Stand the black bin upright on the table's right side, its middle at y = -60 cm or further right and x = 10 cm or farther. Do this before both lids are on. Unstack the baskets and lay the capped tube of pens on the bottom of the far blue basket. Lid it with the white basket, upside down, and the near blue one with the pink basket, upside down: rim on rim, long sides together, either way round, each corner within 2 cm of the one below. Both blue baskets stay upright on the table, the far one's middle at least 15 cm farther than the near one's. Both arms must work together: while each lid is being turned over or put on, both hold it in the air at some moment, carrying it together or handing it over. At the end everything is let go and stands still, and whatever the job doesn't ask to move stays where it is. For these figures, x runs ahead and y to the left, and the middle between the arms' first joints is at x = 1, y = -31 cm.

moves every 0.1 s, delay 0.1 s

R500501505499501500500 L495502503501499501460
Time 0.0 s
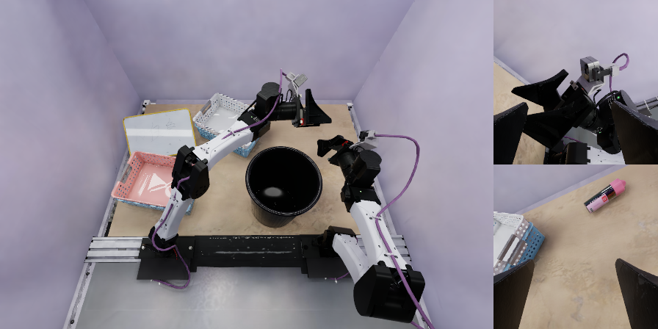C562 R580662356499517598590543493092 L564632358600499503501418443093

R501501511497503500500 L490504507501498503460
R502502523495506500500 L479508514503496506462
R502497534494509499500 L467506522506495507490
R503487536496510499500 L464500522507494507494
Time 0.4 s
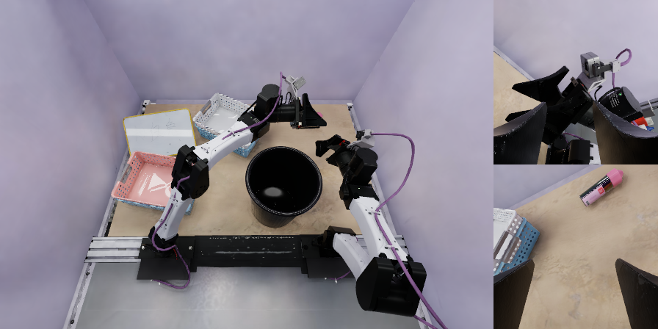C562 R580668358500525597590543489092 L563637360600504505506417444049

R506482540497512498500 L458491521509494506500
R508481541497514498500 L457482517511495506500
R509486546495515498500 L456480515513496506500
R507489537496513499500 L463479511512497505500
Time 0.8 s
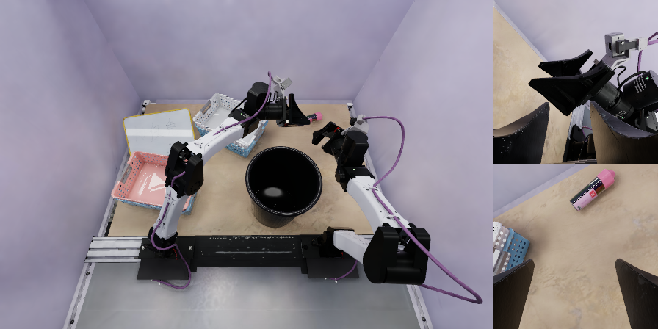C562 R580668370508533594589540478092 L553644369598514512519419444046

R508492535496513499500 L462486513511497506500
R507493534495514499500 L462491514510497507500
R506493541494515499500 L458495516510496509500
R504493535495512499500 L463491513509497507500
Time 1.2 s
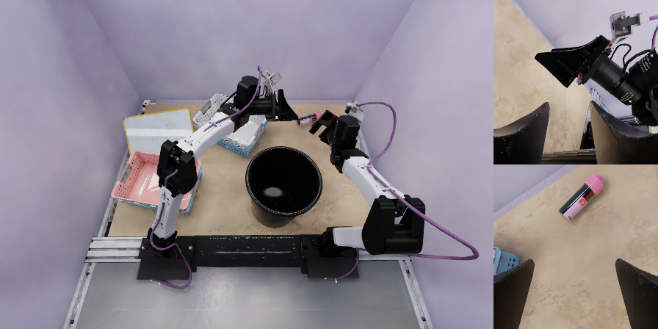C562 R582670380518541590587536466092 L543646375596521518527425440046

R506498532494513499500 L462489513510496507500
R507500531494514499500 L461488514511496507500
R506501537493515499500 L458489516511496509500
R503500531494512499500 L463487514510496507500
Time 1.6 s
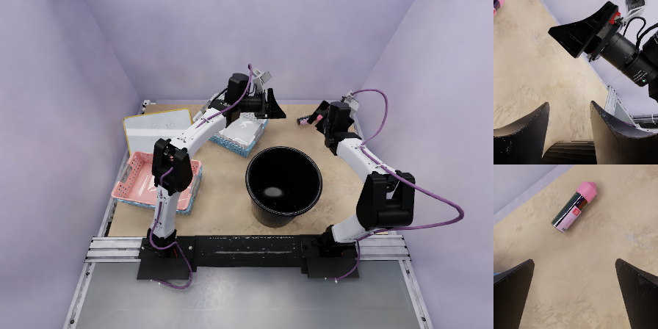C562 R583672391528548583583532454092 L534650381593529523537430438046

R504504528493513499500 L462488516510496508500
R505505528493514499500 L462486517512496507500
R505506534492515498500 L460485520513495508500
R503505527493512498500 L465480518513496506500
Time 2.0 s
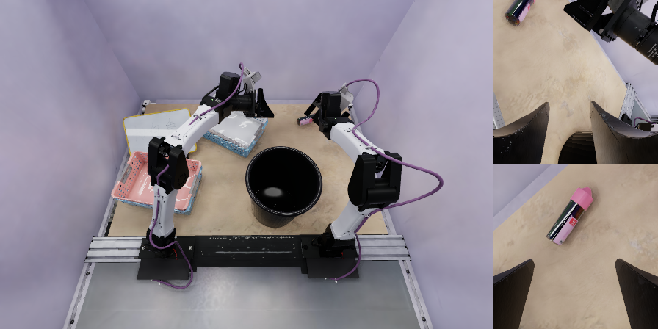C562 R584676401536554576578527444092 L524656387589537528546436438046

R504511523492513498500 L464480519513495507500
R505513521491513498500 L464479520513496507500
R505513528491515498500 L461481523514495508500
R503512521492513498500 L466480520513496507500
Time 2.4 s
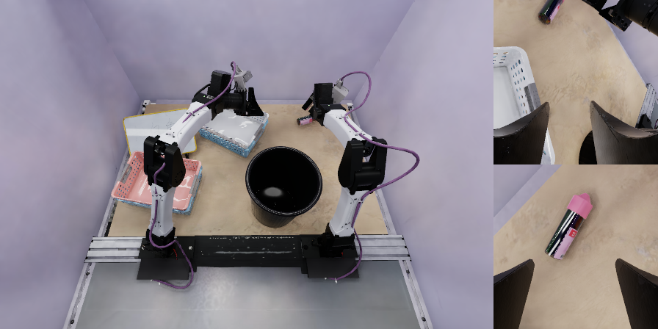C562 R585681411543560567572522434092 L514659393584543534554443438046

R503515514491512498500 L464485521512495508500
R503515508491511497500 L464488522511496509500
R503513513493512497500 L462490525512495510500
R503510510494510497500 L467491523510496508500
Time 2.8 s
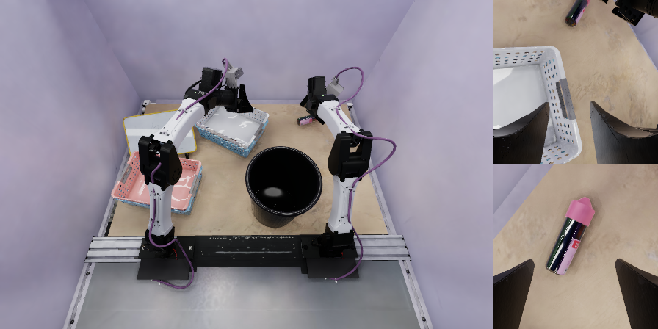C562 R586687418549565558566516426092 L504659399578547541562453437046

R502509504494508497500 L465500524509495509500
R502505499495507497500 L465506525508495510500
R502500500497506497500 L462508528508495511500
R501496501498506497500 L467505525507496509500
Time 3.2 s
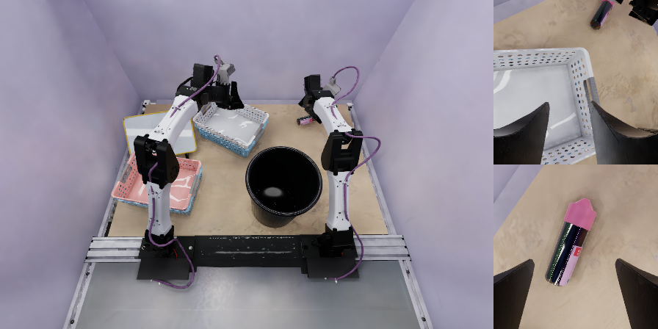C562 R586692421551568552562512422092 L496660405573550548568461438046

R500496499499504497500 L465503525508495509500
R500496497499504496500 L464503525508495510500
R500496496499503496500 L462503528509495511500
R500495497500503496500 L467502525508496509500
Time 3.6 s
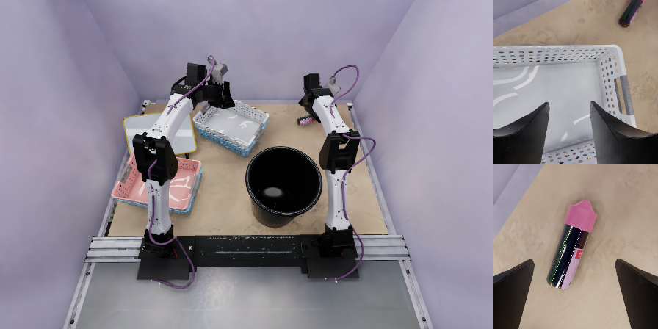C562 R587692422553569549560511421092 L485664412564554554575471440046

R500494498500502497500 L465504526508495510500
R500494499501502497500 L464505525508495510500
R500495500 L462503528509495511500
R501497501 L466500525508496509500
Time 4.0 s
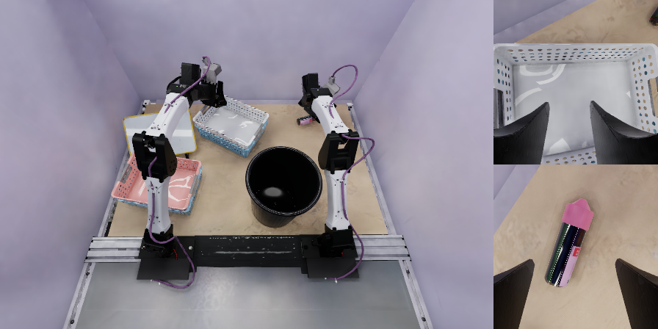C562 R586692421555568548559509420092 L475669419556557560580481443046

R501498501 L468499524508496509500
R501498501 L473497520507496508500
L477496518507497507500
L479495517506497506500
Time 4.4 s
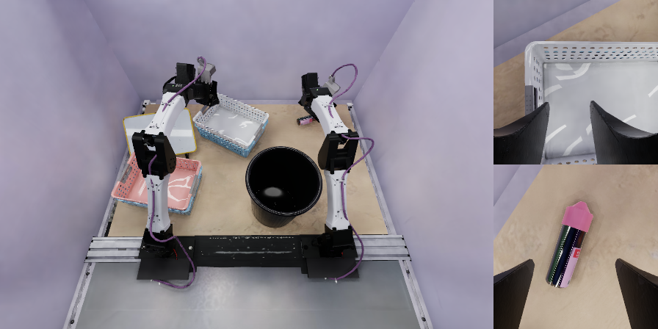C562 R587691421556567548558509419092 L467672425549559564584490446046

L481495515506498505500
L483494514505498504500
L487493510505499503500
L489491510505499503500
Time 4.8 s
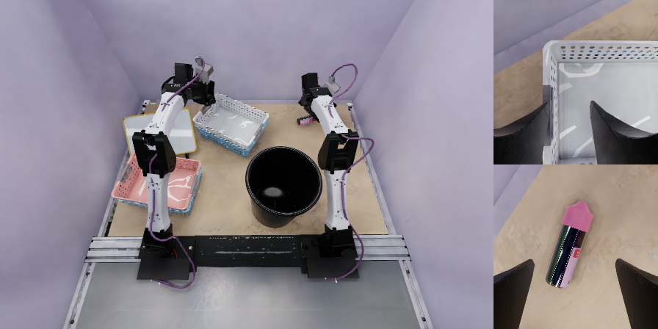C562 R587691421556567548558509419092 L463674427545560567585494448046

L489491509505499503500
L488492511505499503500
L486492512505498503500
L488492511505498502500
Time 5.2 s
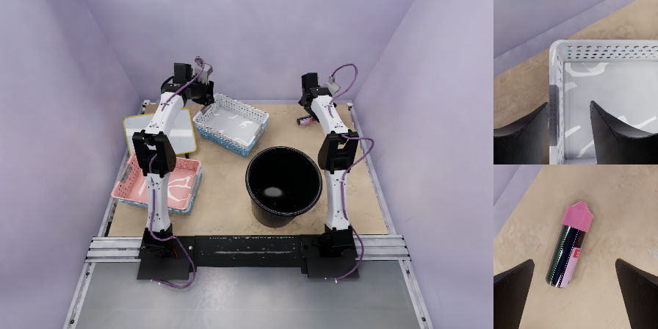C562 R587691421556567548558509419092 L462674428543560567585497448046

L490491508504499501500
L494490507504500501500
L495489506504500500500
L496489506504500500500
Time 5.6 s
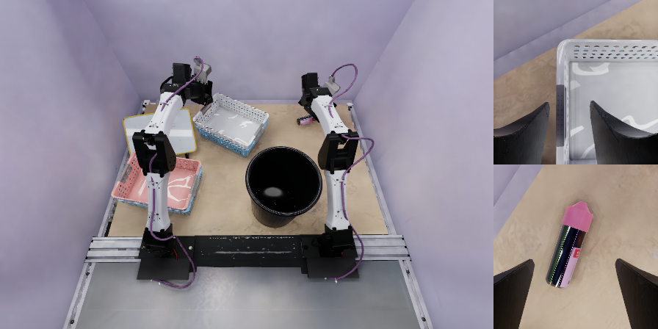C562 R587691421556567548558509419092 L460675430542560568586498449046

L496489506504500500500
L496490505504500500500
L497492504
L499496503
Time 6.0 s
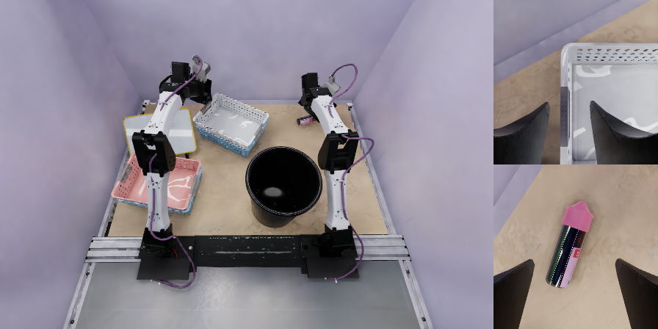C562 R587691421556567548558509419092 L459673430541559570586499449046

L501496502
L502496502
L502497501
L502498501
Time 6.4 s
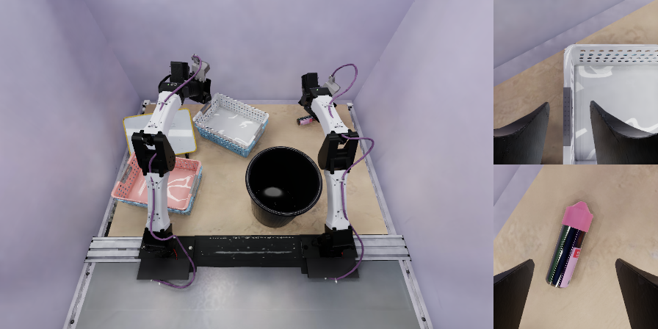C562 R587691421556567548558509419092 L458672431541558570586500449046

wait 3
R500504502 L501504499499500500500
R500507504 L501507499498500501500
R500514510 L500517499496500502500
R500522516 L499528499494500503500
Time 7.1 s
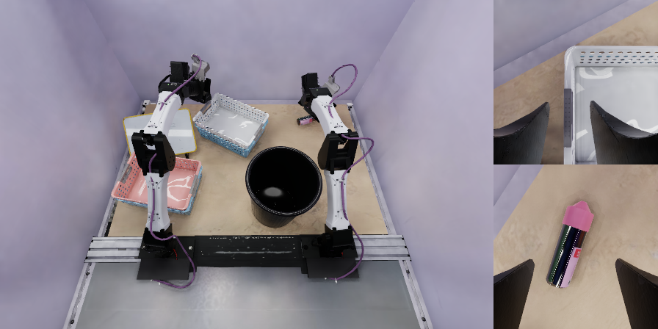C562 R586692421556567548558509419092 L458672431541557571586500449046

R500524521501499501500 L499534499492500504500
R501521520 L498535497491500504500
R501511513 L498527496492499504500
R501505510 L498522494493499504500
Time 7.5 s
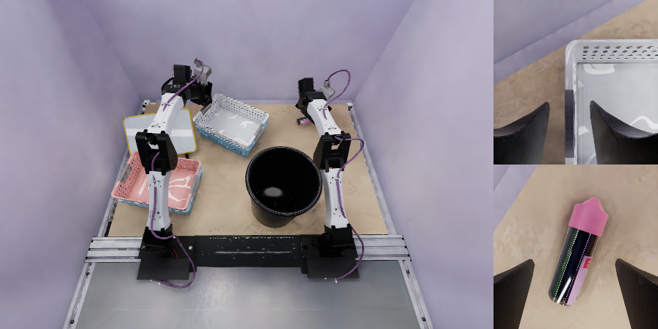C562 R586702427555568548559509420092 L458680433541561568586500449046

R502503505 L498517494494499504500
R502500505 L498514495495499503500
R501502505 L498516495494499503500
R501505504 L498518495494499503500
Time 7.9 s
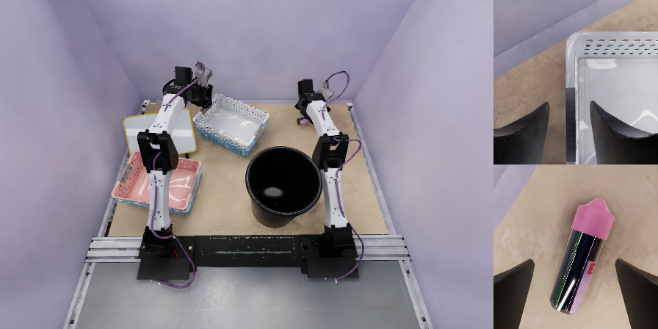C562 R586704428555568548559509420092 L458683433540563567586500449046

R501506504 L498518495494499503500
R501510502 L498517494494499503500
R501508501 L498514494495499503500
R501507501 L499511494495499503500
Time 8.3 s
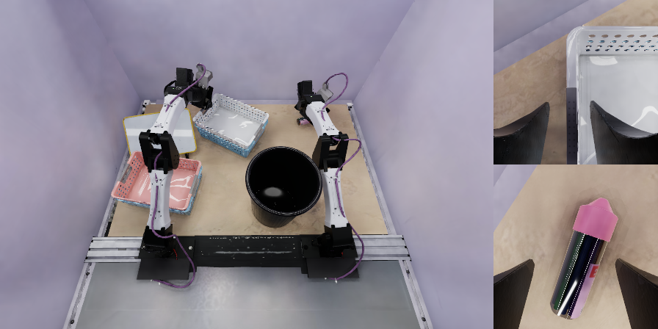C562 R586705428555568549559510420092 L458685433539565565586500449046

R502504501 L499509494496499503500
R502498503 L499509494496499502500
R502495503 L499509494496499502500
R501496502 L499510493496499502500
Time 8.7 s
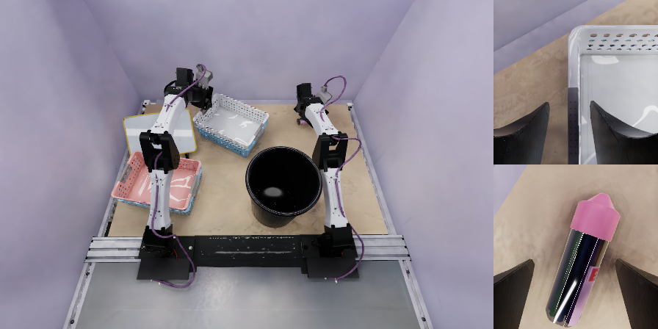C562 R586709428555568548559510420092 L457686433538566565586501449046

R501495501 L499509494496499502500
R501493501 L500508494496500501500
R502492501 L501507495497500501500
R502493501 L502505497
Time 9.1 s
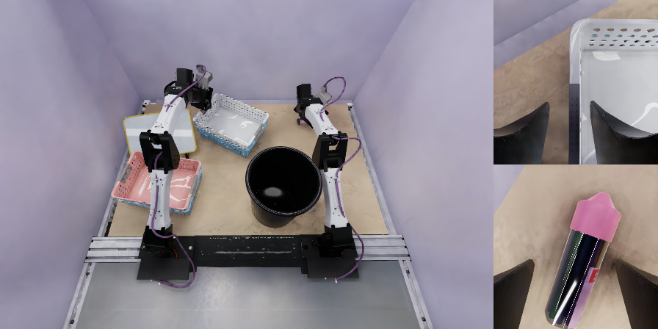C562 R586710428555568548559509420092 L456687432537568564587501450046

R501492501 L502504499
R501493501 L502503499
R500493501 L502503499
R500493501 L502502500
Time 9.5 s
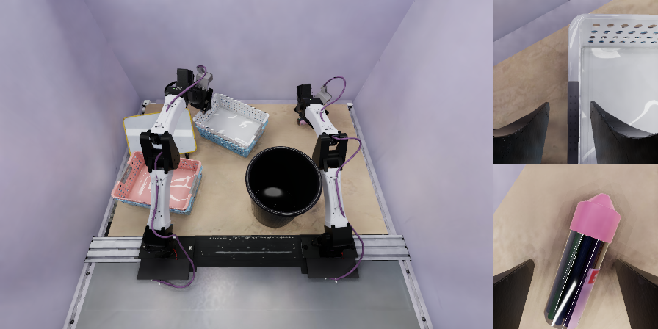C562 R586710428555568548559509420092 L456688431536569563587501450046

R500493501
R500493501
R500493501
R500493501
R500493501
R500494501
R500494501
R500494501
R500494501
R500495501
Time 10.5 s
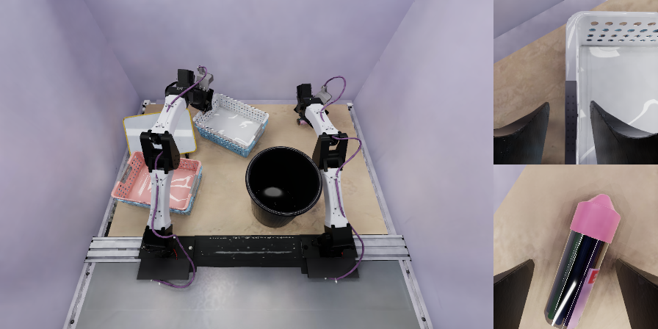C562 R586709428555568548559509420092 L457688431536569563586500450046

R500496501
R500498500
hold
hold
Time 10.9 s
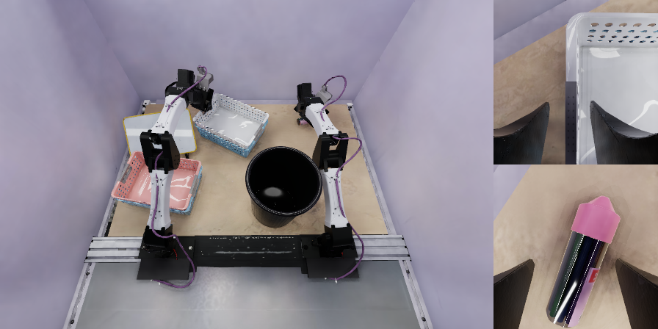C562 R586708428555568549559509420092 L457688431536569563586501450046

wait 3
R500500500500500500460 L500500500500500500460
R501500500500500500460 L500500500500500500460
R500500500500500500460 L500499500500500500467
R500500500500500500460 L499499500500500500490
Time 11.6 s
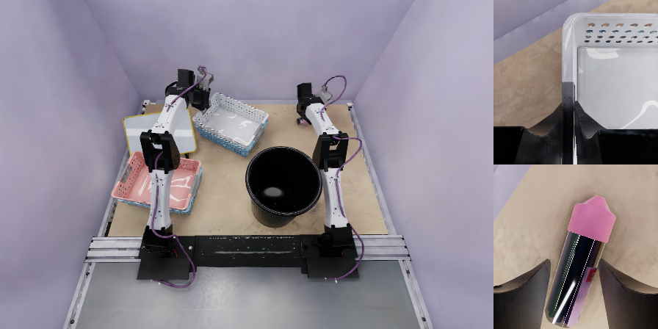C562 R586708428555568549559509420053 L457688431537568563586500449011

R500500500500500500460 L499499500500500500490
R500501500500500500460 L499500500500500500490
R500501501500500500460
R500501501500500500460
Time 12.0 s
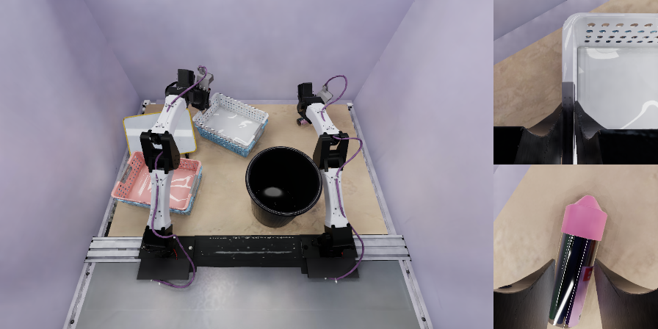C562 R587708428555568549559509420043 L457688431537568563586500449011

L500499499
L501499498
L506499493500498500490
L511500487500497500490
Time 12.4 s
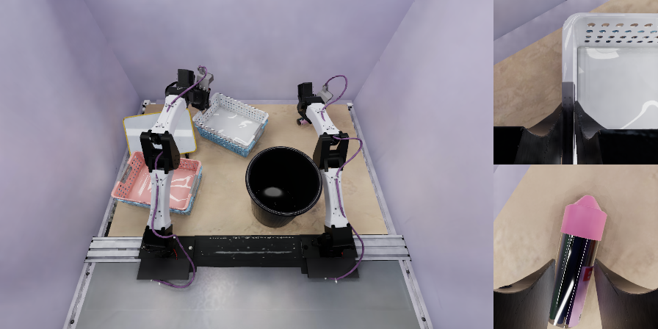C562 R587708428555568549559509420043 L457688431537568563586501449011

R500502501 L516499482499495500490
R500504500 L520499477498494500490
R500505499 L521499478496495500490
R500505499 L521499478496496499490
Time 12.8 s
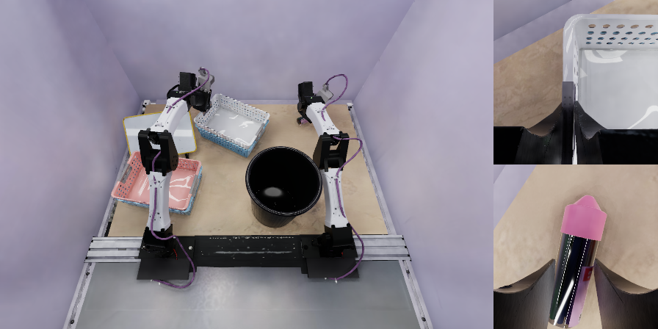C562 R587707429555567549559510420043 L459688430534566567588503452011

R500505499 L519499479496496499490
R500505499 L516500479496496499490
R500505499 L515499479495496499490
R500505499 L514500480495497499490
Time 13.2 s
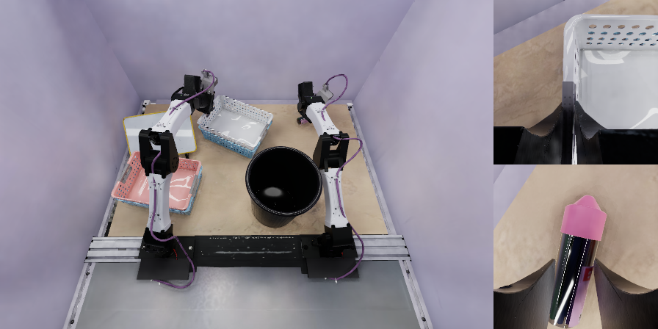C562 R587707429555567549559510420043 L462688427532566568589503455011

R500505499 L514500480495498499490
R500505499 L515499480495498499490
R500505499 L514499480495498499490
R500505499 L512500482495499499490
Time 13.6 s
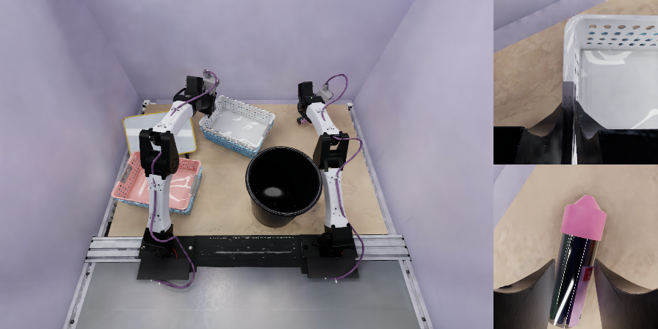C562 R587707429555567549559510420043 L464688426530566569590504457011

R500504499 L511500483495500499490
R500504499 L509499484495500499490
R500504499 L509499484495500499490
R500503500 L509499484495500499490
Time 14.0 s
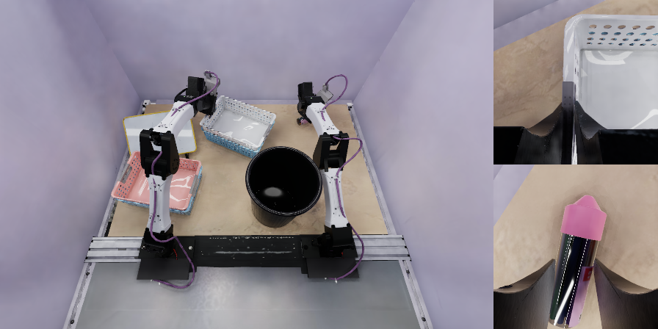C562 R587707428555568549559510420043 L464688426530566569590504457011

L508500485495500499490
L506500488496500499490
L502499492497500499490
L499499496
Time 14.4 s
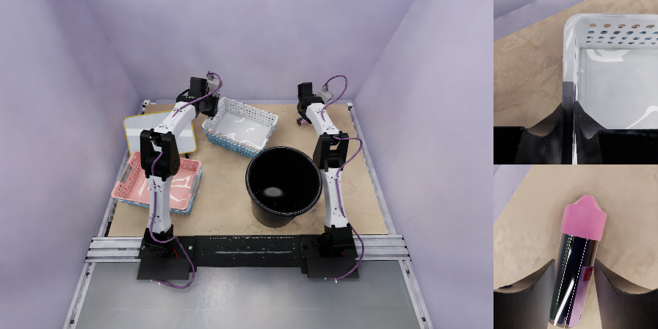C562 R587708428555568549559510420043 L467688422530568567590502457011

L497499499
L498499500
L498499500
L498499501
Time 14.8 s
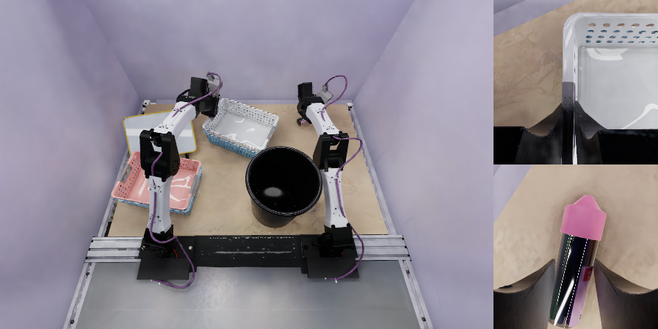C562 R587708428555568549559510420043 L467688422530568566590502457011

L498499501
L498499501
L498499501
L498499501
L498499501
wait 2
R499497500 L501498500500501499490
R499495499 L501497500
R499488497500498500490 L501491500499501497490
R498481495500497500490 L501485501499500496490
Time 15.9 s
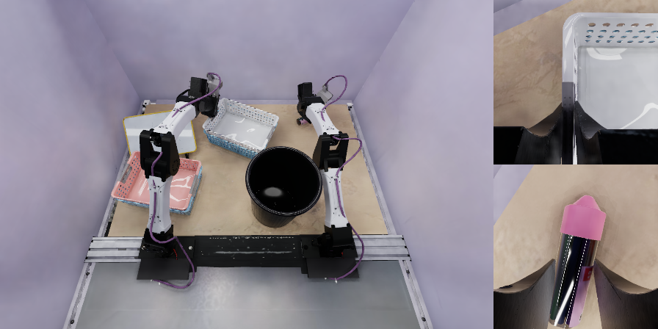C562 R587708429555568549559510420043 L467688421531569566590501457011

R502474493500493500490 L501473501499500496490
R506468490500489500490 L501462504500500496490
R507466484500483500490 L500449507503500497490
R506464484502479500490 L498442510506499497490
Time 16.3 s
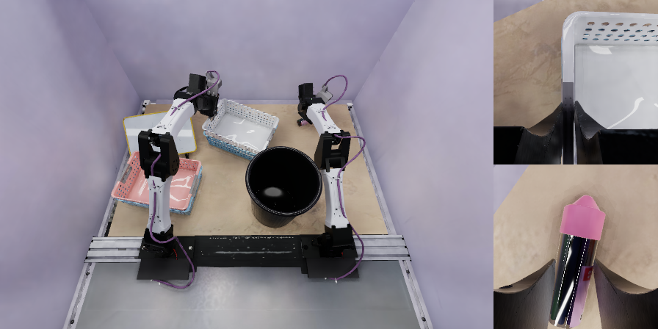C562 R587708426553569550563507423043 L467684418532572561590496456011

R496464483505476501490 L488450503507497498490
R484465484507473501490 L479460495508496499490
R480467491509478502490 L479472495507495500490
R471469492509478502490 L473464491511494499490
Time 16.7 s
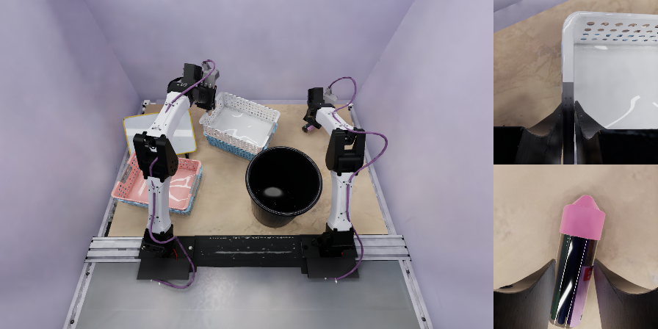C562 R589706417543572555576504435042 L465675415533573560590494457011

R466472492509480502490 L472454494518495499490
R462477484507479502490 L467454489520494499490
R466476488507483501490 L474454502521495499490
R464474488508483502490 L474450507523495500490
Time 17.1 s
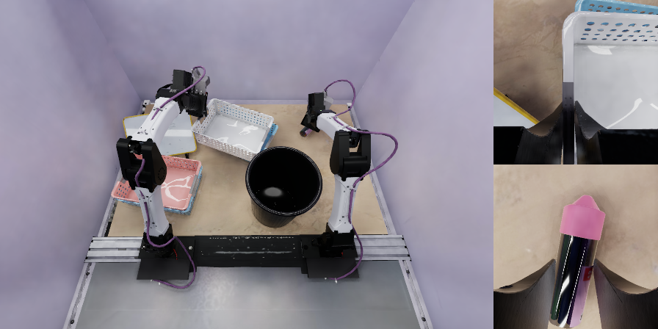C562 R585706413533572561584506447042 L458674406531574559592493461011

R463474487509483502490 L474453507524495500490
R460477480507482502490 L469460497522494501490
R465477484507484502490 L472462500520495501490
R466479488507485502490 L471455503522495501490
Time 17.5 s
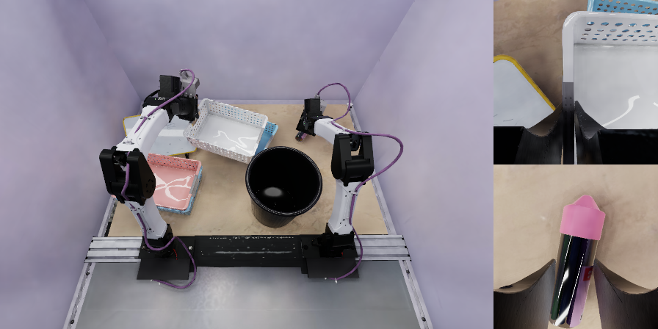C562 R575706407523572565592507460042 L450668398528569567594495466011

R469483489508486502490 L470453503524495501490
R470488485506486502490 L466458496523494502490
R474488487506488502490 L471460500520495502490
R477487492506490502490 L471457501522496502490
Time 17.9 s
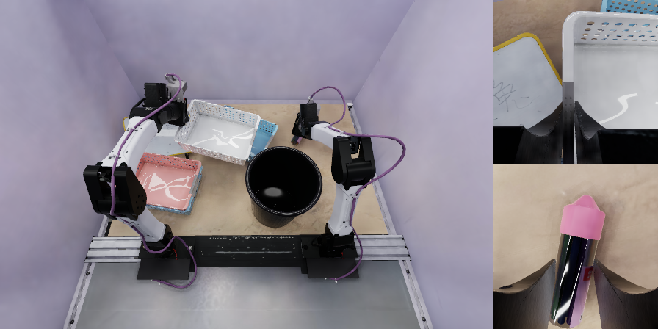C562 R569707403516572568595507470042 L441664390524564573596497471011

R481487495507492502490 L471457501522496502490
R483491494506492502490 L466461493521495503490
R484491494506493502490 L471462498519496503490
R485493493504493502490 L471458499521496503490
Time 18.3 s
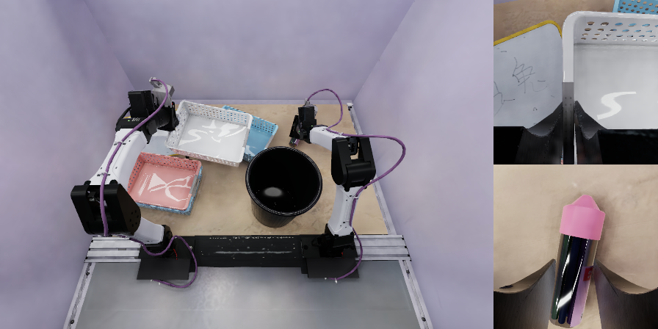C562 R567708402513570570596508475042 L433660383520558578597498476011

R485495493503494502490 L470459498521497503490
R486498493502495502490 L465462491520496504490
R487498492502495502490 L470463496519496504490
R487499492502495502490 L471460496520496505490
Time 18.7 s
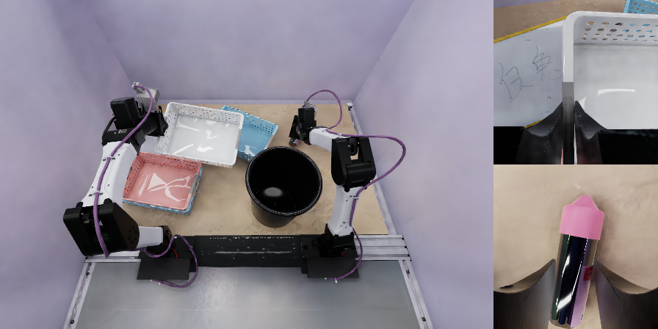C562 R566708402512568572597508476042 L424656376517552583598498481011

R488499491501495502490 L471460495520497505490
R488500491500495502490 L465463490519496505490
R488500490500495502490 L469464495517496505490
R488500490500495502490 L470462495518497506490
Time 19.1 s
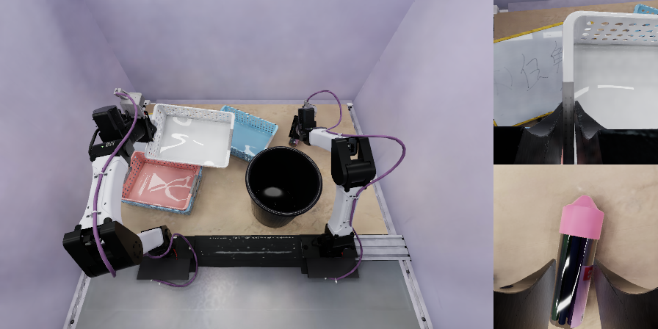C562 R566708403512567573597509476042 L416651369513546588599498487011

R488500490500495502490 L470463493518498506490
R488500490500496502490 L465466488517496506490
R489500490499496502490 L469467491516497507490
R490500491498496501490 L474466495516498507490
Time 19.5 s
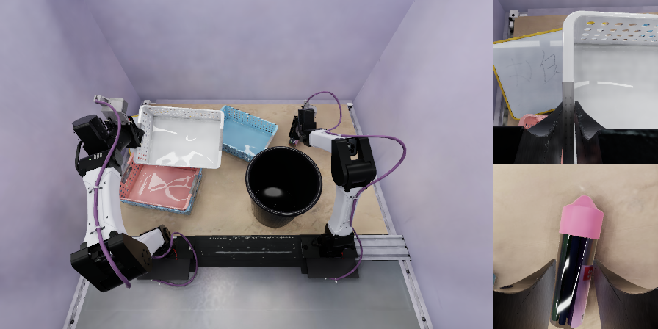C562 R565708403511566574597509477042 L409648363509540591600498491011

R494500494498498501490 L478469498514500507490
R499500496 L477473499513499507490
R502500497 L478473500512499507490
R503500498 L482474501512499508490
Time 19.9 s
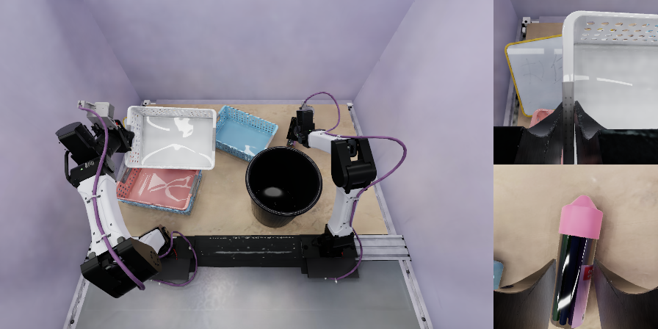C562 R562708401507567574598511481042 L403644357506534594600498495011

R503500499 L483475503511499508490
R503500500 L486477505510499508490
R503500500 L485477505510499508490
R503500500 L484478505509499508490
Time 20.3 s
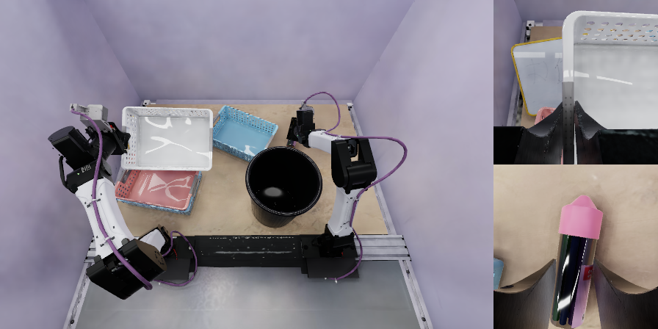C562 R562708400507568573598511481041 L401642355505531595600497495011

R502500500 L482478504509498508490
R502500500 L482478504509498509490
R502500501 L484479505509499509490
R502500501 L487479507509499509490
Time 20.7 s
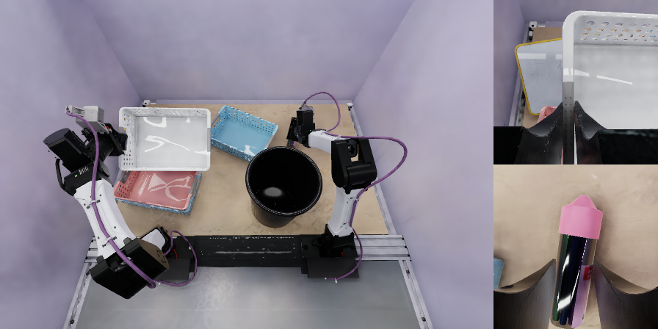C562 R562708400507568573598511481041 L399642354505530595600497496011

R502500501 L488480508508499509490
R502500501 L488481509508499508490
R502500501 L488481509508499508490
R502500501 L488481509508499508490
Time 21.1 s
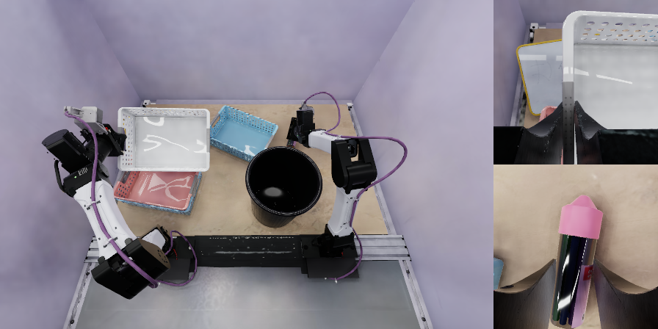C562 R562708400507568573598511481041 L399641354505528596600497496011

L488482509507499508490
L490485508506499507490
L492489506504499505490
L494491504503499503490
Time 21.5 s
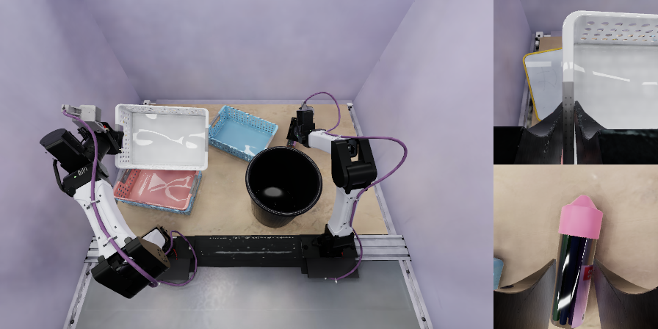C562 R562708400507568573598511481041 L397639355504525597600502496011

L496492502502499502490
L497493501
L499494501
L499496500
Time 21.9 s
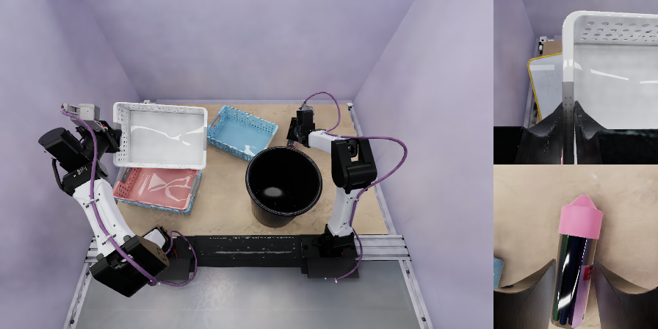C562 R562708400507568573598511481041 L396637356503523597600504496011

hold
hold
hold
hold
R500500501500500500521
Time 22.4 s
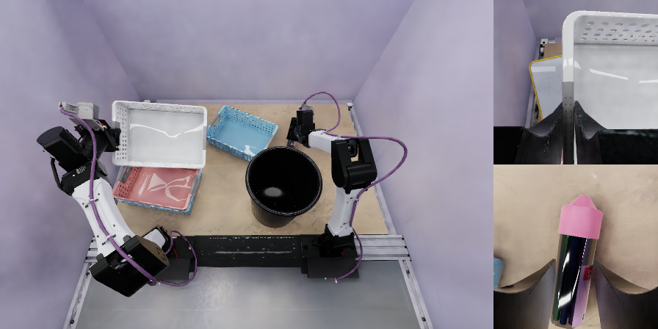C562 R562708400507568573598511481041 L396636356503522598600505496011

R500500501500500500521
R500500501501500500521
R499497504
R499496505503500500500
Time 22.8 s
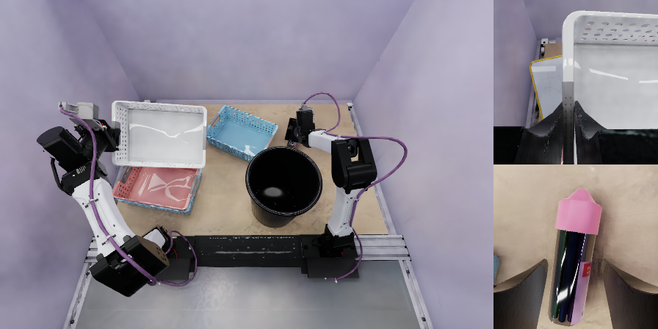C562 R562709399507570571598510481061 L396636356502522598600505496011

R499496505503500500500
R499496505503500500500
R499493505503500501500
R500490504
R499481502
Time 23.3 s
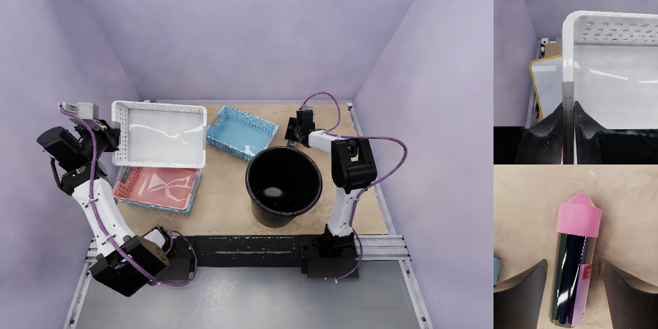C562 R562708400507569572598510481062 L396637356502522597600505497011

R498470501
R494455496502498500500
R491441491502497500500
R485433479502494499500
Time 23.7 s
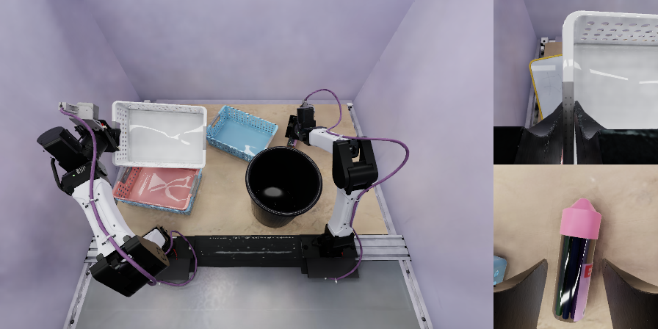C562 R562703400507568573598510481062 L396637356502523597600504497011

R476432470502491499500
R468436460501489498500
R465441454499487496500
R466446451498487495500
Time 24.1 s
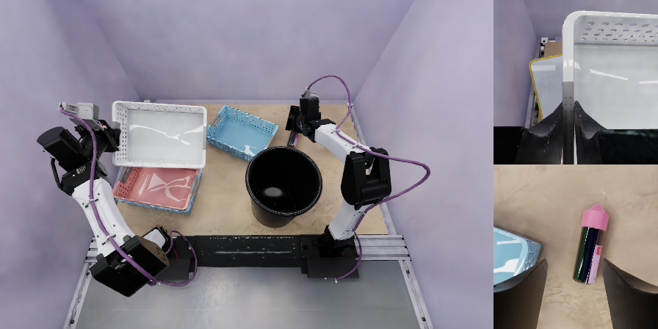C562 R556682394502563577598512487062 L396637356502523597600504497011

R469447451498487495500
R470448450498487495500
R470449449498487495500
R469453445498488494500
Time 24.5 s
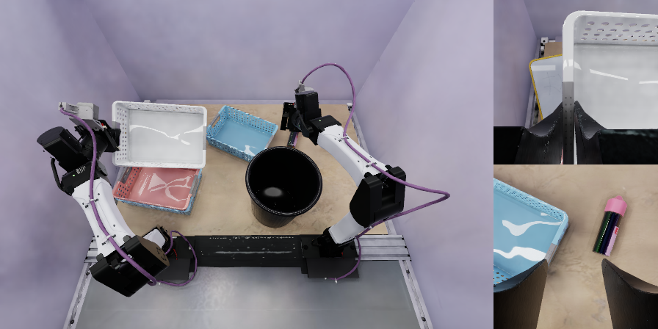C562 R546664382494561579599511499062 L396637356502523597600504497011

R469458441498488494500
R473469443498490494500
R478476448497491494500
R483481454498494495500
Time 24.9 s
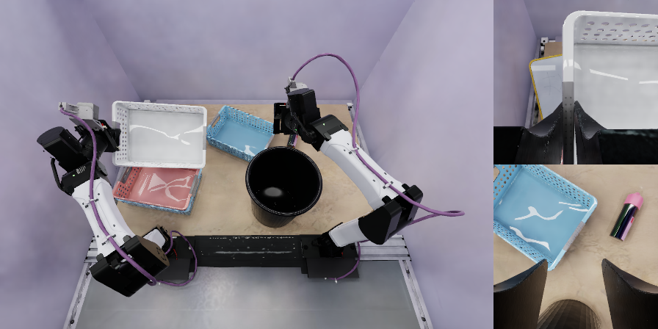C562 R535649368486559579599508512062 L396637356502523597600504497011

R489488467497496495500
R489488467498496496500
R487485465498496497500
R483480460499495497500
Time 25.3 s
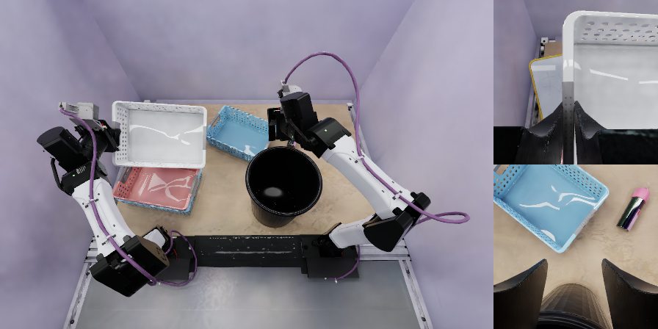C562 R530645360483560578598505517062 L396637356502523597600504497011

R487482466499496498500
R489482466500497498500
R490486465499498497500
R485485459499496497500
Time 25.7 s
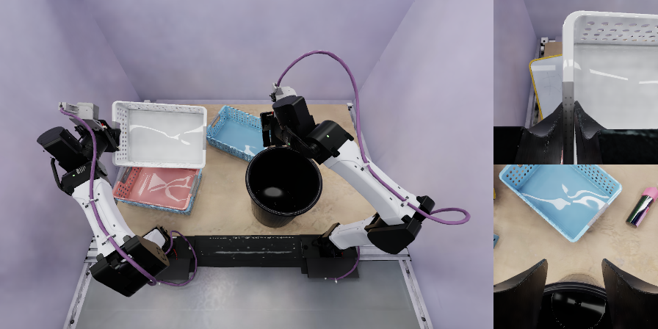C562 R523639351479559578597504523062 L396637356502523597600504497011

R489488467499497498500
R491493467499498497500
R492498465499499496500
R486498458499498496500
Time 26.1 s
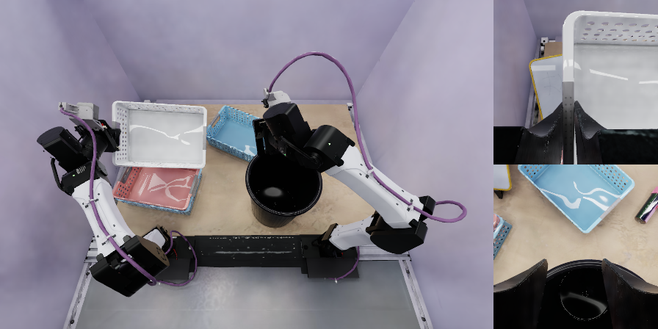C562 R517634340475559577596502529062 L396637356502523597600504497011

R483500454500498497500
R486503456500499497500
R488509460500501496500
R494509470500502496500
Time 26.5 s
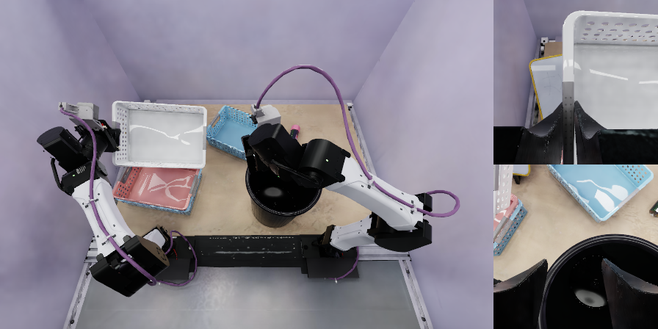C562 R509633326470558576594502535062 L396637356502523597600504497011

R495509476500502496500
R496509481500503496500
R495510481500502495500
R495509482500501495500
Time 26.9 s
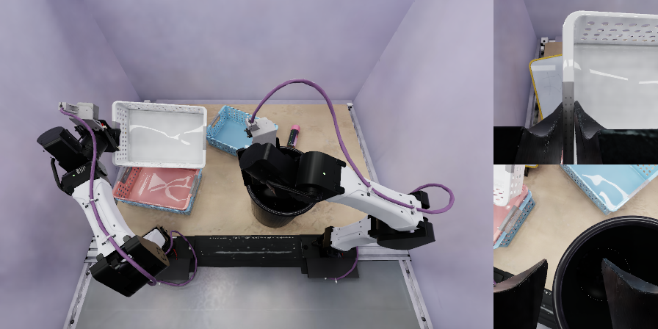C562 R506633318469558576593502536062 L396637356502523597600504497011

R497509486500501495500
R499508489500501495500
R500507492500502496500
R500507492500501495500
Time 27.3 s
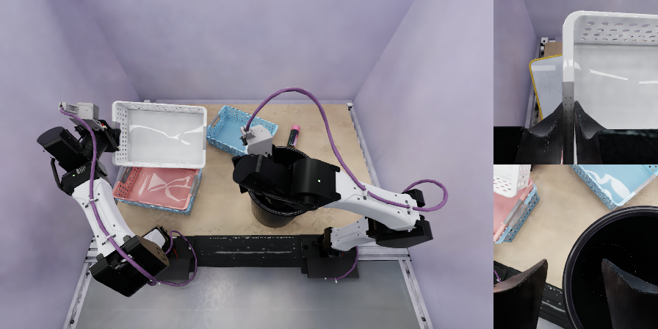C562 R504634314469558576593502536062 L396637356502523597600504497011

R499507491500501495500
R499507490501500495500
R498507490501500495500
R500508493501500495500
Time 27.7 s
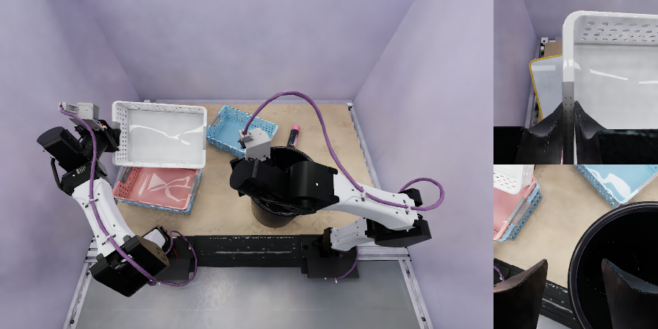C562 R502634312469558575593503536062 L396637356502523597600504497011

R502508496501501494500
R503507498500501494500
R503507498500501494500
R502507498500501494500
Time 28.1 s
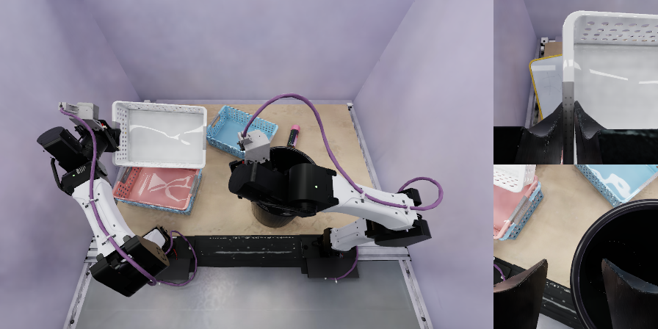C562 R502634311469557576593503536062 L396637356502523597600504497011

R503507498501500495500
R503506498501500495500
R503504499501500497500
R502504500
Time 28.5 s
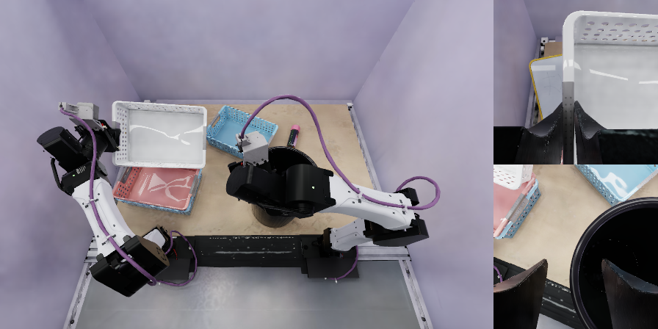C562 R502635311471558576593500536062 L396637356502523597600504497011

R501503500
R500503500
R500503500
R500503500
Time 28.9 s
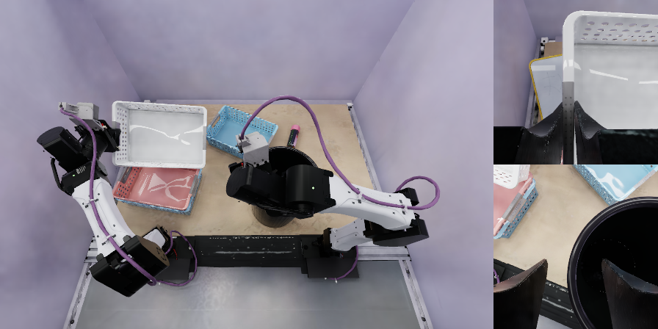C562 R503635311472558576593499536062 L396637356502523597600504497011

R499503500
R500503500
R500503500
R499503500
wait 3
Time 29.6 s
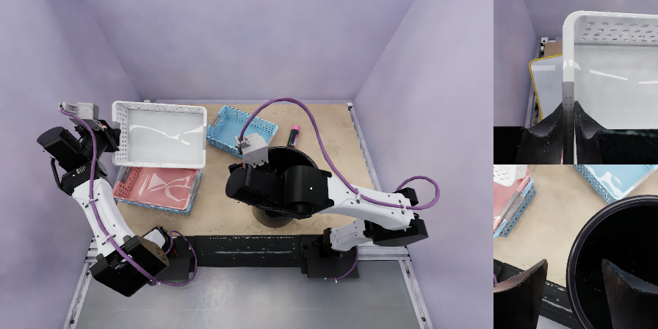C562 R503636311472559576593498536062 L396637356502523597600504497011

hold
hold
hold
hold
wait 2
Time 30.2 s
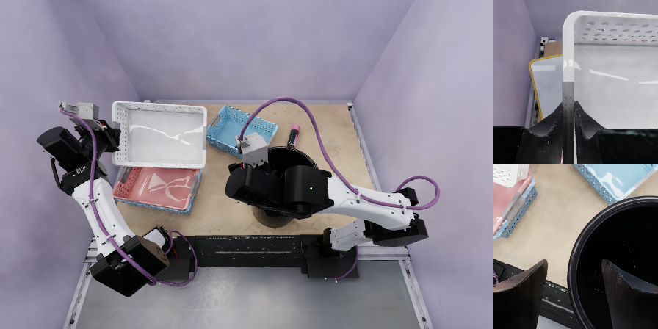C562 R503636311472558576593498536062 L396637356502523597600504497011

R500503499
R500506499
R499516498
R498521496
R499514496
R499509497500500504500
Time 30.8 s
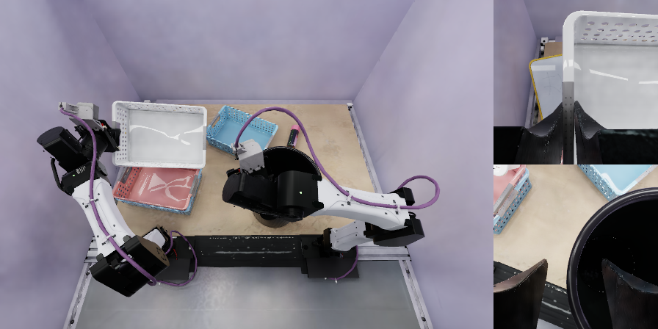C562 R502644310475560576593494536062 L396637356502523597600504497011

R499503498500501506500
R501503499500501506500
R501504499500500505500
R500503499501500505500
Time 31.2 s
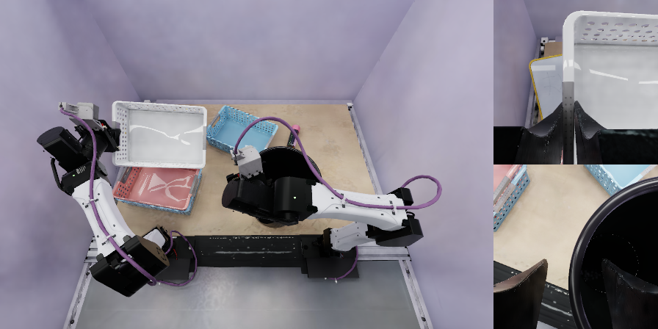C562 R502649310475560576593494536062 L396637356502523597600504497011

R500501499501500505500
R500500499501500505500
R501499499500500504500
R501499499500500504500
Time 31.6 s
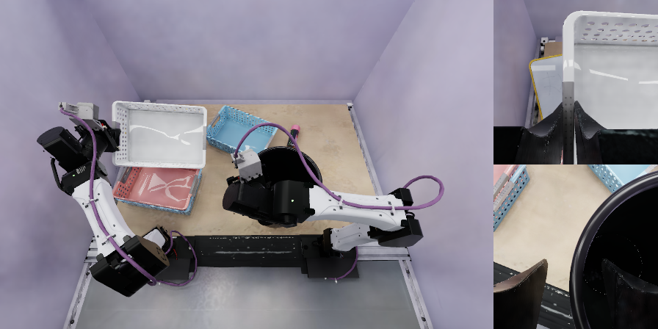C562 R501652310474560576593495536062 L396637356502523597600504497011

R502498499500500504500
R502498499500500504500
R502496499500500504500
R501494499500500504500
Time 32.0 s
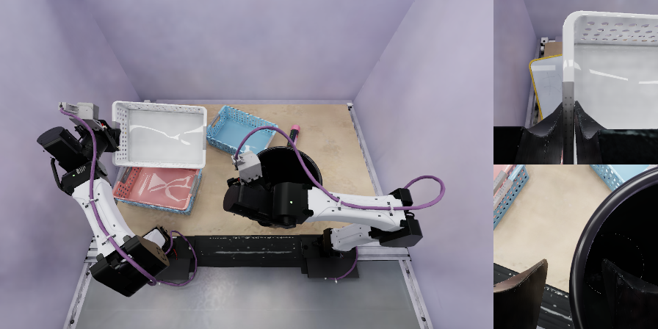C562 R502654310474560576593495536062 L396637356502523597600504497011

R501493499500500504500
R502493499500500503500
R503493499
R503493499
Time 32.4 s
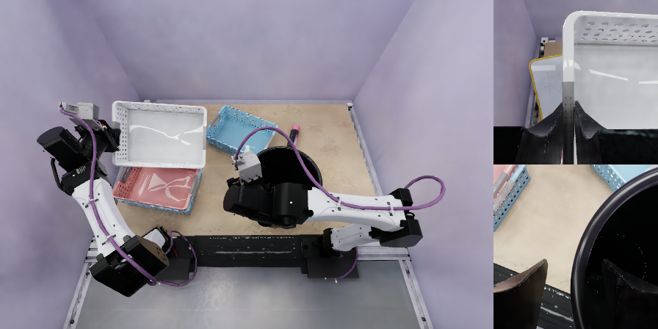C562 R501654310473560576593496536062 L396637356502523597600504497011

R503493499
R502495499
R501498499
hold
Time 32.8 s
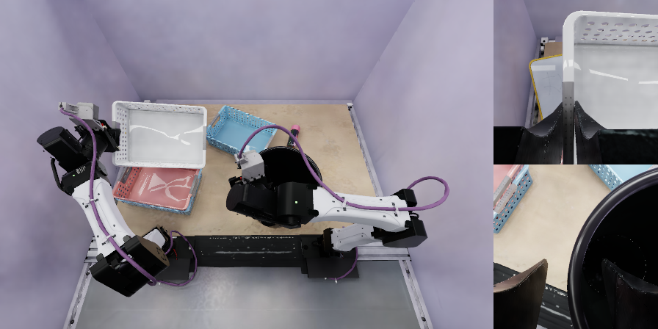C562 R502652310472559576593498536062 L396637356502523597600504497011

hold
hold
R500501500500500499460
R500501500500500499460
R500501500500500499460
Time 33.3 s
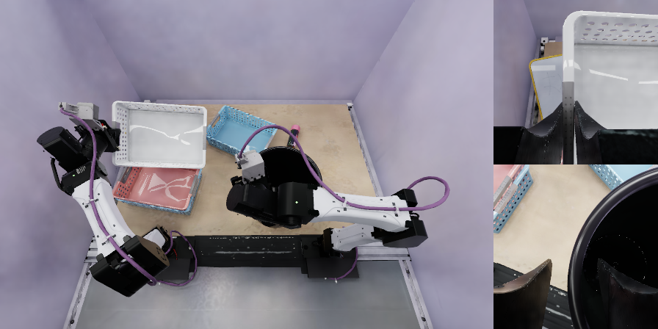C562 R502652310472559576593498536038 L396637356502523597600504497011

R500501500500500500476
R500501500500500500480
R498500499500500500486
R498500499500500500486
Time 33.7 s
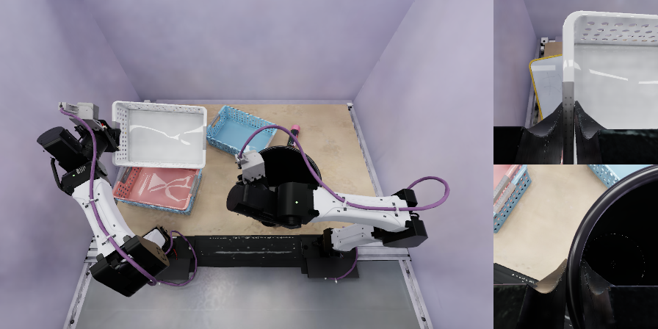C562 R502652310472559576593498536014 L396637356502523597600504497011

R498500500500500500486
R499499500
R500498501
R505491503
R509485506
R520476513
R529468520500501501490
R538465528
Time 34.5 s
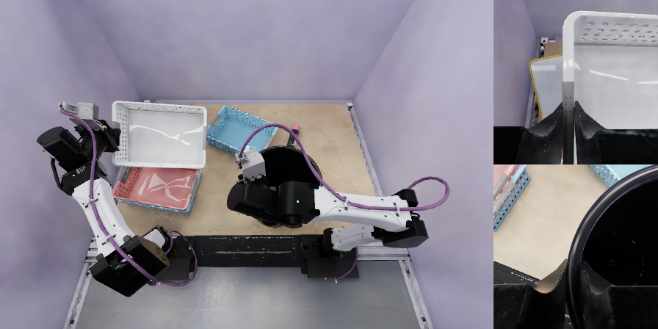C562 R504651310473560575594498535014 L396637356502523597600504497011

R543465531502501501490
R541468529
R539473529503498498490
R537477529503497498490
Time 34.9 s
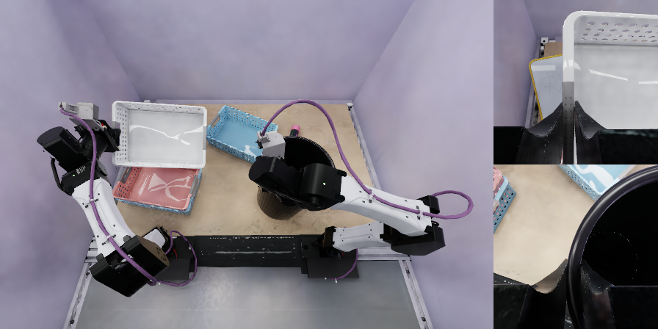C562 R516645319476560576596501529014 L396637356502523597600504497011

R536478530503497498490
R528480523503496499490
R526481523504496500490
R526481525504495500490
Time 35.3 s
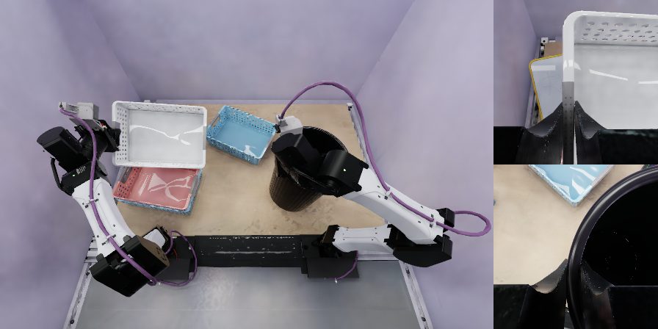C562 R527642328480562576597499526014 L396637356502523597600504497011

R530480530505496501490
R524480526506497501490
R522480525507495501490
R520481526507494502490
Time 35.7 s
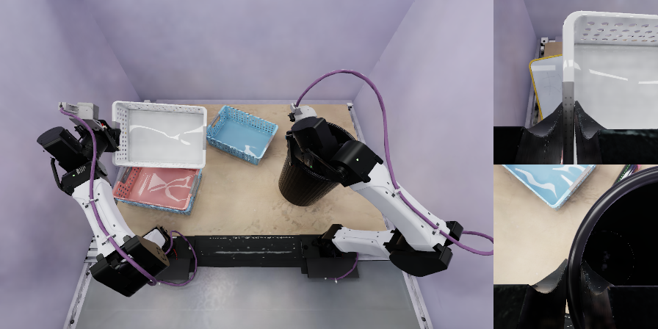C562 R537642335484564575597498523014 L396637356502523597600504497011

R527480533507496503490
R523480530508497502490
R520479529509495502490
R518479530509493502490
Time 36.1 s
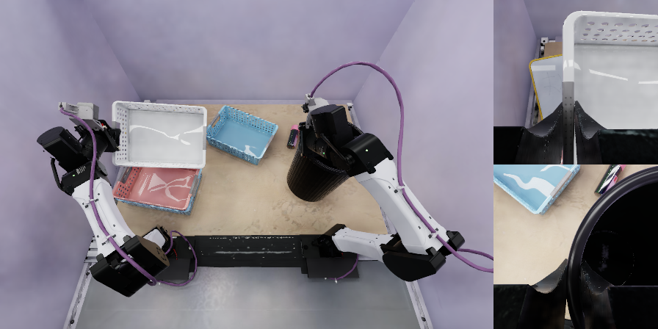C562 R547642341486566574598499519014 L396637356502523597600504497011

R524478537510495502490
R521479535510496501490
R519477535511495500490
R518474537512494501490
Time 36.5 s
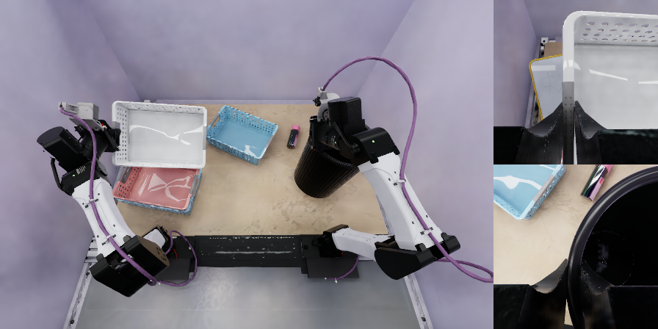C562 R556644348487568573599500517014 L396637356502523597600504497011

R525471542513495502490
R522471539514496501490
R521473538514495500490
R521475538514495499490
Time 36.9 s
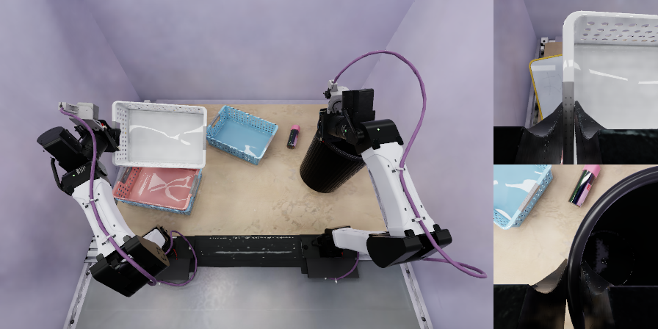C562 R565644355488568572599502514014 L396637356502523597600504497011

R527474543514496500490
R525473540515497499490
R526475540515497498490
R526479539514496497490
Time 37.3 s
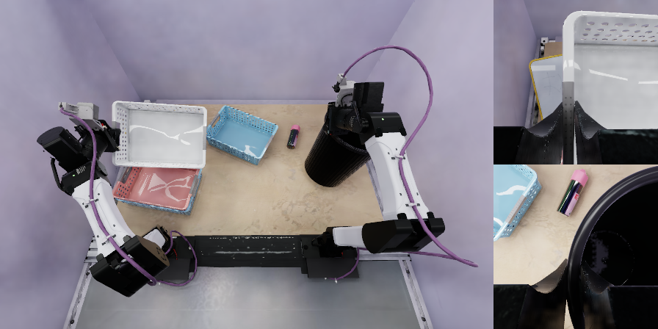C562 R573645363489568573599503512014 L396637356502523597600504497011

R530480543513497498490
R526481539513497498490
R526486538512497497490
R523490533511497497490
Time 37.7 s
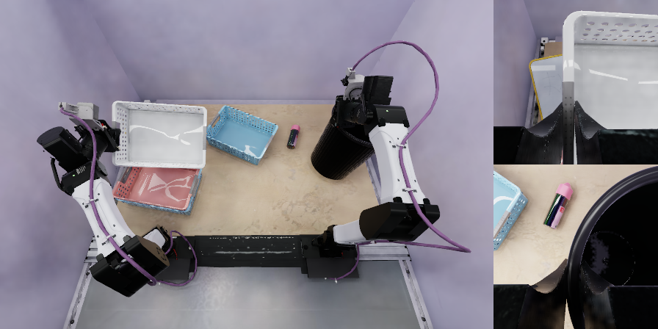C562 R581646371491566575599503510014 L396637356502523597600504497011

R523492532510497498490
R518490527509497498490
R514495523508497498490
R509499519507497498490
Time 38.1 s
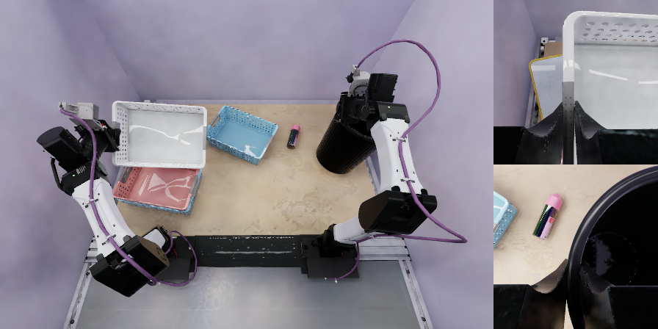C562 R587647377492564577600502509014 L396637356502523597600504497011

R508500516507497498490
R504502515507497499490
R502505513506496499490
R499506510505496499490
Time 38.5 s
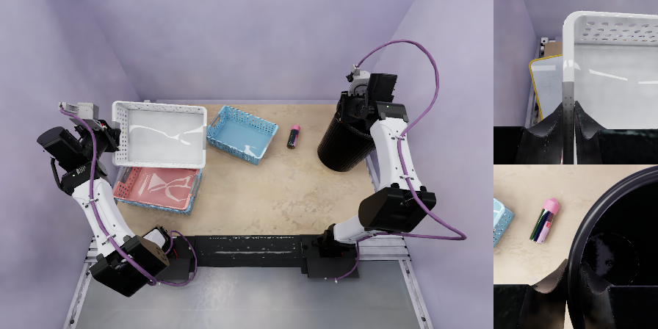C562 R588648379493562578600501509014 L396637356502523597600504497011

R500505508504497499490
R499505506504497499490
R496506504503497500490
R495506503503497500490
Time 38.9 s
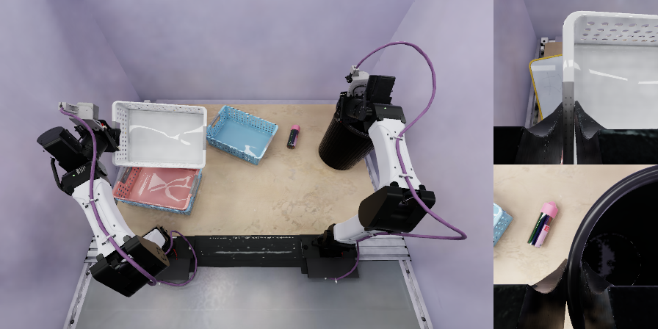C562 R588649380493561579600500509014 L396637356502523597600504497011

R495505502502497500490
R496504501
R497503501
R497503501
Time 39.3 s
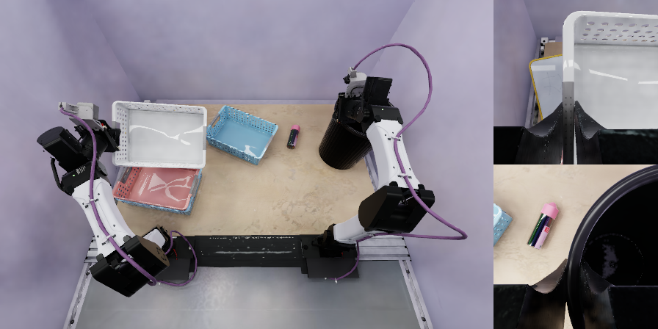C562 R587651381493560579600499510014 L396637356502523597600504497011

R497503500
R498503500
R498502500
R498501500
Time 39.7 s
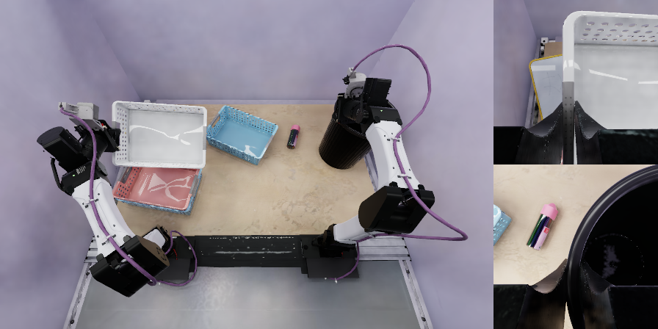C562 R587651381493560580599499510014 L396637356502523597600504497011

R497501500
R497501500
R498500500
R498500500
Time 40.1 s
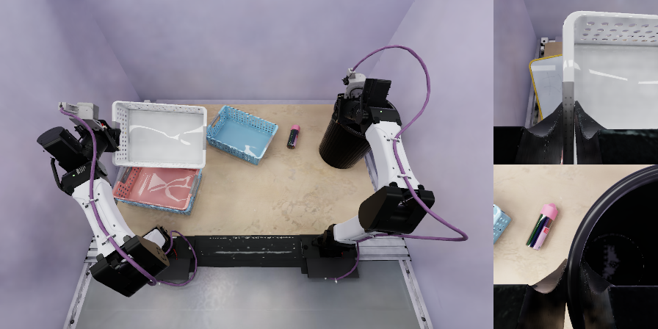C562 R587651381492559580599498511014 L396637356502523597600504497011

hold
hold
hold
hold
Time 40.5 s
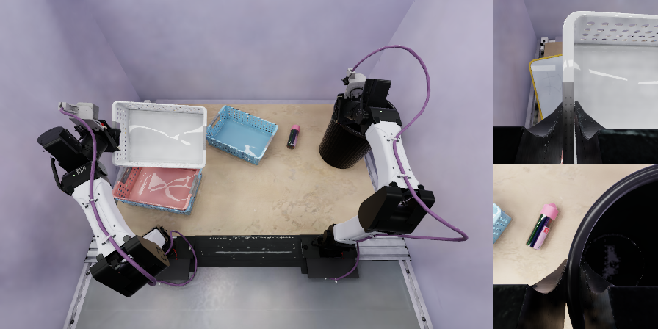C562 R587651381492559580599498511014 L396637356502523597600504497011

hold
R498500500500500501540
R498500500500500501540
R499499500500501500540
R504499500500503498522
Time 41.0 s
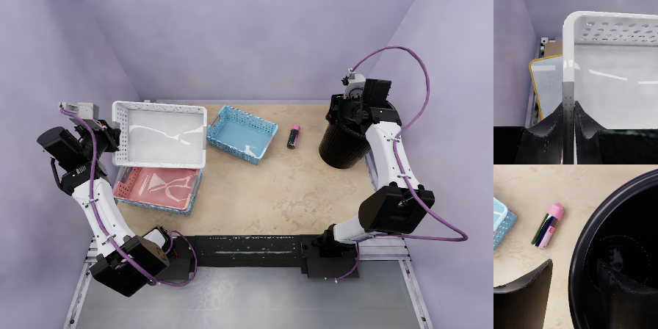C562 R585652381488559580599501514052 L396637356502523597600504497011

R506499501500503497518
R506499501500503497511
R506499500500503497500
R505499501500503498500
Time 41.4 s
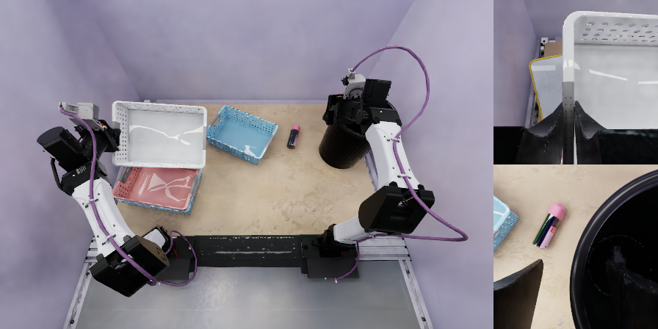C562 R585652381488559580599501514072 L396637356502523597600504497011

R503498500
R501495500501501499500
R500492499502500500500
R499481497505499501500
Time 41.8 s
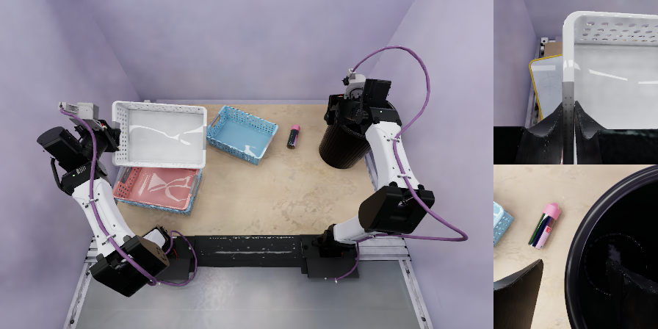C562 R586652381491559580599500511072 L396637356502523597600504497011

R500471494507499501500
R498460491510500501500
R498448487512501502500
R489447483510503502500
R481450480507505502500
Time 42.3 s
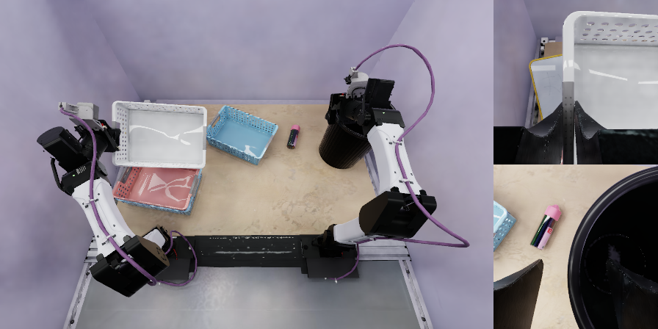C562 R586647379491556582599500511072 L396637356502523597600504497011

R469464479500507502500
R461477479493510502500
R472486484492510501500
R475498494489513501500
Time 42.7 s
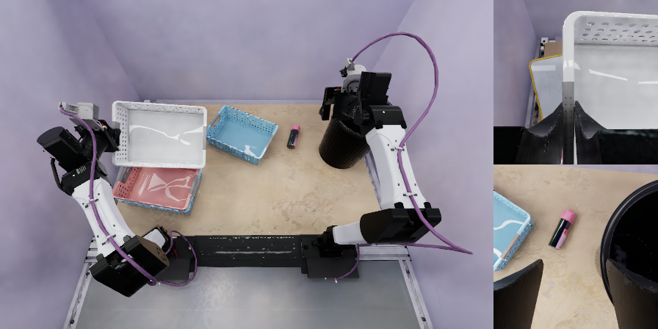C562 R576637375492555583600501509072 L396637356502523597600504497011

R478511504486516501500
R483515507487514500500
R485523512488513500500
R493526514490513500500
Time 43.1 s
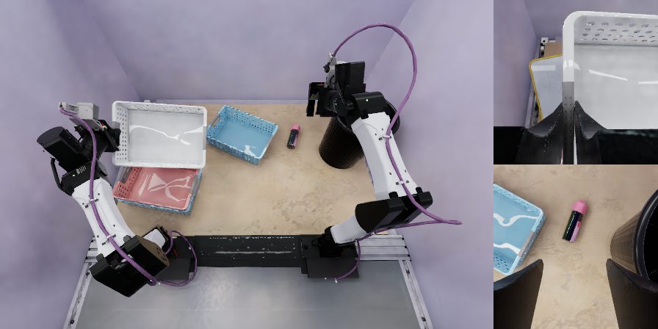C562 R564639376499565576600502500072 L396637356502523597600504497011

R494523519492513500500
R493528522493511501500
R494532522493510501500
R497534521494509501500
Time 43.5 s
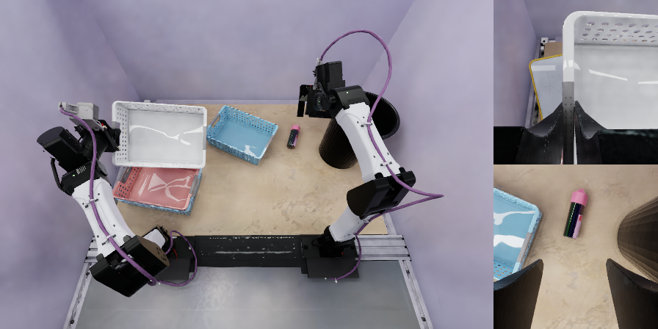C562 R561649381506573568600501490072 L396637356502523597600504497011

R498524518497507501500
R498524519498506501500
R498525521500506501500
R499532524499506501500
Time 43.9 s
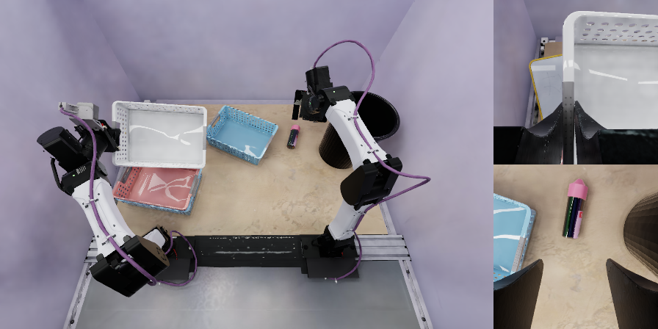C562 R561660385510578562599500484072 L396637356502523597600504497011

R499530520499505500500
R501536519497505500500
R503539518497506500500
R504542519497506500500
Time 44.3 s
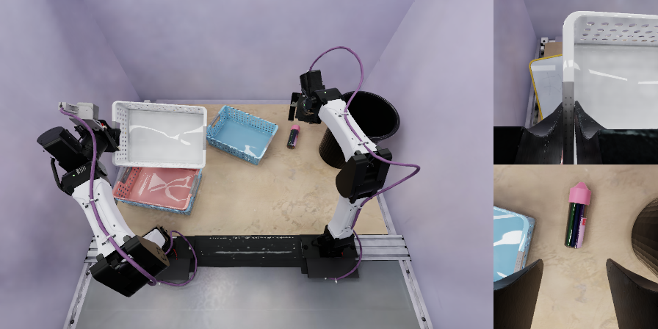C562 R560668390511580559598500480072 L396637356502523597600504497011

R505539516497505500500
R506536515497505499500
R507528514498505499500
R508524513499505500500
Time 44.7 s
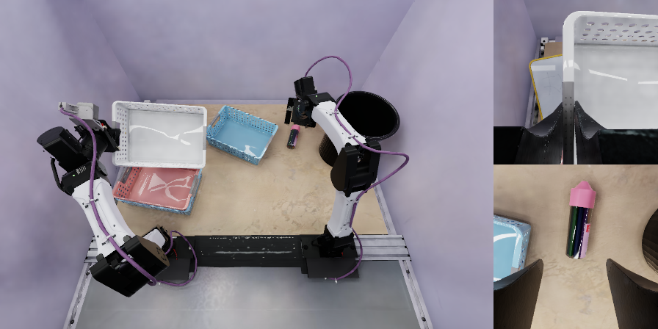C562 R559680394513582555598500478072 L396637356502523597600504497011

R509521512499505500500
R509517511500504500500
R508514510500504500500
R508510508500503499500
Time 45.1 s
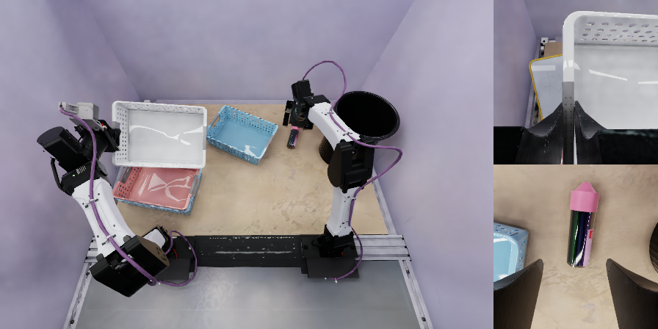C562 R558685396514583554597499476072 L396637356502523597600504497011

R508510507500503499500
R508509507500503499500
R508509508500504499500
R508511509500504499500
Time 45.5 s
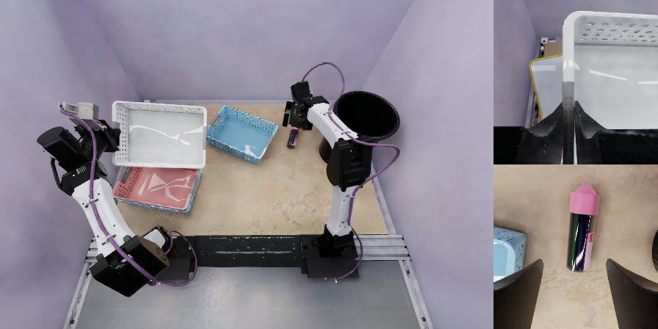C562 R559688397514584553597499476072 L396637356502523597600504497011

R508509508500503499500
R509504508501503500500
R509499507502503500500
R508497507502503500500
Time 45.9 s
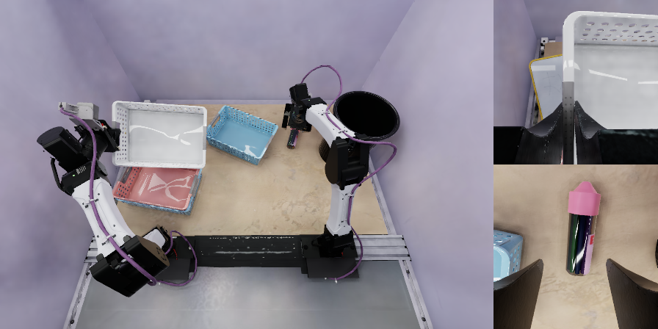C562 R559691397515585551597498475072 L396637356502523597600504497011

R507497507502502500500
R507497506502502500500
R506497506
R504498505
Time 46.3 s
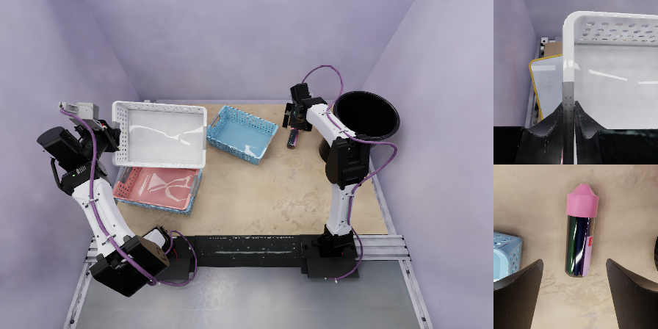C562 R560691397515584551597499474072 L396637356502523597600504497011

R501498504
R500498503
R499498502
hold
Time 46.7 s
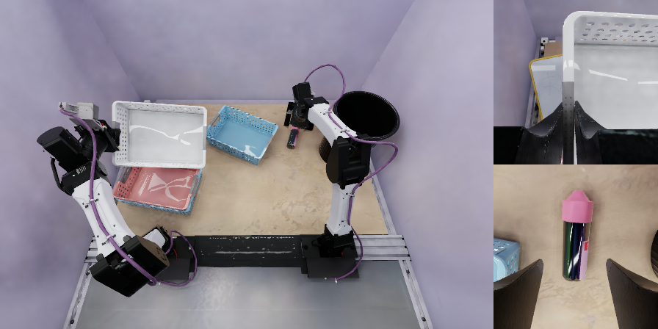C562 R561691399516584552596499472072 L396637356502523597600504497011

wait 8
R499504499
R500508500500501500500
R501518501
R501528501500503500500
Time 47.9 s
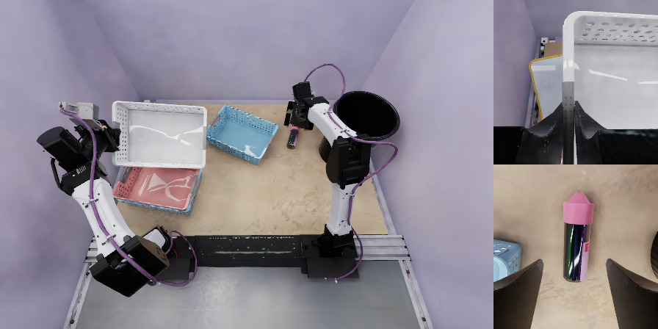C562 R561690399516583553596499472072 L396637356502523597600504497011

R503538500499504500500
R503543497497504499500
R503536497497503499500
R503528497
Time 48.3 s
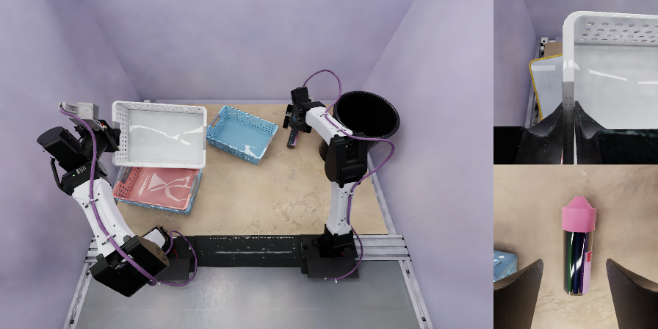C562 R561698401518583553595499470072 L396637356502523597600504497011

R502523497
R502519496
R502521494
R502522493
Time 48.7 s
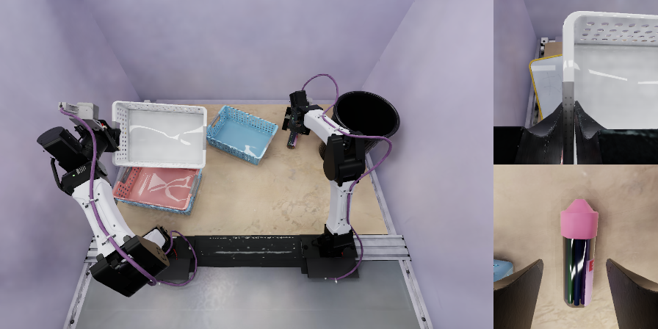C562 R561702402518582554595500469072 L396637356502523597600504497011

R503521492
R502521492
R502521492
R503520492
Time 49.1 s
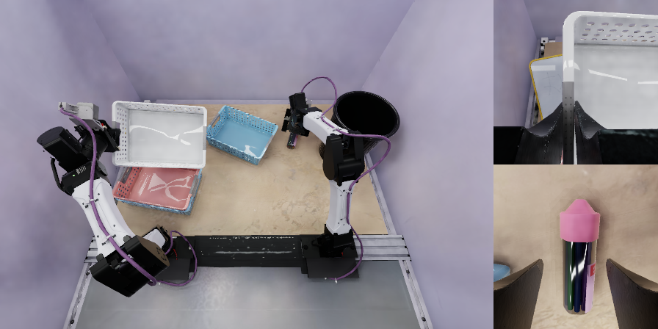C562 R561704402518582554595500469072 L396637356502523597600504497011

R503519492
R503518491497501500500
R503516491
R503515491497501500500
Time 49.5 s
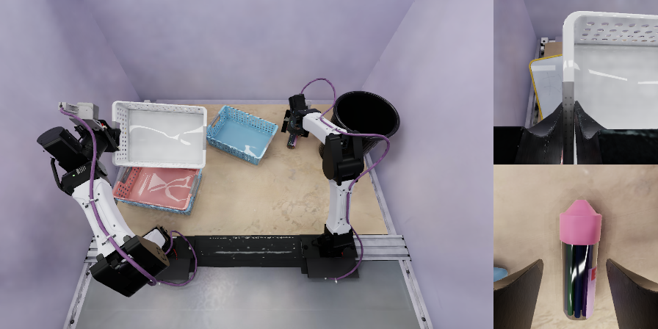C562 R561706402518582554595500469072 L396637356502523597600504497011

R503513491497501500500
R503513491497501499500
R503512491497500499500
R502506495
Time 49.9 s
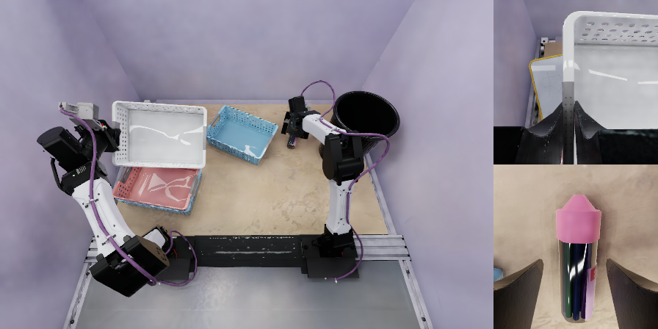C562 R562709400518583553595499468072 L396637356502523597600504497011

R501502499
hold
hold
hold
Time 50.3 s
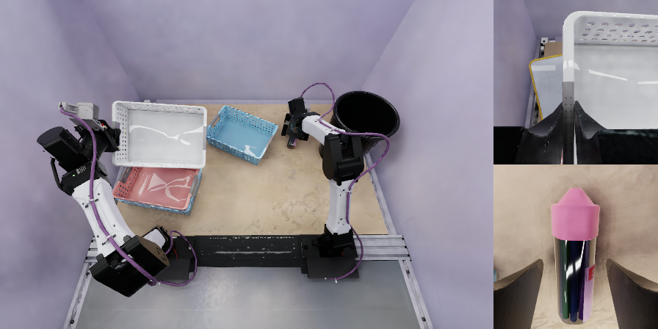C562 R562710400519583552595499468072 L396637356502523597600504497011

hold
R501499500500500500460
R501499500500500500460
R500499500500500500460
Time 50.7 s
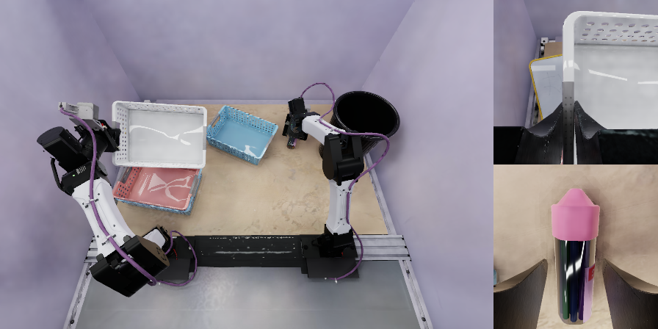C562 R562710400519583552595499468062 L396637356502523597600504497011

R500499500500500500460
R500499500500500500461
R500499500500500500461
R500498500
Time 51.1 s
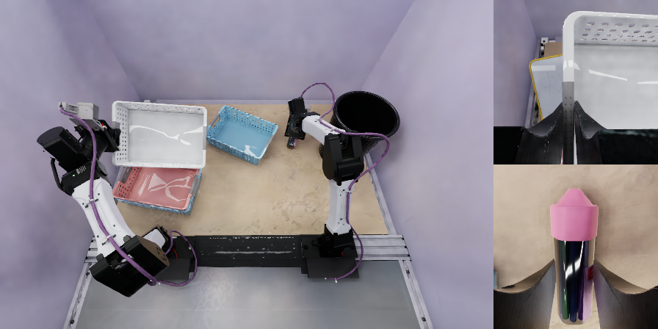C562 R562710400519583552595499468040 L396637356502523597600504497011

R500496500
R500489500
R500482500
R498470499
R495457498500499500490
R485443495502496501490
R474434493503493501490
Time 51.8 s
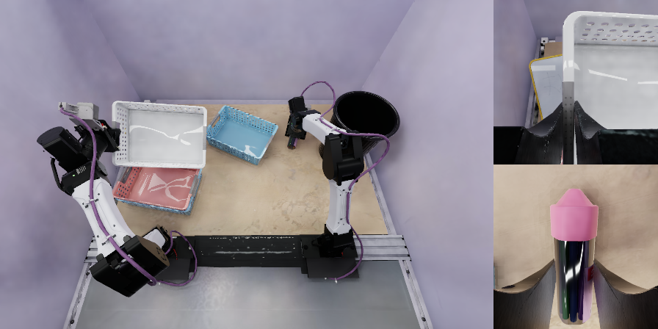C562 R562708398519585549595497468040 L396637356502523597600504497011

R459427484504489501490
R463435487505490501490
R458433484506489502490
R456434481505487502490
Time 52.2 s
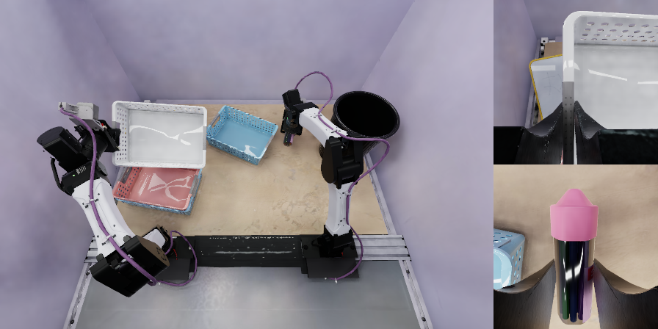C562 R553696395515585550597497475040 L396637356502523597600504497011

R451433479504485502490
R459442483504488502490
R459447485504487502490
R462455486504487502490
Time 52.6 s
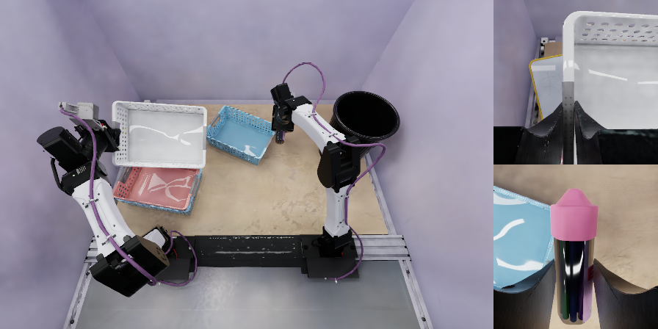C562 R540686391510585552599497486040 L396637356502523597600504497011

R460458487503486502490
R452467490503483502490
R446476492502482502490
R449490495500482502490
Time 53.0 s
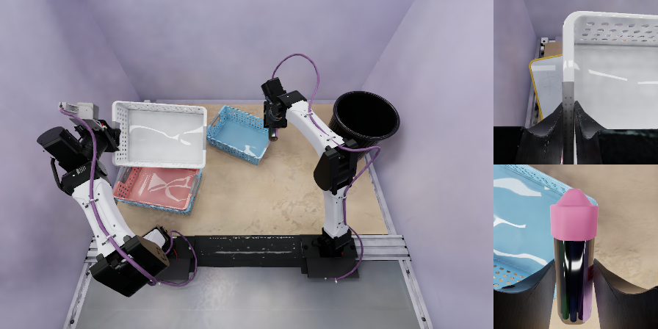C562 R530676389503583556600498497040 L396637356502523597600504497011

R453509499498483501490
R458520503498483501490
R464517506499485501490
R466518511501486503490
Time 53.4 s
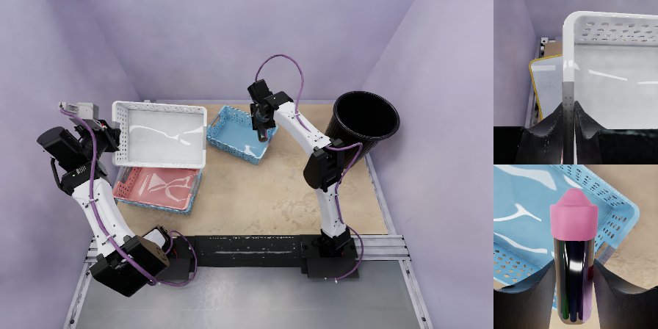C562 R519681390498585553599496510040 L396637356502523597600504497011

R466517517503487504490
R468517519504487505490
R467521520504487505490
R467523518504488506490
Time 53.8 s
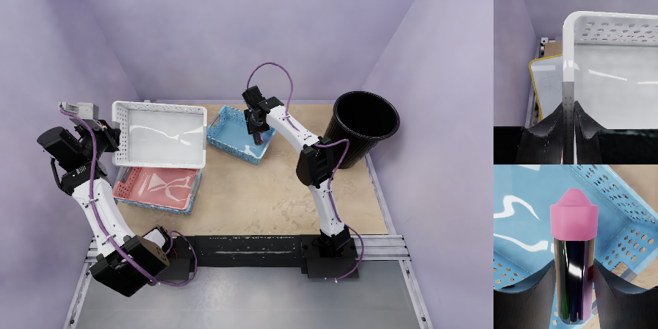C562 R514692393494586550598495519040 L396637356502523597600504497011

R469515515505489506490
R470510512505490506490
R472506509505491506490
R473506507505492506490
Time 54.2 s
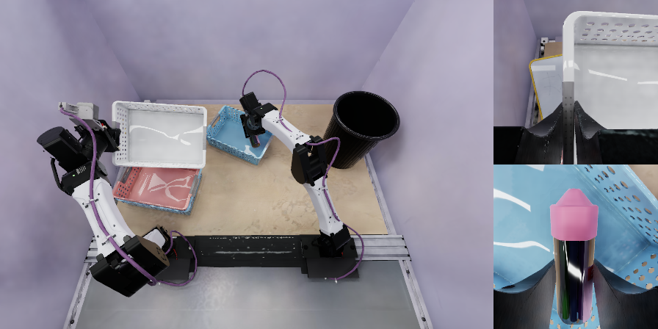C562 R510702397491586550597496525040 L396637356502523597600504497011

R476505504504493505490
R479506502503494504490
R482509499501494503490
R483511498500494503490
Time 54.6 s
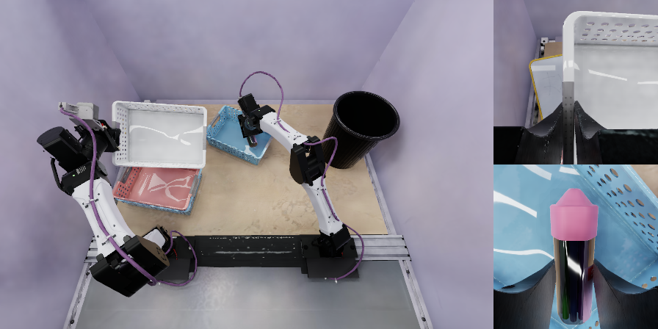C562 R507703399488584553596497527040 L396637356502523597600504497011

R484512497500494503490
R485510497500494503490
R485508497500495503490
R485507498501495503490
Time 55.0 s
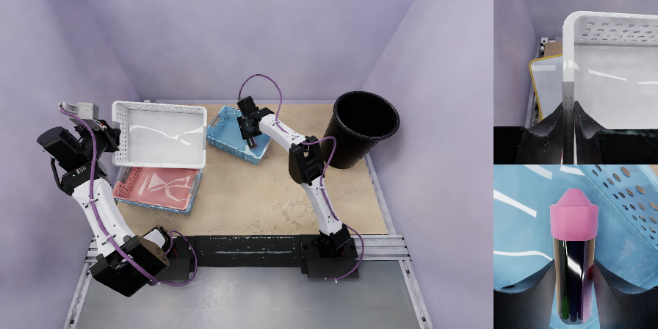C562 R507707399487584552596497528040 L396637356502523597600504497011

R485505497501495503490
R486505496500495503490
R486503496500495503490
R486501497501495503490
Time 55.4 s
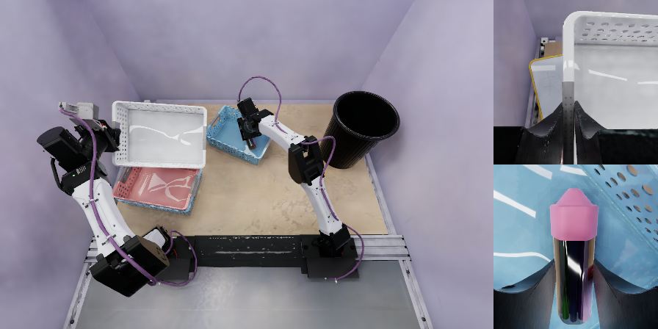C562 R506709400487584552596497528040 L396637356502523597600504497011

R486501497501495503490
R486501496500495502490
R486499496500495502490
R486498496500496503490
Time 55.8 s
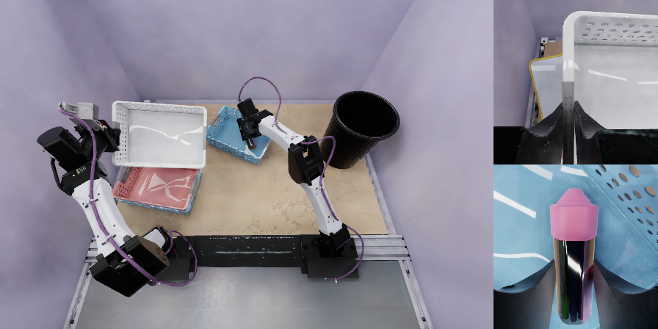C562 R506709400487584553596497528040 L396637356502523597600504497011

R487498496500496503490
R490498498500497502490
R494498500
R499498502
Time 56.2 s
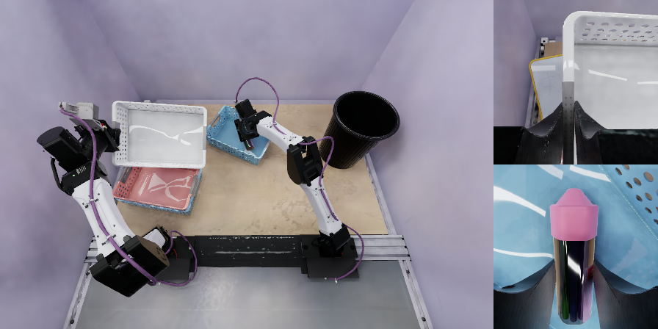C562 R503709398483584552595499532040 L396637356502523597600504497011

R501498503
R502498503
R502498503
R502498502
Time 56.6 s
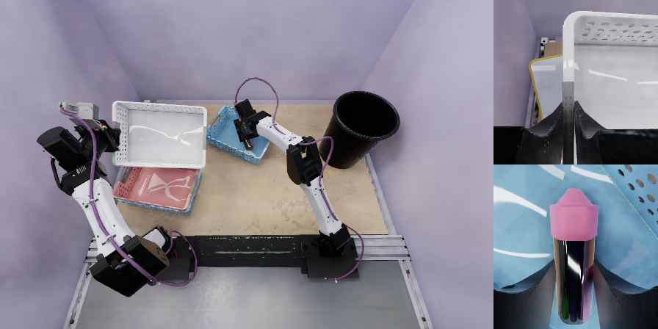C562 R502709398483584552595499532040 L396637356502523597600504497011

R502498502
R502498502
R502498502
R502498501
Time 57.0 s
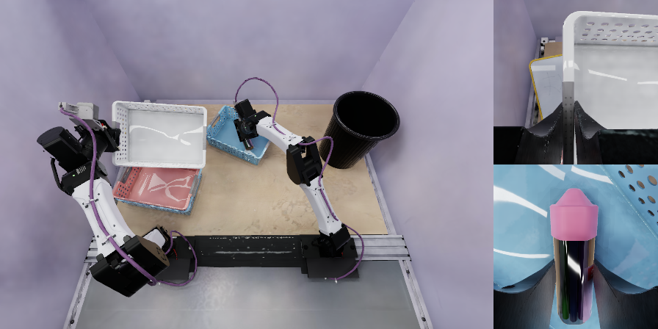C562 R502709399483584552595499532040 L396637356502523597600504497011

R502498500
R502499500
R502498500500500500535
R502498500500500500535
R501498500500500500533
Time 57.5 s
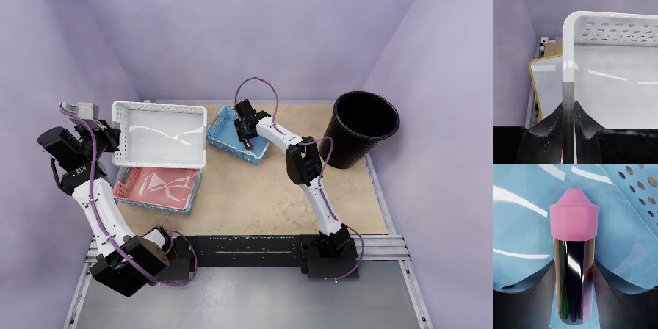C562 R502709399483584552595499532040 L396637356502523597600504497011

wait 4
R501496499
R502493498
R503483497
R505473496
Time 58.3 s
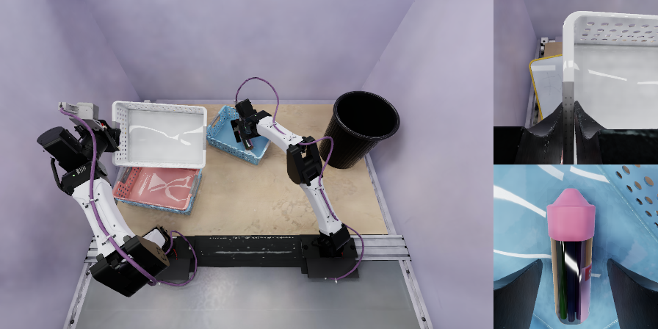C562 R503710399483584552595499532074 L396637356502523597600504497011

R507458495
R508444494
R511436488504498505500
R513432483505496507500 L501500500
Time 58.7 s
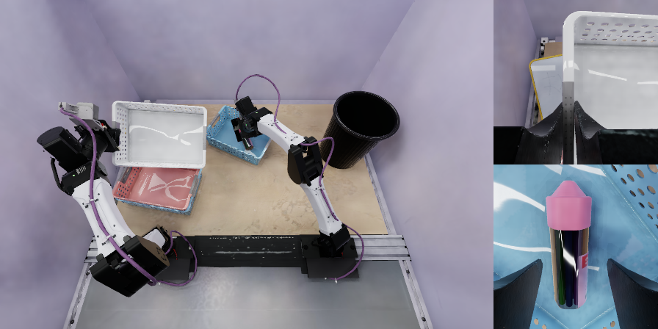C562 R504704397484585550594499533074 L396637356502523597600504497011

R516439474506492511500 L505498499504500500490
R516449470507489514500 L510497499507501500490
R510470475506490512500 L510497498507501500490
R506475476507488514500 L517494498511502499490
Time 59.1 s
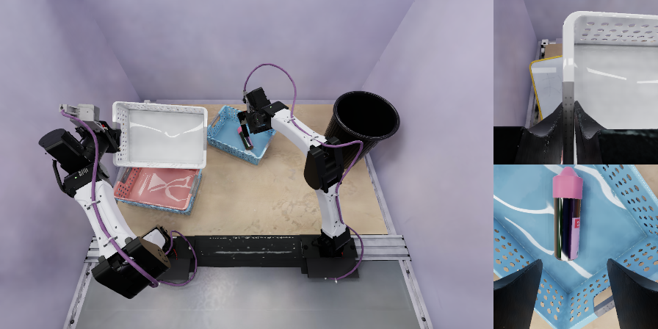C562 R511687389475581552593505537074 L397637355502520598600505497011

R503475477508486517500 L523491499516503498490
R502481476507487515500 L524494500515503498490
R502471474508486517500 L528488499519504498490
R500462475511484520500 L530482499524504498490
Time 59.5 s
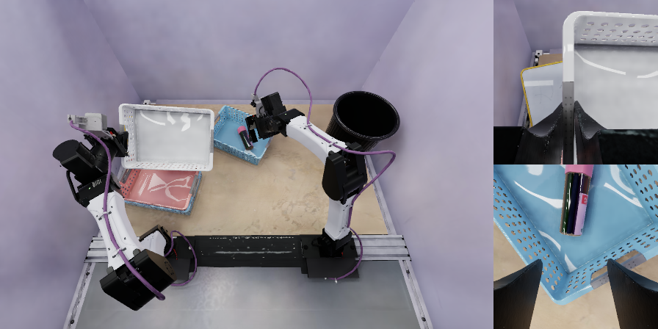C562 R515682381460576551587514546074 L403637354505509599600505495011

R500463470511482522500 L534482498528504497490
R498463467511480523500 L536480496530503497490
R494462469512480524500 L535474496532502497490
R492464469511479524500 L532470495533500497490
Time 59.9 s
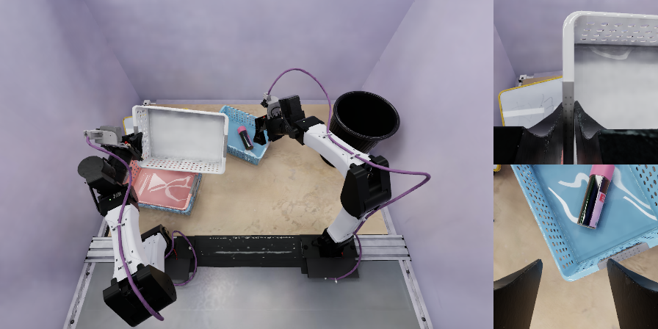C562 R518674374444565551579524556074 L414638352513491599599504488011

R491467468511478523500 L526471494531499496490
R490467468510478523500 L520472493530497496490
R487467469511478523500 L510474493525495495490
R486467470510478523500 L502478495519494495490
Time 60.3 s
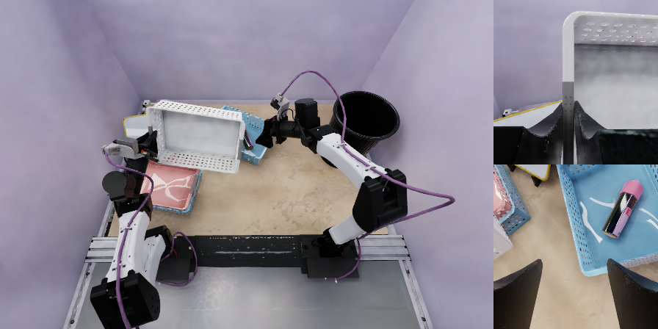C562 R517664366423544545561533572074 L428634351521464591598507481011

R487476477508483518500 L494483496513493495490
R486478479506484517500 L491487497509493496490
R487480481505485516500 L491494499505494496490
R488482481504486515500 L492499501502495496490
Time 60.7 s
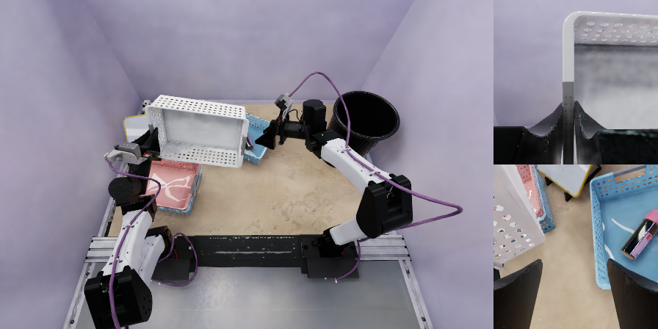C562 R514656362411527536544534583074 L430629350519453586598509483011

R491487484503489512500 L492502502501496496490
R492489485502490510500 L492504503500496496490
R494492486501492508500 L493503502500496497490
R494494487500492508500 L495502501500497497490
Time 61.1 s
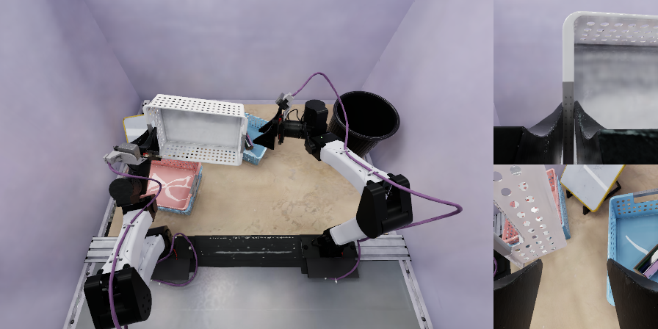C562 R511652360406516529533534588074 L429629350517451586598508485011

R495497487500492507500 L498499500
R496499488499493506500 L499499499
R496501489499494506500
R496503490498494505500
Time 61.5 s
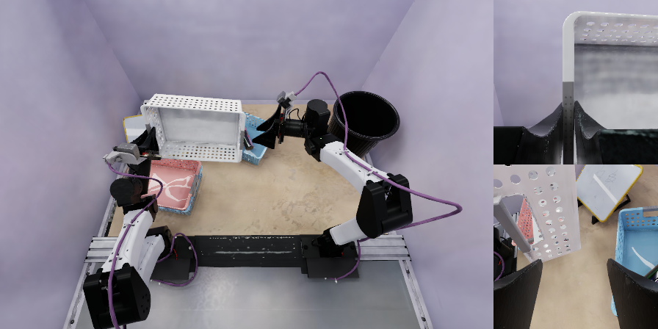C562 R510647358403508524525532592074 L428629350513451586599505488011

R497507492497496504500
R498509494496497502500
R499512495495498501500
R500515496494498500500
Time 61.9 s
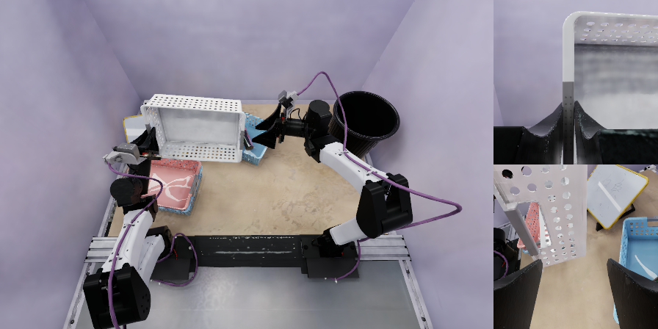C562 R509645357402503521521530593074 L428629350513451586599505488011

R500515496494499500500
R500516497494499500500
R499515497495499500500
R500510499497499500500
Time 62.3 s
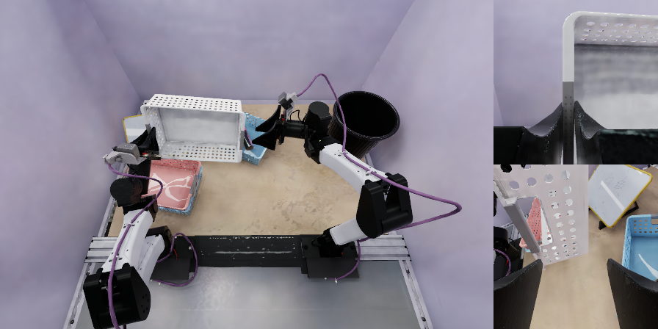C562 R509646356402503520520533592074 L428629350513451586599505488011

R500504500
hold
hold
hold
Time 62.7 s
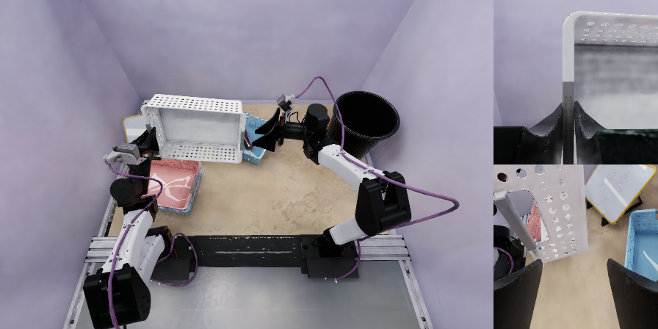C562 R509648356402504519519535592074 L428629350514451586599505487011

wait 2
R497499501501500500500
R494498501503499500500
R488497503506498500500
R481496505509497500500
R477493504511496500500
R475487504512495501500
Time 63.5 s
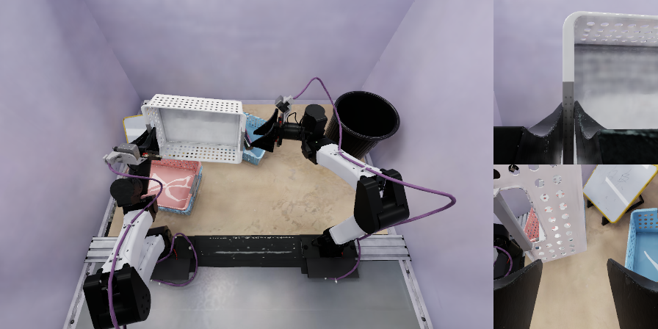C562 R507651356402504517517535592074 L428629350514451586599506487011

R478482504512496502500
R480482504510497502500
R481484503508497502500
R481486502507497501500
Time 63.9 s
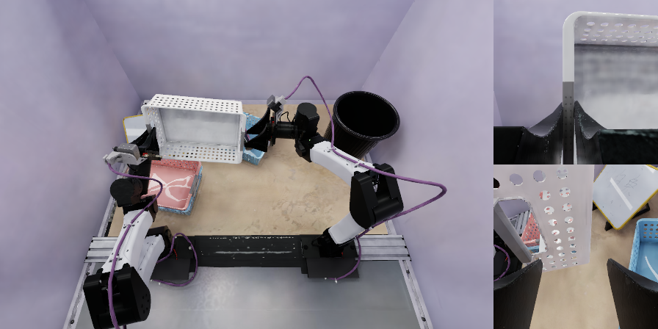C562 R502650356401503512513530594074 L428629350514451586599506487011

R481486503506497501500
R481486503506497501500
R480488505505497501500
R481490506504497501500
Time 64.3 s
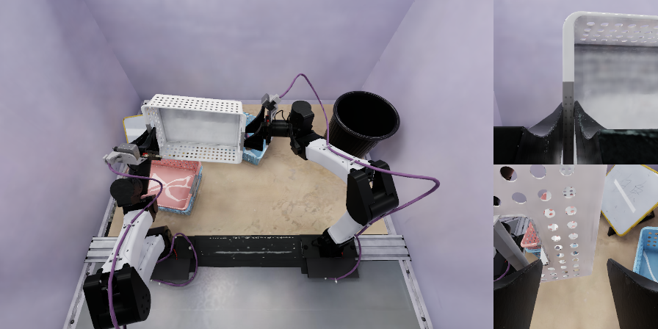C562 R498649356400503509509529595074 L428629350514451586599506487011

R485491505504498501500
R486491504503498500500
R487489503504498501500
R485488503504498501500
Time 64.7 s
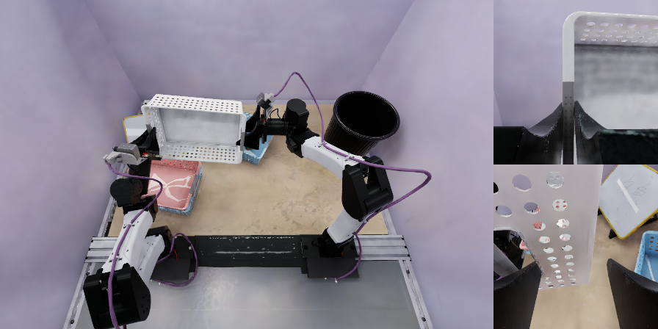C562 R494649358400502506507528596074 L428629350514451586599506487011

R486490502504498501500
R487491502503498500500
R487490502503498500500
R489489502503499501500
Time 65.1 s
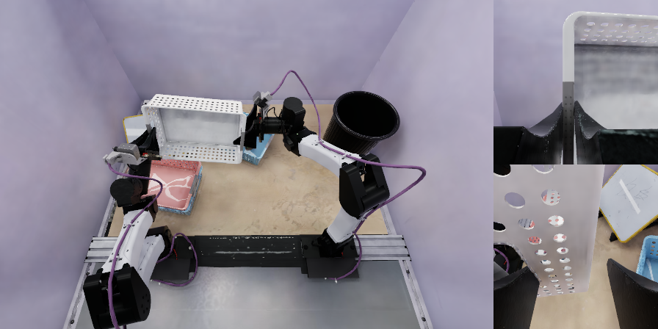C562 R492649358400502505505528596074 L428629350514451586599506487011

R491491500503499501500
R493493500
R494492500
R494492500
R494492500503500500500
R495492501
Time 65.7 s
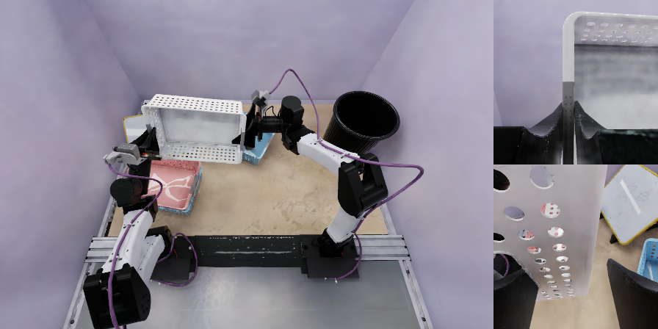C562 R490648358400502504504528596074 L428629350514451586599506487011

R496494501
R499498501
R500502501
R500502501
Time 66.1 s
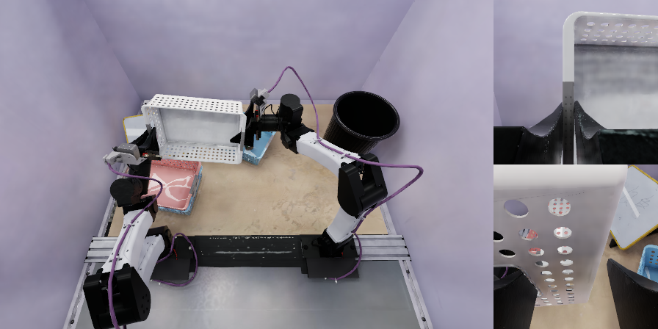C562 R489646358400502503503525597074 L428629350514451586599505487011

hold
hold
hold
hold
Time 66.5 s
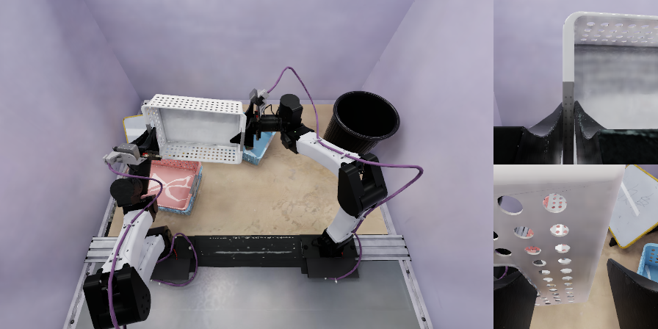C562 R489646358400502503504525597074 L428629350514451586599505487011

hold
hold
R500498497500500501460
R500498495500500501460
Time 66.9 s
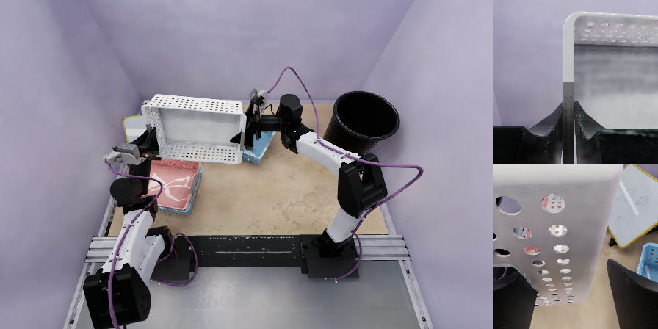C562 R489646358400502504504525597074 L428629350514451586599505487011

R500498493500500501460
R502497493500500501460
R502495493502500500460 L501498499
R502493493504501500460 L502496499
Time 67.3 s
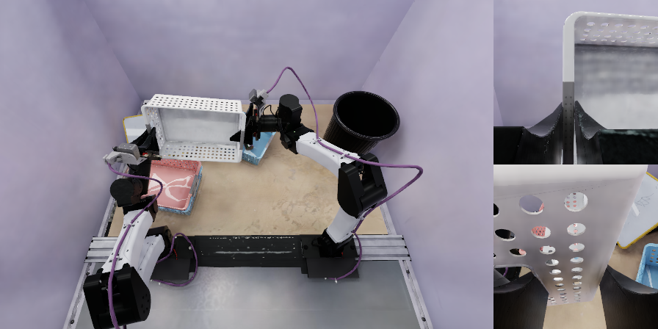C562 R489646358400502503504525597051 L428629350514451586599505487011

R503487492510501500490 L502492497503501500490
R504480491516502500490 L502487494505501500490
R505471490524503500490 L502482492507501500490
R506464489530503501490 L503478490509502500490
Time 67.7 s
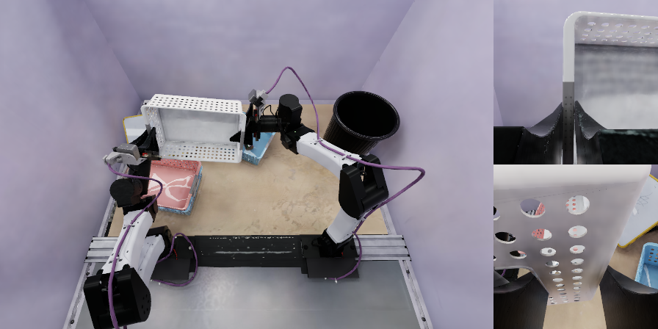C562 R489646357400504505505523597051 L428629349514450586599506487011

R507459489534503501490 L503476490509502500490
R507457489536503501490 L503477490509502499490
R507457489537503501490 L503477491509503499490
R506456489537503501490 L503475490509503499490
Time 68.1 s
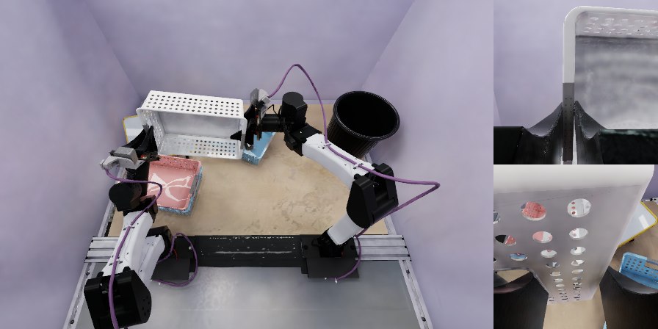C562 R490638355401504510510500600051 L429624347515443581599507487011

R506455488538503501490 L503474490509503499490
R506454487539503501490 L502475491508503498490
R506453486540503501490 L502474491508503498490
R505452485541502501490 L502473492508503497490
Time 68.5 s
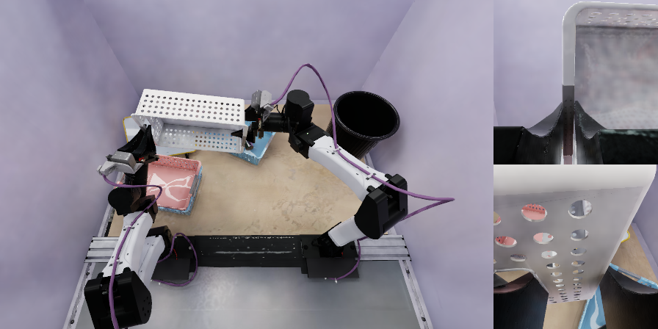C562 R491631353401504514513479597051 L429620344516437576599509487011

R505452484541502501490 L502472492508503497490
R505453483541502501490 L502473492507503497490
R505454482541502500490 L501474493507503496490
R505455481541502500490 L501474493507503496490
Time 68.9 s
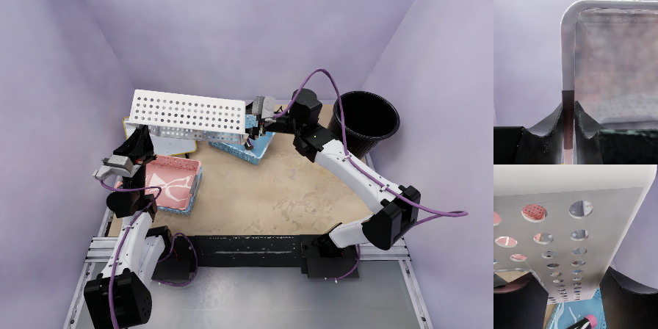C562 R492622350402501518515454587051 L430614341517431570599512487011

R505456480541502500490 L501474494507504495490
R506458480540503500490 L501475495506504495490
R506460479540503500490 L501475495506505495490
R506461480539503500490 L501475495506505495490
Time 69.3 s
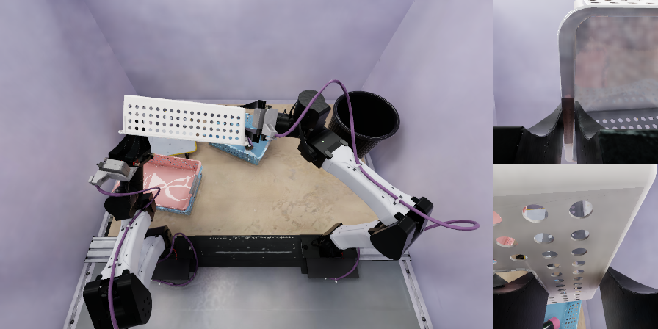C562 R493611345402497520517428567051 L430607336518424562598514489011

R506462480539503499490 L502476496506506495490
R506464480539503499490 L502477497505506494490
R506467481537503499490 L502479498504506494490
R506469481535503499490 L502480498503507494490
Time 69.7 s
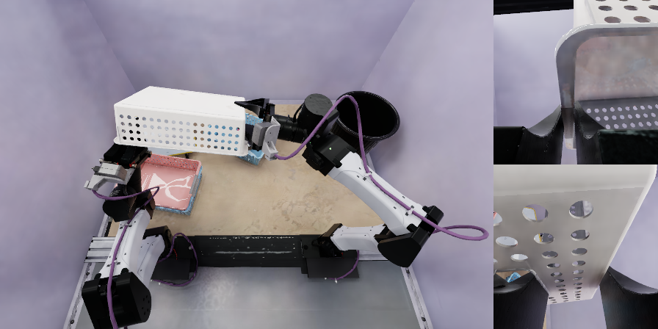C562 R493603340403493522517414548051 L431602334519419556598516490011

R505474485530502499490 L501484501501506494490
R505479489525502499490 L501488502500507494490
R505485493519502500490 L501492505498507494490
R505488496515501500490 L501495507497507494490
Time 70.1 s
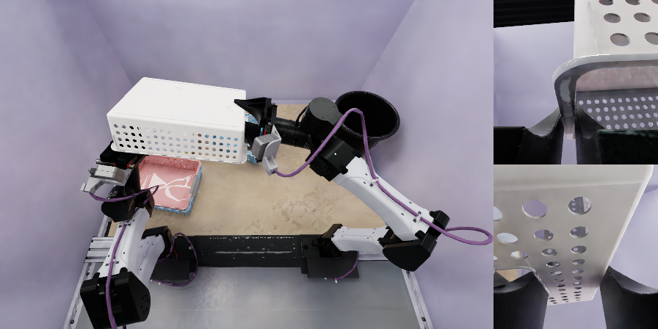C562 R493597336403489521516405528051 L431597331518416550598515491011

R505490497513501500490 L502496508496507495490
R505491497511501500490 L502496508496507495490
R505491497510501500490 L502496508496507495490
R505492497510501500490 L502497507496507495490
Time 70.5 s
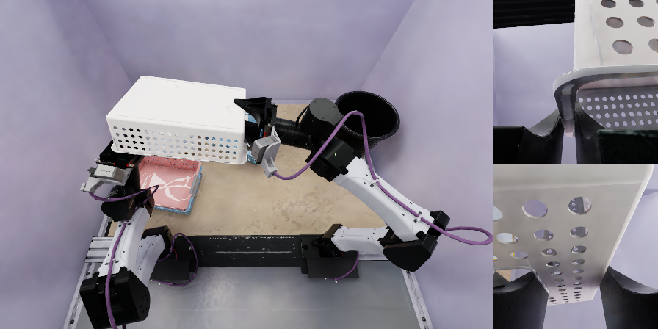C562 R493596335403489521516404524051 L431597332518415550598515490011

R504494498509501500490 L501499506496506495490
R503496500508501500490 L500501505496505495490
R502498502506501499490 L499503505496504496490
R501499501505501500490 L499504504497503497490
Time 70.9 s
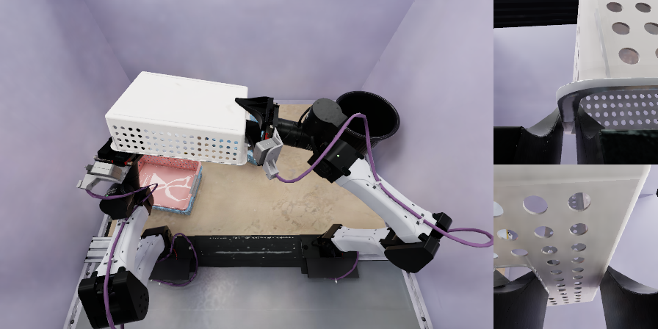C562 R494594334403488520516403519051 L431595332518415550598513487012

R501499501503500500490 L499503502498502498490
L500502501
L500502501
hold
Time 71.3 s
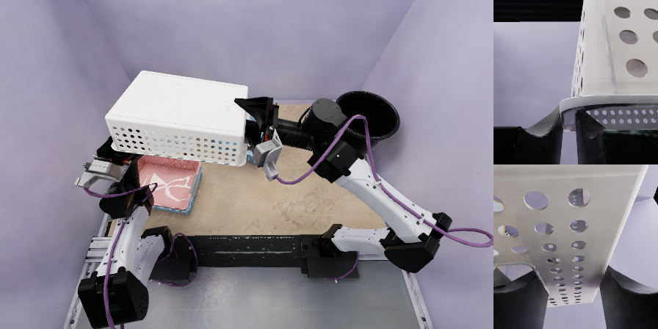C562 R494594334403488519515403517051 L431595333517416551598511485013

R501500502
R501500502
R501500502
R501499502
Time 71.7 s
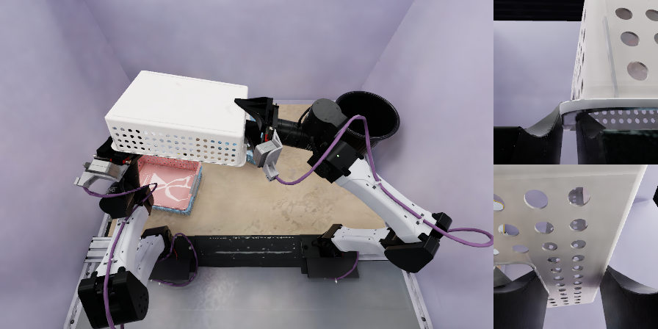C562 R494594334403488519515403516051 L431596333517416551598510484013

R501499502
R501499502
R501499502 L500501500500500501534
R501499502 L500501500500500501534
L500501499501498502530
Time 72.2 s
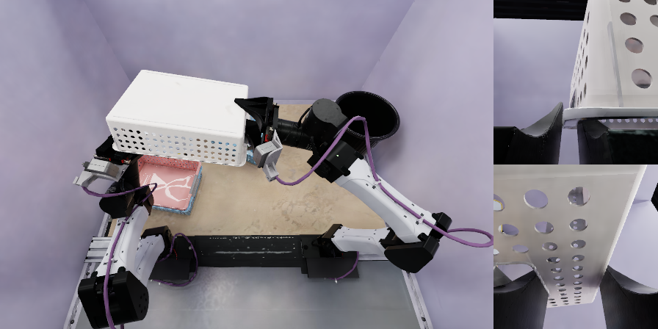C562 R494594335403488520515402512051 L431596334517417552598507480029

R497499495494498502490 L499499498503493505500
R495501493492497502490 L498499497504491506500
R495501494492498502490 L498499497504491506500
R496501494492498502490 L498499497504492506500
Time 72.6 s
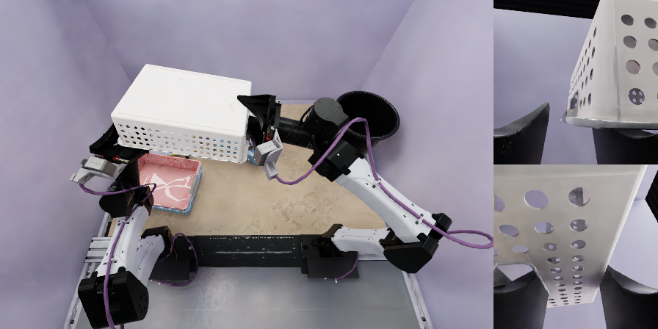C562 R495594336403487521515401509051 L432596334517417553597505477046

R498499495493499501490 L498502499502493505500
R501498496495500501490 L498505502500494504500
R503489496497500501490 L497512506496495502500
R504481495 L496518509494496501500
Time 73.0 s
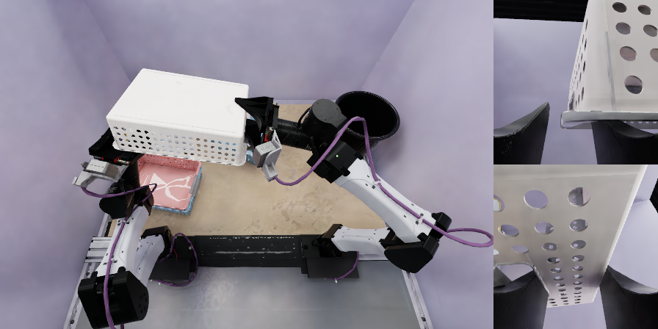C562 R494594334403487520515402513051 L431596333517416551598508481046

R506473497 L496517509493497501500
R507466498 L496514508494497501500
R506468501 L496511507495498501500
R504478504 L497511507495498501500
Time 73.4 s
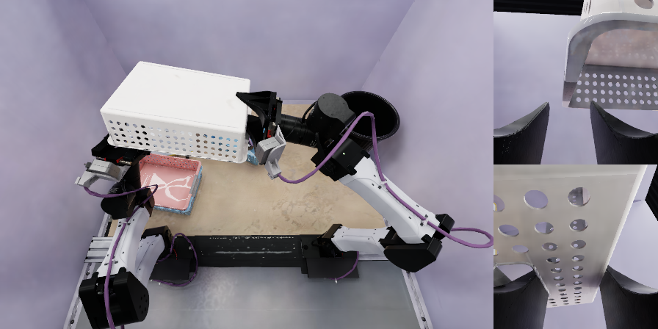C562 R495588333403486519517402513051 L431598334517417554598507481046

R503488506497500498490 L497511507495498501500
R502493505497500497490 L498510507496498501500
R503492504497500498490 L498509506496498501500
R503489502 L498508505496498501500
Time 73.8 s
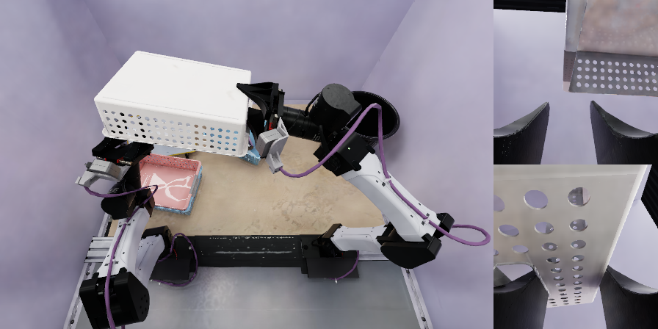C562 R495584334403486520517402514051 L431599334516418555598507482046

R504486502 L498508505497498501500
R504486502 L498507505497498501500
R504489501 L498506505497498501500
R503493500 L498504504498499501500
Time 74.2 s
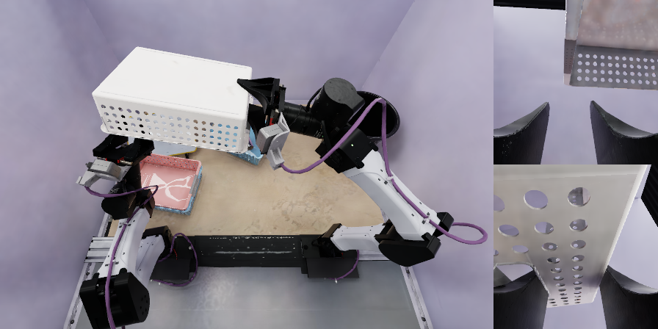C562 R496581334403486521517402514051 L431600334516419556598507482046

R502495500 L499503503
R502495500
R502495500
R503494500
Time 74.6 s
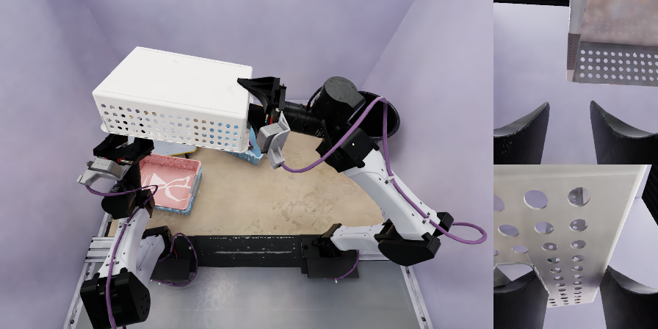C562 R496581335403487521516402515051 L430601335515420557598507483046

R502494499
R501496499
hold
L500499498
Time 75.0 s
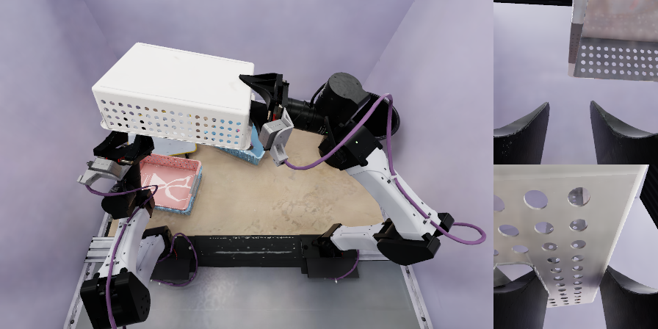C562 R497579335403487521517403515051 L430601335516420557598507483046

R499502501 L500499498
L500499498
hold
hold
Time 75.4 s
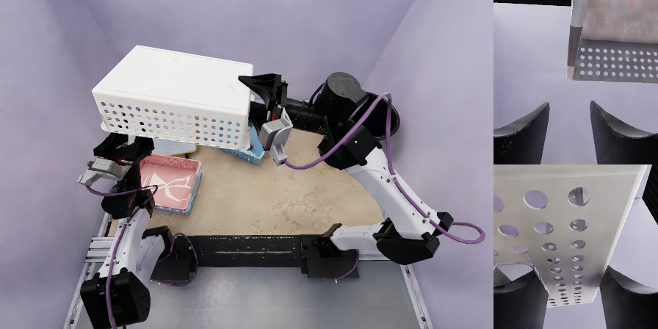C562 R496580335403488520516403516051 L430601335516420557598507483046

hold
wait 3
R503499503 L499500501
R505499506502500500490 L498500501499499500500
R510499514504500500490 L492503503498496500500
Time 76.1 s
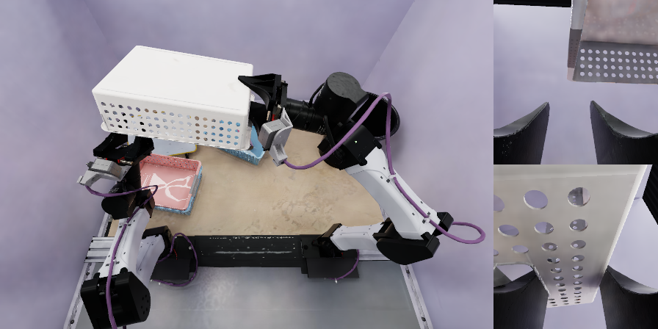C562 R496580335403488520516403516051 L430601335516419557598507483046

R514499521505500500490 L486505504496494499500
R517498529507500500490 L475511510493490498500
R519497533509499500490 L467516513490487497500
R512496521509497500490 L475513510491491497500
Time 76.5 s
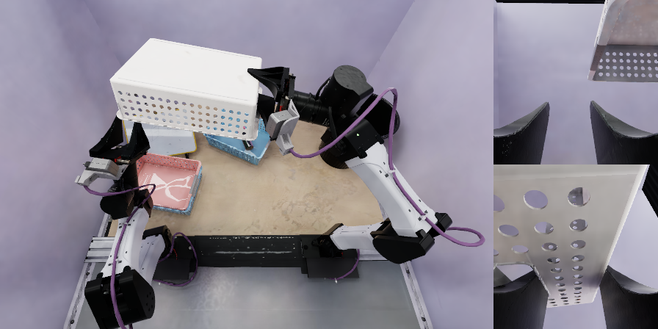C562 R502581343404488523515402514051 L425602336511421560599507491046

R512498519509497500490 L475516511489492497500
R512500518510497500490 L475519510487493498500
R513510521510499500490 L474524509482494498500
R514523527509502499490 L478529509478497498500
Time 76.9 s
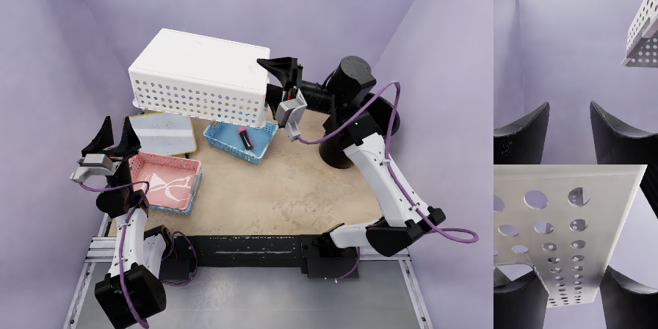C562 R508581352404487523516402509051 L416606339502427568600505504046

R506526520506501498490 L490523507482501498500
R501538517503502497490 L495523507481504498500
R500542515502503497490 L496524508480506498500
R502543515502504497490 L495521506481505498500
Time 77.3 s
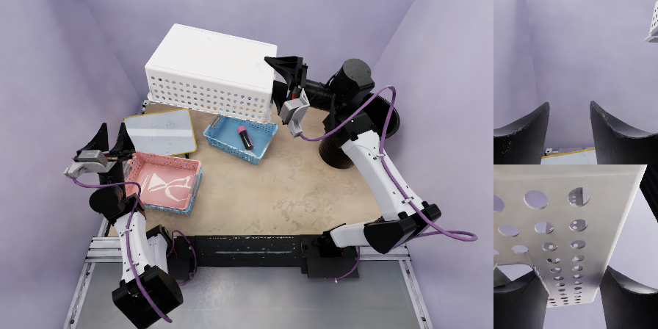C562 R511586358404486525516401503051 L410614340499440580600507507046

R505546517501505497490 L497517503481505499500
R508541516503507498490 L499514502481506499500
R509537515504507499490 L500511501483506500500
R509540516504508498490 L498514501482505500500
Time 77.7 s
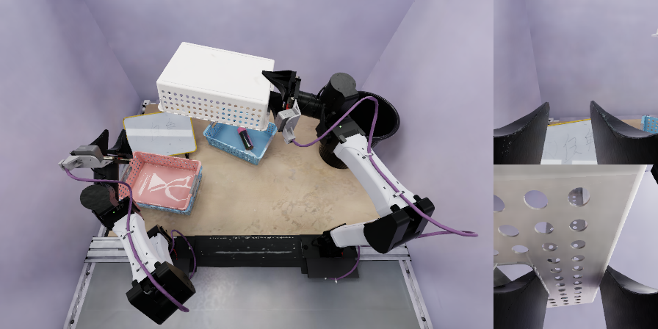C562 R512600363405489528513401505051 L406621341499457590600506504046

R510539517504509499490 L498517502480506500500
R509536515505509499490 L498514501482505501500
R509541517504509498490 L497515501481504502500
R509544519503509498490 L497517501481504503500
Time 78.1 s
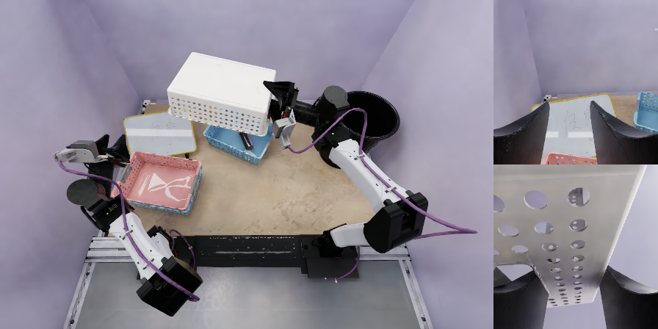C562 R514610367406490533512401503051 L404626341501473596600506500046

R508542520503509498490 L495517502482503502500
R509548522501509498490 L493519501481503502500
R509550522501510497490 L493520501480503502500
R509545519502509498490 L495517500482503503500
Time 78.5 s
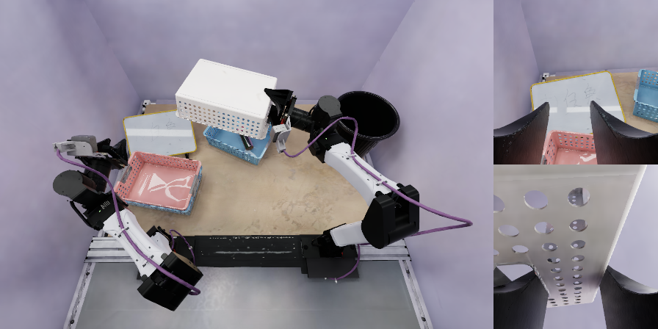C562 R515621371408491538511401502051 L401633342503491600600506498046

R509546519502509497490 L495517499481503503500
R510546519503509498490 L494520498480503503500
R510543517503509498490 L495516498482503504500
R510546517503509498490 L495517498482504504500
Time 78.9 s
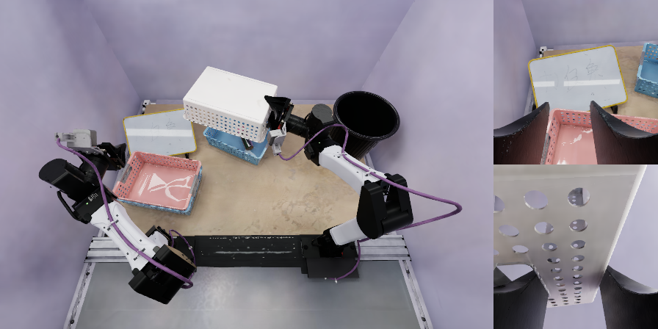C562 R517633377410492543509400502051 L398639343504511599600505495046

R510546517503509497490 L494520497481504504500
R510540515503509497490 L494517497482503504500
R511543515503509497490 L493517497482503504500
R511544515503509497490 L494518497481503504500
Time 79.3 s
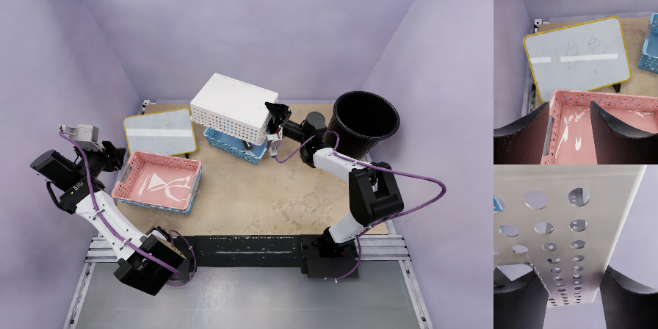C562 R519644382413494548508400502051 L395645343507527596600504492046

R511540513504508498490 L495515498483503504500
R510544512503507498490 L494517499481503505500
R509545510503506498490 L494519498479503505500
R507534506504505498490 L495513498483503505500
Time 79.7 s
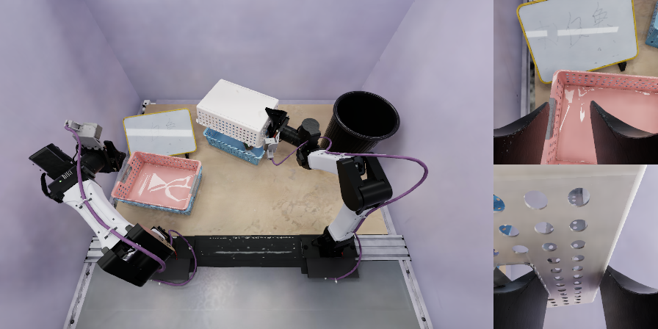C562 R521658388416496554506400502051 L392653343508546588599503490046

R505532502504504498490 L492515498481503505500
R504529499504502498490 L491518497479504505500
R503523497504501499490 L489520499476504505500
R502521496503500499490 L488523499474504504500
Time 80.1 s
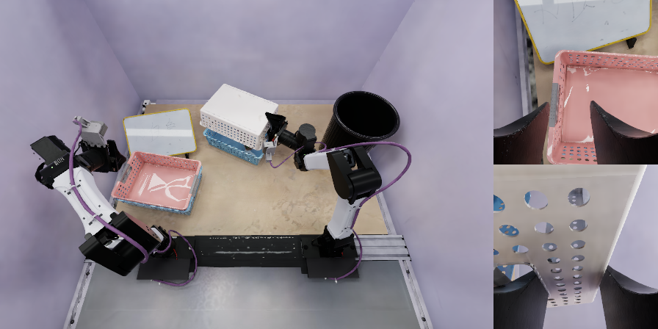C562 R521667390417496556506400501051 L388660343508563577599502488046

R502515494 L493516497480503504500
R502508492 L493512496482503504500
R503506492 L494509496484503505500
R502507492 L493507499485504504500
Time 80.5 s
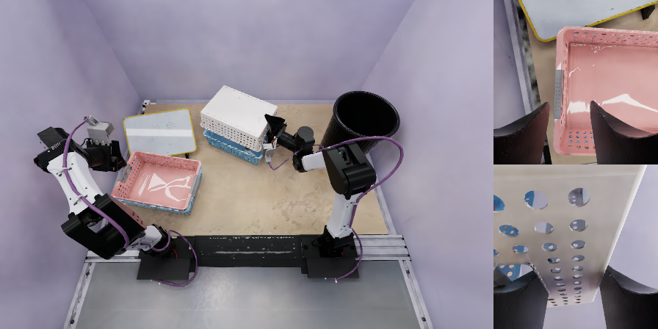C562 R521669391417495556506400499051 L385668343509579561599500486046

R503509492 L496505500489504503500
R502510492 L497503499490503503500
R502509493 L498500500492503503500
R501504496 L497498502493503503500
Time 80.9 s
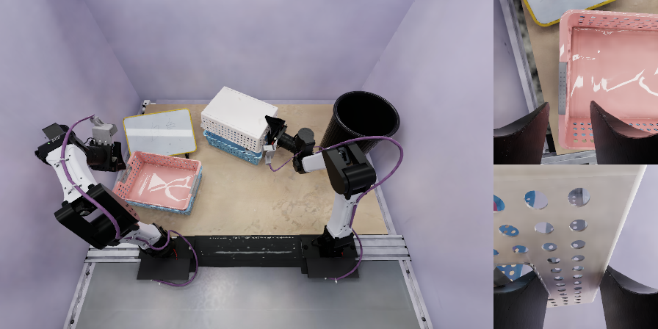C562 R522671390417495556505400499051 L383673342509586550599499484046

L497500503493503503500
L498500502493503502500
L499499503494503502500
L499498503494503502500
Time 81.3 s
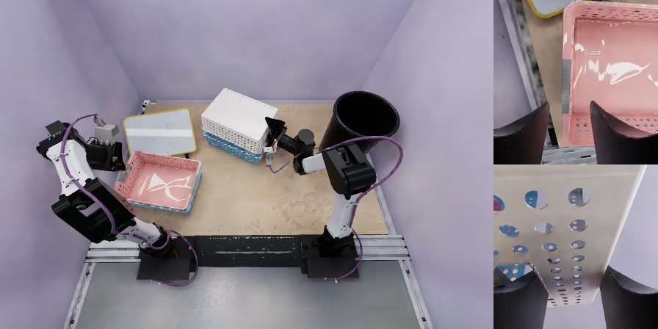C562 R522671389417495556505400498051 L382675342508590543599498484046

L500495503496503502500
L501493503498503502500
L502492503500503502500
L502491504501503502500
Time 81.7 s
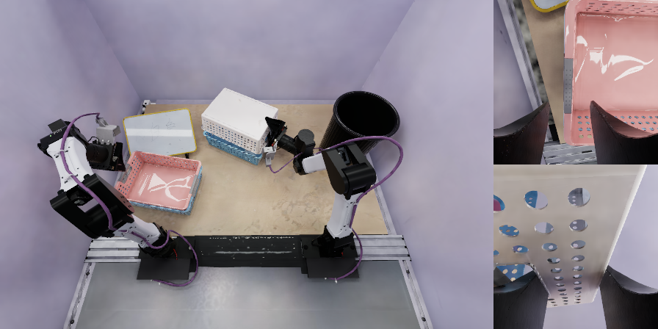C562 R522671389417495556505400498051 L381676342508592538599498484046

L502491504501503502500
L502491504501503502500
L502492504501503502500
L502494503
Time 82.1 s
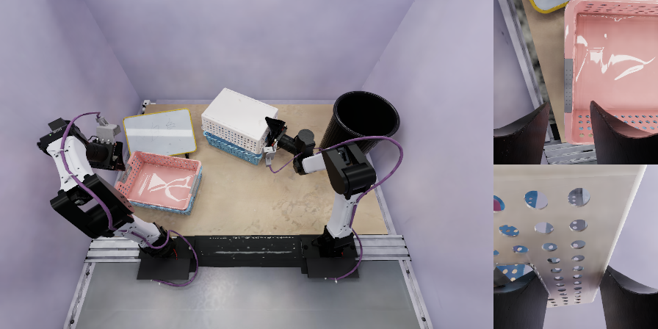C562 R522671389417495556505400498051 L381675342508592539598499482046

L501497501
hold
hold
hold
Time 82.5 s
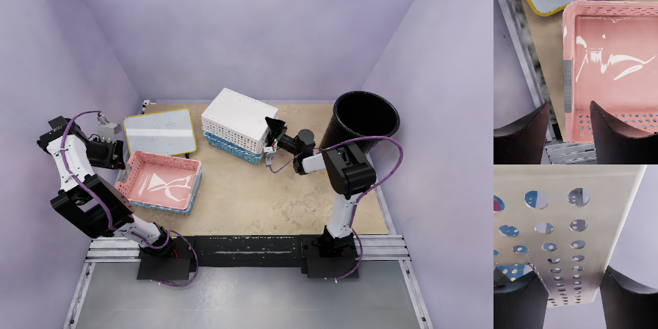C562 R522671389417495556505400498051 L382674343508592539598500481046

hold
R500502499 L499503500
R500504499 L499508499
R501509498500499500490 L498518498
R501511498 L497527498
R501510499 L498527497
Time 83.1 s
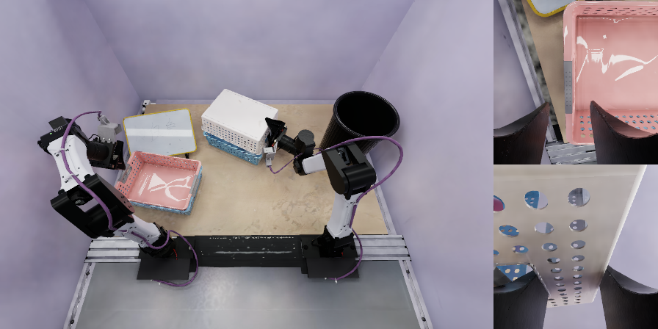C562 R522672389417495556504400499051 L382676343508592538598500480046

R500513499 L497525498
R500513499500498500490 L495521500
R499511499 L496519499
R499511500 L496518499
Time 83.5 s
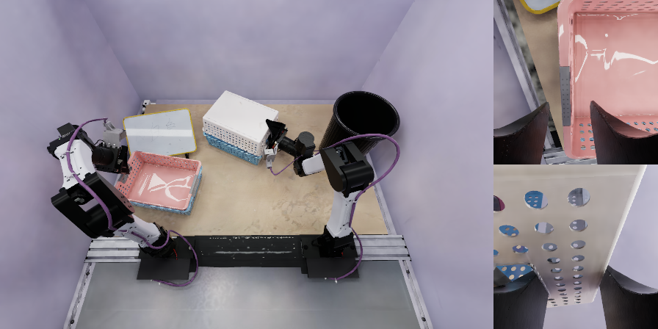C562 R523675388417496555504400499051 L382683342509592537598499479046

R498510499 L496516499
R499509499 L497516498
R499508500 L497516498
R500507500 L497516497
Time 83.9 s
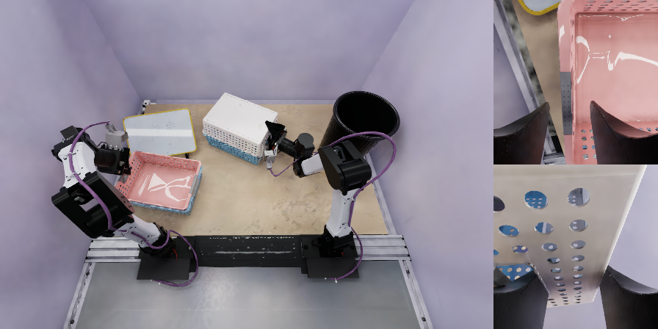C562 R522677388416496555504400499051 L382686343508592538598500479046

R499507500 L498516497
R499506500 L498515497
R499505500 L498514496
R499505500 L498512497
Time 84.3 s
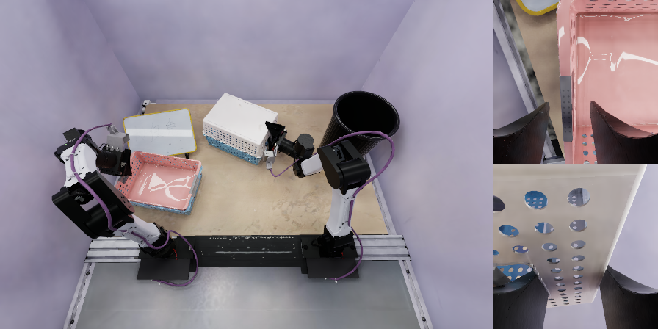C562 R522677388416495554504400498051 L382688343508592539598501479046

R500505500 L498511496
R500504500 L499510496
R500503500 L499510495
R499503500 L499510495
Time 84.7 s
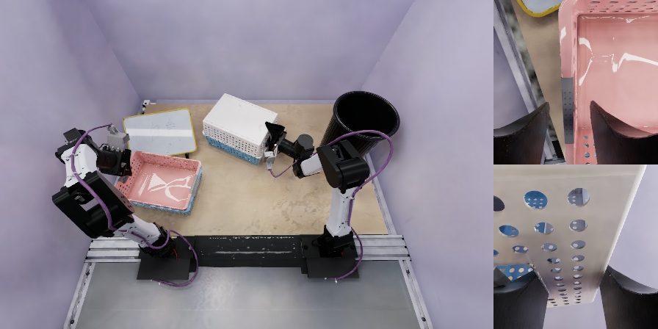C562 R522678388416495554505400498051 L381688343507592539598501479046

R499503500 L499510495
R500502500 L500508496
R500503500 L500505499
R500502501 L500502500
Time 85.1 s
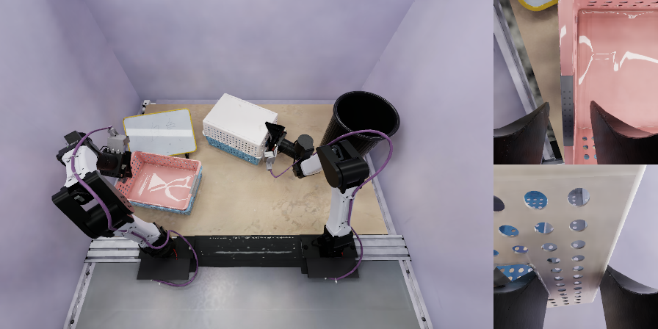C562 R522678388416495554505400497051 L381690342507592539598500480046

R500502500
R500502500
R500502501
R500502500
R501502500
R500502500499500500524 L501501500500500499460
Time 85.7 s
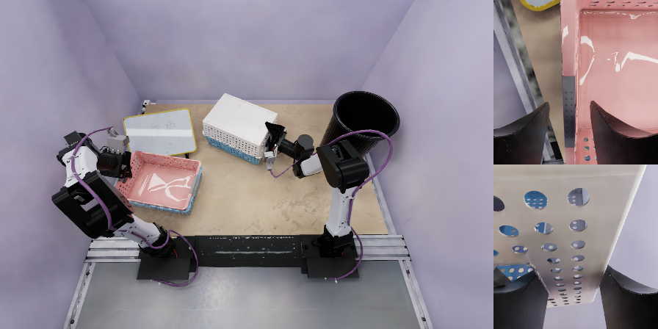C562 R522678388416495554505400497051 L381690342507592539598501480046

R500501500499500500524 L501501500500500499460
R500499500499500500523 L501501500500500499466
R500503501496501499500 L501500500500500499490
R502503501496501499500 L501500500500500499490
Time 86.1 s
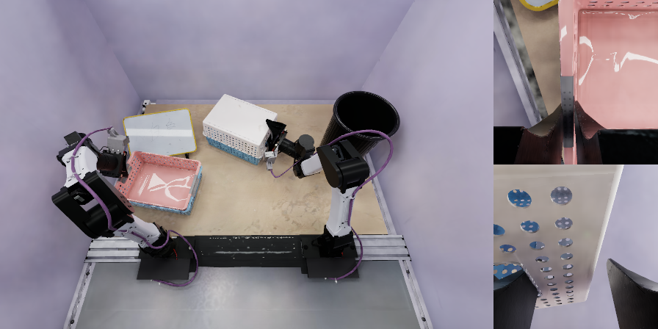C562 R522676388416492553506400494073 L381690342507592539598501480011

R503502500495501499500 L501500500500500499490
R508502496496502499500
R511501493496503499500 L501498500
R516501487497505499500 L501493500499500497490
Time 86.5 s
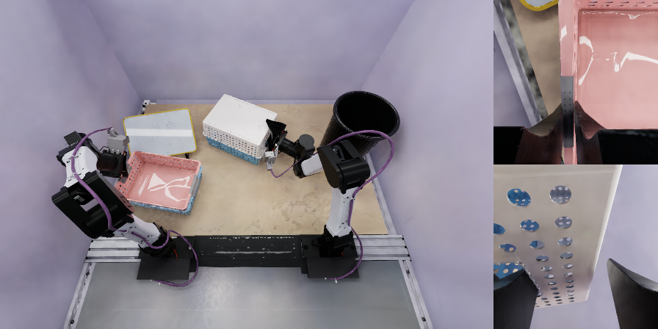C562 R523676387416493554505400496073 L381690342507592539598501480011

R520498485498506499500 L501487500499500496490
R523494482499510500500 L501476500499500495490
R525489480501513500500 L502464500499500496490
R524480475503518500500 L504452501501500497490
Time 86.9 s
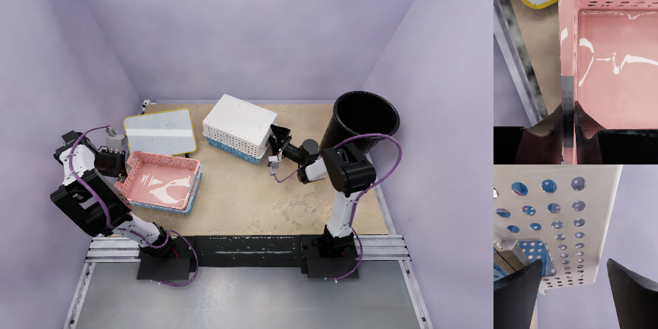C562 R528679382418498558504400501073 L380689342509592537598498481011

R524471472504521500500 L506445502502500497490
R516471481506517501500 L507459499502500497490
R510467481504516501500 L511457499505500496490
R509471482499516501500 L515455499508500496490
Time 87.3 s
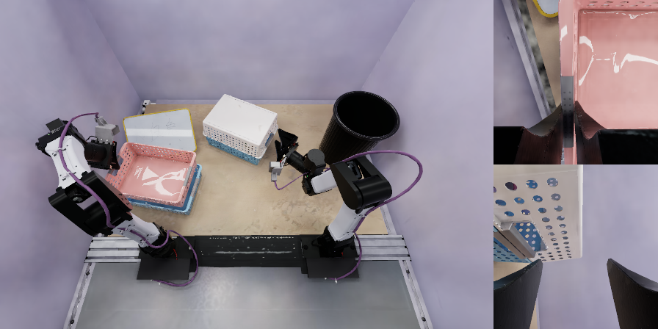C562 R534673373428496569505400499073 L379676343509591539598499480011

R506478480492513503500 L517444502514500496490
R503478483490509505500 L517435507520499498490
R503490491487506505500 L519438506521499498490
R499506495480503505500 L522437506523499498490
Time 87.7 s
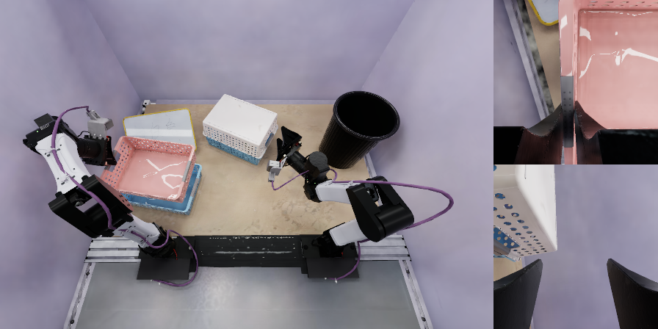C562 R534662367434493575508400498073 L380668344512589545598497480011

R494507496477499507500 L525437508525498497490
R492500496481498508500 L523445508523498497490
R489490497481496510500 L527445509526498497490
R486487495480494512500 L531445512529498497490
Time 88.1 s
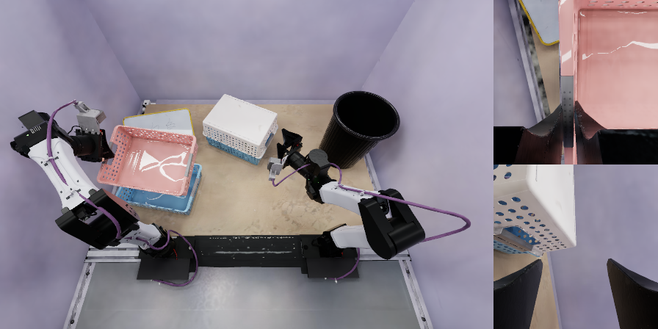C562 R534665366435505576514403518073 L385654344512578561598500481011

R483486493477493514500 L536447513532498497490
R481484490476492515500 L541449513534498496490
R481485489475491515500 L543451515535499497490
R481487488474490515500 L544451517536499497490
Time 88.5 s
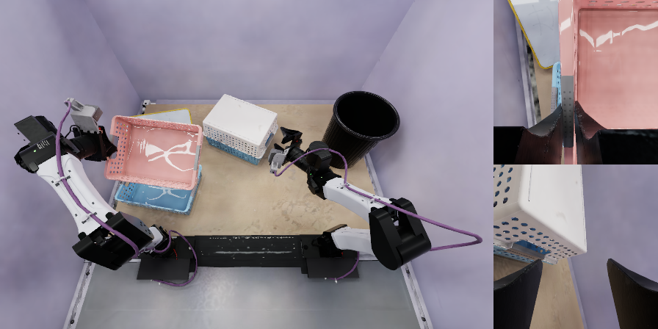C562 R531662365431511572524411538073 L394645344510561578599502485011

R481486487474490515500 L547454518537500497490
R482486487474490516500 L547456517537499497490
R483484486475491515500 L548461516537499498490
R485483487476491515500 L547463514537497498490
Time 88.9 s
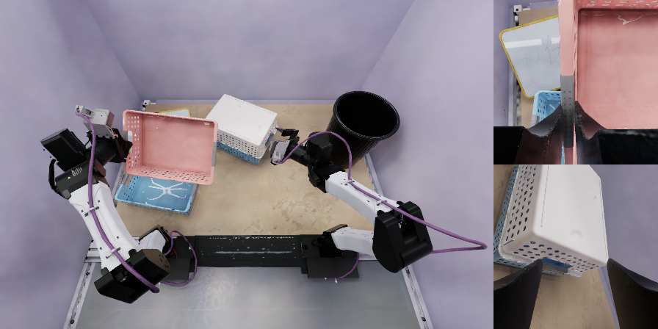C562 R526661363424518563532427560073 L409641346513538591599503485011

R487484489481493512500 L531464512531495499490
R487484489481493512500 L525463511530492498490
R486486489479492513500 L520461511531491498490
R484484489477491514500 L517466509528491498490
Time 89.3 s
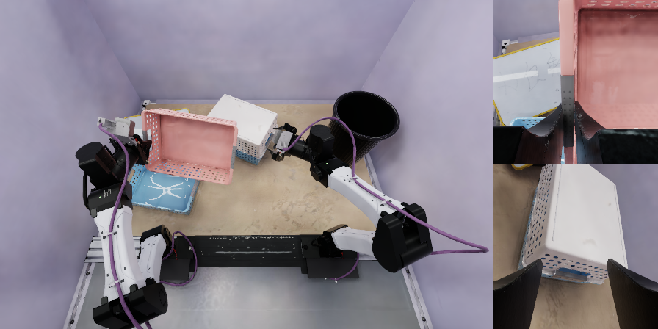C562 R524658360419520555537444574073 L423641348517519597598505482011

R483483489476491515500 L513465505525492497490
R483485489475490515500 L499458503522490497490
R483484487474490515500 L493458502519490497490
R483483488474490515500 L493462501516492497490
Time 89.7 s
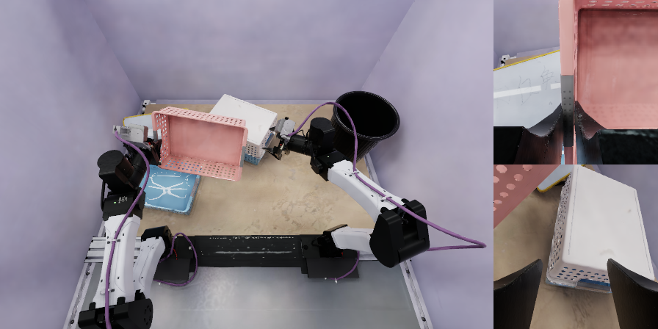C562 R520656358413519545538467586073 L429642349515509598598508484011

R483482487474490516500 L495465500514494496490
R483481487475490516500 L497467499513496496490
R484481487475490516500 L498468499513496496490
R487480491483492512500 L499470499512497497490
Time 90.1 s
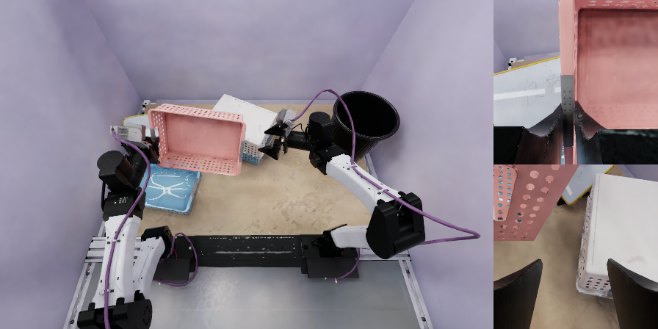C562 R516654355408517535534496594073 L427640350512505599599507488011

R488478493486493512500 L499474499511498499490
R489477494488493511500 L499481500508499499490
R489478495489493511500 L499488500505499500490
R492480497493495508500 L499495500
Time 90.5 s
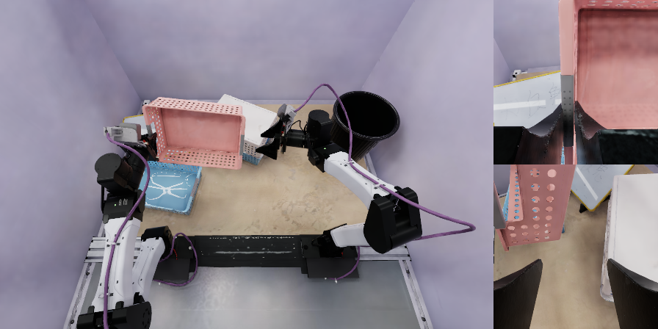C562 R513653353405513528530517594073 L427634349510496599599506491011

R492480497494495508500
R492479497493495509500
R492480497494495509500
R493482498494495507500
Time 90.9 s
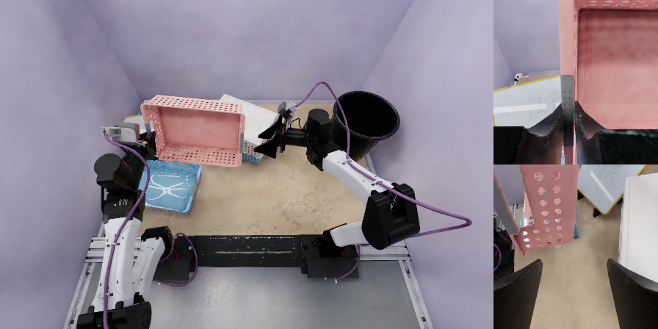C562 R511651352403510524526527593073 L427633349509494599599506491011

R494483498496496506500
R495485499499497505500
R496486500501497504500
R497488501503498503500
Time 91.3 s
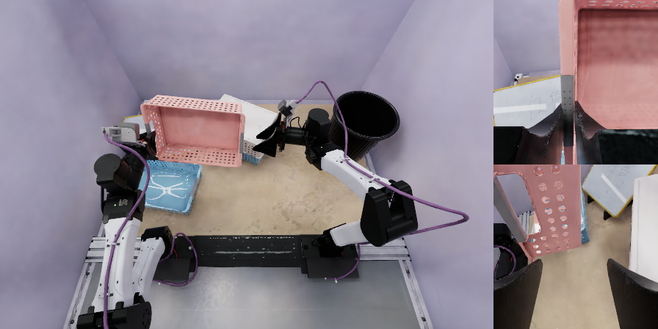C562 R510649351402506521522537590073 L427632349509494599599506491011

R497490501503498502500 L500502500
R498491501503498501500 L500502500
R498492501503498501500 L500502500
R498492501503499501500 L500502500
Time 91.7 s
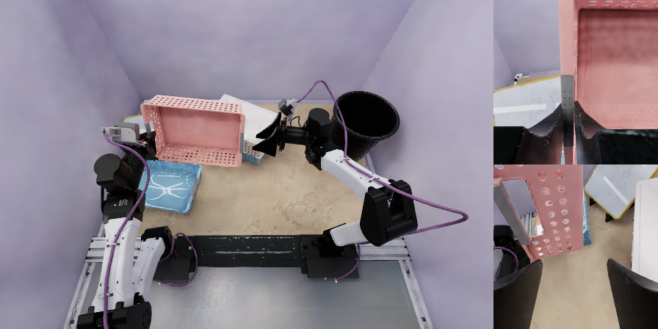C562 R510648351402505520521537590073 L427632349509494599599506491011

R499493501503499501500
R499496501
R499497500
hold
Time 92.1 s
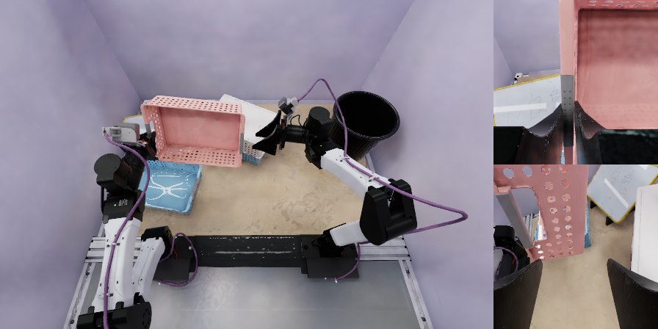C562 R509647351402504519519535592073 L427633349509495599599506491011

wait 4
R497501500
R494501501
R487500501500499499500
R480500502
R478499502501498499500
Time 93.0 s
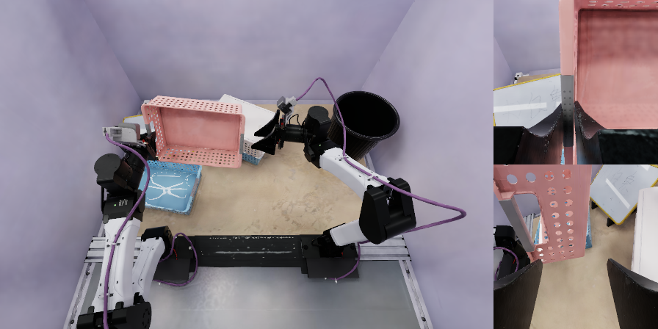C562 R507646351402503517518535592073 L427633349509495599599506491011

R479502502
R483503503500499498500
R485503503
R485502503500499498500
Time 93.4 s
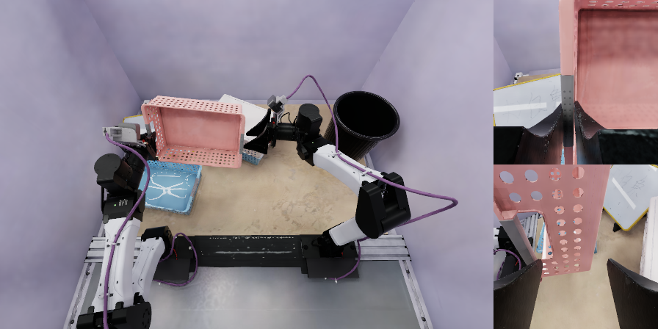C562 R501645351401503513513534593073 L427633349509495599599506491011

R486503502
R485504502499499499500
R486504503499499499500
R485504505499498499500
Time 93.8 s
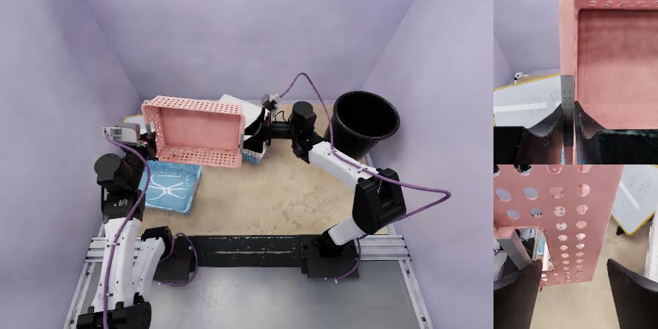C562 R497645351401503510511534593073 L427633349509495599599506491011

R485503506
R489502504
R491503502500499499500
R491502502
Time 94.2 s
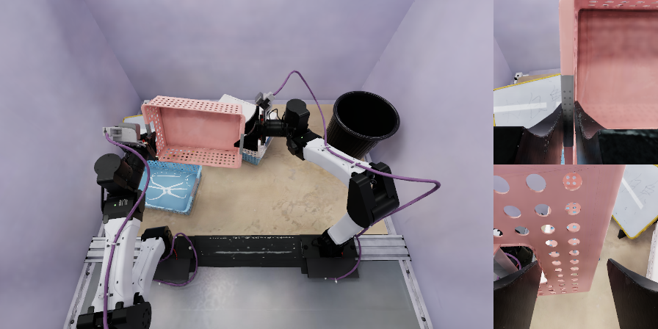C562 R493645353400504508509534594073 L427633349509495599599506491011

R490502503500499499500
R490503502
R491504501499499498500
R492504500
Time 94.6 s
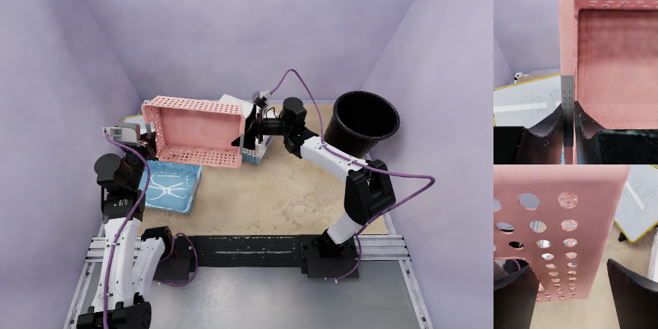C562 R491645354400503506507534594073 L427633349509495599599506491011

R494504500
R496504499
R497504499
R497504499
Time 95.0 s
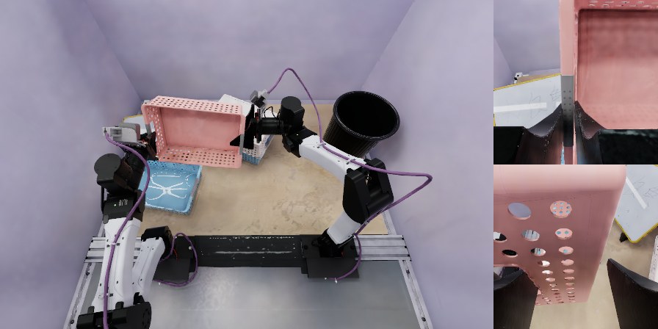C562 R490645354400504506507534594073 L427633349509495599599506491011

R497503499
R497503499
R498502500
hold
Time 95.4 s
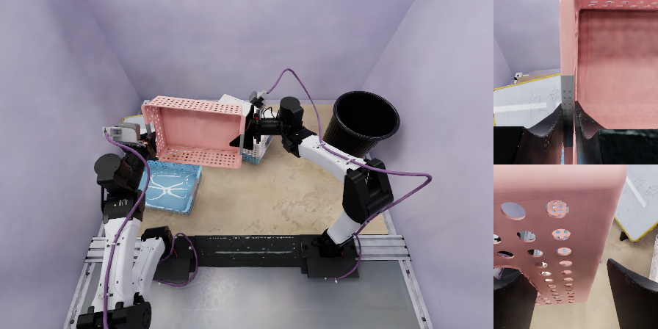C562 R489646354400505506507535594074 L427633349509495599599506491011

hold
hold
hold
hold
R500498498500499501460
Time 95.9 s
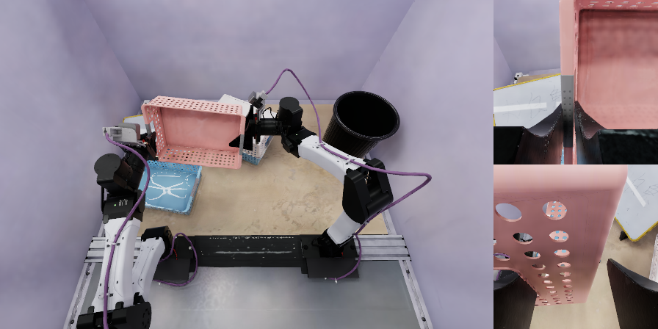C562 R489646354400505506507534594074 L427633349509495599599506491011

R500498495500499501460
R500497494500500500460
R501496494500500500460
R501495493502500500460 L500498500
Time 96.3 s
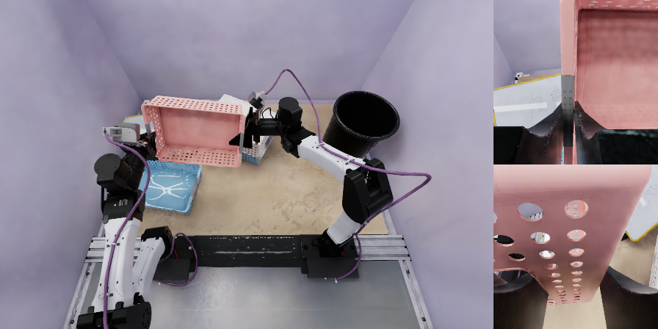C562 R488646353400505506507534594051 L427633349509495599599506492011

R502492493504500500460 L501497499502501500490
R503486492511500500490 L501493497505501500490
R504479492517501500490 L502488495509501499490
R505469490524501500490 L502483492513502499490
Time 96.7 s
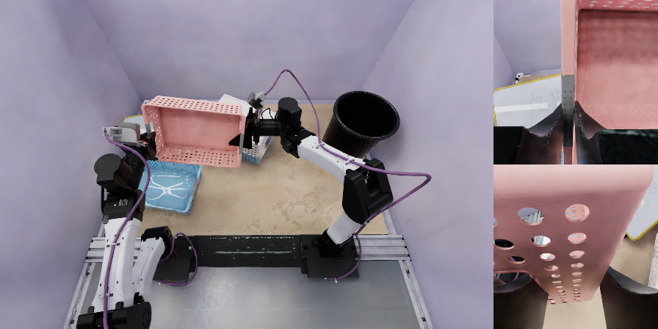C562 R488646353400506507508533594051 L427632349509494599599507492011

R506462491530501500490 L503481491516502498490
R506459490534501499490 L503482491516502497490
R506459490537501499490 L503485492515503496490
R506460489538501499490 L502489493513503495490
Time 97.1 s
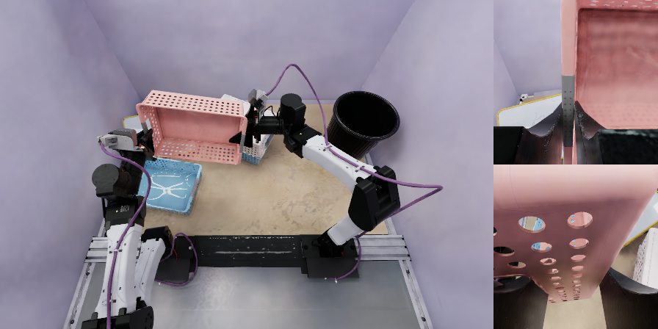C562 R489639352401507510511514598051 L428625346511477597599510492011

R505460488539501498490 L502491494512503495490
R505461487539501498490 L501491494512502494490
R505461485539500498490 L501491494512502494490
R505463484539500498490 L501491494512503494490
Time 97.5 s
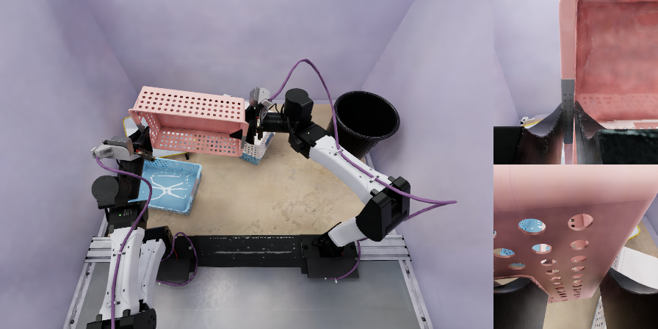C562 R490629350401506515514485598051 L429618342512461591599511491011

R504464483538500497490 L501492494512503494490
R504465482538499497490 L501492494512503494490
R503466481538499497490 L501492494512503494490
R503468479538499497490 L501492495512504494490
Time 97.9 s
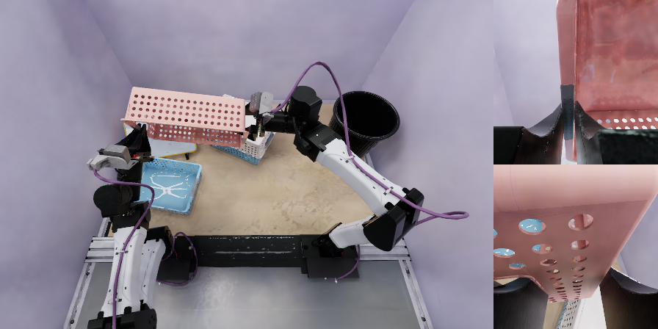C562 R491618348402504519516456589051 L430612339513446583599511492011

R503469479537499496490 L500493497511504494490
R503471478537499496490 L501494497511504494490
R503472478536499495490 L501494497511504494490
R503475477536499495490 L501495497510504494490
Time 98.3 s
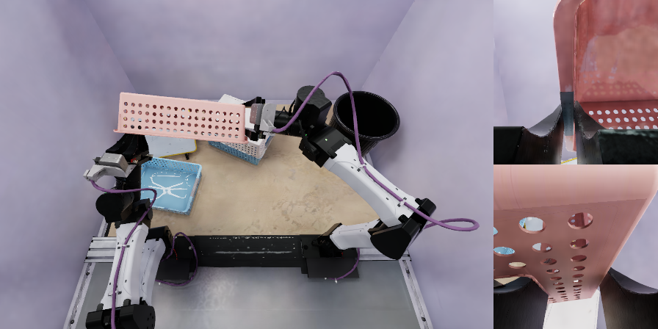C562 R492608343402500522516431571051 L430606336513432573599512493011

R503476477535500494490 L502495497510504494490
R503478476534500494490 L502495497510505494490
R503479476533500494490 L502495497510504495490
R503483478531500494490 L502496498509504495490
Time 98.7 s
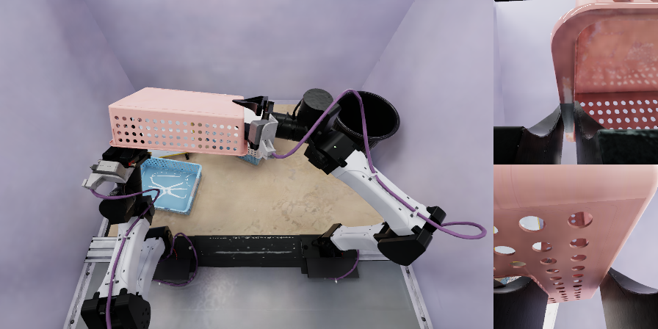C562 R492599338403496523515412545050 L430601333513422561599511493011

R503486479528500494490 L502498499508504496490
R502492484522500495490 L501502501504504496490
R501496488517499495490 L501505503502504497490
R501502492510499496490 L501509507498503497490
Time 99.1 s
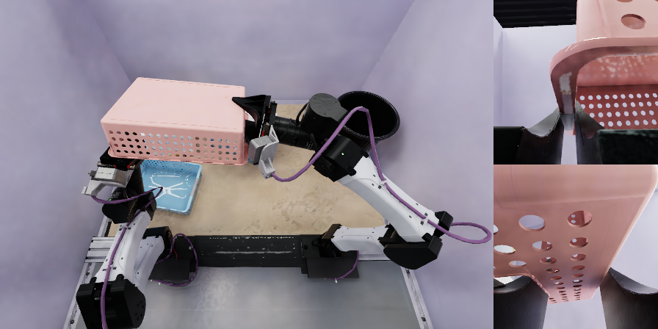C562 R493593333403493523513404524050 L430597330512414550599510493011

R501504495506499496490 L501512510495503497490
R502507496503499497490 L501514511493503497490
R501508497502499497490 L501514512492503498490
R501508498502499497490 L500515513492503498490
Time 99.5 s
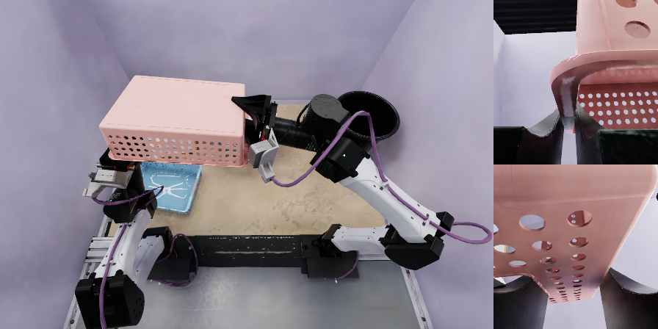C562 R493591331403492522512402517050 L430596329512412546599510493011

R501508498502499497490 L501515513492503498490
R501508498501499497490 L500515513492503498490
R501508498501499497490 L500513512493503498490
R501507498 L500510510494503498490
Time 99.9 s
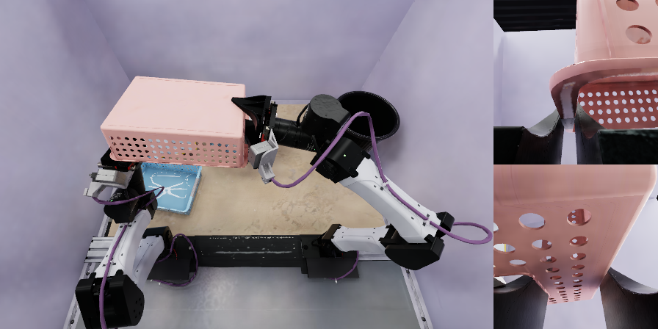C562 R493592331403493522511402516050 L431597330512413548599509492011

R501505498 L500507508495502498490
R500503499 L499505506497501499490
R500502499 L499503504
L498501502
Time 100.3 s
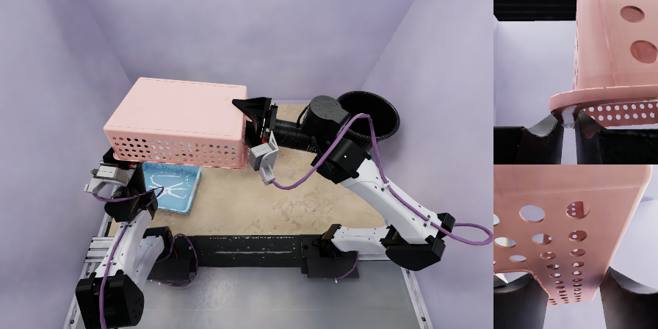C562 R493593331403494522509402515050 L431599332512415551599508489011

L498500501
hold
hold
hold
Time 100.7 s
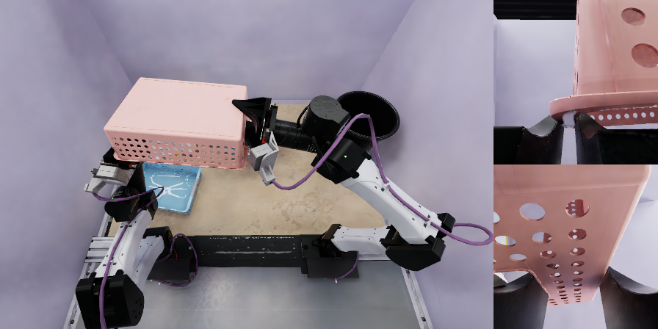C562 R493593331403495522509402515050 L431599332512415552599507489011

L499499499
L499498498
L499498498
L499498498
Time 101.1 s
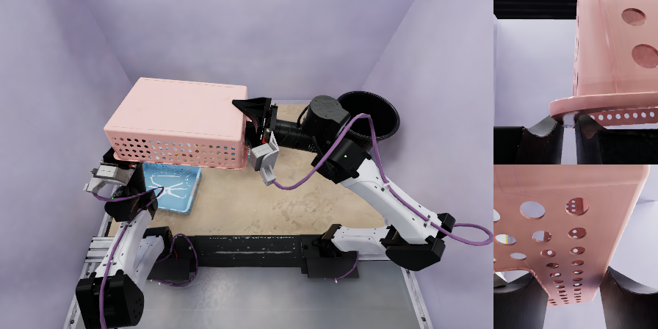C562 R493593331402495521509402515050 L431599332512415552599507489011

hold
L500499499501499500536
L500498498501499500536
L499498498501499500532
R501492502500502503490
R501493502500502503490
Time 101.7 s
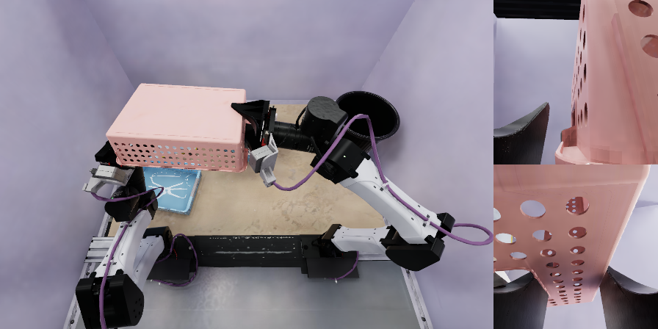C562 R492595330402497520506401516050 L431599332512415552599506487046

R501493502500502502490
R501493502501502502490
R501492500501502502490 L499501500
R501490498 L499503501499498501500
R501482496 L499509503496498501500
R502474495 L499514505494499501500
R503467497 L499517508493499501500
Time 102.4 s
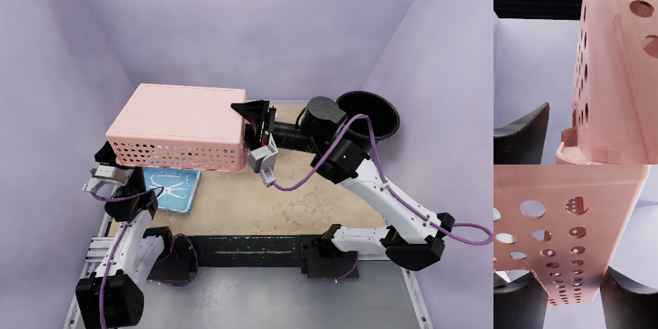C562 R492595330402497520506402516050 L431599332511415552599505488046

R503462499501501503490 L499516508493499501500
R504463502502501504490 L500514508494499501500
R504468503502502504490 L500512507495499501500
R504473503502501503490 L500511506496499501500
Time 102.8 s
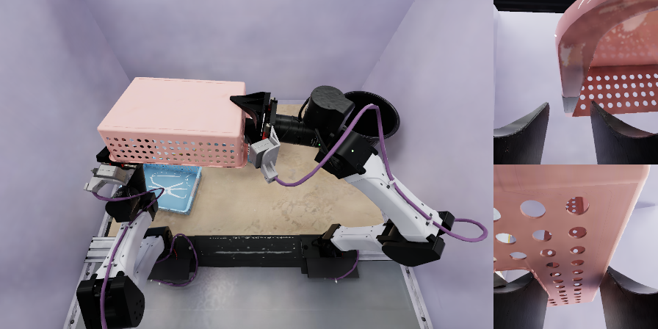C562 R492588329402498519506402517050 L431602333511417555599505488046

R504476503501502503490 L500510505496499501500
R505475503502501503490 L500509505496499502500
R506474503502502504490 L500509505496499502500
R506473503503502504490 L500508504497499502500
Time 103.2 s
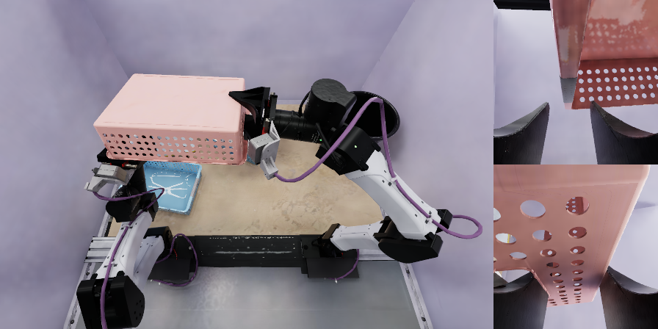C562 R492586330402499520505402518050 L430602333510418556599505488046

R505473502503501504490 L500507504497500502500
R505476501503501504490 L501504502
R505479501503501504490 L501502501
R504482500503501504490 L503501500
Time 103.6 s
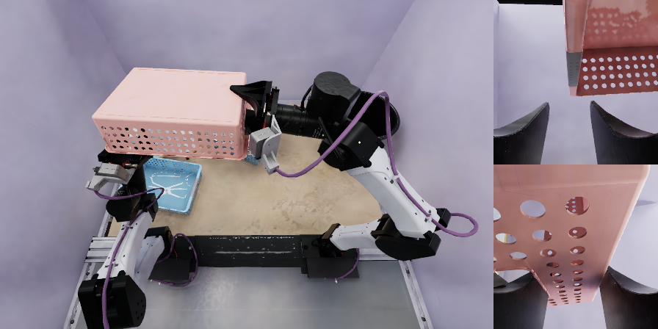C562 R493583331402499521505402518050 L430604335510419558599505490046

R504482500503501504490 L502500499
R504481500503501505490
R504480500503501505490
R504481500503501505490
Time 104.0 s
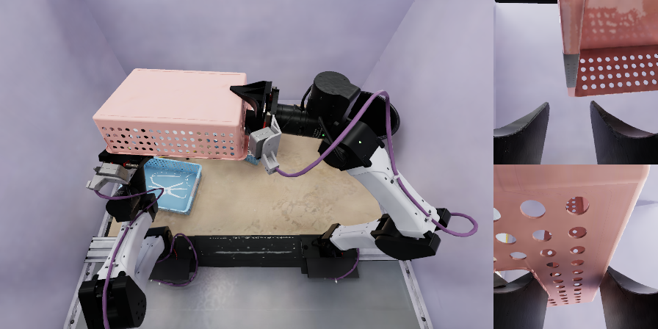C562 R493583331402499521505402518050 L430604334511419558599506489046

R503484499503500504490
R502490500502500503490
R500496501
hold
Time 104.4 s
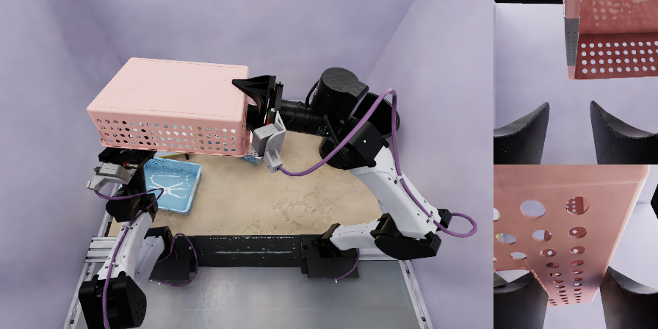C562 R494579331402495521508401515050 L430604334512419558599506489046

hold
R499502500
R499503500
R499503500
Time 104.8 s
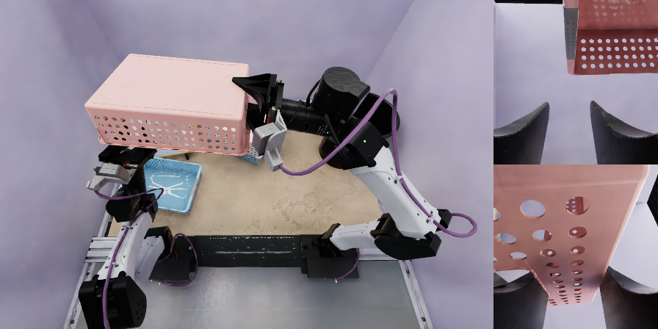C562 R494578331402494521509401514050 L430604334512419558599506489046

R499503501
R499503501
R499503501
R499503500
R500502501
R500502501
R503502503 L500500500
R506502505501500499490 L499501501500499500500
R514502511504500499490 L492503503498496499500
R521502517506500499490 L486506505497494499500
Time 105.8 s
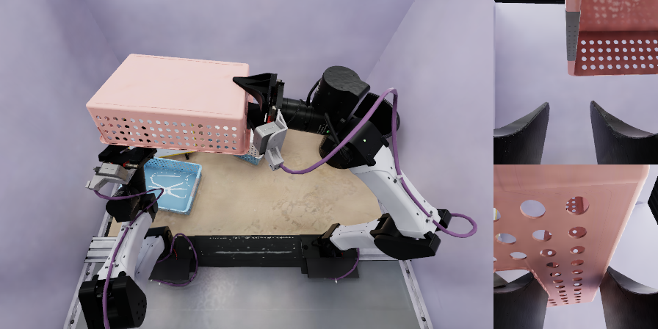C562 R495578332402494521509401515050 L430604334511419558599506489046

R527507520509500499490 L474511508494489498500
R529512520511500498490 L466515512491486498500
R524522512511499498490 L464514509488485497500
R519527505511499499490 L466511505487486496500
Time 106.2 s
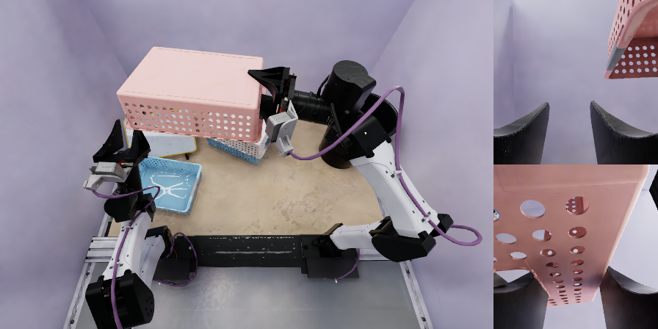C562 R503582342403496526508401511050 L422607336503422563600505501046

R513524497510498500490 L474507502488490496500
R507525494509498501490 L478499496488492496500
R505525496509500501490 L479494493486493495500
R504532498508501501490 L479487488486493495500
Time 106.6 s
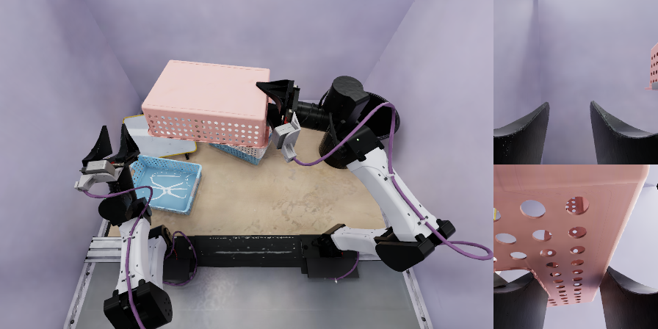C562 R507594345403496526506400508050 L413609334491429570599502515046

R504523498507502501490 L487490492488496496500
R499523498507502501490 L489490493487497495500
R494523497507503501490 L488490495484498493500
R491530496507503501490 L485485489483495492500
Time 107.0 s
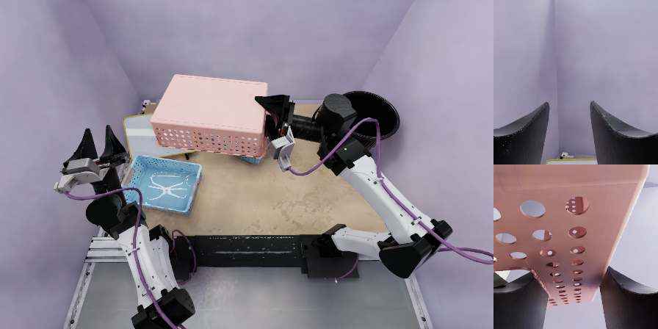C562 R507605346404497526505400507050 L408604330483436575597501523046

R484534495506504500490 L489477486484495493500
R480532495506504500490 L494478489484497493500
R477529496507505501490 L494481494483498492500
R483519498507505502490 L494490499485499492500
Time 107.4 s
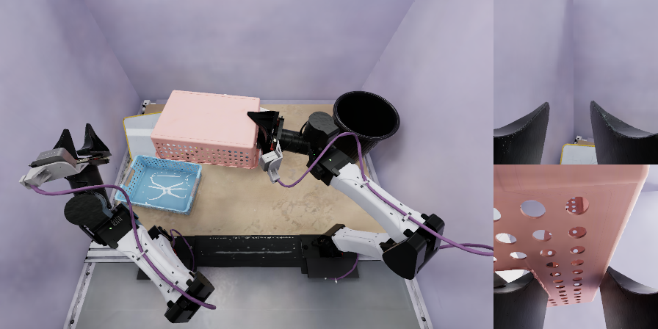C562 R502616344403498526504400506050 L403596324473445579595501533046

R482524502506505501490 L494489504485499491500
R481527503505506500490 L496486506485498491500
R476532501505506500490 L495475504485495492500
R480527500504505500490 L495479502488494496500
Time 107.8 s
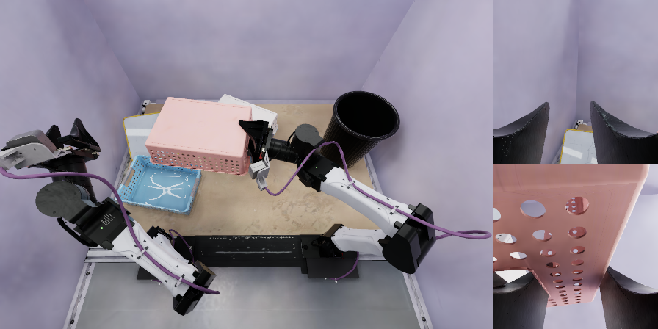C562 R495625343404496527505400503050 L402589323467460585594498535046

R479526499504505500490 L493483502488492496500
R479523500505505501490 L491487504487490496500
R474524498505505502490 L493478505487490497500
R479521497505504501490 L491482502490490499500
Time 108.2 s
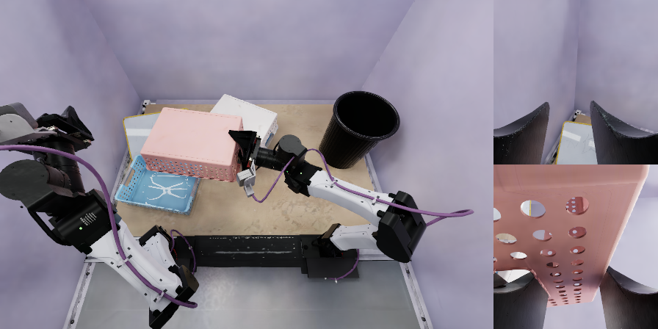C562 R487635342404498529503400503050 L403581325465470589593497536046

R477520496504504501490 L486490498491488500500
R476515496505505502490 L487496497493489501500
R469515494506504503490 L493489497495492502500
R475513494505503502490 L498485497498495503500
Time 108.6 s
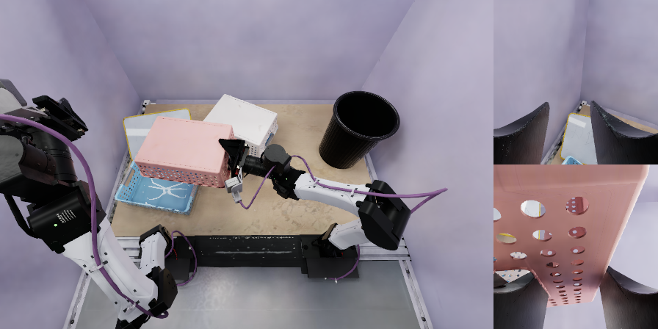C562 R478644341404499530502400504050 L401579327458480589591497542046

R474510494505504502490 L497486496499495503500
R473504495506504504490 L497490496500496504500
R466501493506504505490 L498489496501497504500
R470497494506503505490 L500488496502498504500
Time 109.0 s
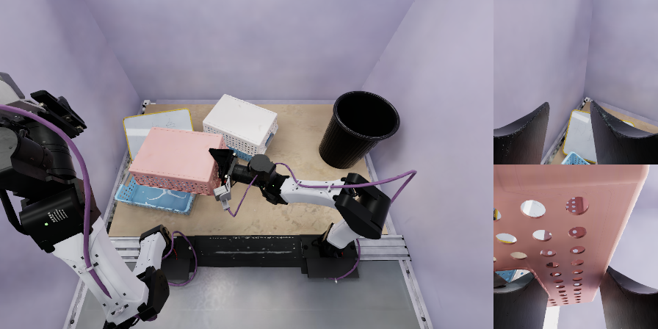C562 R470655338405502530499400505050 L400579327455483588589498545046

R469494495506503505490 L501487497502499504500
R468489496507504507490 L501488497502500504500
R462490496507504508490 L501490498502500503500
R469490495507503507490 L500495500
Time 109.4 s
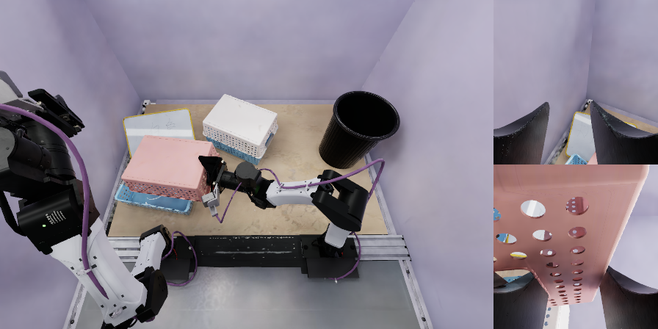C562 R460661336405503530499400505050 L400577326454481587589500546046

R472496494506502505490 L500497501
R476496496506502505490 L500497501
R475493498506502507490 L500497500
R476492496506501507490 L500497500
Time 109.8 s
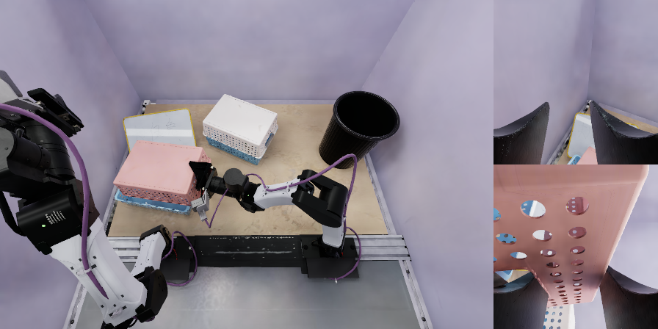C562 R451667335405503530498400504050 L400576326454481587589500546046

R482493495505501506490
R486490496505501506490
R489487497505501506490
R490485498505500506490
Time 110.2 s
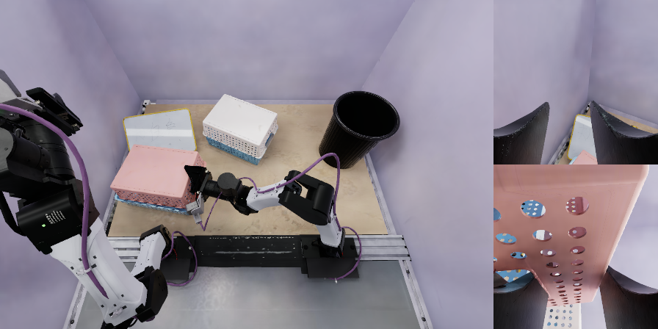C562 R446673334405503530498400504050 L400576326454480587588500547046

R491485498505500506490
R491485497505500506490
R491486497505500506490
R492488496505499505490
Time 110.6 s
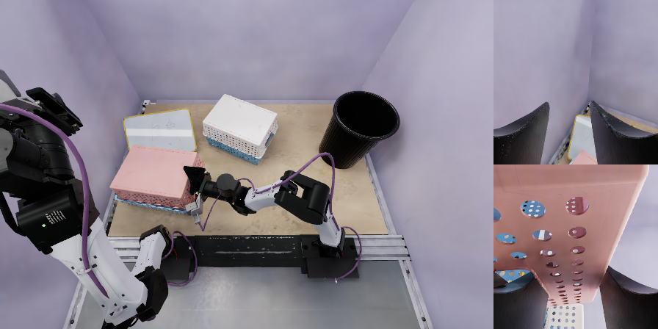C562 R445674334405502530499400503050 L400576326455480587589501546046

R493488496505499505490
R494486496504499505490
R494486496504499504490
R494485496504499504490
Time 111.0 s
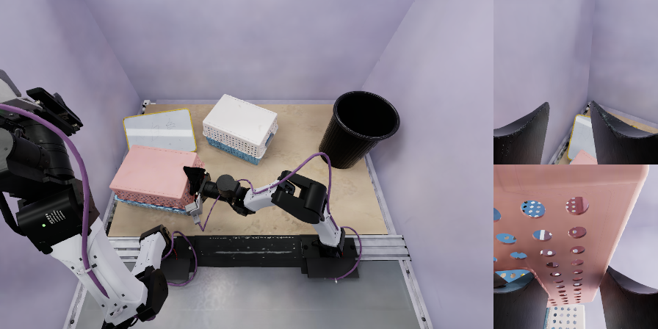C562 R445675334405500530500400503050 L400576326455480587589501546046

R494485496504500504490
R494485496504500504490
R495485497504500504490
R496487497503499503490
R499492499
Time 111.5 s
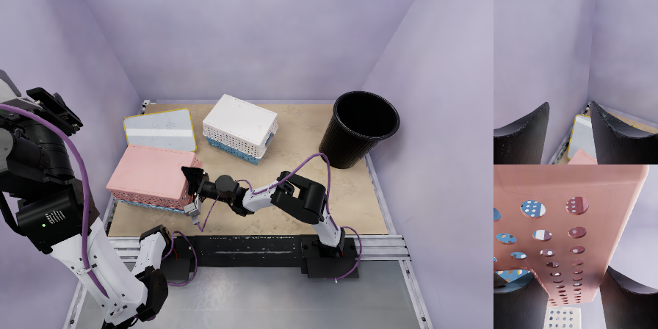C562 R444674334404498529502400501050 L400576326455480587589501546046

R501497501
hold
hold
hold
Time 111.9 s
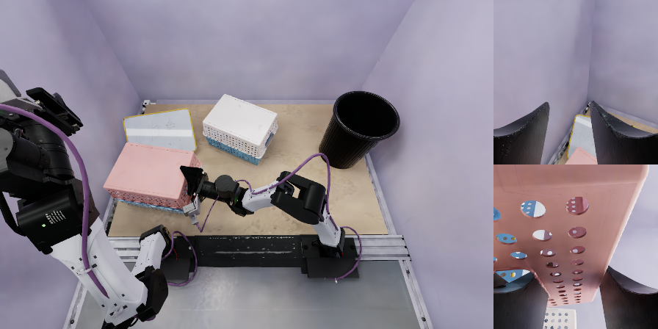C562 R443672333404496529504400499050 L400576326455480587589500546046

R500502500
R499504500500501500490
R498508499
R496512498500502500490
R496512498
R497513498
R498510499
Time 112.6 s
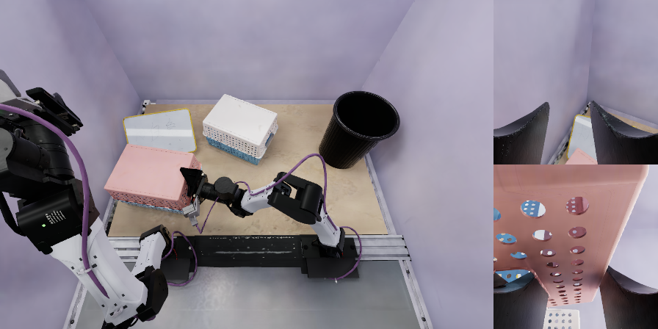C562 R442674333404496529504400499050 L400576326455480587589500546046

R499507501
R499508501
R499510501
R499507500
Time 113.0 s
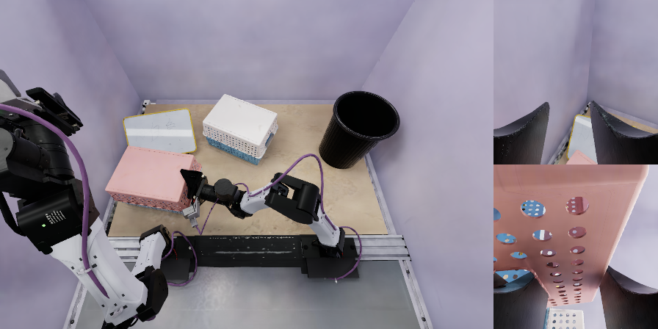C562 R442677332404496529504400499050 L400576326455480587589500546046

R500506500
R500504500
R500503500
R500504500
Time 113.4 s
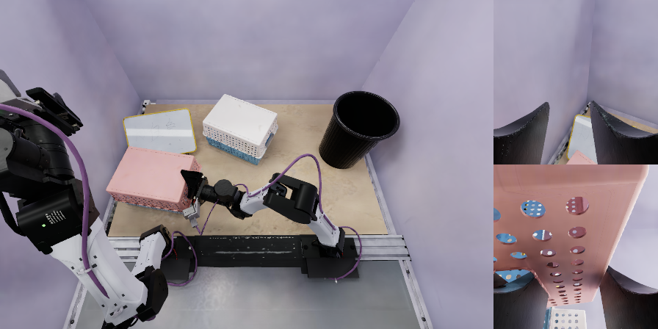C562 R442677332405496529504400498050 L400576326455480587589500546046

R500505500
R500505500
R500505500
R500504500
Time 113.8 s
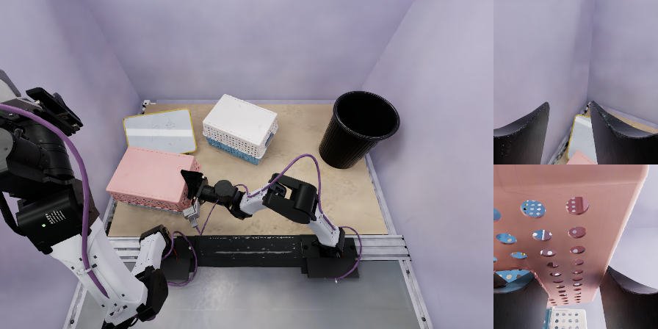C562 R442678332405495530504400498050 L400576326455480587589500546046

hold
hold
hold
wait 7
R500501500499500499524
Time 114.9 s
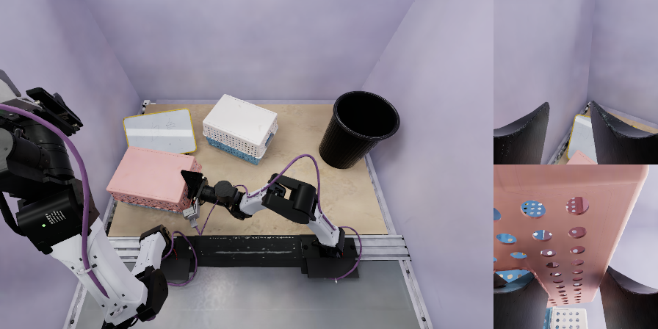C562 R442678332405495530505400498050 L400576326455480587589500546046

R500500500499500499524
R500498500499500499523
R500504500498500496500
R502505499498500495500
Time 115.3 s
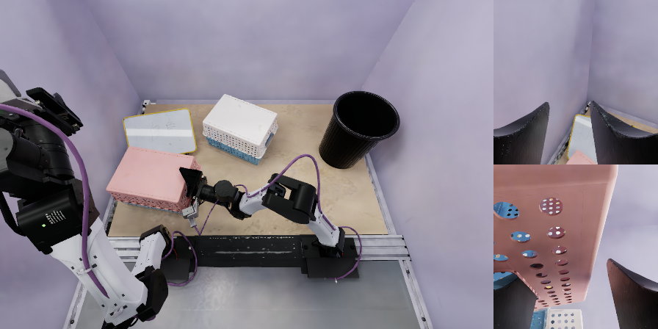C562 R442675332405491530508400497073 L400576326455480587589500546046

R504504499498500495500
R509504497498500495500
R515505496498500495500
R522505494498500495500
R528504492498500496500
R532501491498500497500
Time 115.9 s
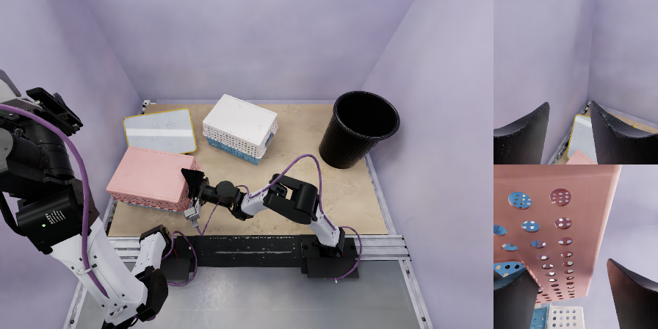C562 R444677331405493530506400497073 L400576326455480587589500546046

R534498491
R535493491
R535488492
R530479494
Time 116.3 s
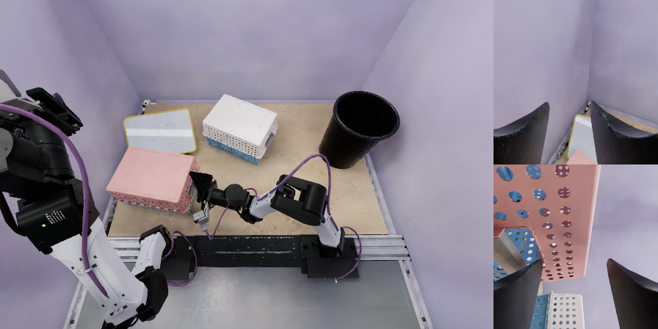C562 R452676328405494530506400498073 L400576326455480587589500546046

R526473496
R519479498498500497500
R516492499497500494500
R512511501496500491500
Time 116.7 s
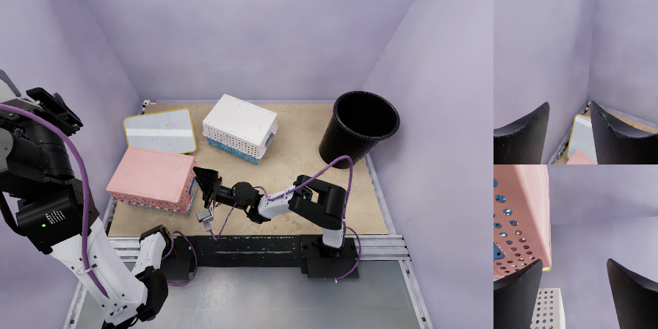C562 R457662326406486530513401494073 L400576326455480587589500546046

R509524501495500489500
R508527501495500489500
R509525502495500490500
R509523501496500491500
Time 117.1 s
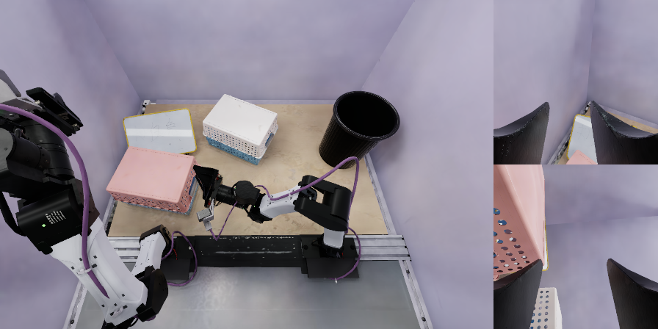C562 R457660326406487530512401495073 L400576326455480587589500546046

R509522501496500491500
R508518501496500493500
R504510501497500495500
R502504500
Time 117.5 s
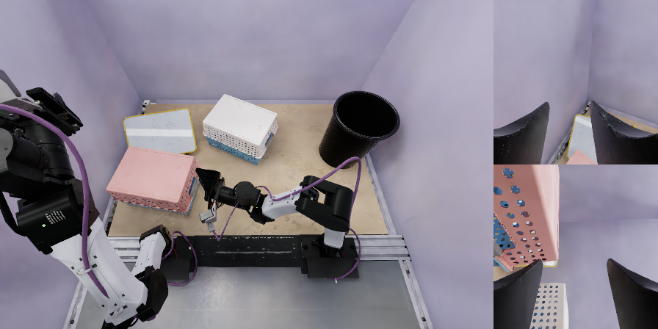C562 R459665326405494531505400498073 L400576326455480587589500546046

hold
hold
hold
hold
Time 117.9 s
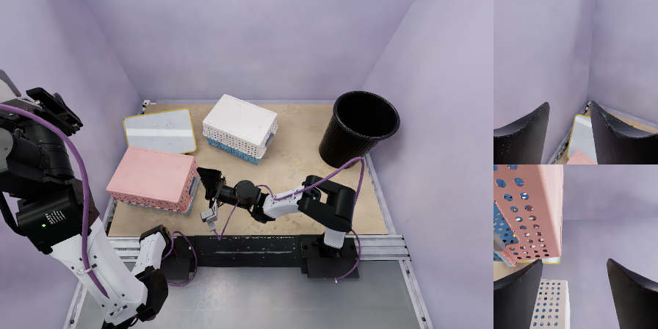C562 R460666327405496532503400499073 L400576326455480587589500546046

hold
hold
hold
hold
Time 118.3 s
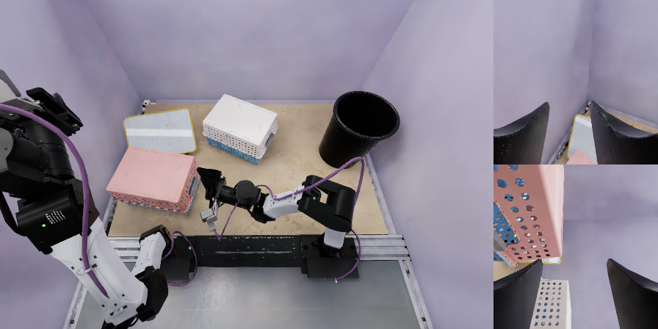C562 R460666327405497532503400499073 L400576326455480587589500546046

hold
hold
hold
hold
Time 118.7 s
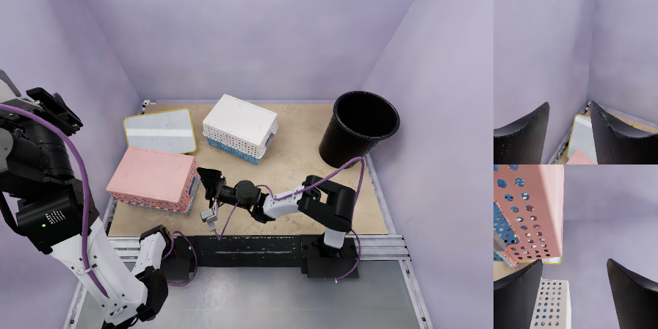C562 R460666327405497532503400499073 L400576326455480587589500546046

hold
hold
hold
hold
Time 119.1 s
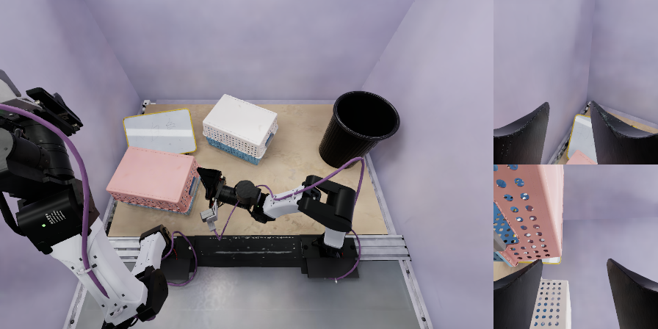C562 R460666327405496532504400499073 L400576326455480587589500546046

done
